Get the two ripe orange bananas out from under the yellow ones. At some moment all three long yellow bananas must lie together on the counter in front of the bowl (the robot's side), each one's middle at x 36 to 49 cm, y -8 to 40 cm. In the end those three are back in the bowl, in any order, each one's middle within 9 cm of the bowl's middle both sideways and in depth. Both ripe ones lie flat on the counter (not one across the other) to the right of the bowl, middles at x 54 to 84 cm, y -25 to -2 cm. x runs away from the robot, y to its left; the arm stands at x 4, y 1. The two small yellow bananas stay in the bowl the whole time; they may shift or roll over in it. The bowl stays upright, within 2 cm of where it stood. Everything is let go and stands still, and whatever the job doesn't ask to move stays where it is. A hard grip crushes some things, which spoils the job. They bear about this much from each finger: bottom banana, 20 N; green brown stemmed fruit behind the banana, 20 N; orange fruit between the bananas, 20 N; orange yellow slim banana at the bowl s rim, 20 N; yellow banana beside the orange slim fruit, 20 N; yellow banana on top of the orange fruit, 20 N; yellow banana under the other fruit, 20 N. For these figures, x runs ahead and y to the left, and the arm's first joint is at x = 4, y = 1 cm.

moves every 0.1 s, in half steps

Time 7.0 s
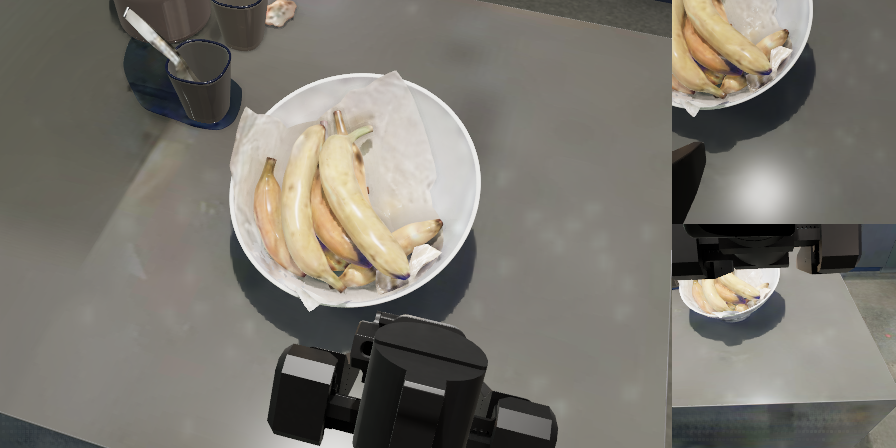C555 R517630304520565574597499475087

R498508523500496500500
R495516545500492500500
R490526579499480498491
R487530600498470497491
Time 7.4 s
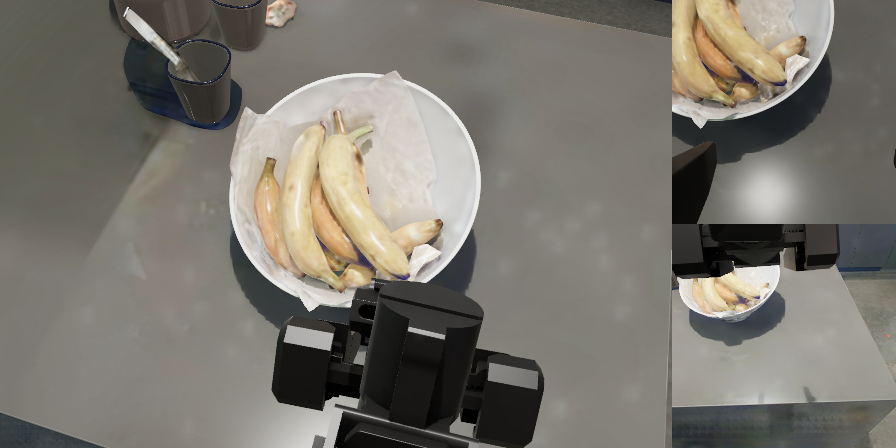C555 R515634315513566574599499484077

R484534615497460495487
R484534618496456493488
R483534621496454493487
R485534620496454493500
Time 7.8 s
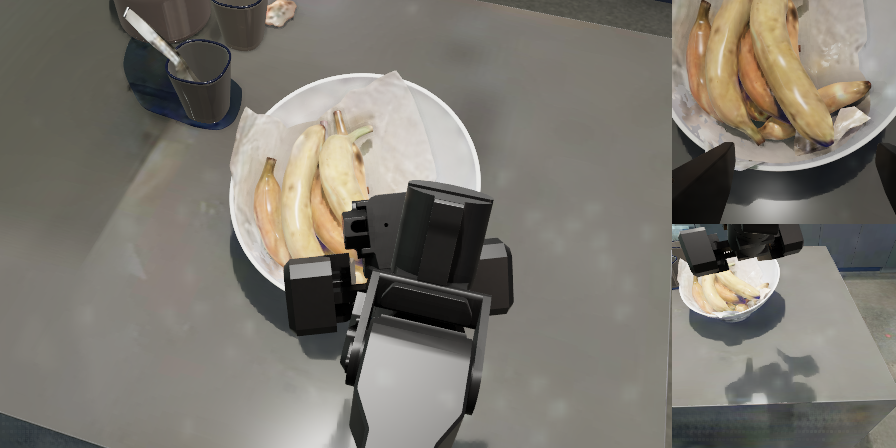C555 R512643339492568573599496515055

R485538613496460493495
R484542607497466495506
R485534582499480498500
R489526558500490500500
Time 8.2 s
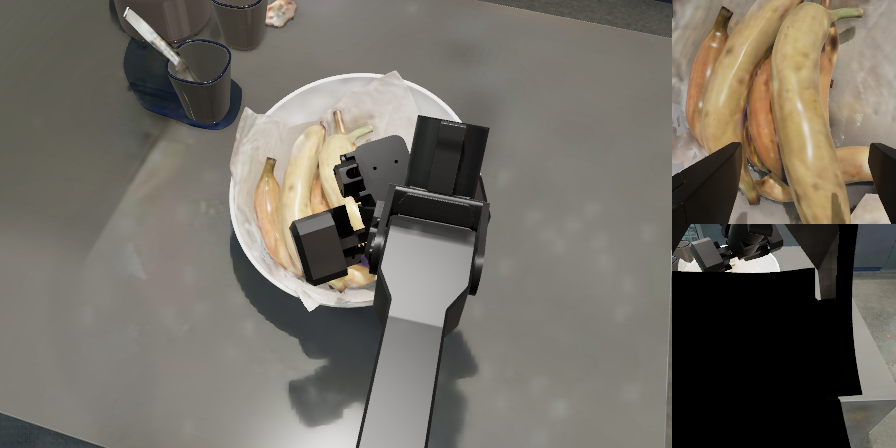C555 R509651358479570569594494534055

R495512529
R499502510
hold
hold
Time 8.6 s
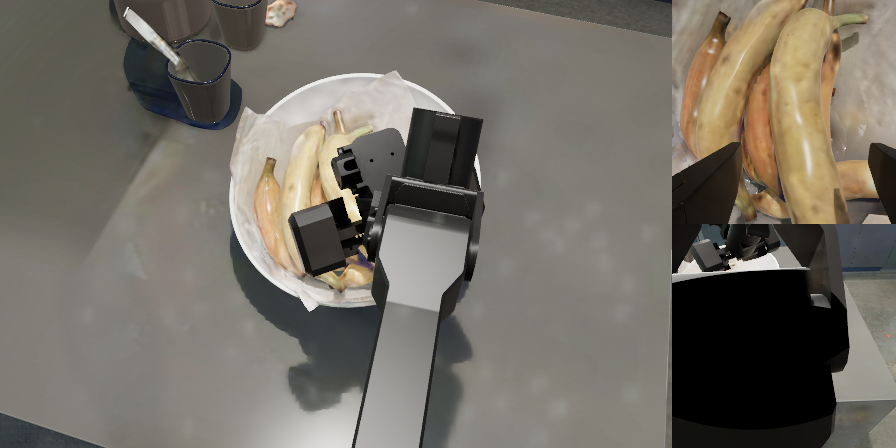C555 R509652360479570568594494535055

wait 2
R496516512
R491532524499498498500
R487552541499494498500
R487564551497490499500
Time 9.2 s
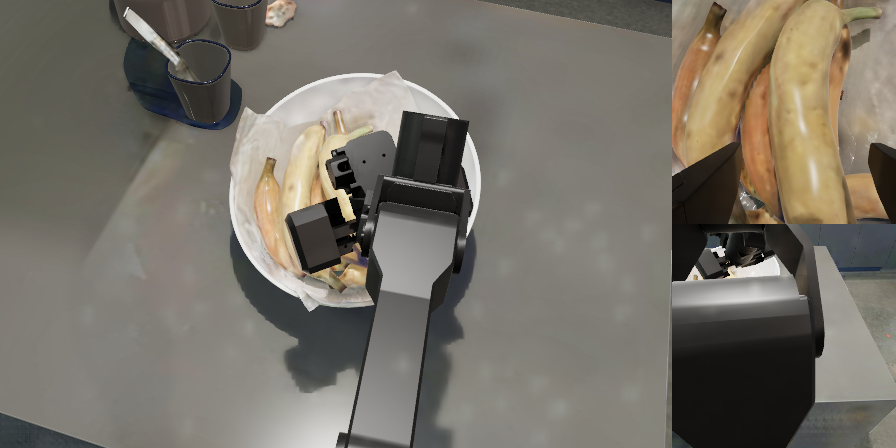C555 R507660366477570567593494537055

R487560551497492499500
R486552546
R490536534
R491526524
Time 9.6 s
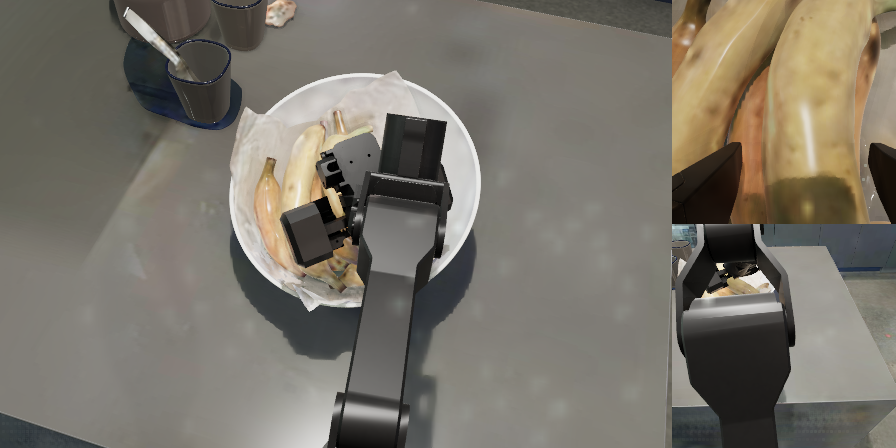C555 R504670374475571566591494540055

R493518519500500500495
R494516518502500499495
R496510509500500500494
R498504504500500500494
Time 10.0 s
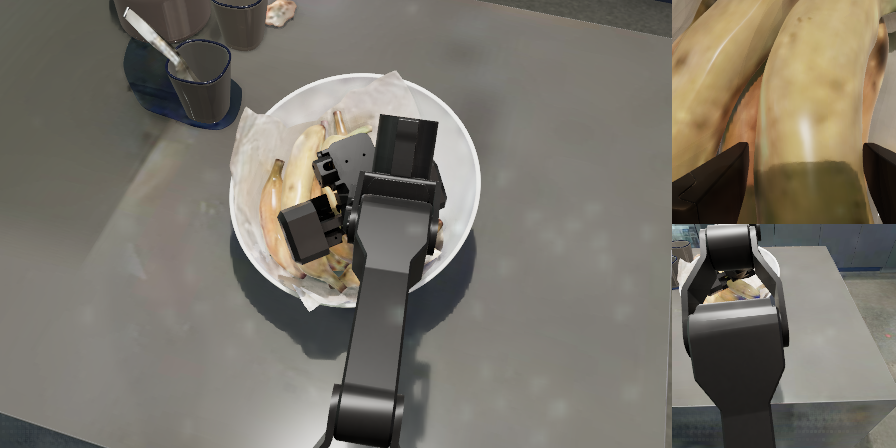C555 R503673376476571566591494540046

R503500501500500500494
R502498499500500500494
R500498500500500500495
R500498500500500500495
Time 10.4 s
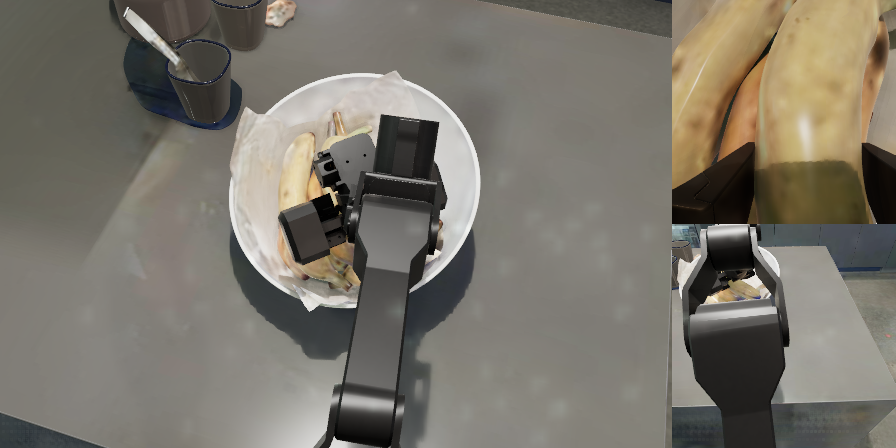C555 R503673376476572566591494540042

R500498500502500499507
hold
hold
hold
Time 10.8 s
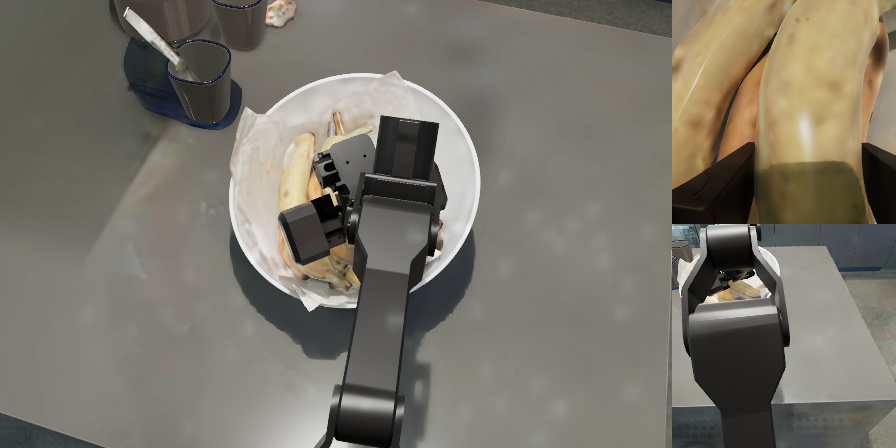C555 R503673376476571566591494540041

hold
R505486490
R510472478502502499500
R519464451502506499500
R526460428501508497500
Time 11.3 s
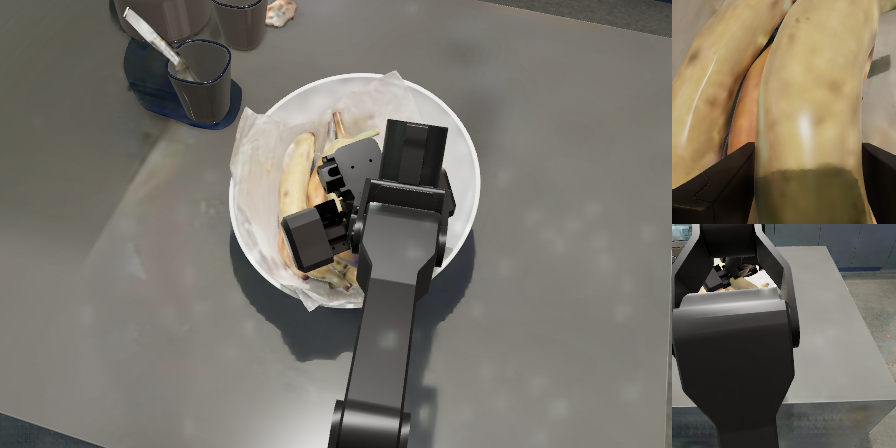C555 R506668369478571566592494538041

R531470406500512496500
R535480394500514496500
R536490386499516494500
R538498387499518494500
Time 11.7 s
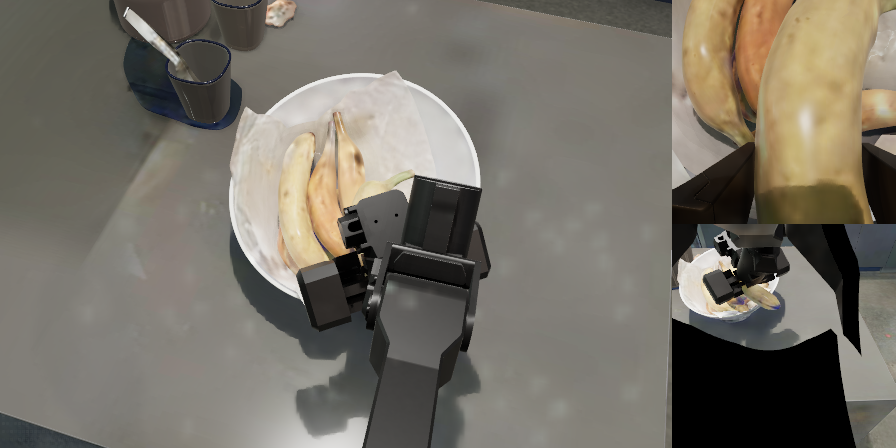C555 R513664348487573568595490529041

R538510390500520493500
R538520390499520491500
R536542395496522490500
R537556404496524490500
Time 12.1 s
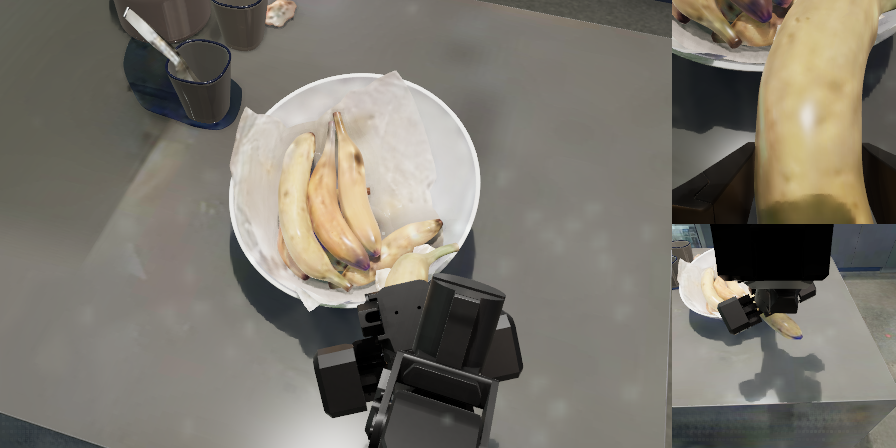C555 R520669326502574567598484515041

R530580423495520491500
R527594437493518493500
R519596462492514495500
R515592479493510497500
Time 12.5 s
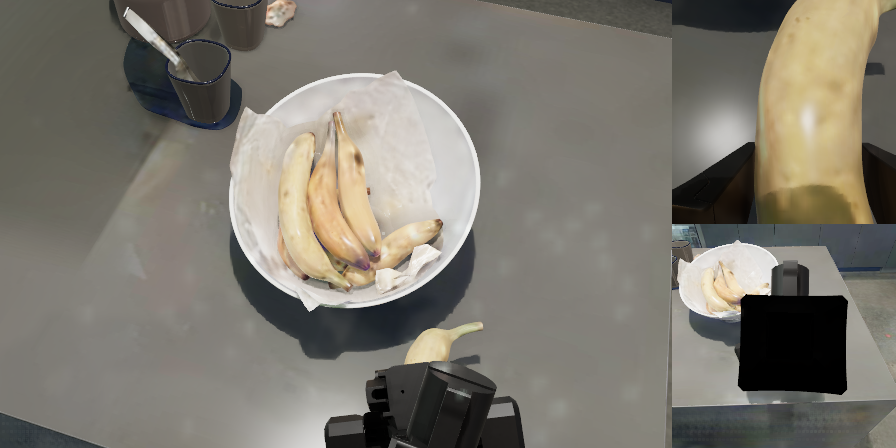C555 R525687315512577563598480505041

R507568493496506498500
R503548498
R504528502
R502520503
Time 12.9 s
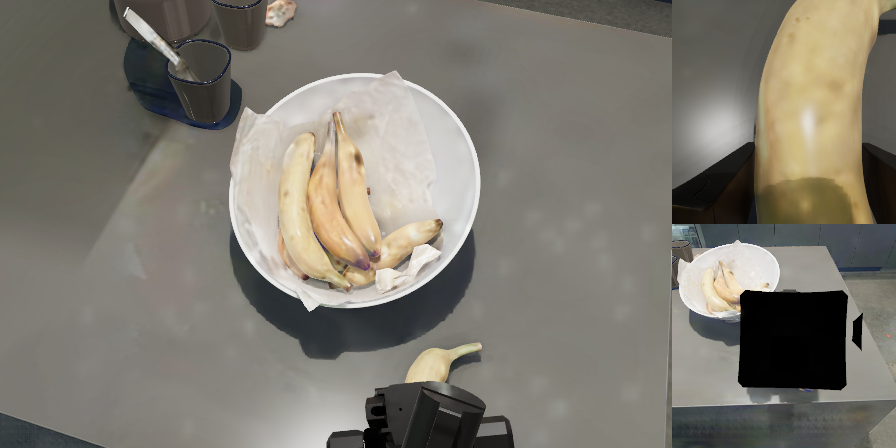C555 R526696314514577562598479503041

R501510502
hold
hold
hold
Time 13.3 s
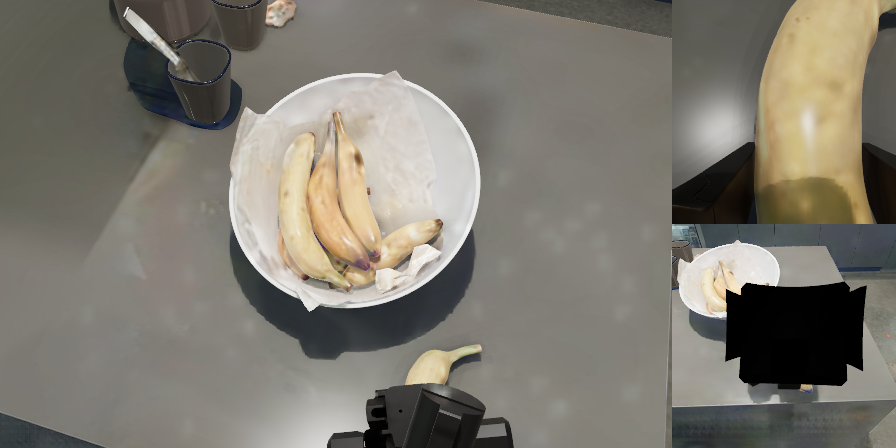C555 R526697314514577562598479503041

R498500501500500500515
R500500500500500500515
R501498502502500499509
hold
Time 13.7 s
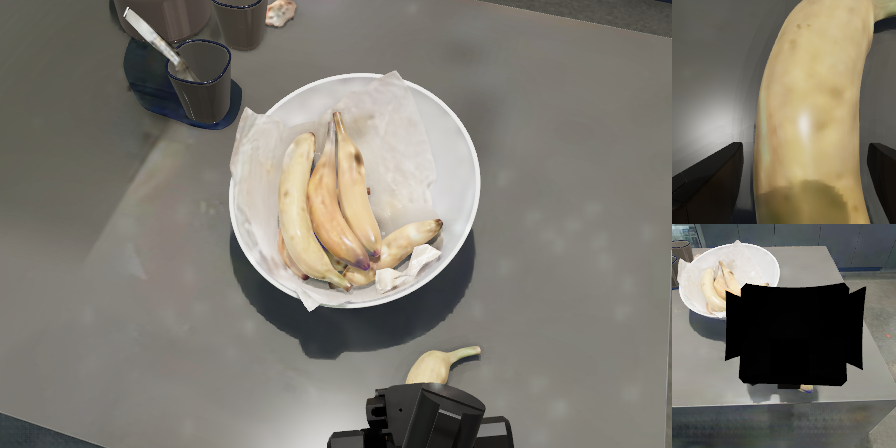C555 R526696314515577562598479503055

hold
hold
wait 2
R495476496
R490450492499498503500
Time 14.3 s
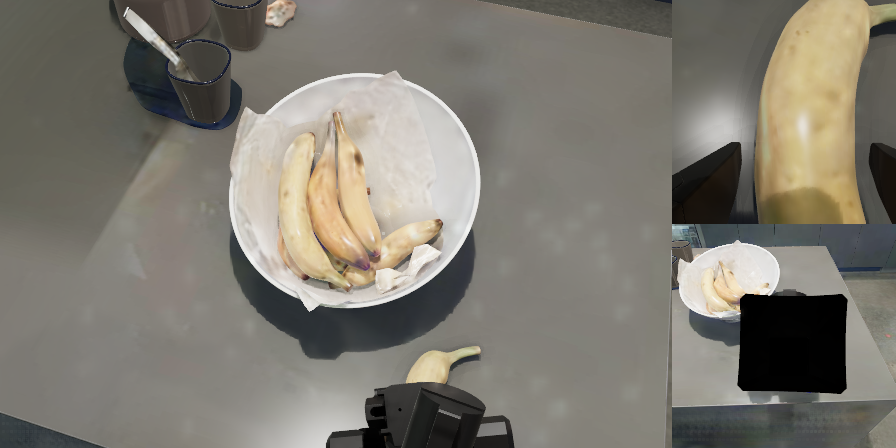C555 R525693314514577562598479504056

R472420512501498506500
R457402533504498510500
R441402560506496513495
R436412575507496515495
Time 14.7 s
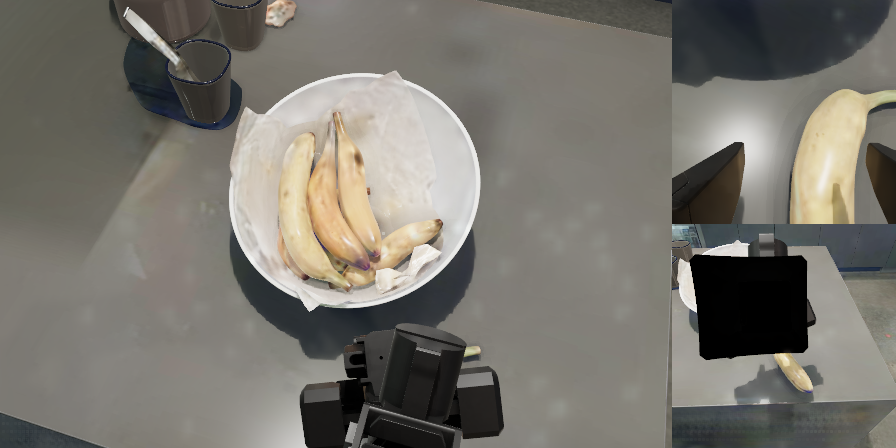C555 R516675322508576565599486505050

R430426588507496515495
R426438593505496516500
R425448596502494515500
R424452598503494512500
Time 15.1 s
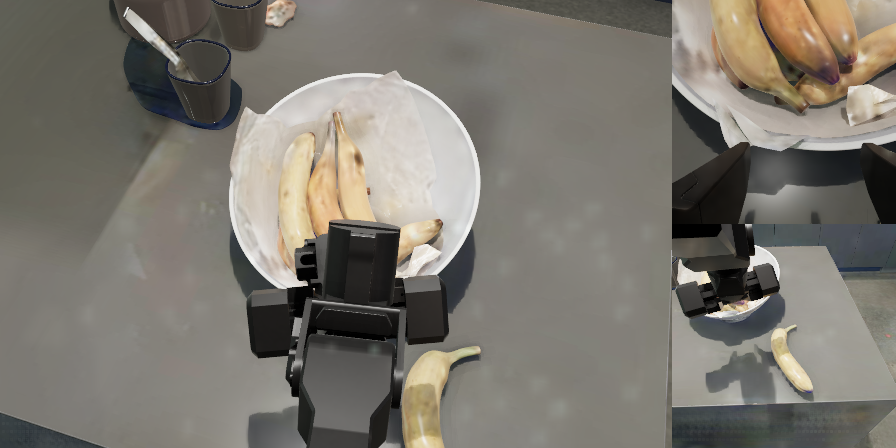C555 R501664341498574567600495508048

R430462600501494509500
R433470600500494507500
R451482580500494504500
R465490562
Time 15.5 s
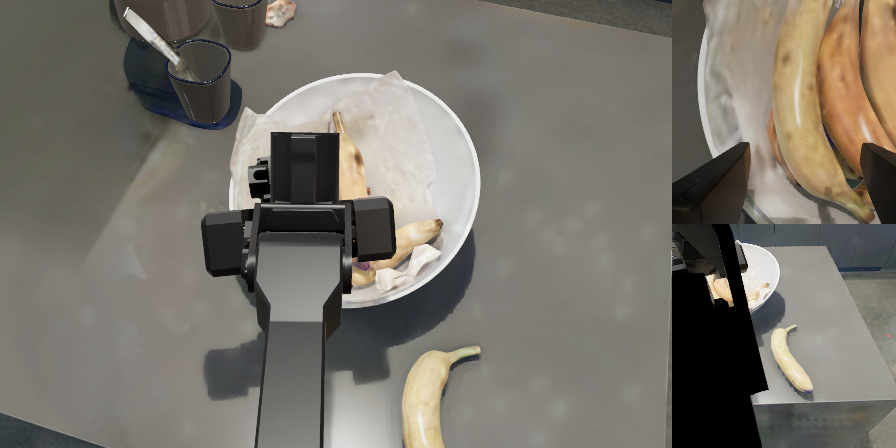C555 R489659359492574567599500513048

R484498531
R496498509
hold
hold
R498516513
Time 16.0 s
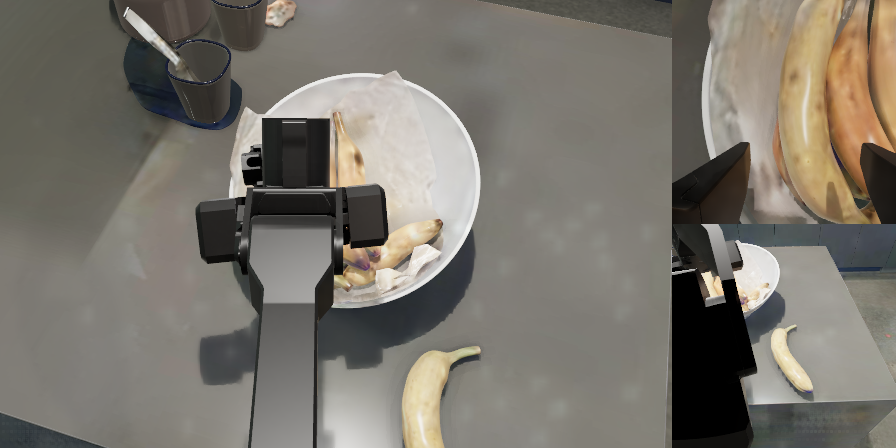C555 R488660362492574567599500513048

R497532525
R496552540501500502500
R494562551
R492562552
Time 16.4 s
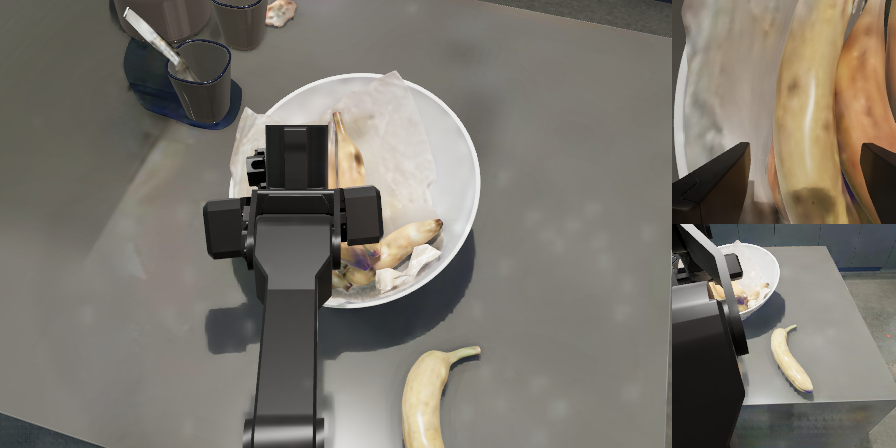C555 R487670370491574567599500513048

R492556547
R494538536
R497526525
R497518518
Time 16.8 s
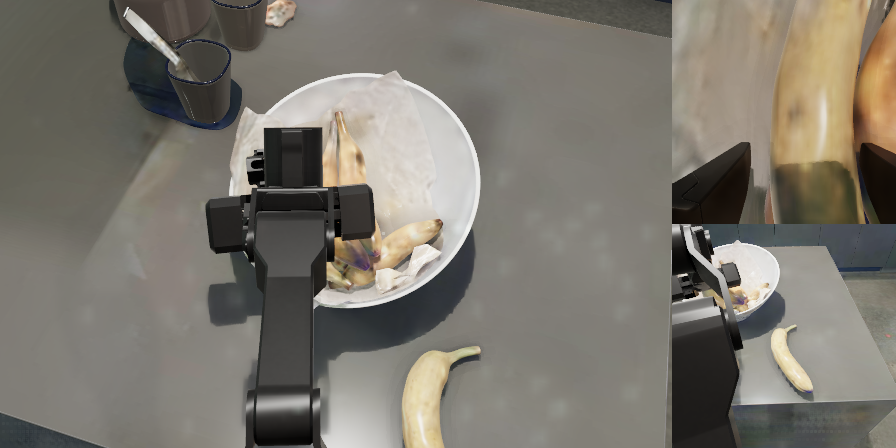C555 R486678376491574567599500513047

R499518517
R499512510499500503495
R502508503499500503495
R502504499500500500494
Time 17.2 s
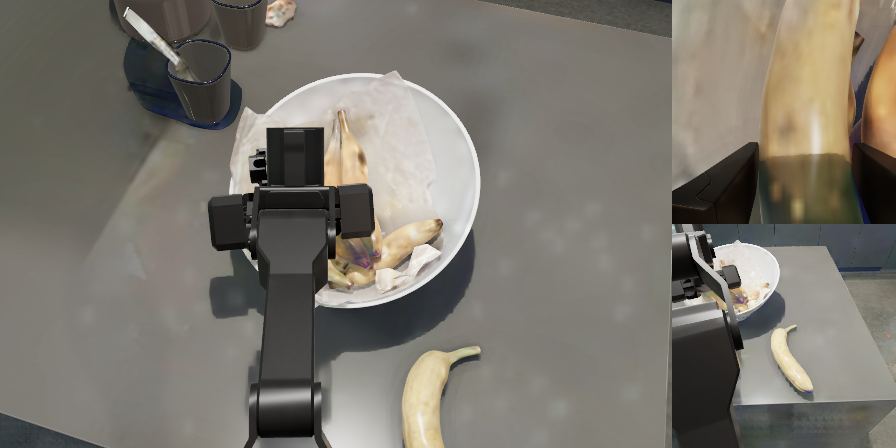C555 R486679378490573567599501513040

R502502499500500500494
R502502499500500500494
R499504498498500501494
R499502498499500498495
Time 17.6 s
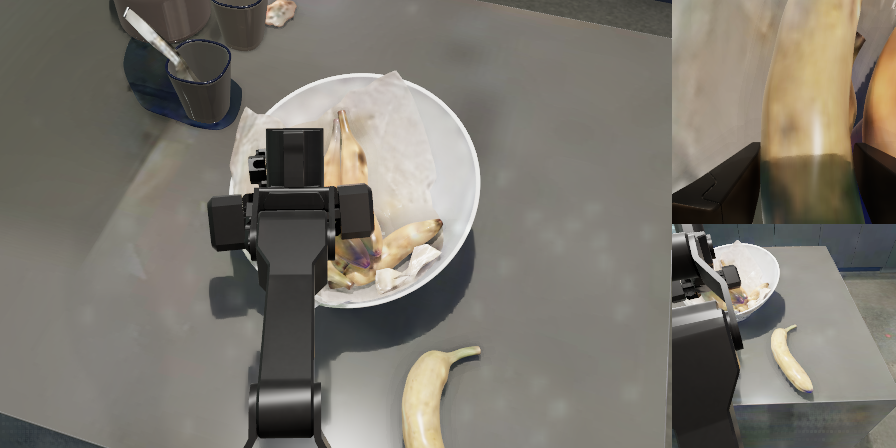C555 R486679378490573567599501513038

R500502500500500500495
R502502499500500500507
hold
R500504500
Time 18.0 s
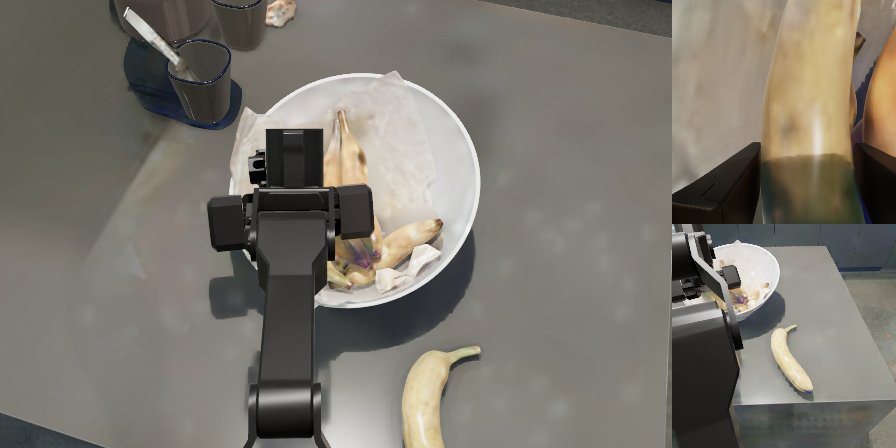C555 R486679378490573568599501513038

hold
R496486493
R494468487
R483452468496498498500
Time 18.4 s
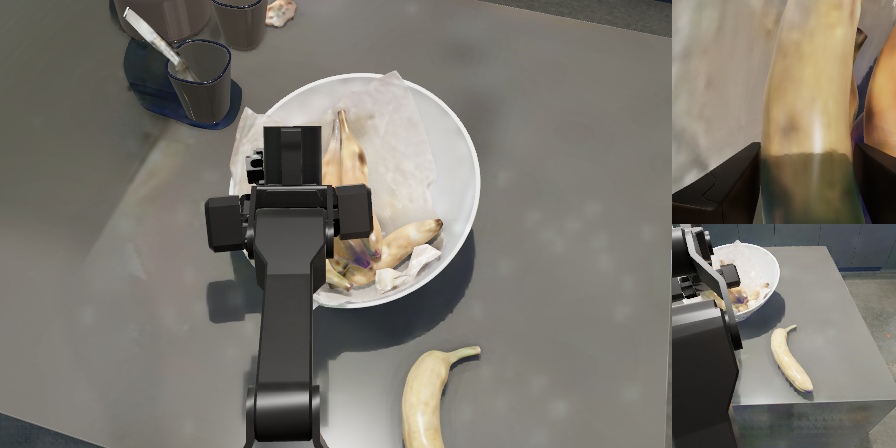C555 R485677376490574566599501513038

R469438453495496496500
R447450429492494491500
R436470415491494489500
R428504413492494486500
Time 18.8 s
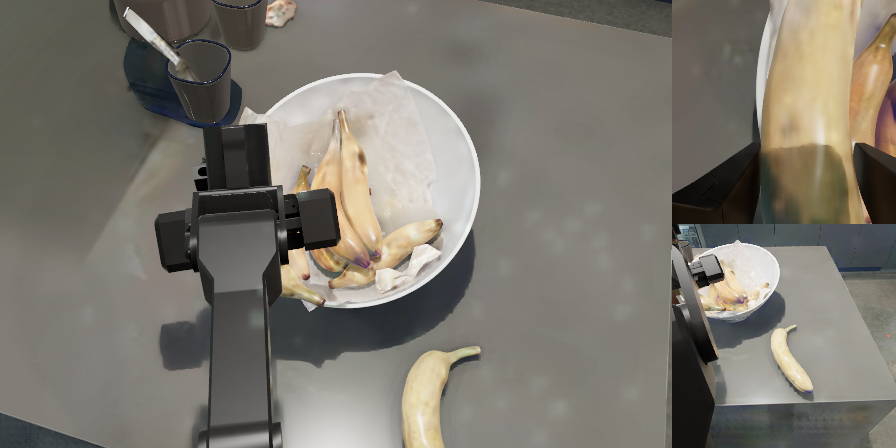C555 R474668362492578562598496518038

R428526418494494487500
R430546425497494488500
R432560432498492489500
R433570438498492489500
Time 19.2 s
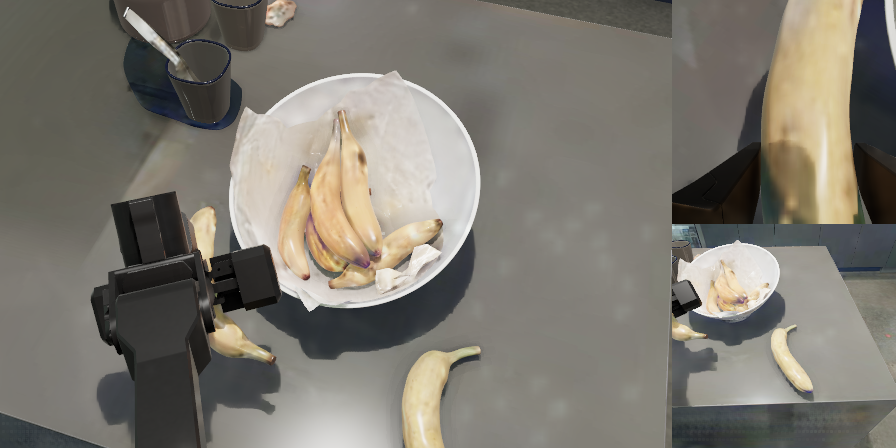C555 R460678347496580559596488524038

R435576444499490491500
R449574459499492494500
R459570471500494496500
R474554485
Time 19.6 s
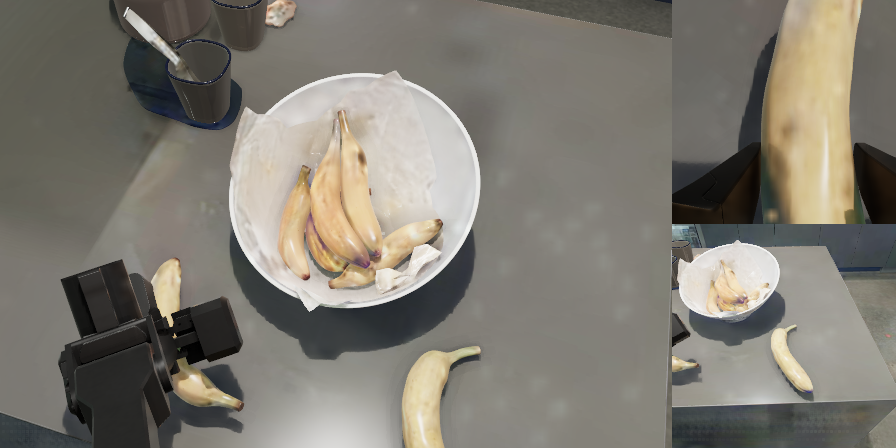C555 R450692338496581558594483529038

R487542494501498497500
R493526500
R497518502
R497510502
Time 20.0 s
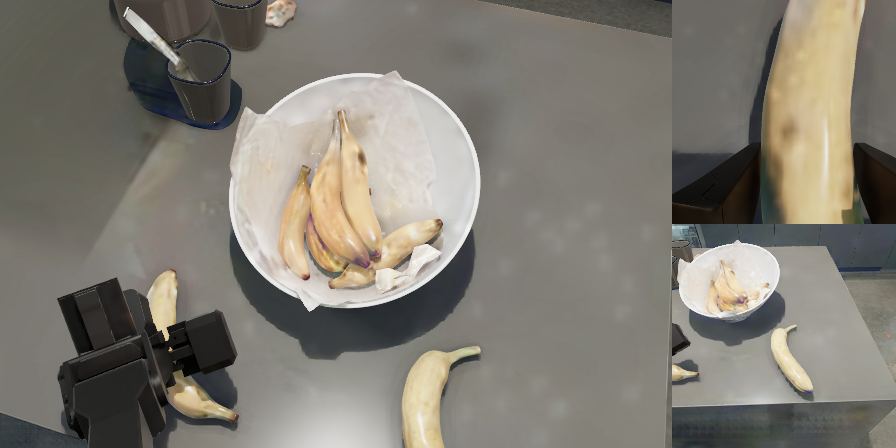C555 R449697338496581559594483529037

hold
hold
hold
R500498500500500500515
R500498500500500500515
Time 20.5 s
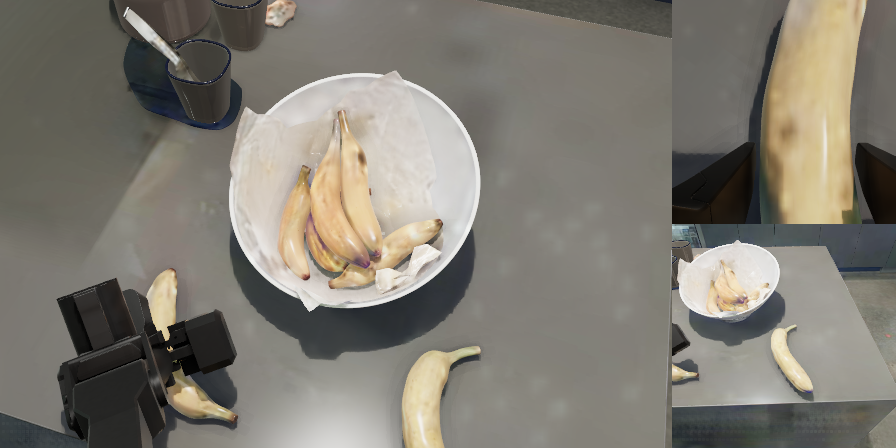C555 R449697338497581559594483529049

R500498500500500500509
hold
hold
hold
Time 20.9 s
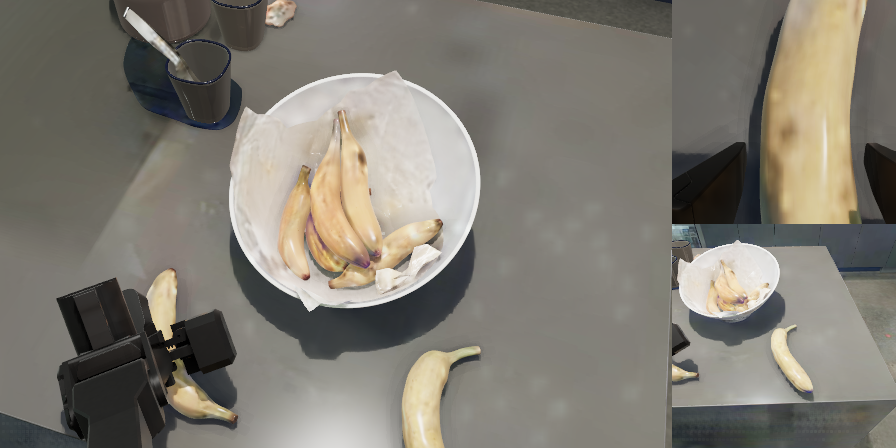C555 R449697338497581559594483529051

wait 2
R503478493
R505456485
R524426490503498501500
R544406499
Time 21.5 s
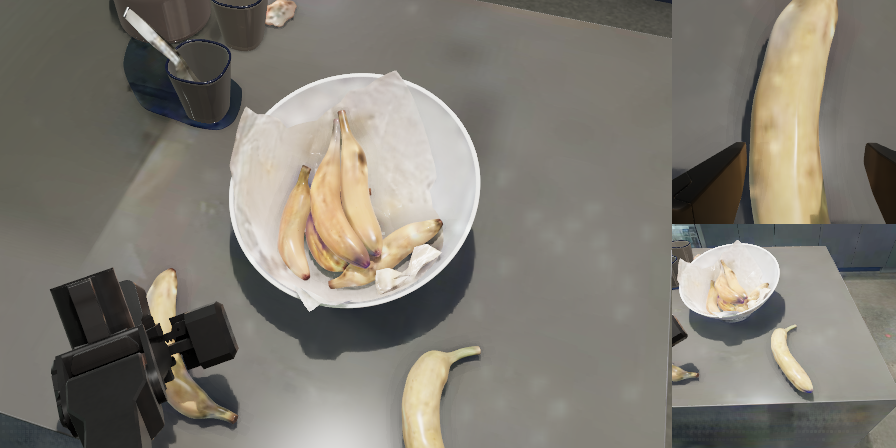C555 R452687337496580560594483529051

R571404520
R584414533
R597430543502502499500
R603440545
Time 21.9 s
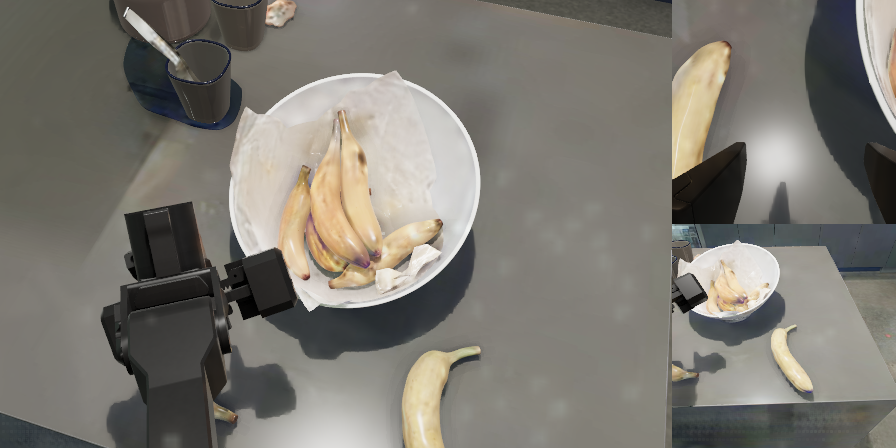C555 R469670344496580560594483529051

R606446550504502500500
R607452551
R601464560504502500500
R592474565503504501500
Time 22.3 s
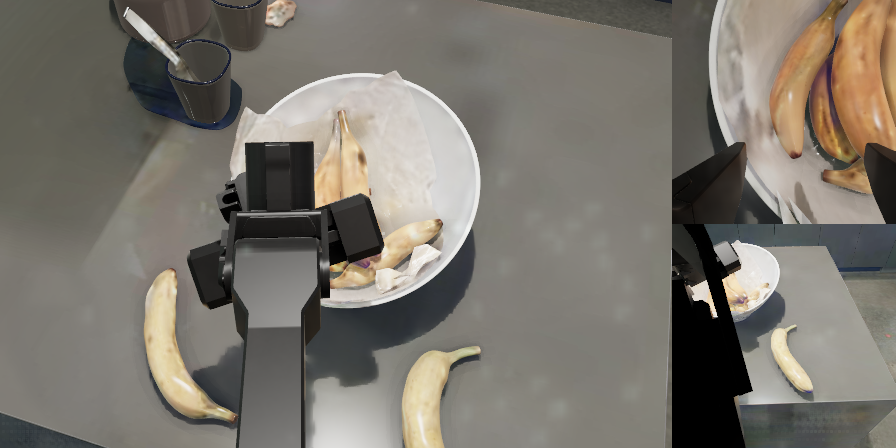C555 R490661356497578563595482526051

R565488556502504499500
R546498544500506500500
R522502524
R507502507
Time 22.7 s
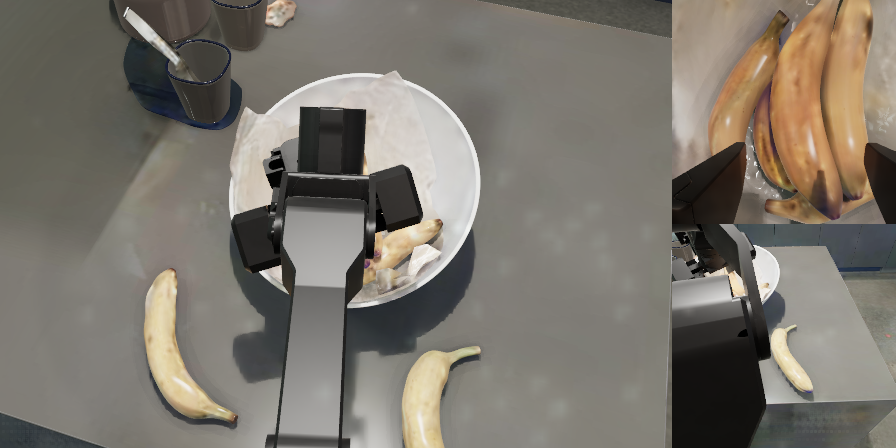C555 R498661363499578563596482524051

hold
hold
hold
hold
R499518510499498498500
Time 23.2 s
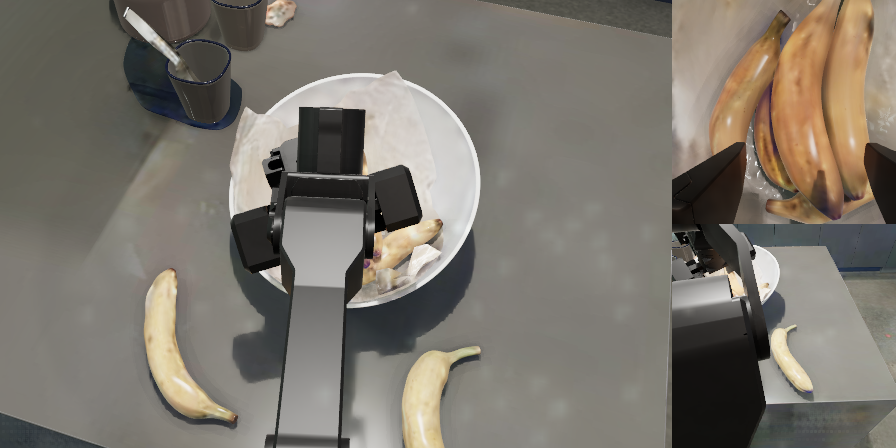C555 R498661363499578563596482524051

R499532522
R502550537502494496500
R501562547503492493500
R501560547501494494500
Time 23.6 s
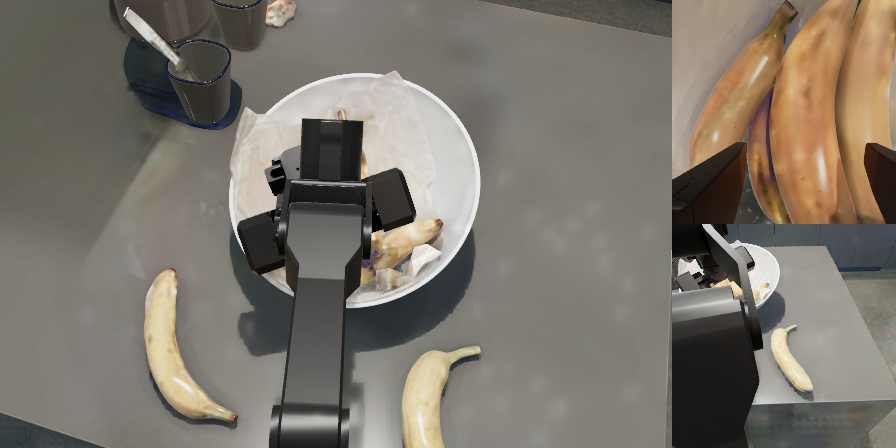C555 R498673370498578563594480527051

R500556542500496496500
R501538532
R502526522
R501516516
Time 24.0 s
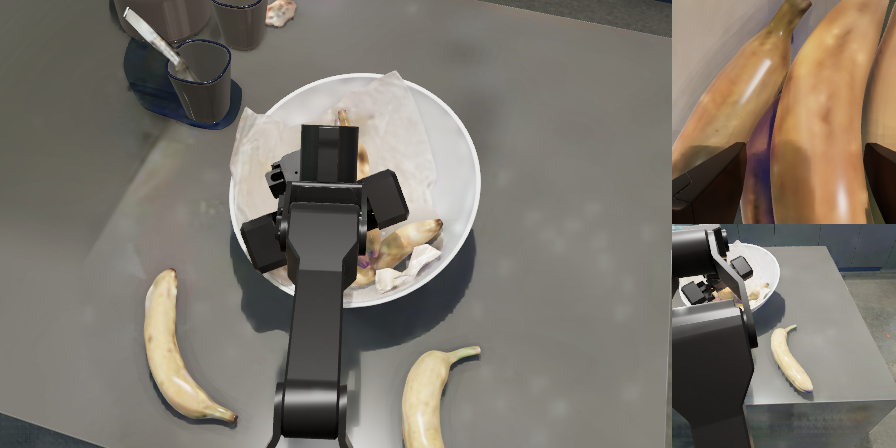C555 R497680376498578563593479529051

R503514517
R502508511500500500495
R502502503500500500495
R503500501500502500494
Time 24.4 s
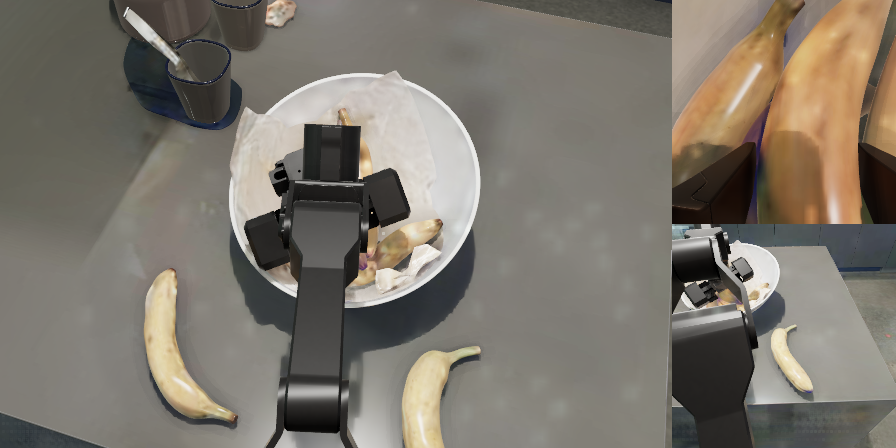C555 R498682378498578563593479529044

R500500500500500500494
R500500500502500499494
R500500500500500500494
R500500500500500500495
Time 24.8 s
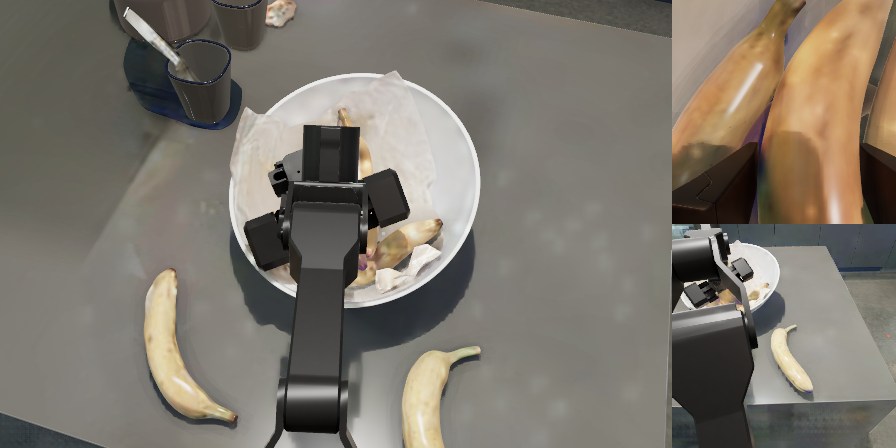C555 R498682378499578563593479528040

R500500500500500500495
R502502499500500500507
hold
hold
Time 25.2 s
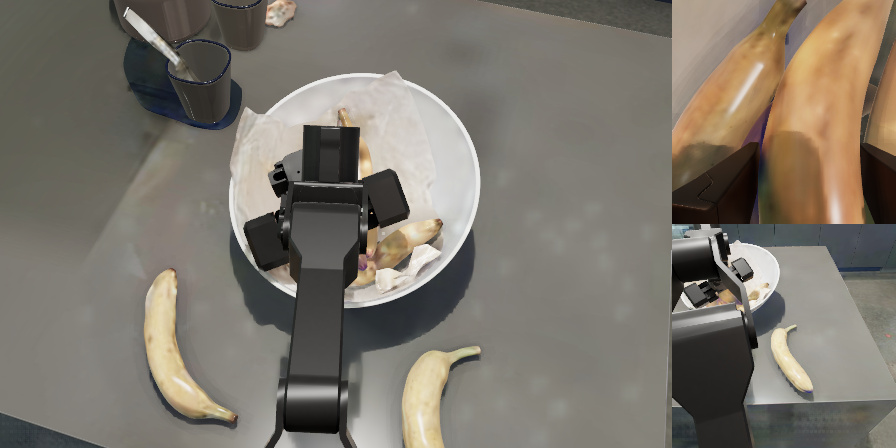C555 R498682378499577563593479528040

hold
R506484494
R512468488503502501500
R533448470506506501500
R551430457507510503500
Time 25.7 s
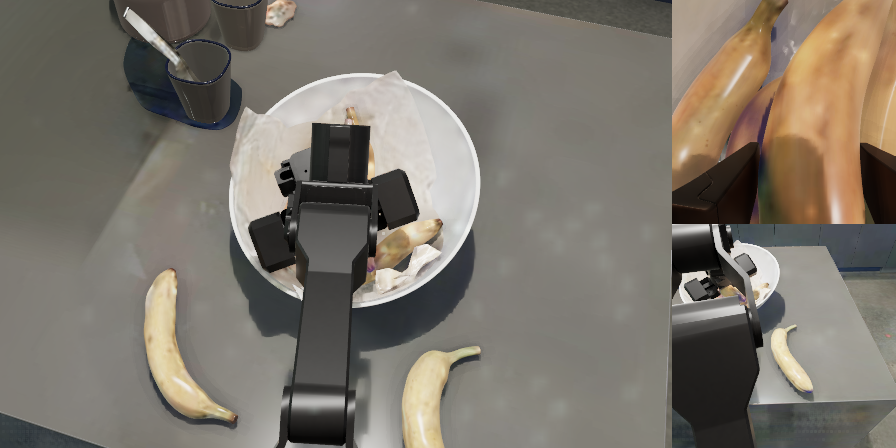C555 R501676373499577564594479526040

R573436443502514503500
R585446436500516504500
R598462435500518507500
R604470436500520507500
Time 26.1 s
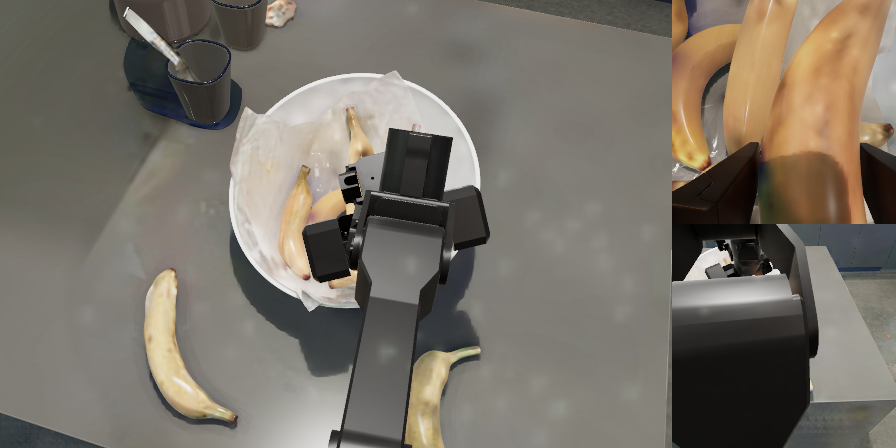C555 R519666361504577564597483515040

R608484443500520507500
R610496446500522507500
R611514455500522507500
R613526458499522506500
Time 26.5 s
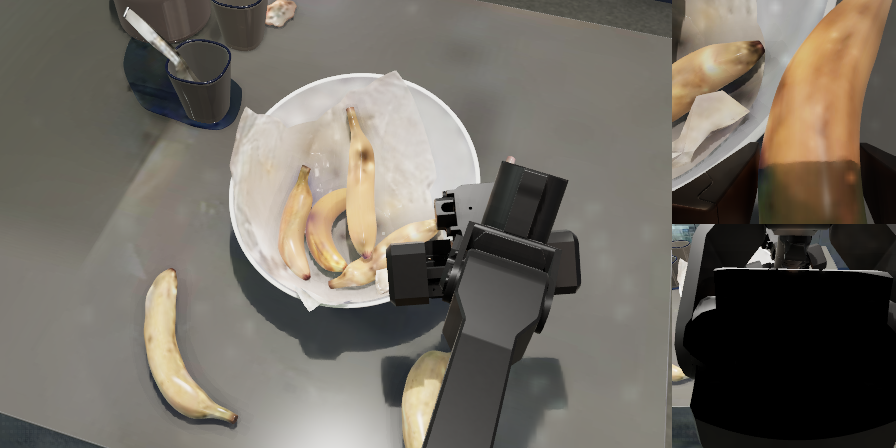C555 R541666351510578562599488500040

R607542467499520506500
R601558470498518508500
R594572477498516508500
R589580480498516508500
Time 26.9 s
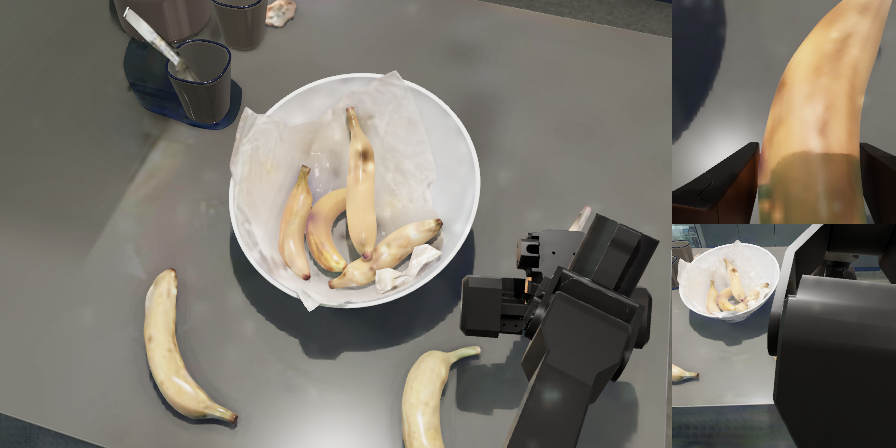C555 R561679345513579559599493487040

R575580484499514506500
R560578491499510506500
R538560497499506503500
R523542500
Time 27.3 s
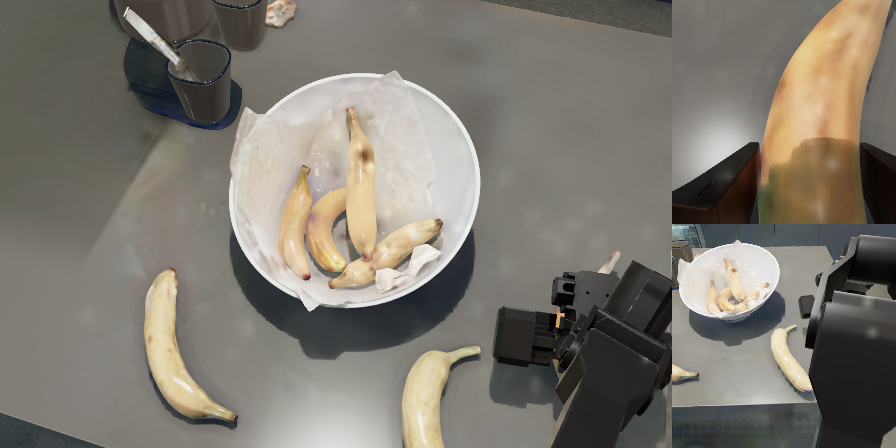C555 R572694343514581557598496481040

R511524503
R508518502
R503510501
R501502502
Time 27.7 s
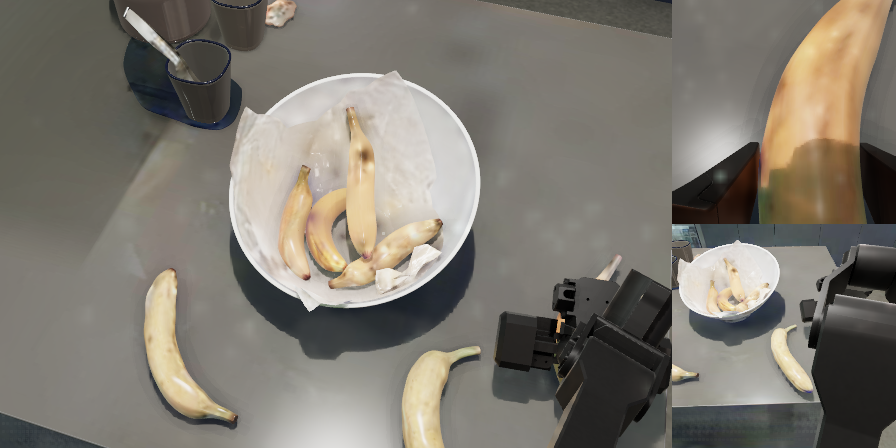C555 R573698343514580558598496481040

hold
hold
R500496500500502500515
R500496500500502500515
R502498499500502500509
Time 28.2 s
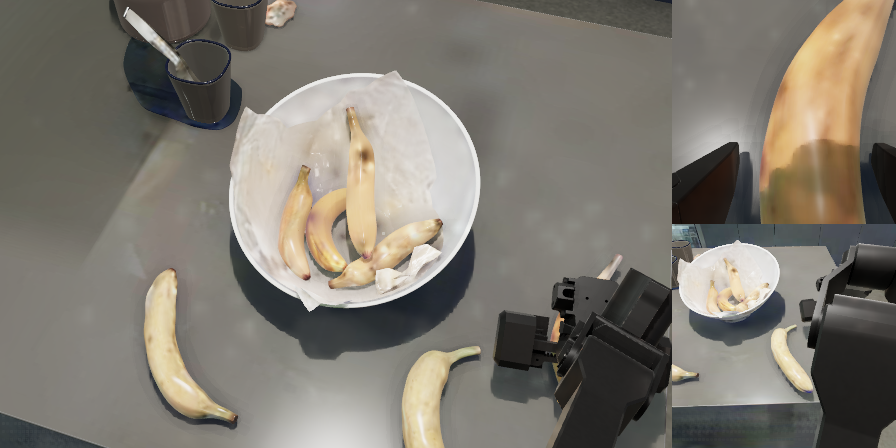C555 R573697343515580558598496481055

R503498501
hold
hold
hold
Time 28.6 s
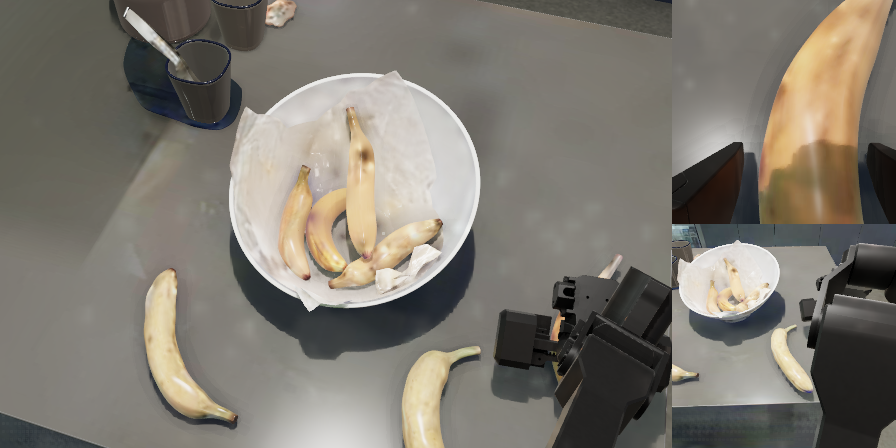C555 R573697343515580558598496480054

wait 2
R496480490
R492460484502498499500
R471430487504498500500
R454408493506500499500
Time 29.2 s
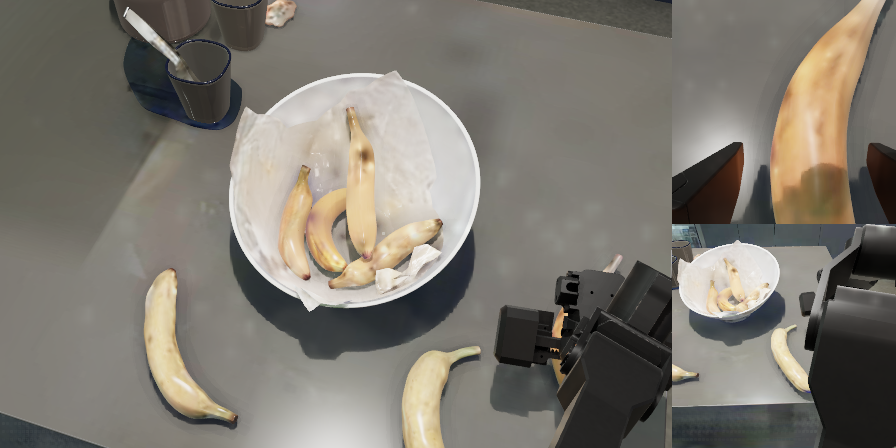C555 R570687341515579559598496481054

R424408510509500499500
R408420522509498499500
R394438530509494499500
R390444535509492499500
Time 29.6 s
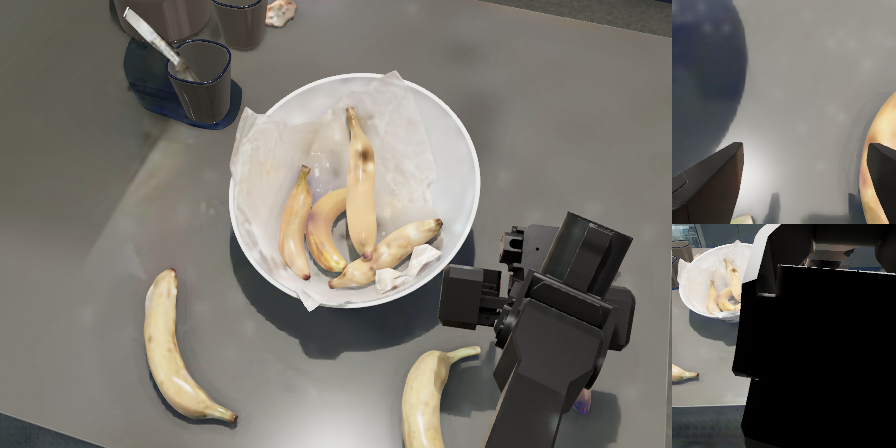C555 R551671346514575564598496483054

R386456540510492501500
R384464541510490501500
R385476545510490501496
R384482553509488499500
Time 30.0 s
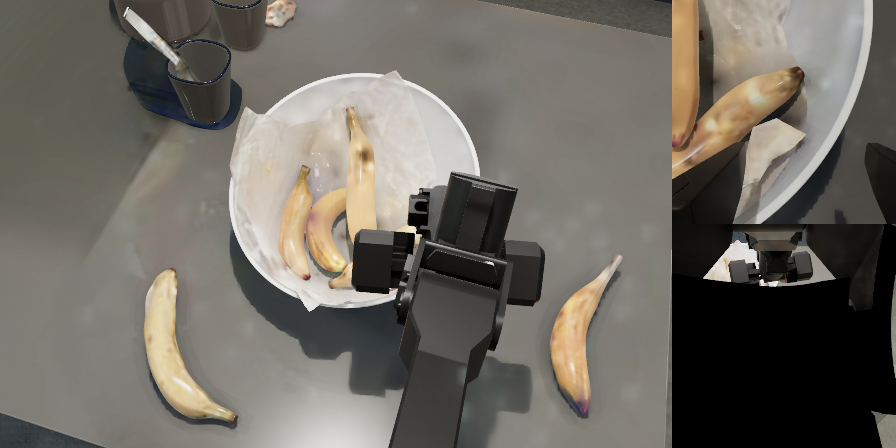C555 R527665355509571570599497490049

R393490559509488499500
R401494564509488499500
R426500555506490501500
R449502543503492501500
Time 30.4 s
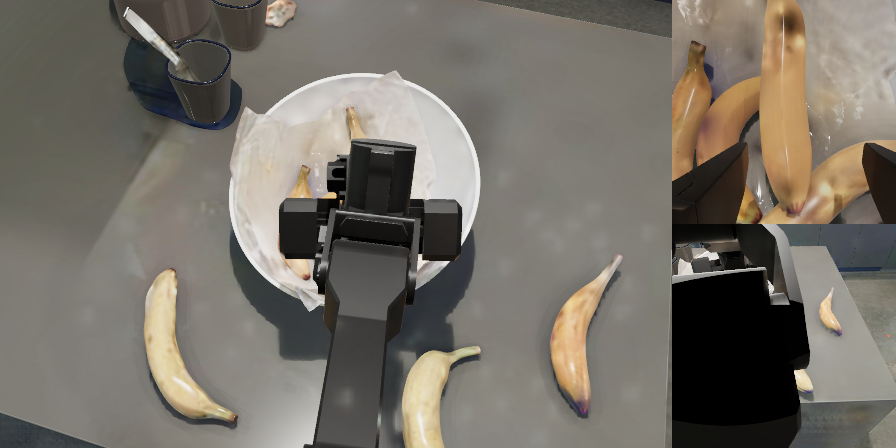C555 R509664367504567574600497498050

R479502523
R495500508
hold
hold
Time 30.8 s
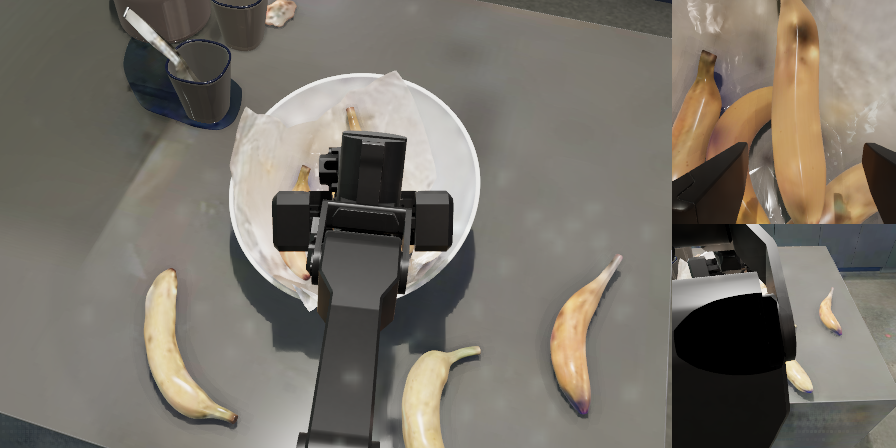C555 R508664369503567574600497499050

hold
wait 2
R500516514
R501528528
R504546545501502502500
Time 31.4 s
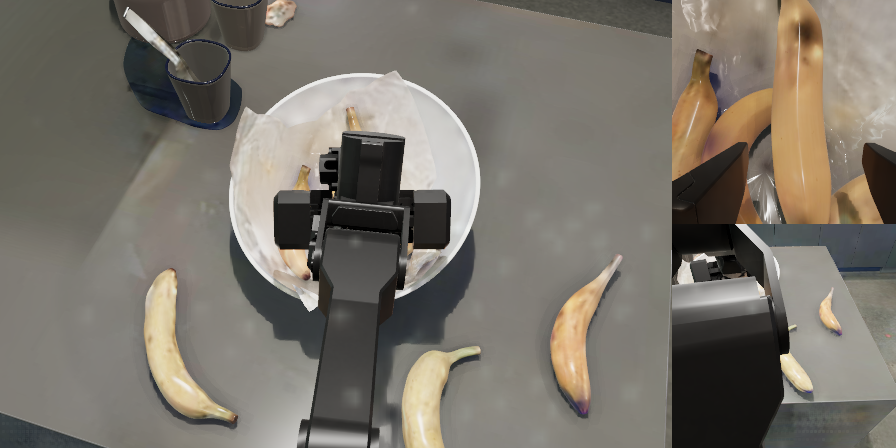C555 R508669372503567574600497499050

R504556556
R502554557
R502550553501500502500
R501532539
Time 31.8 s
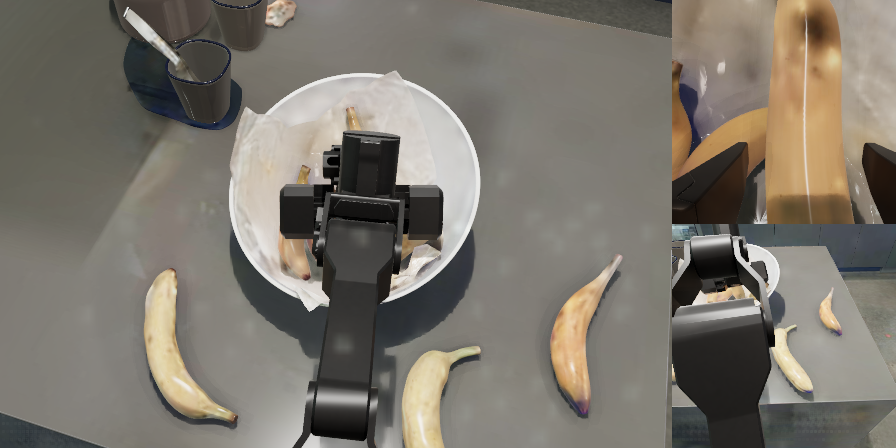C555 R508680383503567574600498498050

R502522527
R503516520500500500495
R502514518500500500495
R502508511500500500494
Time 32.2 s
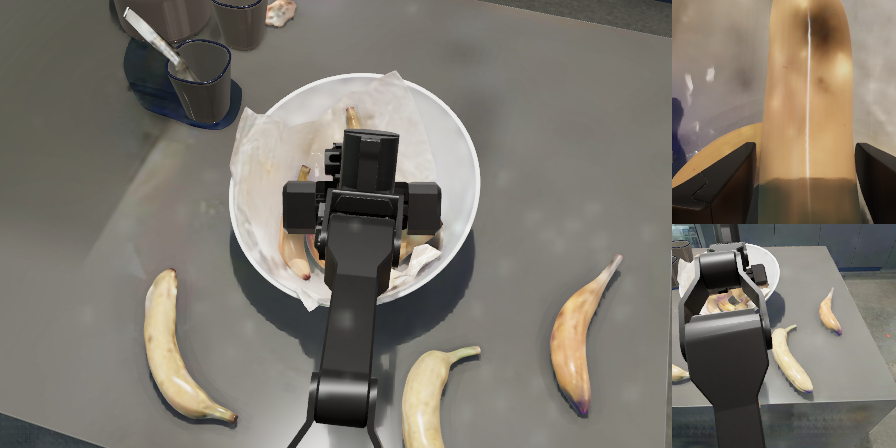C555 R509683387503567575600498498042

R500504504500500500494
R500502500498502501494
R500500500500500500494
R502498499500500500495
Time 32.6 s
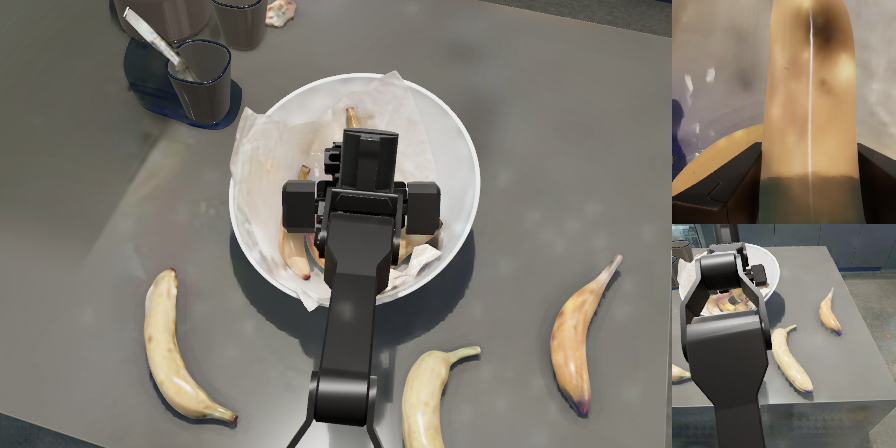C555 R508683387503567574600498498035

R502502499500500500494
R500502500500500500495
R500502500500500500495
R502500499500500500507
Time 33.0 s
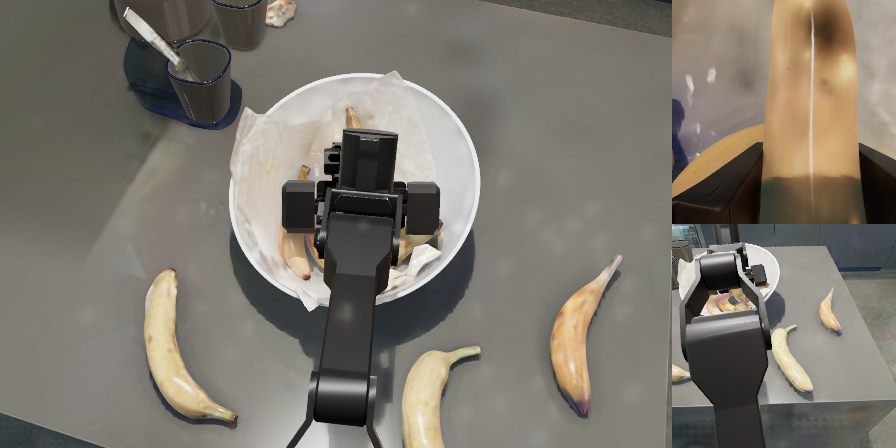C555 R508683387503567574600498498034

hold
hold
hold
R500486488
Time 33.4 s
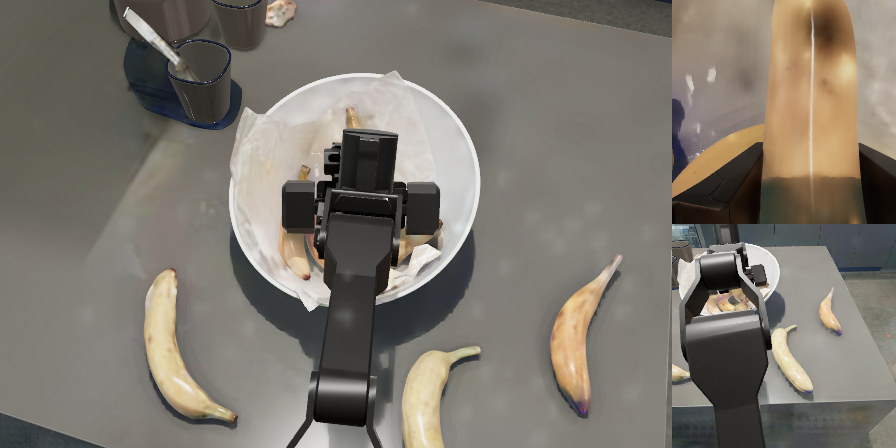C555 R508683387503567574600498498034

R496472479
R490458450500498500500
R483448426500496500500
R477458402494496499500
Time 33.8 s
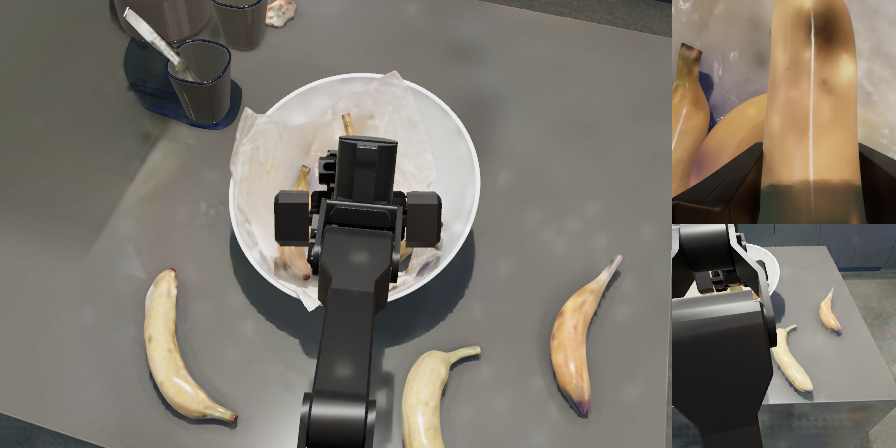C555 R506675375502568573600498499034

R472468390492496498500
R466484384492494498500
R466492384492494498500
R465506383493492500500
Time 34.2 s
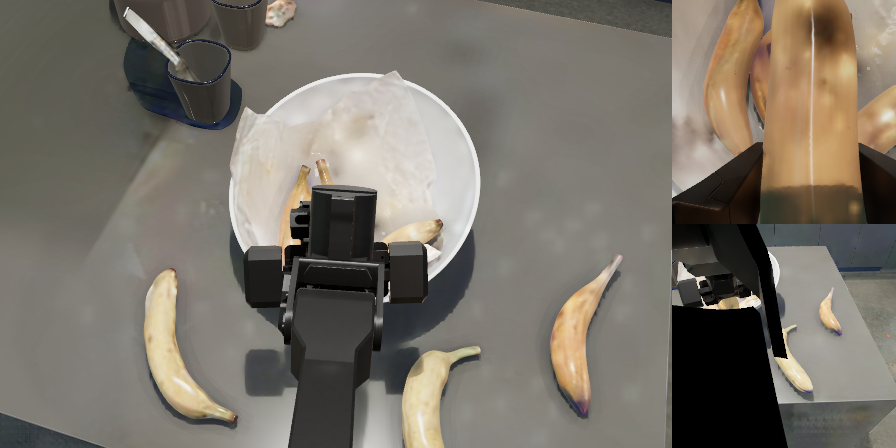C555 R500671352499572569600498504034

R462514385494492499500
R463528387496490498500
R462536389496490498500
R469554397493490497500
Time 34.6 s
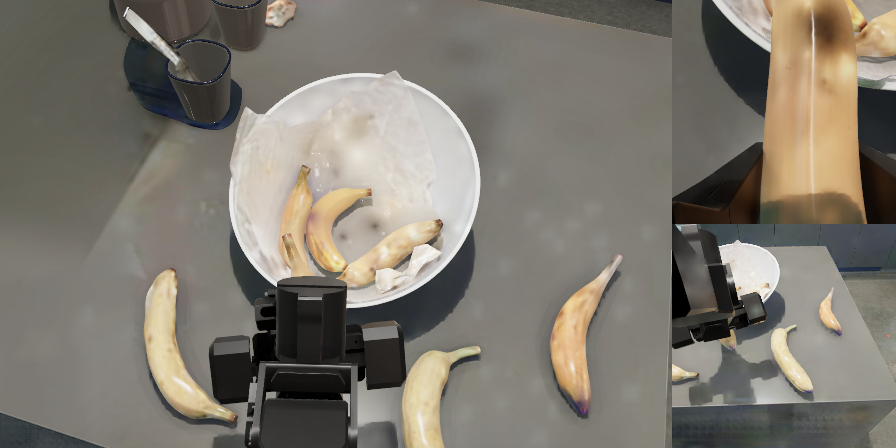C555 R492676329495574567599497511034

R473566404491492496500
R485580434492494498500
R496588463492496498500
R504570488
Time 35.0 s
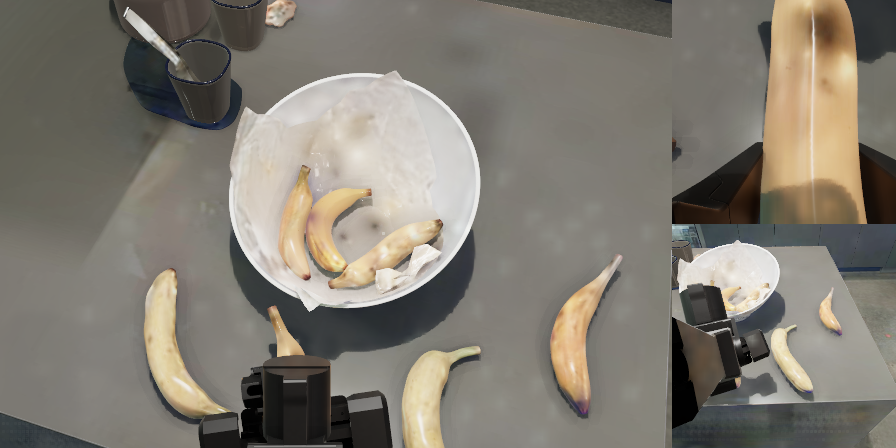C555 R490692317495578562599496514034

R503550498
R502530503
R500522504
R499510503
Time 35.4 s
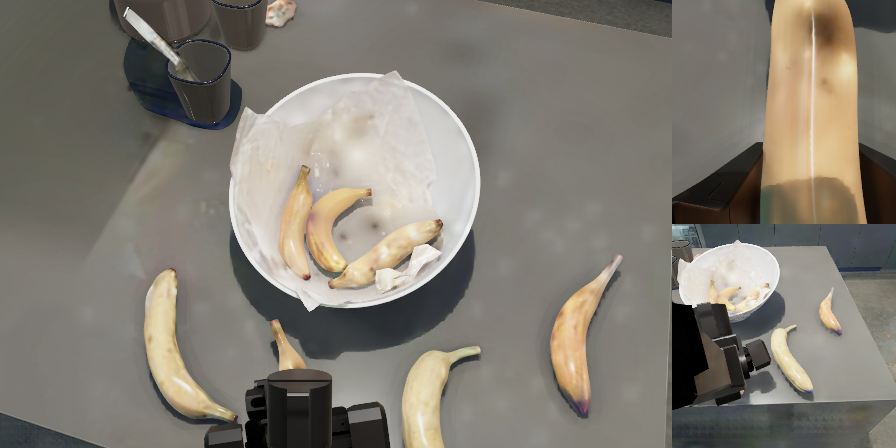C555 R490698317495579562599496514034

hold
hold
hold
R501498502500502500515
R500498500500502500515
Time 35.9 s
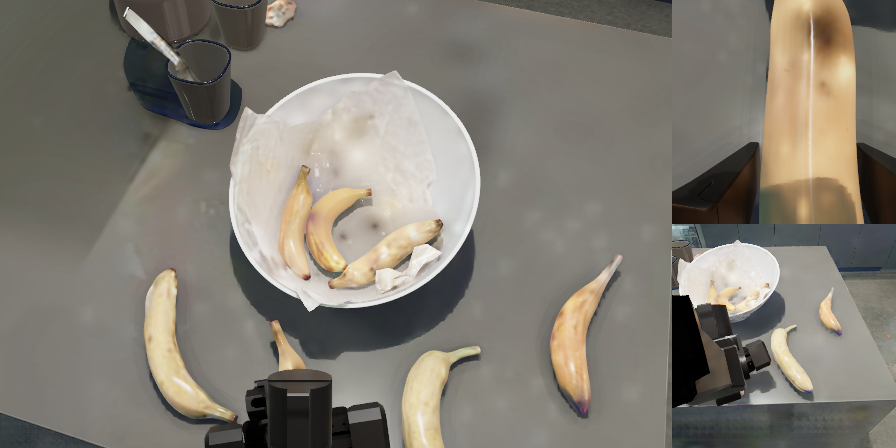C555 R490698317495578562599496514046

R499496503500500500509
hold
hold
hold
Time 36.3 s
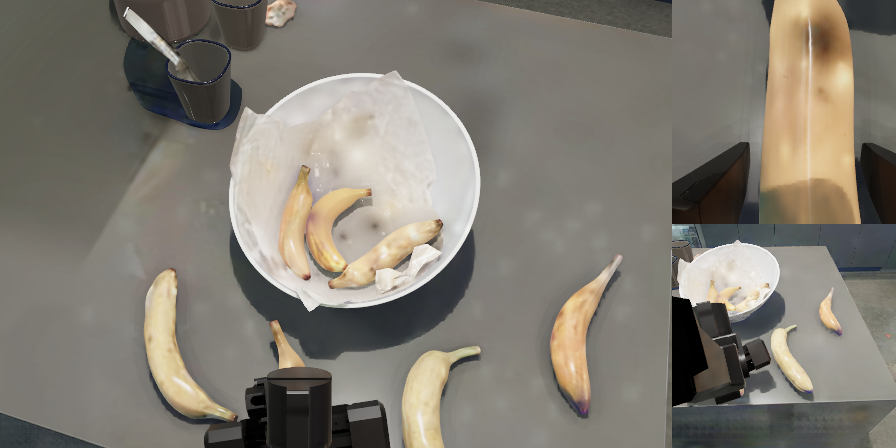C555 R490698317495578562599496514048

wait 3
R500480496
R501456494
R501424516498504504500
R500406542495506508500
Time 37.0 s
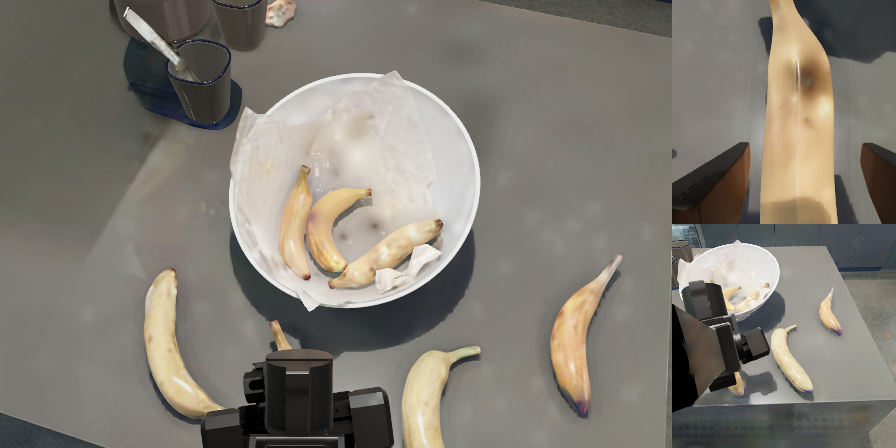C555 R491687319495579561599497513048

R499402574496510509495
R496414589495512510495
R493430603493512511500
R492436609491512512500
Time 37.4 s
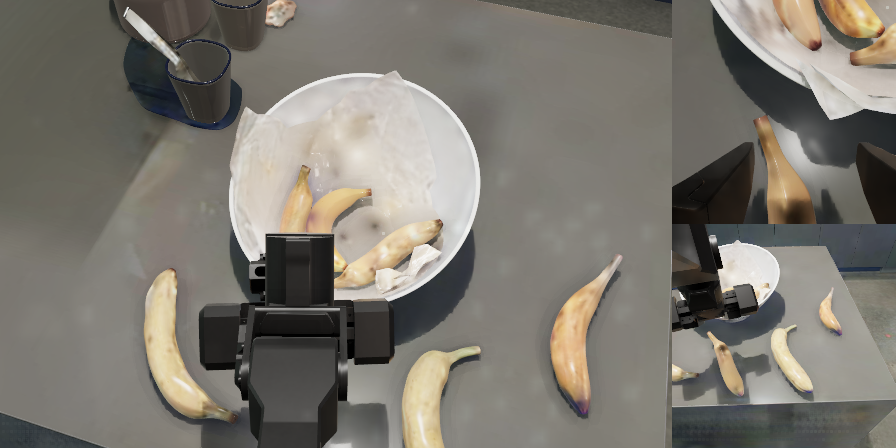C555 R490671338494581558600504505043

R491452611493510511500
R493466610495506508500
R493484587
R495494564
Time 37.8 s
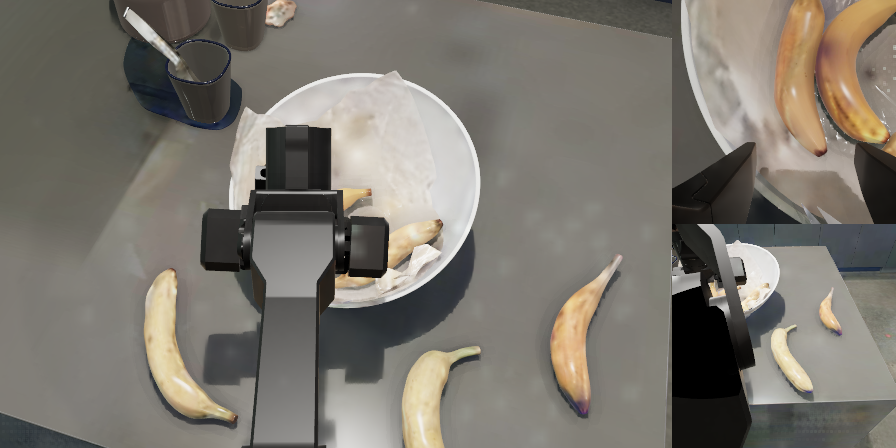C555 R488666358493583556600509501043

R498502532
R499500510
hold
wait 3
R499518510
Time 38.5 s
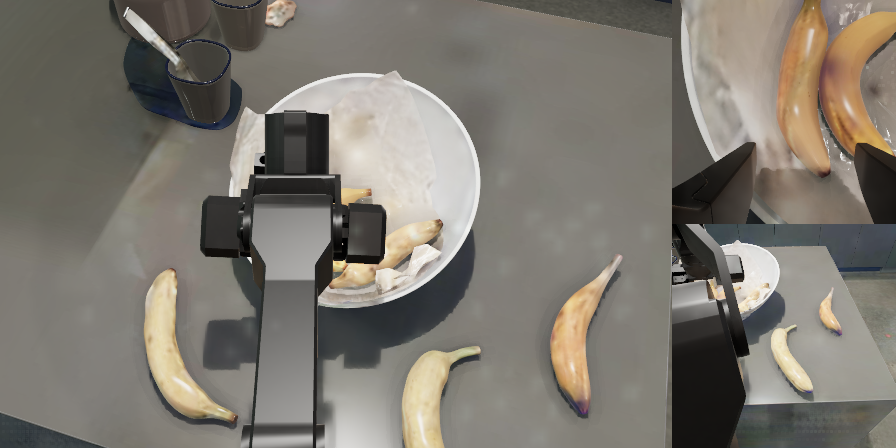C555 R488667361492583555600509501043

R498538520
R494560532499500498500
R492570540498500497500
R493570542
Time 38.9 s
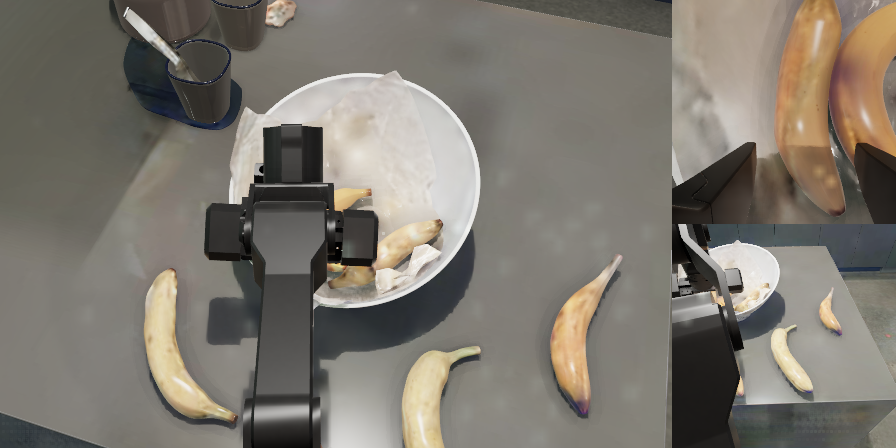C555 R487679367493584554600508501043

R495562538
R496544528
R497530521
R498520515
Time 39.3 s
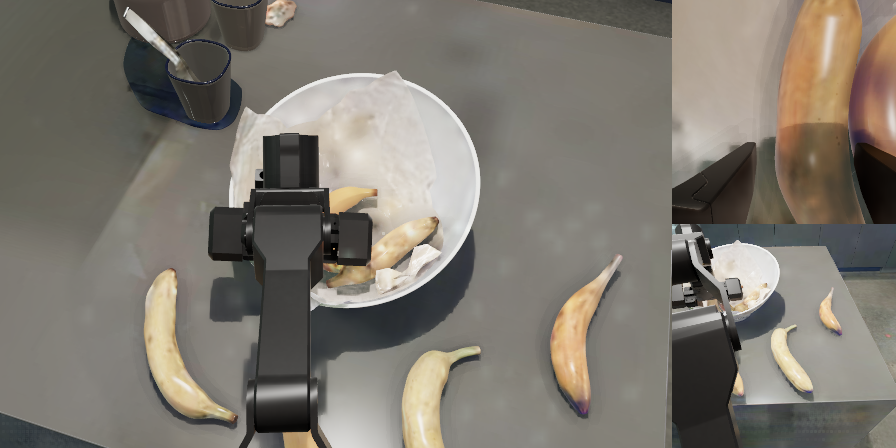C555 R486687372493583555600507501043

R500518514
R500516507497500499495
R500512500497500499495
R500504500499500498494
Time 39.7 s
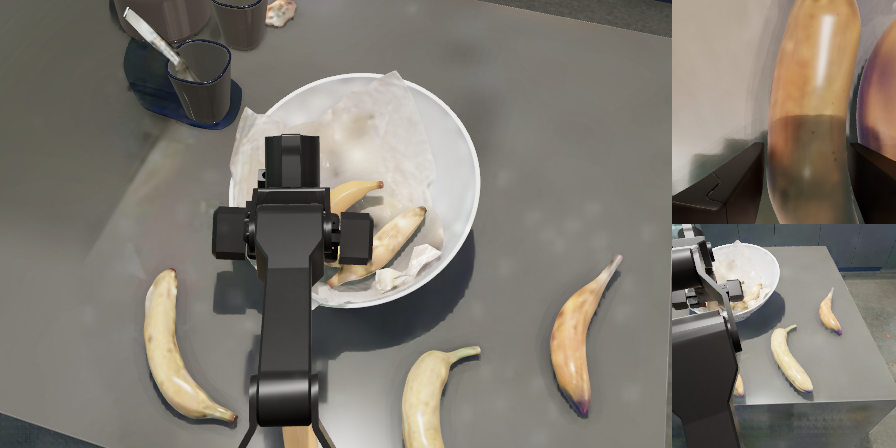C555 R487689374495584554600506500036

R496504498498498501494
R497500499500500500495
R497502499500500500494
R497502499500500500495
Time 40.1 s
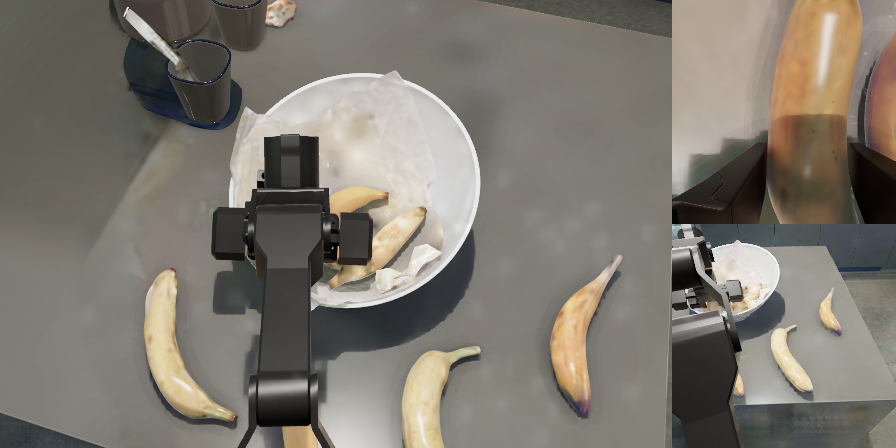C555 R487689374495584554600506500033

R497502499500498500495
R497502499498498501507
hold
hold
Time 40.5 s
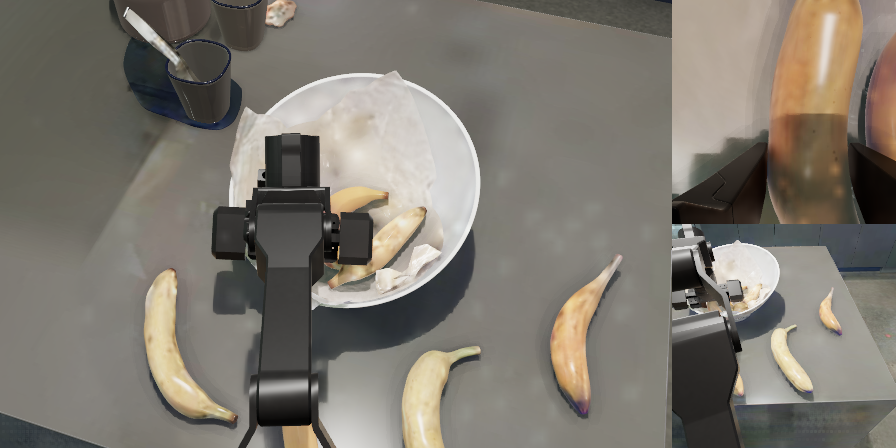C555 R487689374494584554600507500033

hold
hold
R499482494
R498464489503500501500
R512434474504500502500
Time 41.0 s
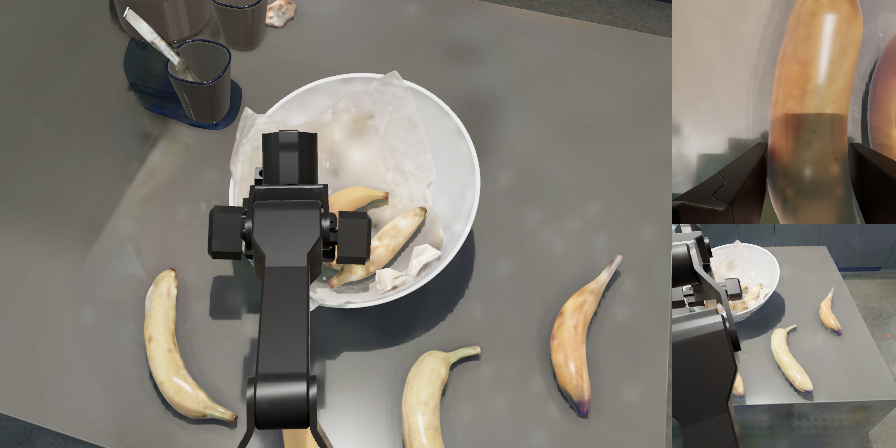C555 R486685372493584554600508501033

R528414462503502505500
R557412448501506506500
R578422440500508507500
R593440438498512508500
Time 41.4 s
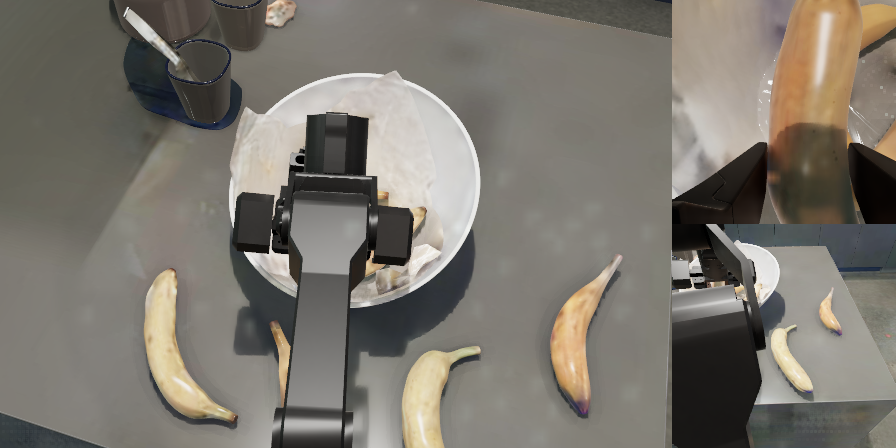C555 R498669362491583555599513496033

R603450439497514511500
R610466442499516510500
R613476444499518510500
R618496451501520509500
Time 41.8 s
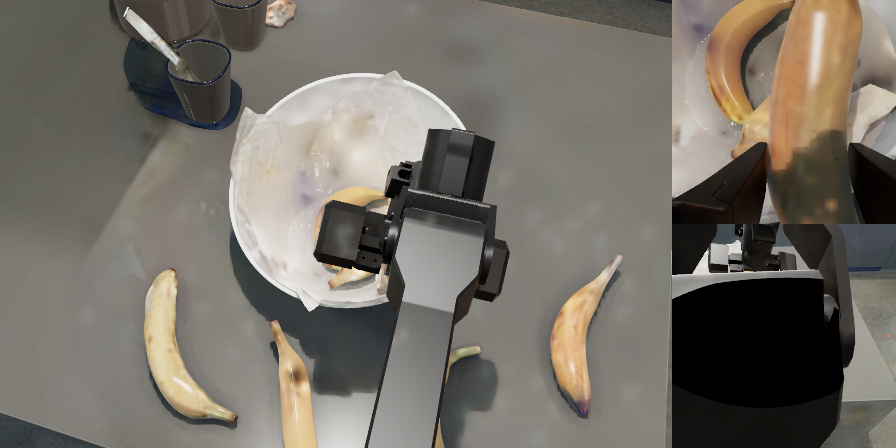C555 R520662351492583555597520484033

R619512457501518509500
R615538469498518508500
R611554478498518508500
R599576493498514508500
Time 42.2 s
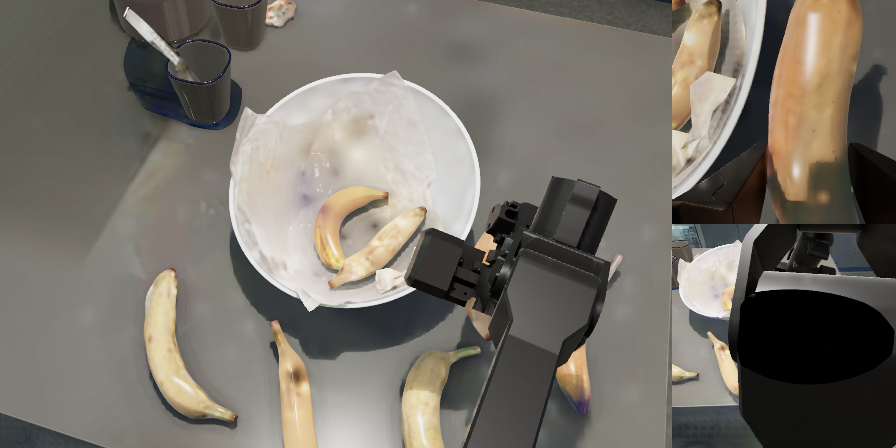C555 R542671345493583555592526472033

R590588501498512508500
R574594506497508507500
R558592511499506506500
R535570511
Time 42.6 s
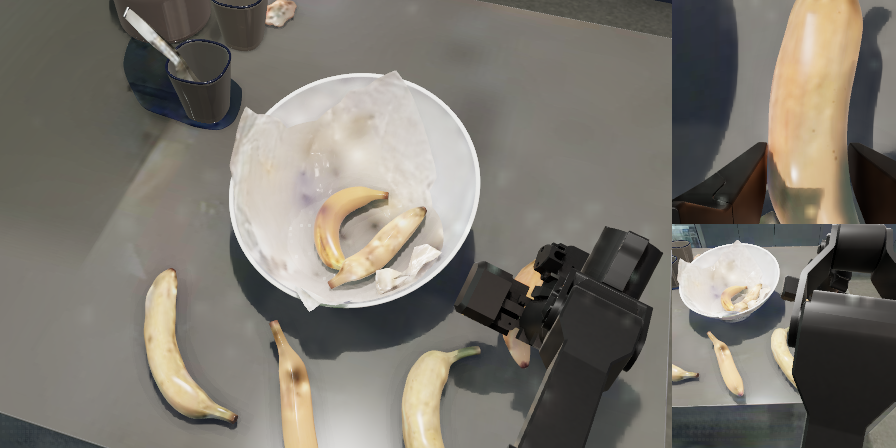C555 R556690346492584554589530466033

R520550509
R510532505
R505522504
R503510501
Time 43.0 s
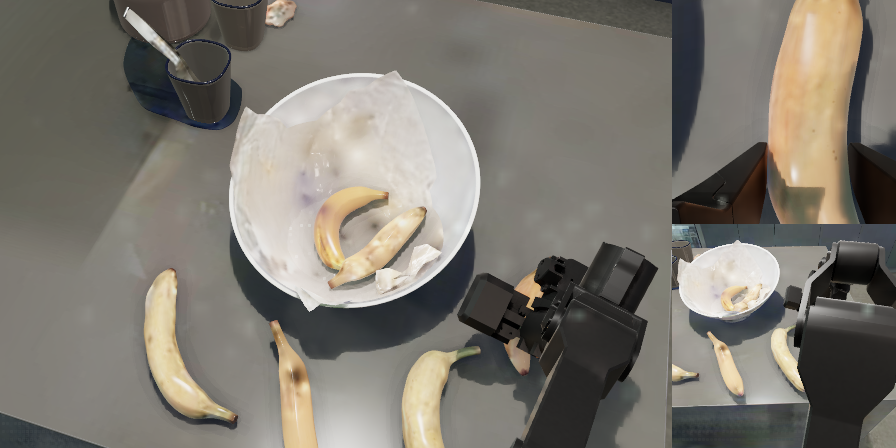C555 R557696347492584554589530467033

hold
hold
hold
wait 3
R500498500498500501515
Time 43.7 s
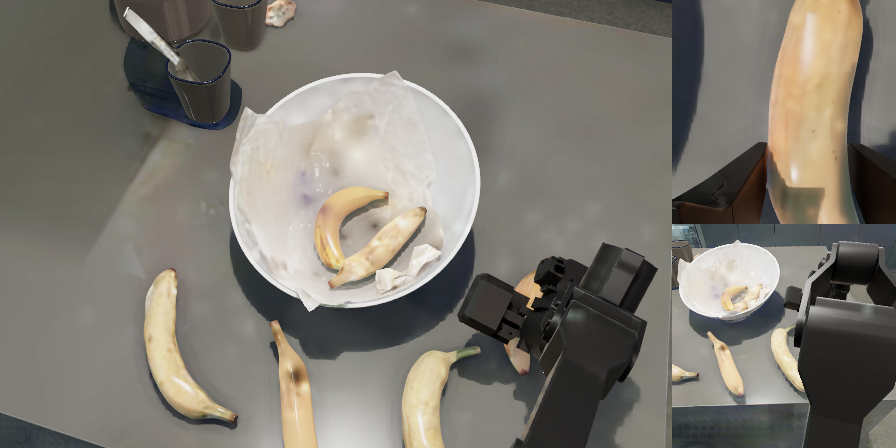C555 R557696347492584554589530467036

R501498502498502501515
R500500500500500500509
R501504497
hold
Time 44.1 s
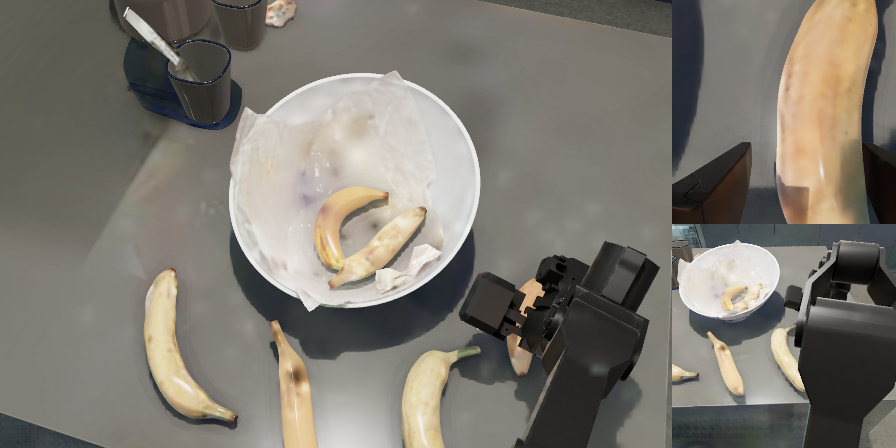C555 R557696347492584554589530466047

hold
hold
R502484487502502499500
R505468474505502497500
R501450448506500491500
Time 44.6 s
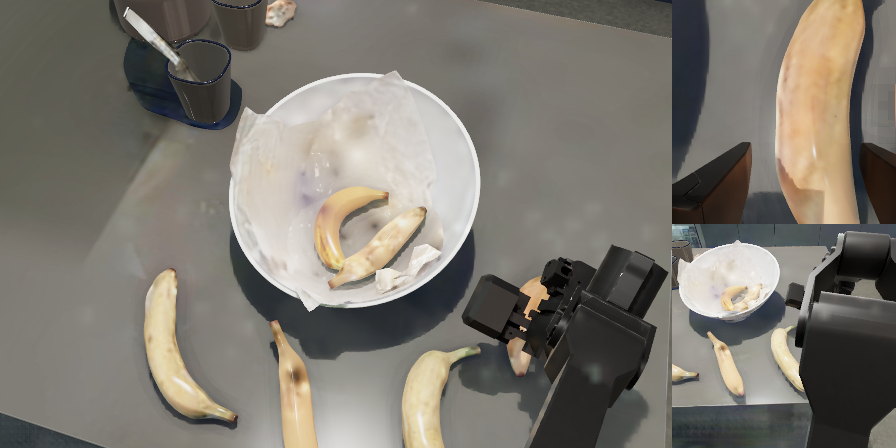C555 R558691343494582556589529466047

R495438428505496485500
R475444410505490481509
R460454400502486477509
R445466400502484477510
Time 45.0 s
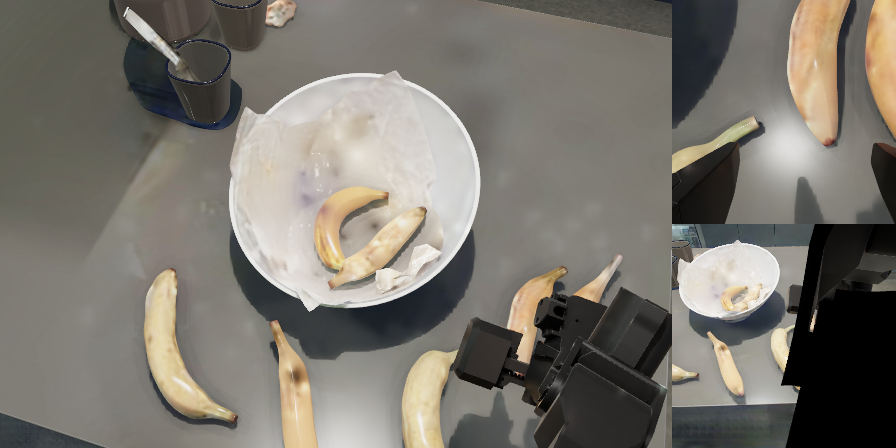C555 R552679326500581559595518474058

R439470401505482478500
R429476405508480479506
R426480407505478478500
R422494419505478481500
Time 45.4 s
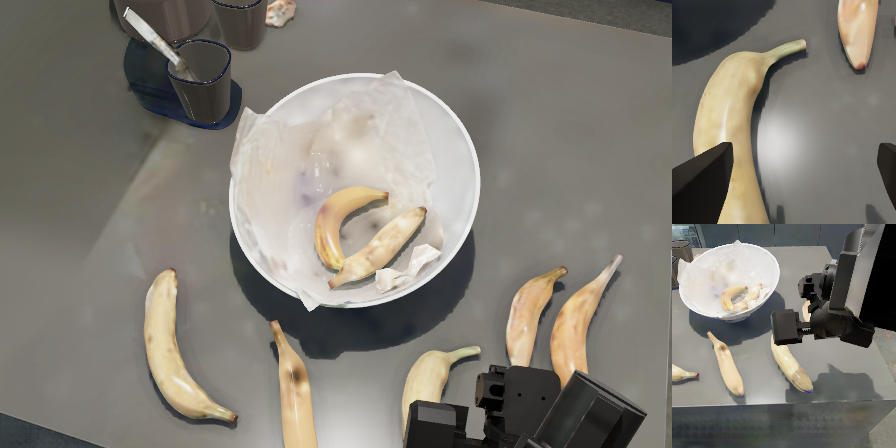C555 R538673307503577563599504490063

R419504430504476483500
R433518452502480492500
R450522472501486497500
R474516488502494499500
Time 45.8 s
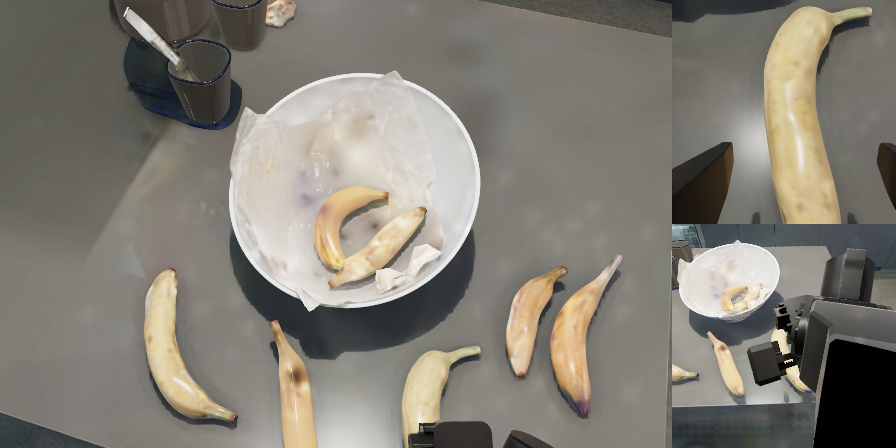C555 R526676299500576565600499502063

R493504497
hold
hold
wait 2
R499518510
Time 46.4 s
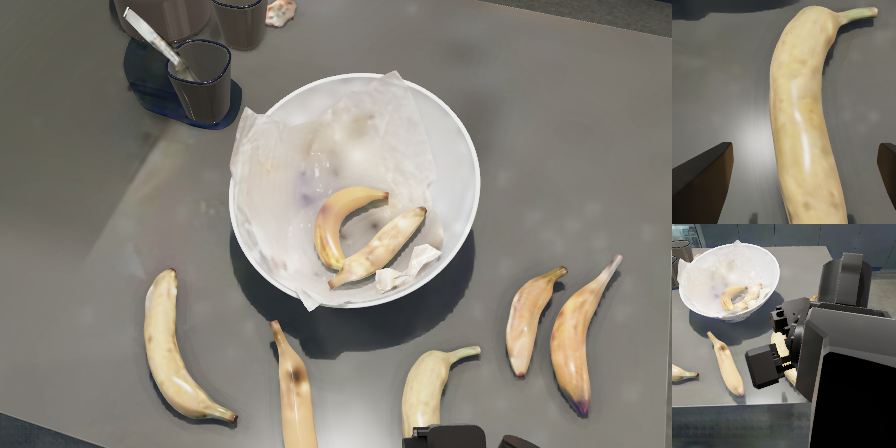C555 R526676299500576565600498502063

R502534522500498500500
R502556537498494501500
R502566548500492500500
R500564549501492502500
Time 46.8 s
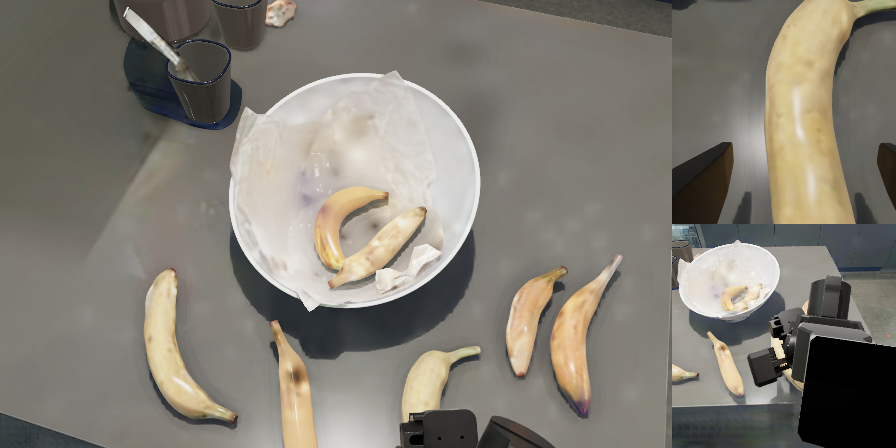C555 R526687306497576565600499506063

R500558545
R499542533
R499528524
R500520519500500500495
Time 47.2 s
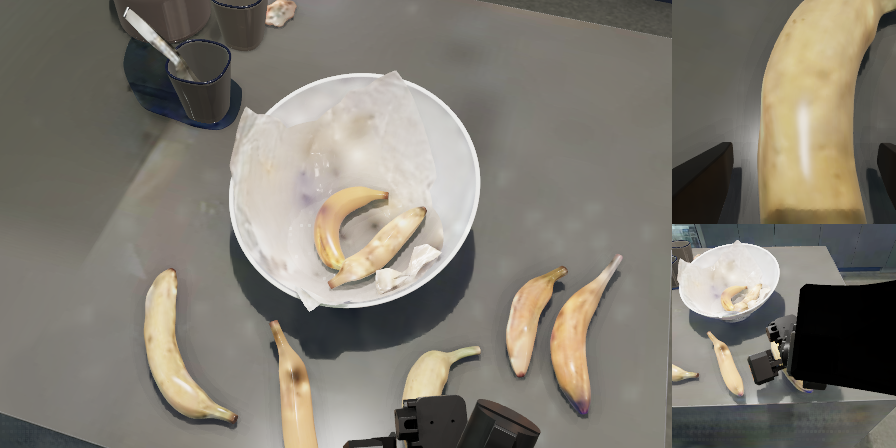C555 R526695312495576565600500507062

R500518519500500500495
R500508512502500499494
R499504503500500500494
R499502498500500500494
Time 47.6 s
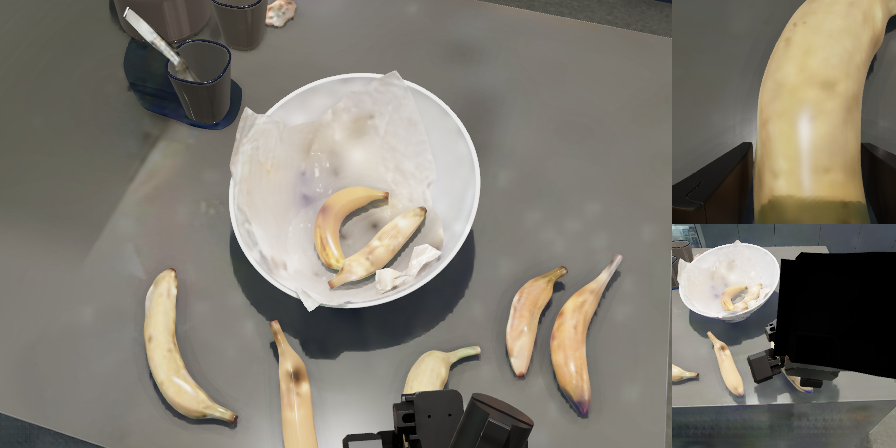C555 R526697314496576565600499508047

R502500499500500500494
R500500500500500500494
R500500500500500500494
R500500500500500500494
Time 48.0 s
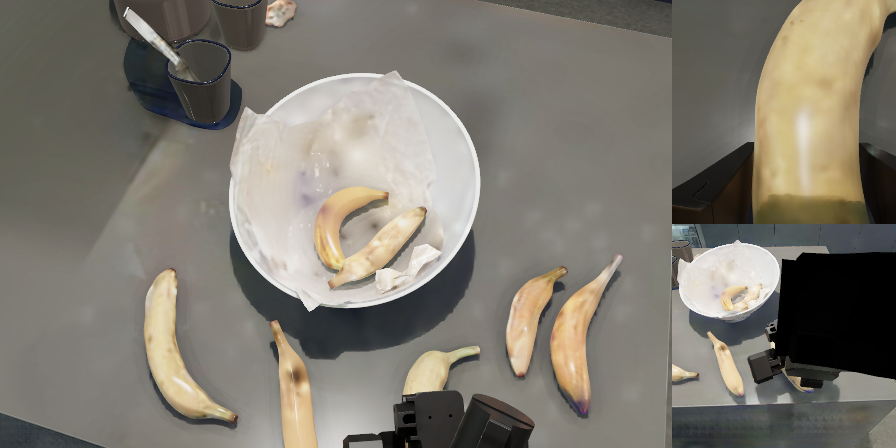C555 R526697314496576565600499507042

R500500500500500500495
R500500500500500500494
R500500500500500500495
R500500500500500500495
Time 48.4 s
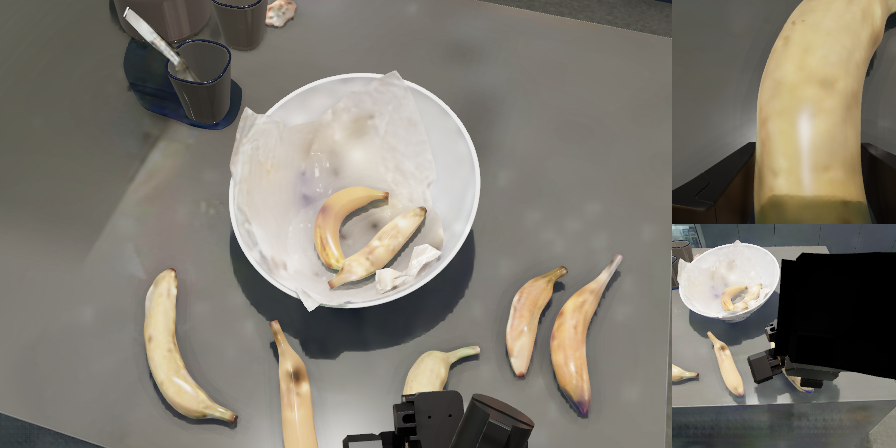C555 R526697314495576565600500507041

R500500500500500500507
hold
hold
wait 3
R497484499
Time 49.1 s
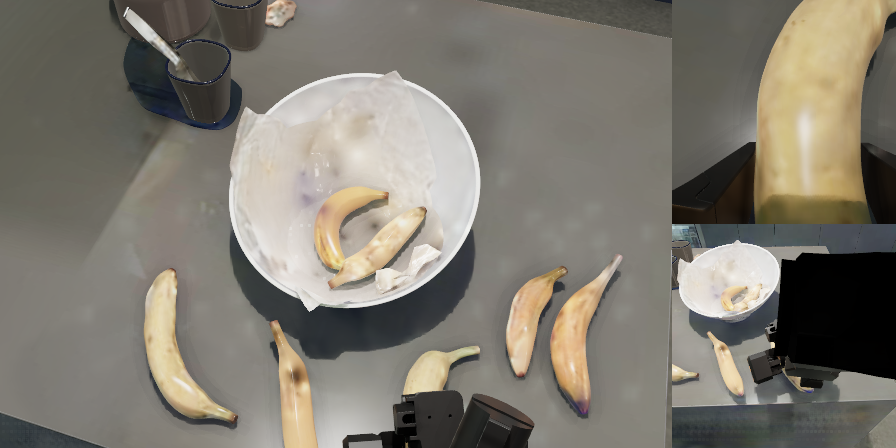C555 R526697314495576565600500507041

R497464499
R491434505503500498500
R486414511507500496500
R473400528508498497500
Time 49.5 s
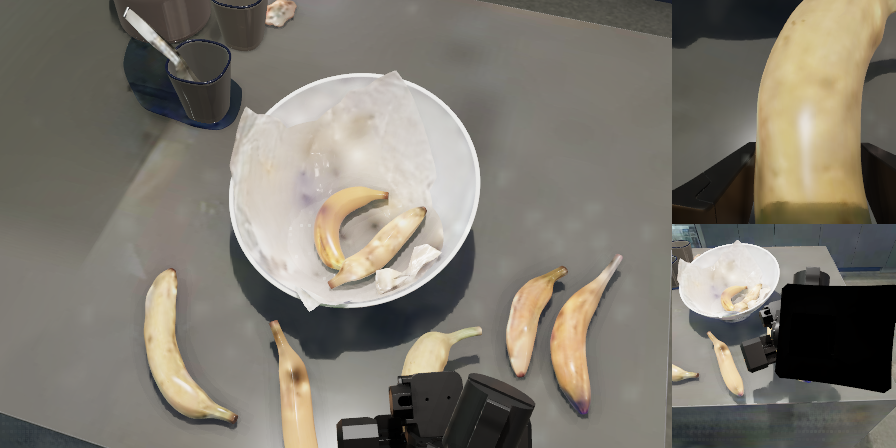C555 R524684315497575567600498507041

R466398540505498497500
R455408561
R449422574502498496500
R444448589502496496500
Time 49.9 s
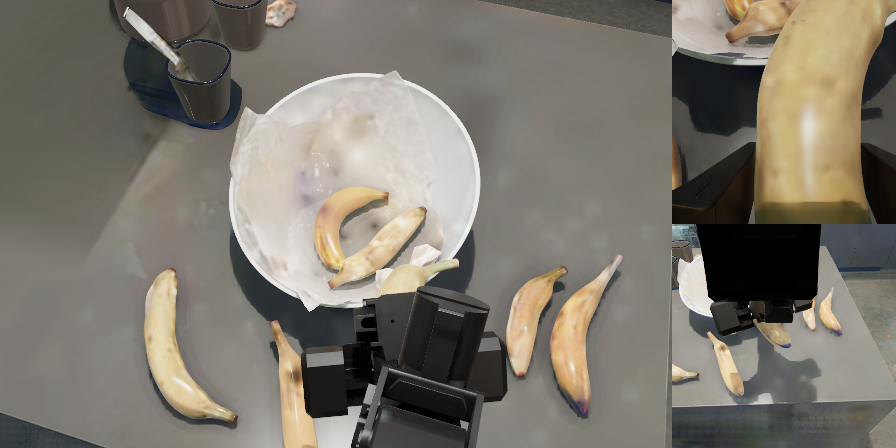C555 R514668329497573568599495509041

R442466597501494497500
R444486603
R444494603499498498500
R446508604
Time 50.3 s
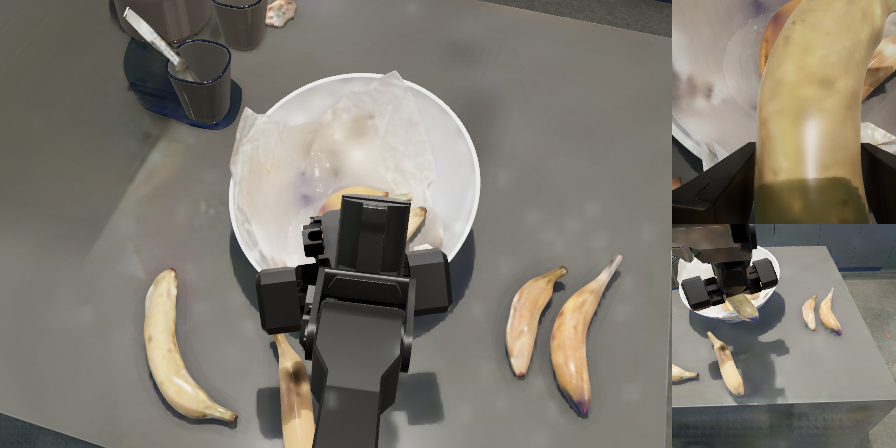C555 R503666349497574567599494512041

R449512604501498497500
R451524603
R453534599503500498500
R461542585
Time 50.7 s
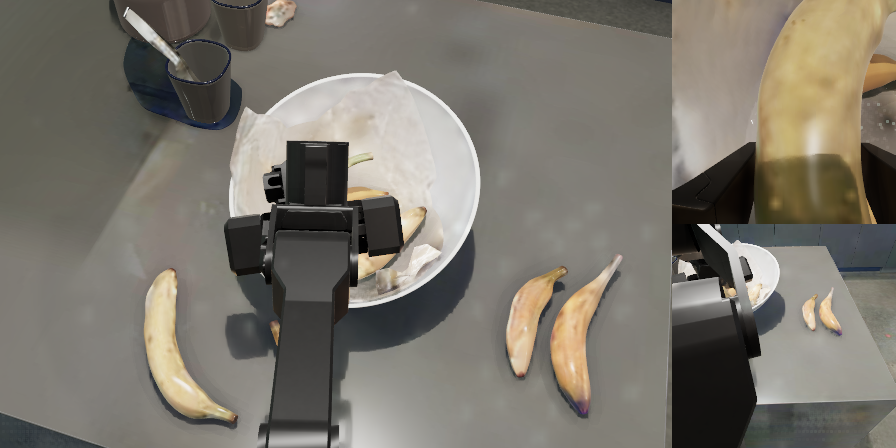C555 R493673369497574567599492513041

R467548572
R480538548
R488530531
R494520518
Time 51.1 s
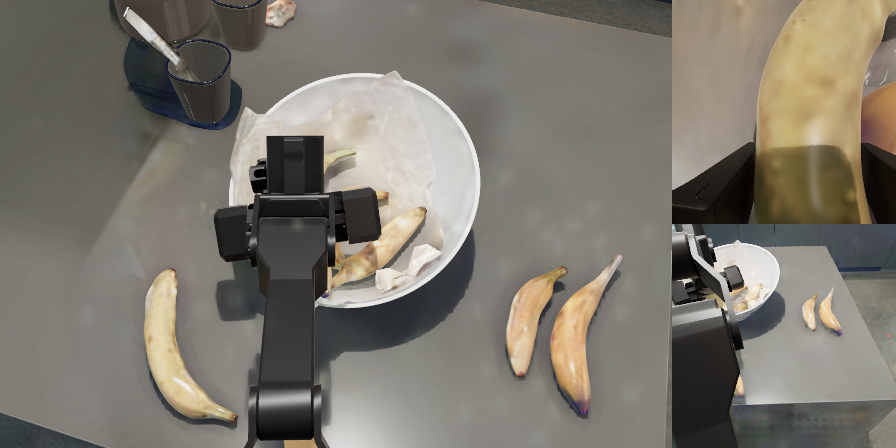C555 R489682377497574567599492513041

R496514512
R498506504
hold
hold
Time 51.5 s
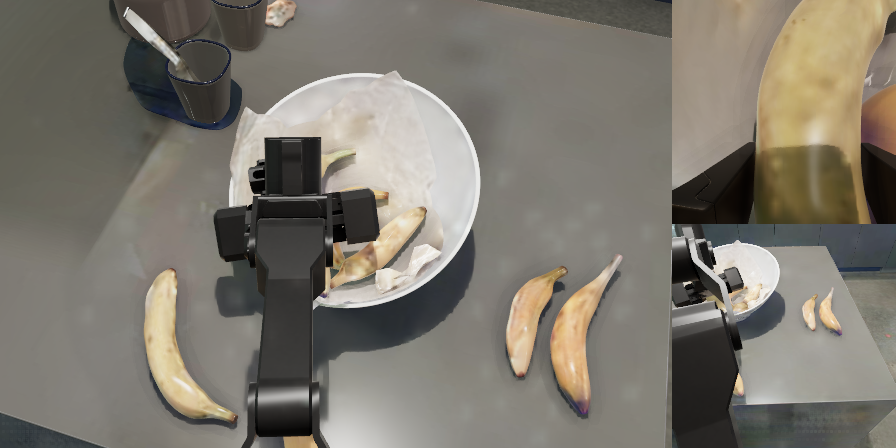C555 R489683378498574567599492512041

hold
R501500502502500499514
R501498502502500499511
R499500503502500499505
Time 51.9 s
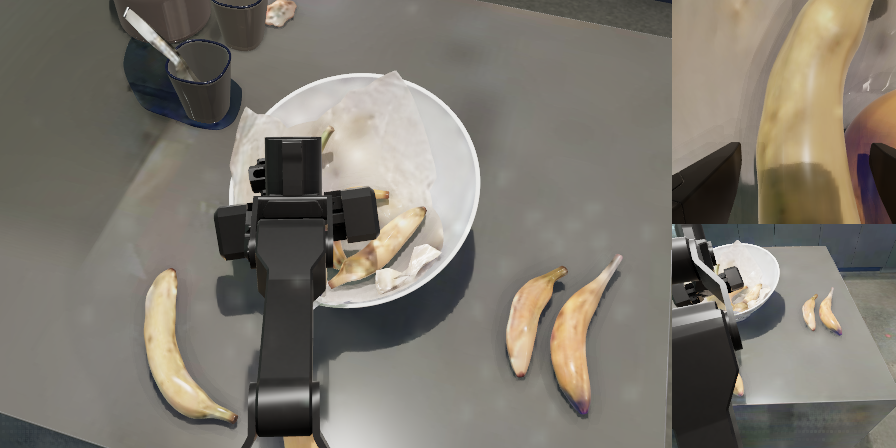C555 R489683378498573568599491512051

hold
hold
hold
hold
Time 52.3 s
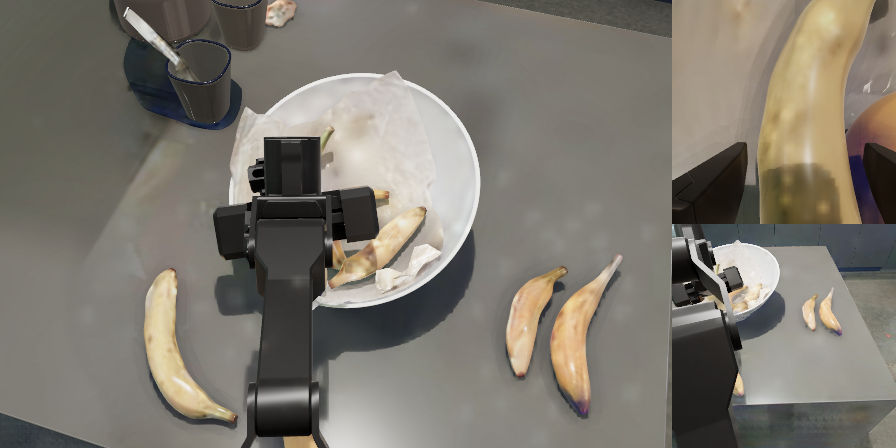C555 R489682378498573568599491512050

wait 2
R498480485498498501500
R497462472497498502500
R499438442
R500426420
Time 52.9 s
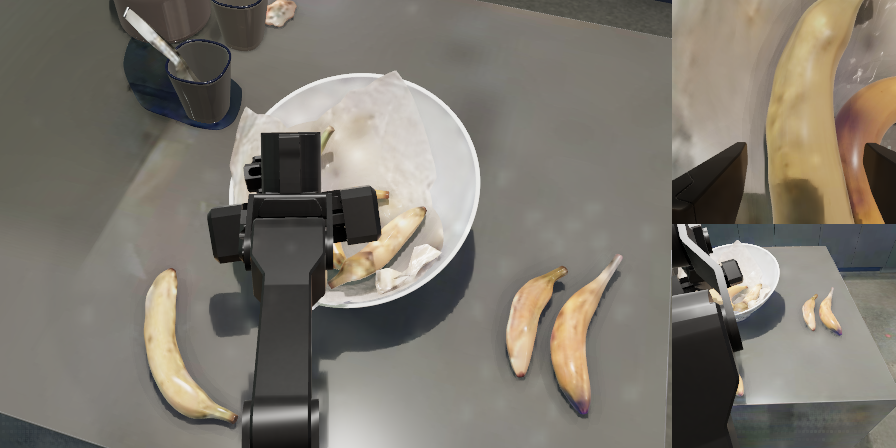C555 R489673370497574567599492513050

R502438397499498503500
R507450385499498506500
R509472374496498505505
R511486373493500504505
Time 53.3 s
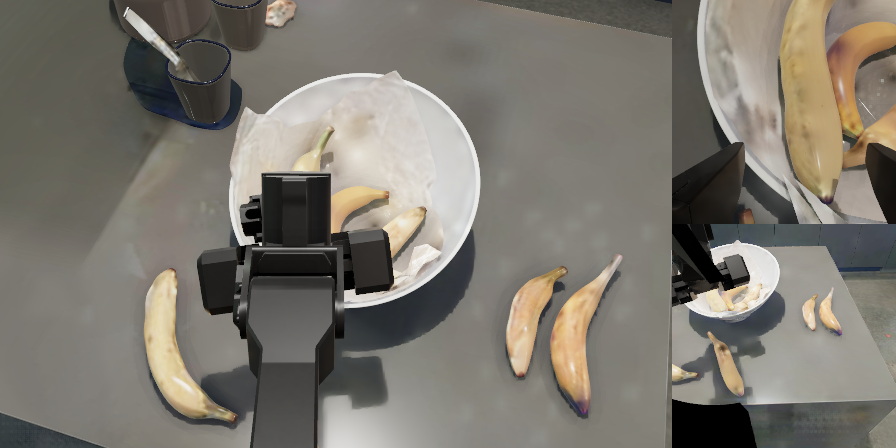C555 R490663347495575566599495514054

R510504372495500503500
R507516371497500502500
R507528374498500504500
R508536375
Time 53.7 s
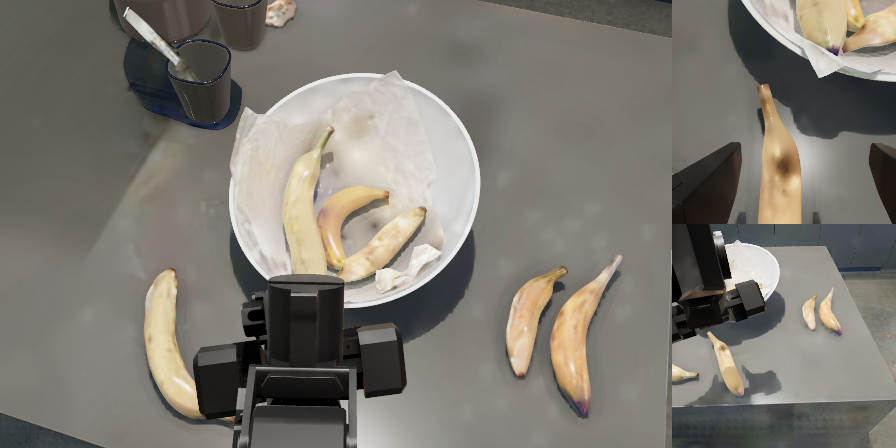C555 R492666321493576564599498513056

R506546384
R504554392
R501552422501498502500
R499546449
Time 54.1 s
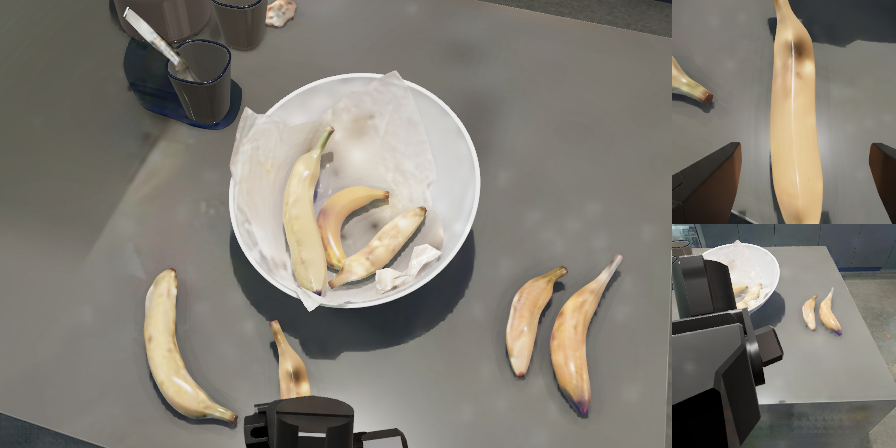C555 R492676302492576564599498514056

R498522478
R499506494
hold
hold
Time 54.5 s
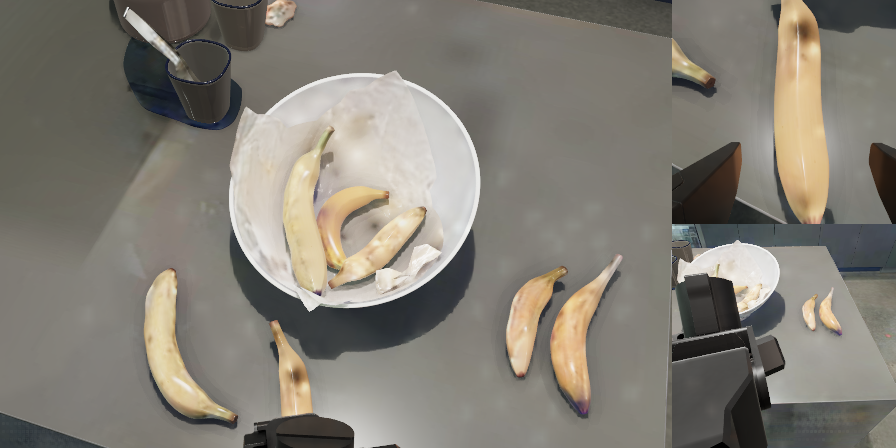C555 R492678301492576565599499514056

hold
R500516512
R499532524
R495552538
R494564548501502502500
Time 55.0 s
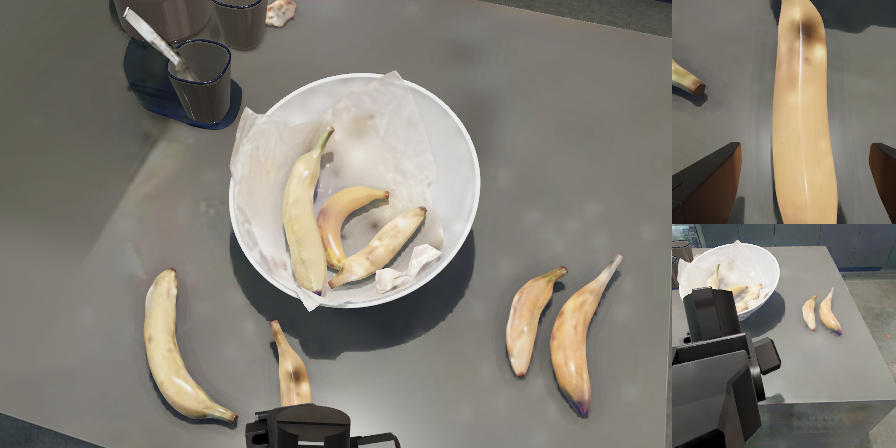C555 R491685306491576565599499515056

R493564549
R493554546
R496540535
R497526525
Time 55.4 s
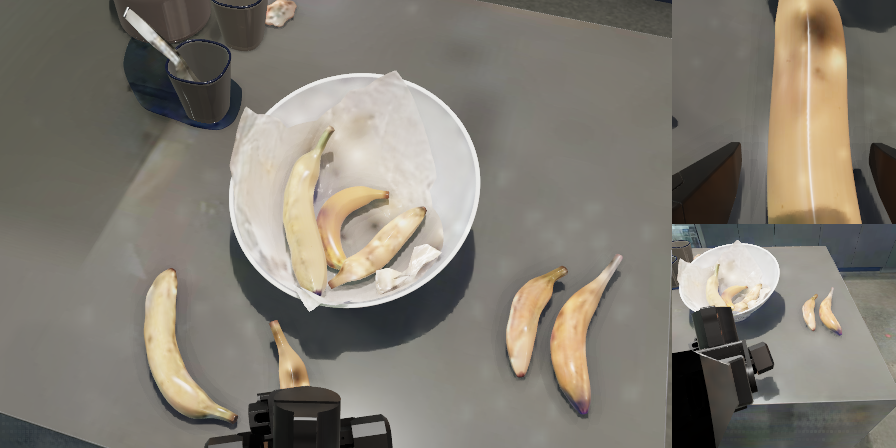C555 R490695314491575565599499514056

R499520517500500500495
R499516517500500500495
R499512510500500500494
R499504503500500500494
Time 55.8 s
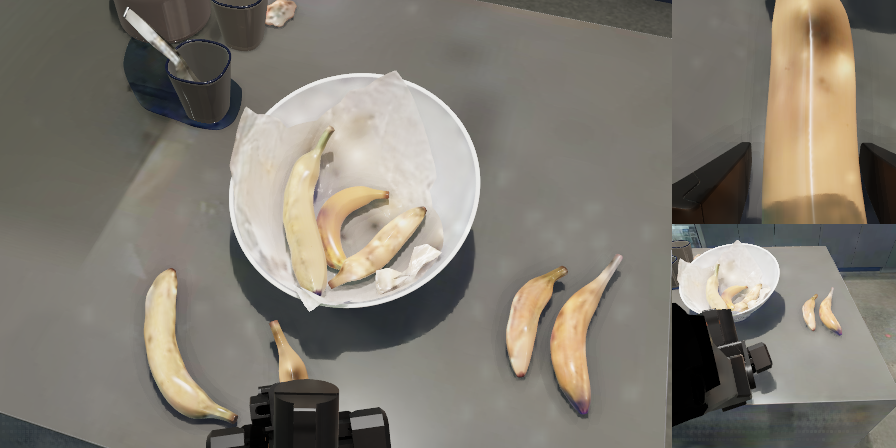C555 R490698317491575565599499514043

R500500500500500500494
R500500500500500500494
R500500500500500500494
R499502498500500500494
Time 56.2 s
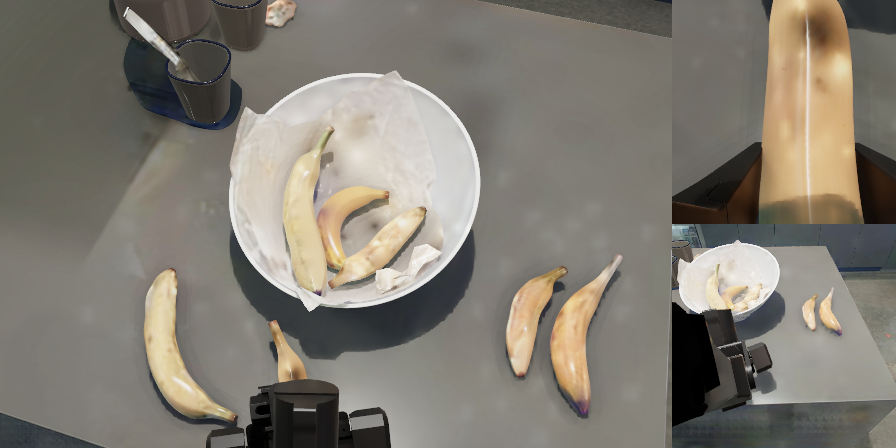C555 R490698317491575565599499514035

R500500500500500500495
R500500500500500500495
R500500500500500500507
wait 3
R500480500
R500460500
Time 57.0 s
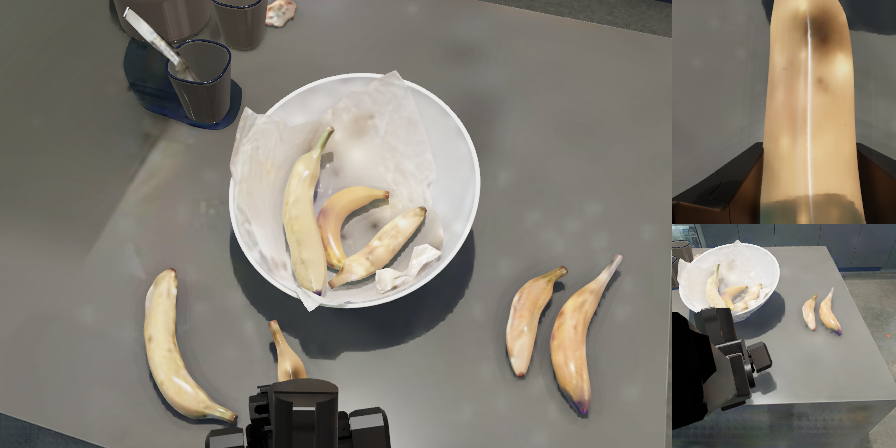C555 R490696316491576565599499514034

R500426514503498501500
R498404527504496500500
R501400563506496499500
R504412587
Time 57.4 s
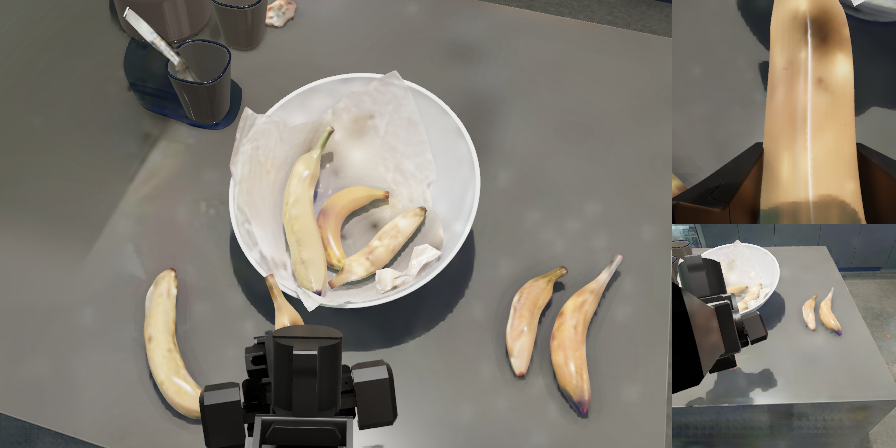C555 R490679325491574567599498516034

R510430607503500498500
R517444614
R521462621503500498500
R525472624
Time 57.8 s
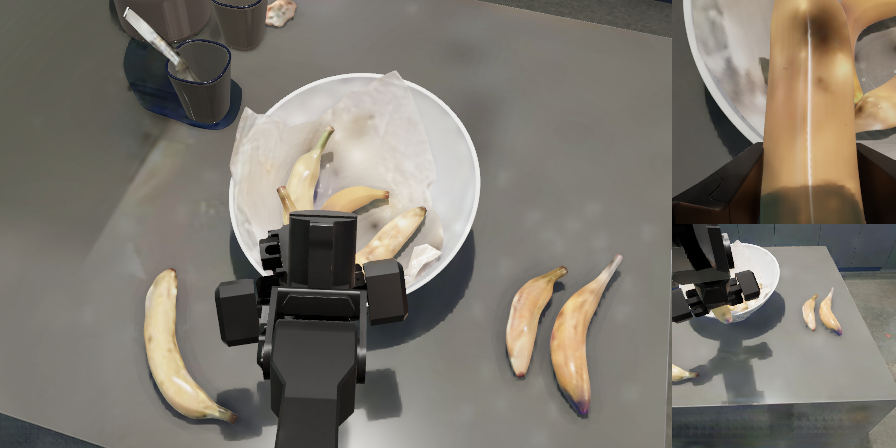C555 R494670349492573568599497515034

R525490624502502499500
R526502622
R523520613
R519530603
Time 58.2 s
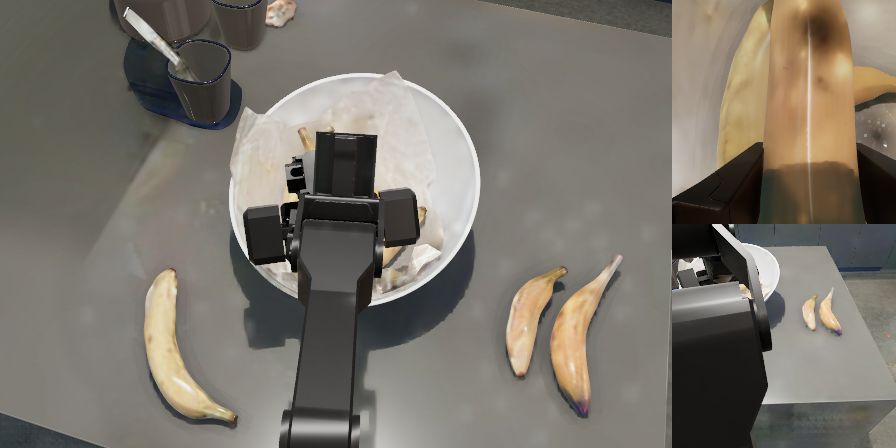C555 R498673373493573568599497514034

R515534570
R507532542
R502524522
R501518513
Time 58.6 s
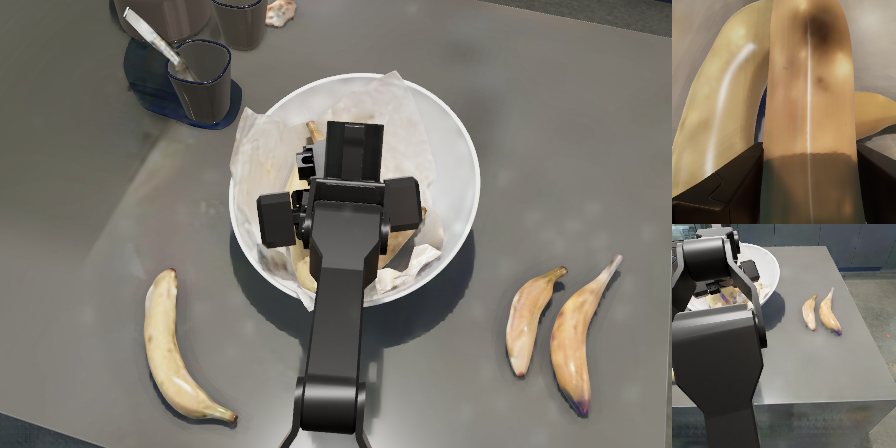C555 R500680380493574567599497514034

R499508506
hold
R498496501
hold
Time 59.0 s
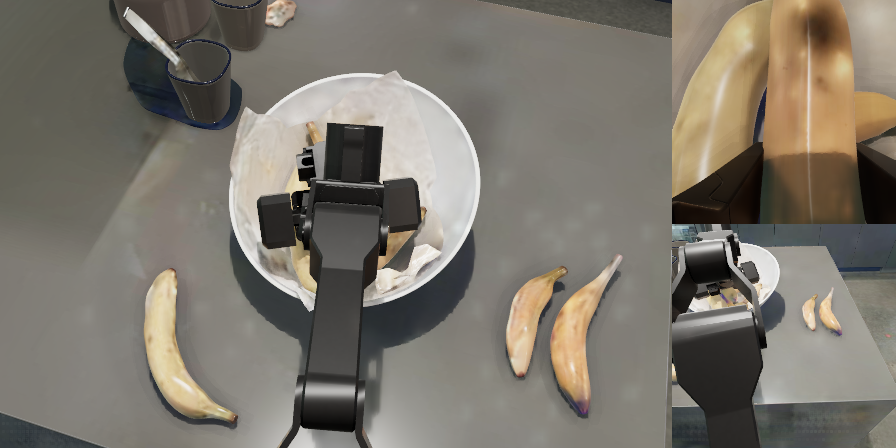C555 R500681381492574567599497514034

hold
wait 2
R503498501502502499514
R503496501502502499511
R500496500500500500505
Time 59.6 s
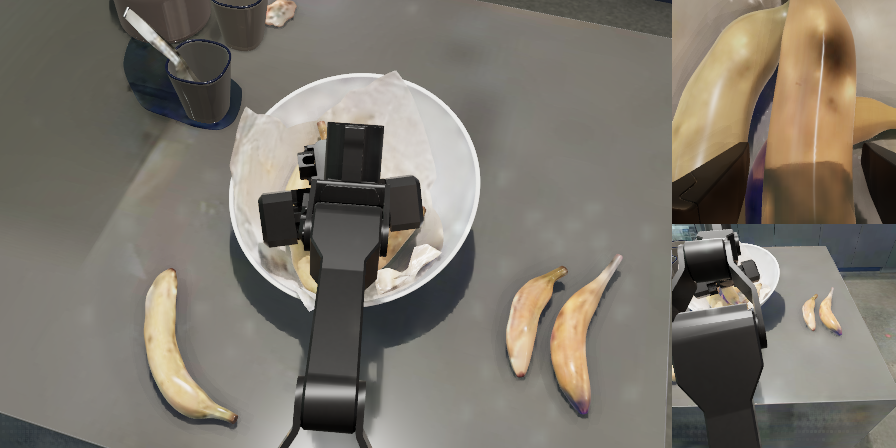C555 R500680381494573568599496514045

R496502500
hold
hold
hold
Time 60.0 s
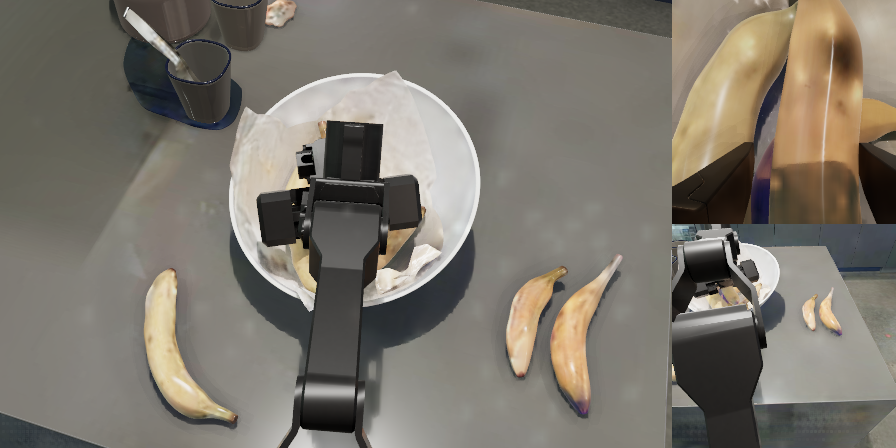C555 R500680381493573568599497514044

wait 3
R503480489
R505458478
R495430454501502502500
R487410437
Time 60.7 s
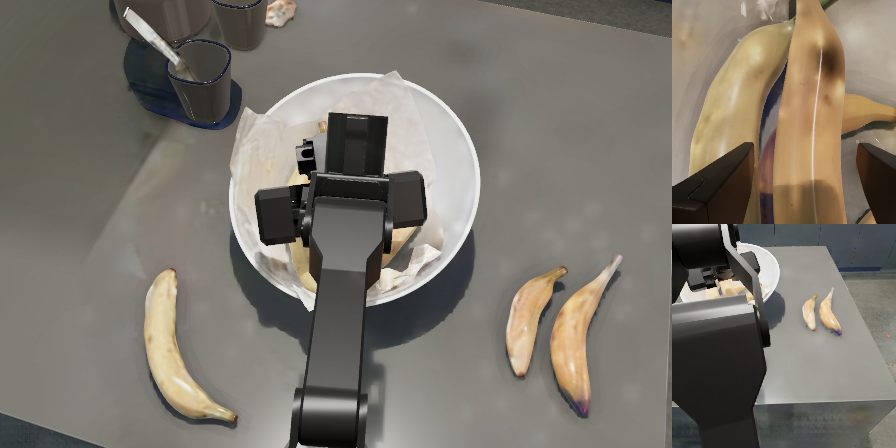C555 R500670375493573568599497514044

R463428417498504501506
R443450404497504502506
R427486397497502502507
R420506397498500504500
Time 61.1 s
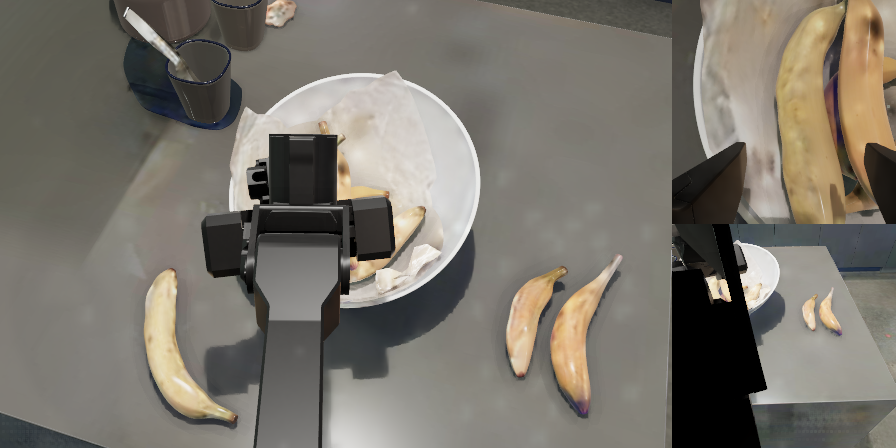C555 R488661356492574567599498513052

R417526401498496504506
R417536403499494503505
R414542407498488501505
R414546410498486501500
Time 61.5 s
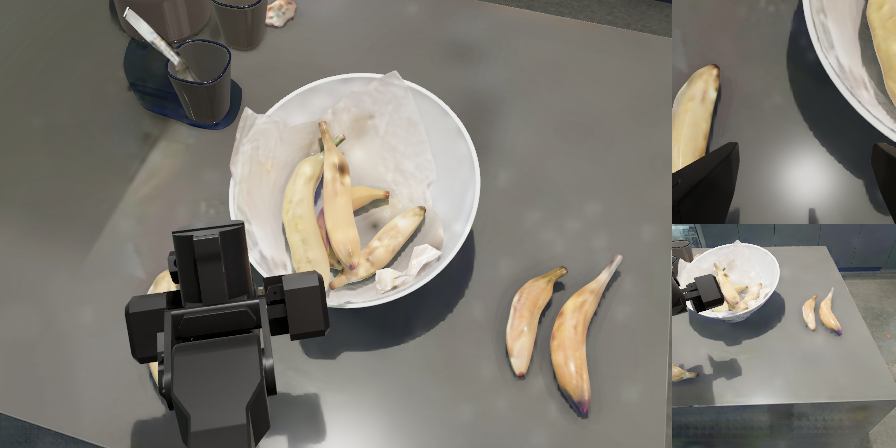C555 R471667337488574566598500519058

R415550419498482501500
R415552428498482501500
R432544450498484501500
R448534469500488500500
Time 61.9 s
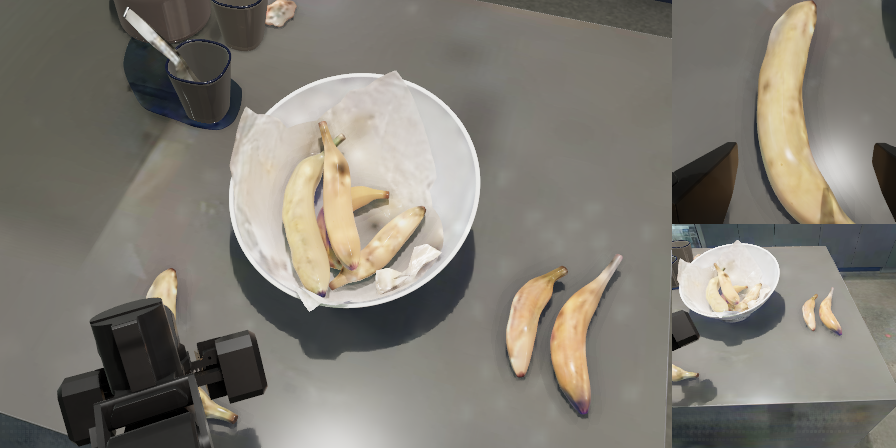C555 R455676324479575563595501530059

R475518487
R491506496
hold
hold
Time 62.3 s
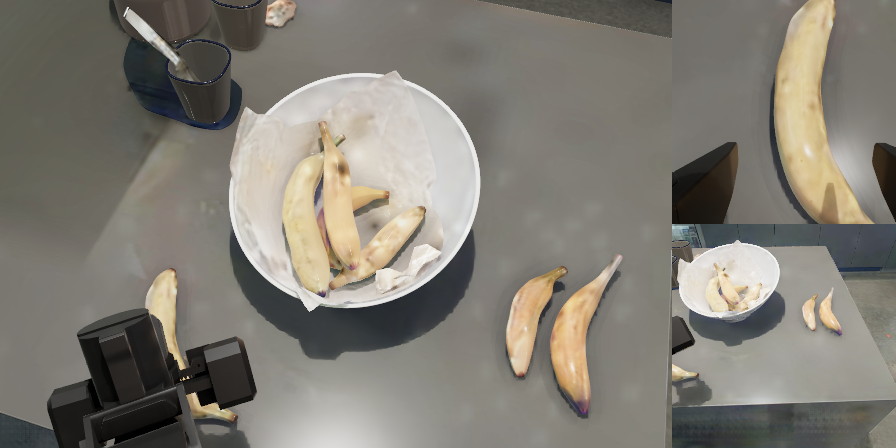C555 R453677323478575563595500532059

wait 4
R497516511
R493532523
R488552538
R484562547
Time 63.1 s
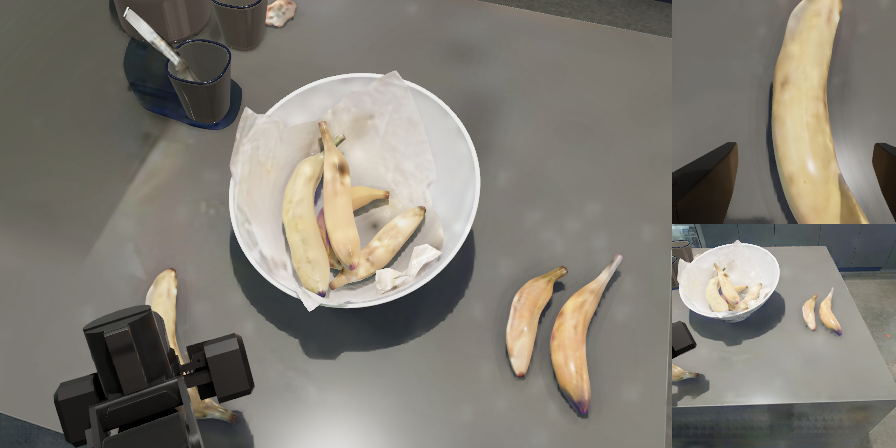C555 R452685328479575563595500532059

R484562547
R485554544
R490538534
R491526524
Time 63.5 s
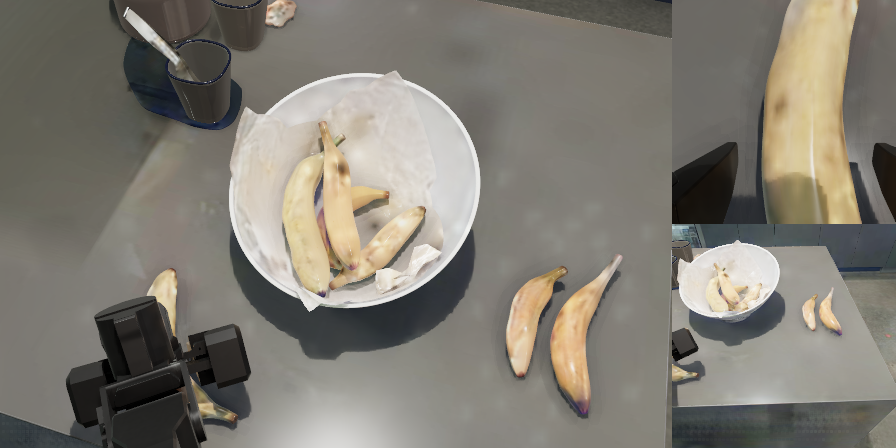C555 R449695336479575563595500531059

R494518518498500501495
R493516516498500501495
R495508508500500500494
R498504504500500500494
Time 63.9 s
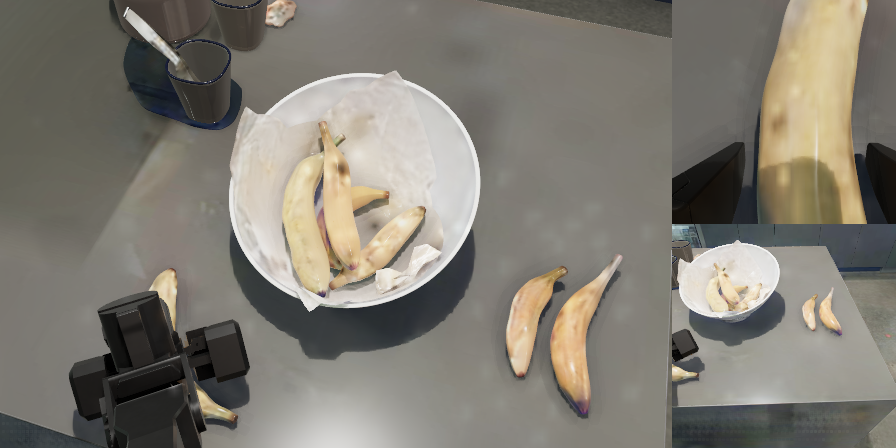C555 R449698338479575562595501531047

R500502500500500500494
R500500500501500502494
R502500499500500500494
R500500500500498500494
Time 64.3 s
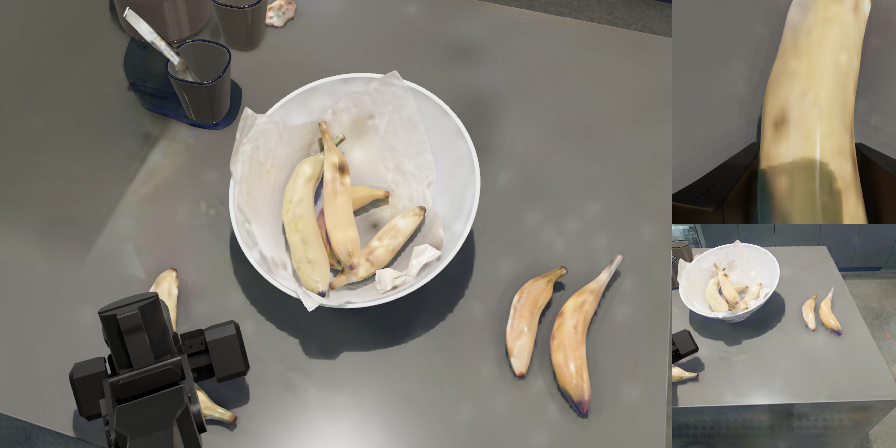C555 R449698338479575563595501531037

R500500500500500500494
R500498500500500500495
R497498499500500500494
R497500499500500500495
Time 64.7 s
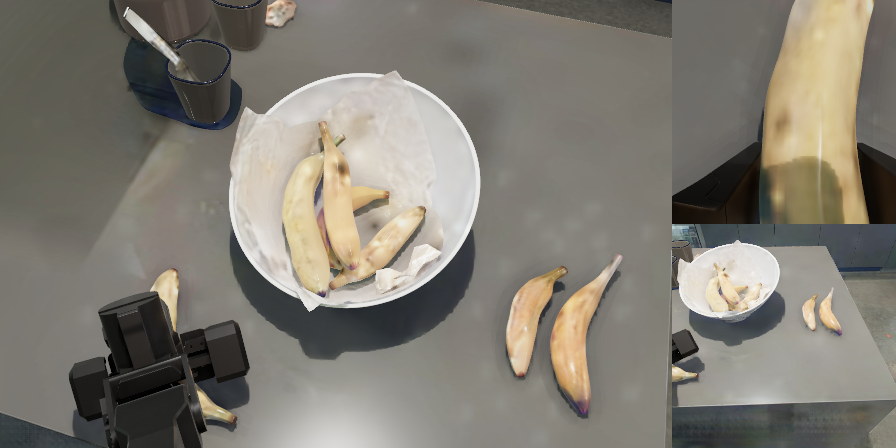C555 R448698338478575562595501531036

R498498501500500500495
R501498502500500500507
hold
hold
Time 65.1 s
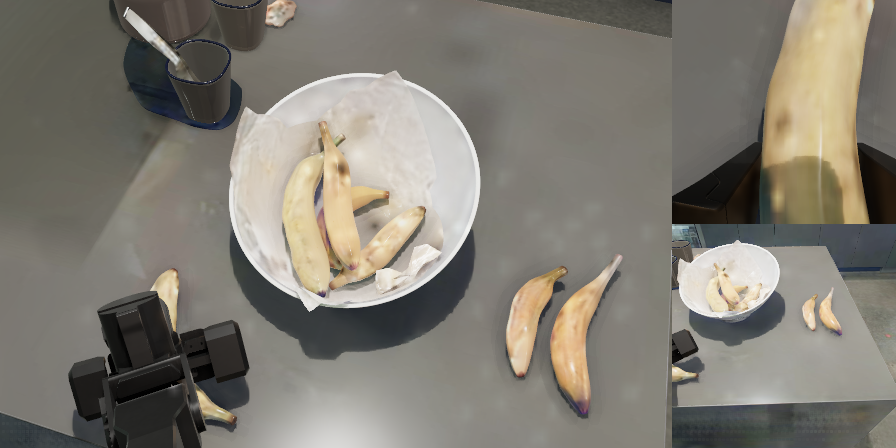C555 R448698338479575562595501531036

hold
R504482500
R509466499500502500500
R523438511502506499500
R535416523504510500500
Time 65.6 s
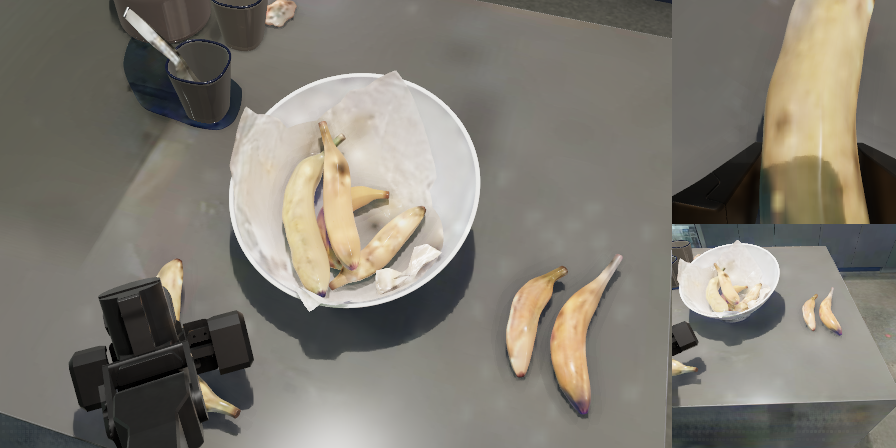C555 R452691339481576562596501529036

R554408537505514497500
R563412548506516494500
R575420560505518492500
R579426564502520492500
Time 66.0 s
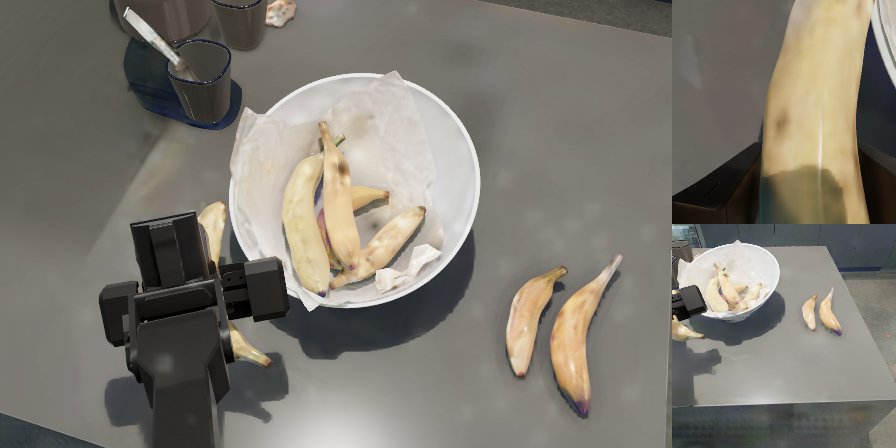C555 R465674350491574566598497517036

R587444568502520492500
R589456572501520490500
R589476576501520490500
R589486579501520490500
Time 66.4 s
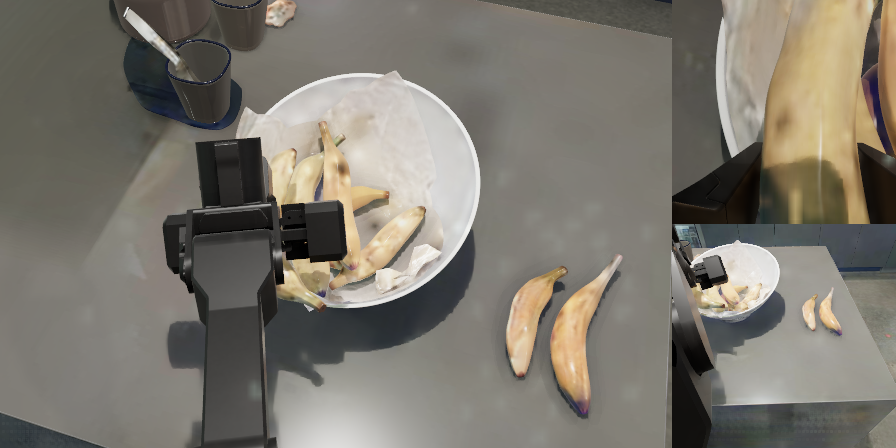C555 R483668365505574567599490503036

R579508571500516493500
R568522564500512496500
R545526545501508497500
R524526527
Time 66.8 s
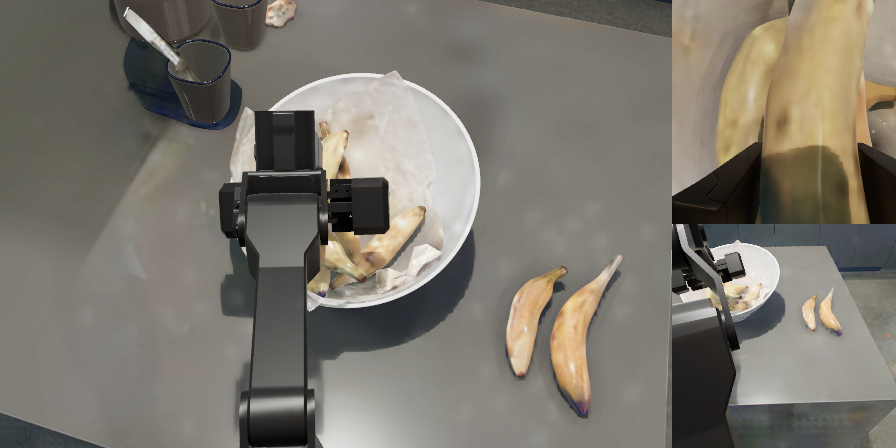C555 R495673376513574566599487495036

R509520515
R506516510
R503506505
hold
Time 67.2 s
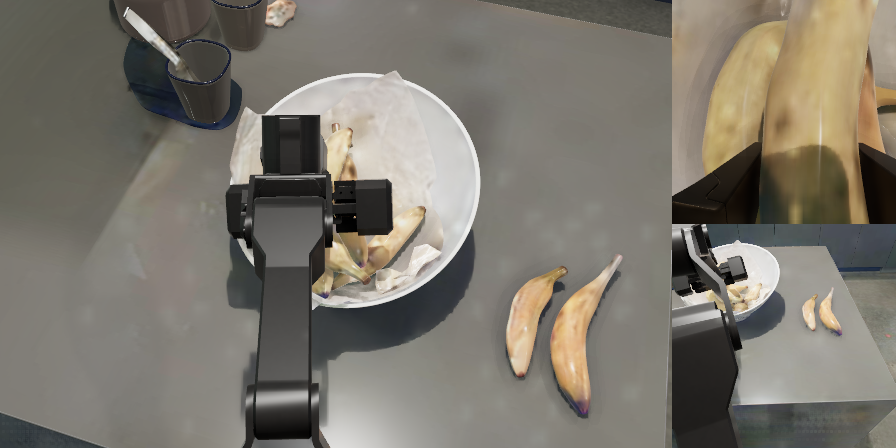C555 R496675378513574566599487495036

hold
hold
R501498502500502500514
R498498501500500500511
R498498501500500500506
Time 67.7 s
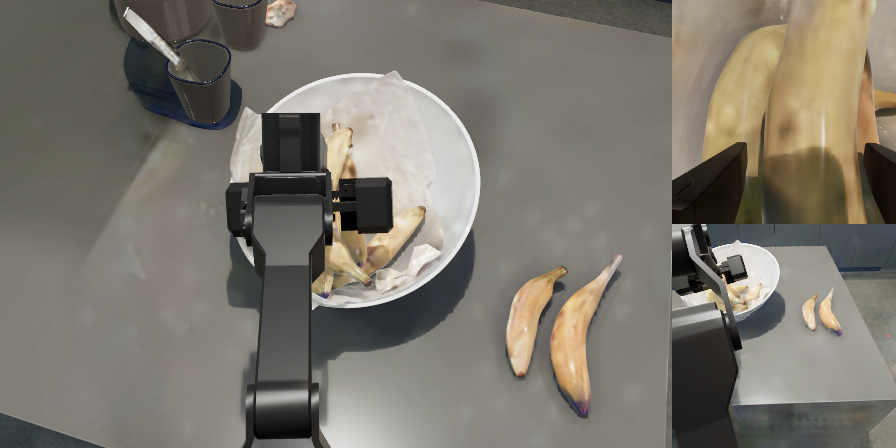C555 R496675378513574566599487495047

hold
hold
hold
hold
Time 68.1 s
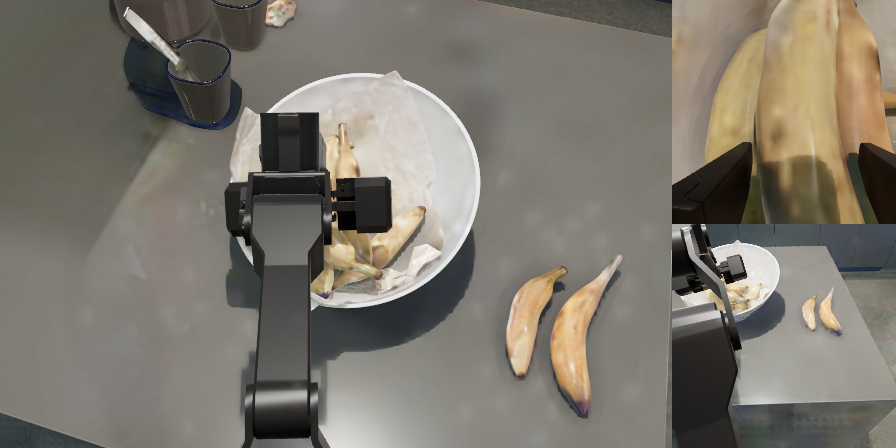C555 R496675378513574566599486495046

hold
hold
R497480483503498501500
R494458468
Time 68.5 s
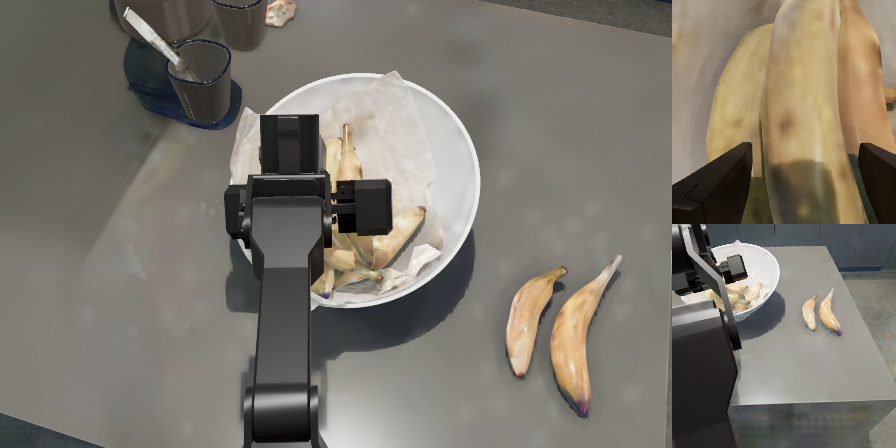C555 R496673376513574566599486495046

R497436438510496505517
R502422416518496510517
R514432393523498511524
R525438384527500514515
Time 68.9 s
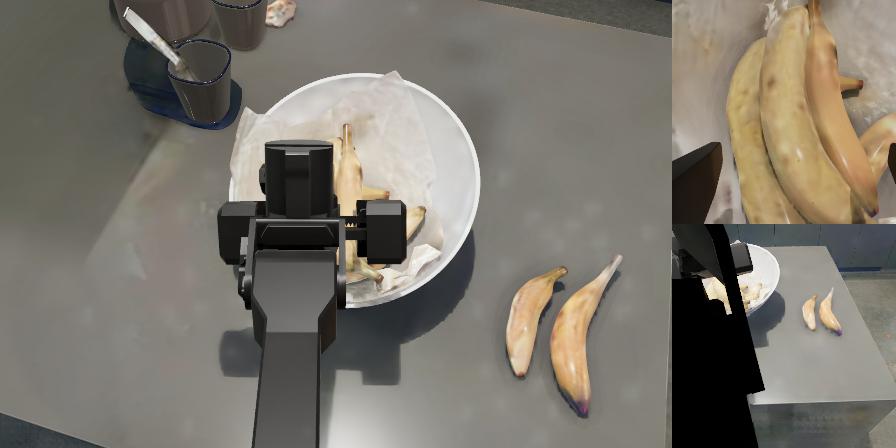C555 R497658359508565576600493496078

R526446383526502512508
R528448386523502511500
R521456412515502505500
R515466437507504503500
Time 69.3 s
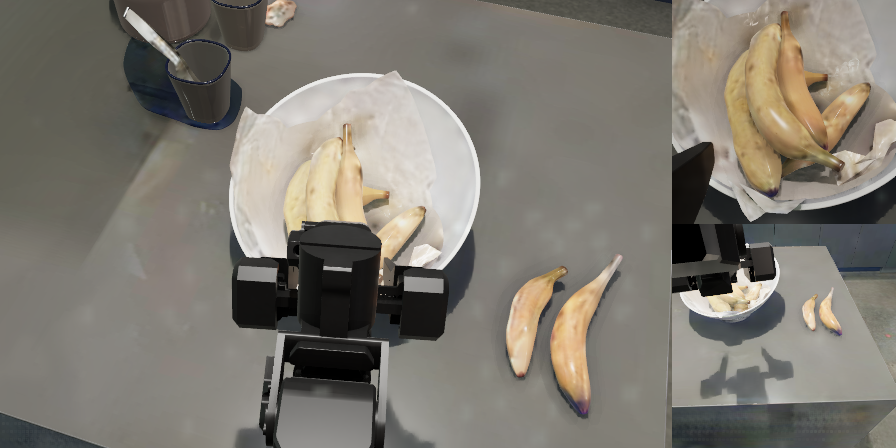C555 R502647339506554584600500493079

R504482469
R503496489
R501502497
hold
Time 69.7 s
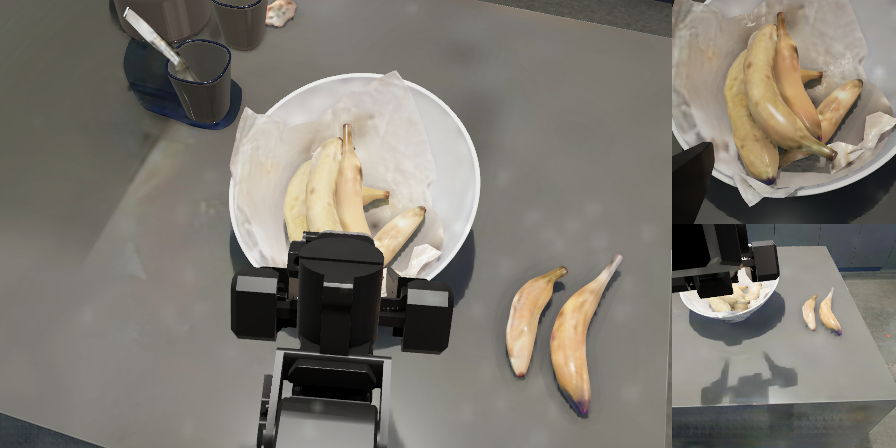C555 R503646336506554584600501492079

hold
hold
hold
hold
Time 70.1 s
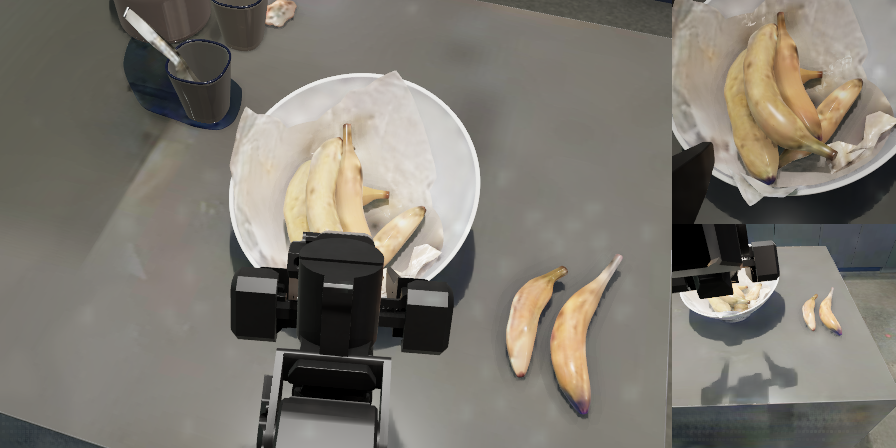C555 R503646336506554584600501492079

hold
hold
hold
hold
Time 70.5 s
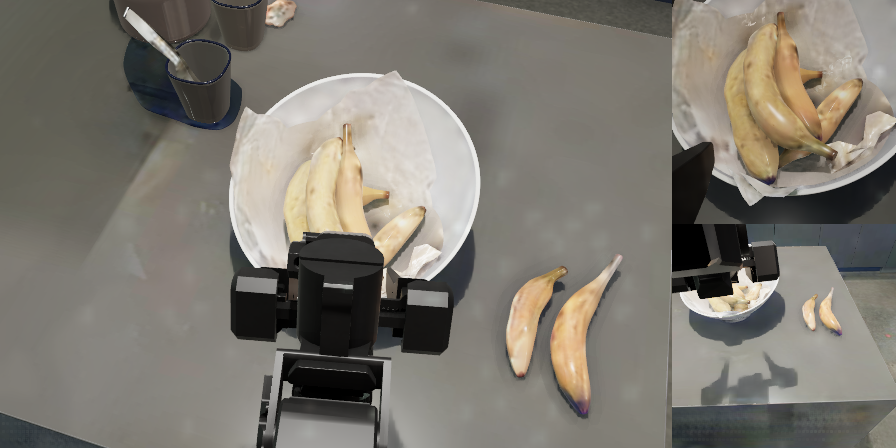C555 R503646336506554584600501492079

hold
hold
hold
hold
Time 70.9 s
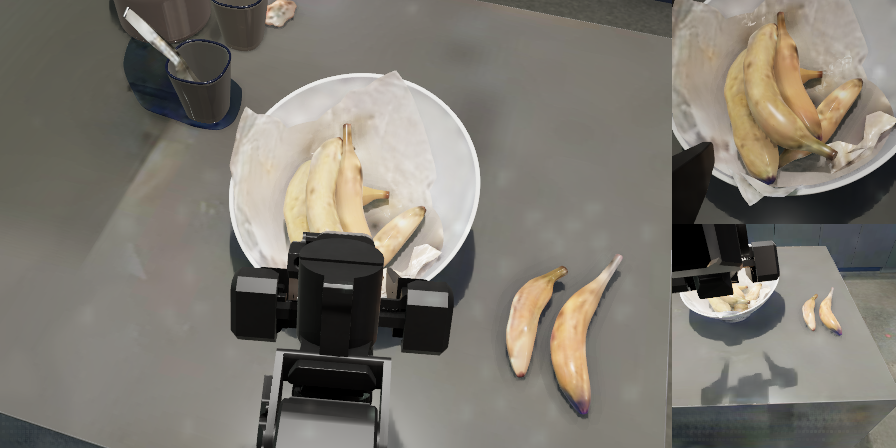C555 R503646336506554584600501492079

done
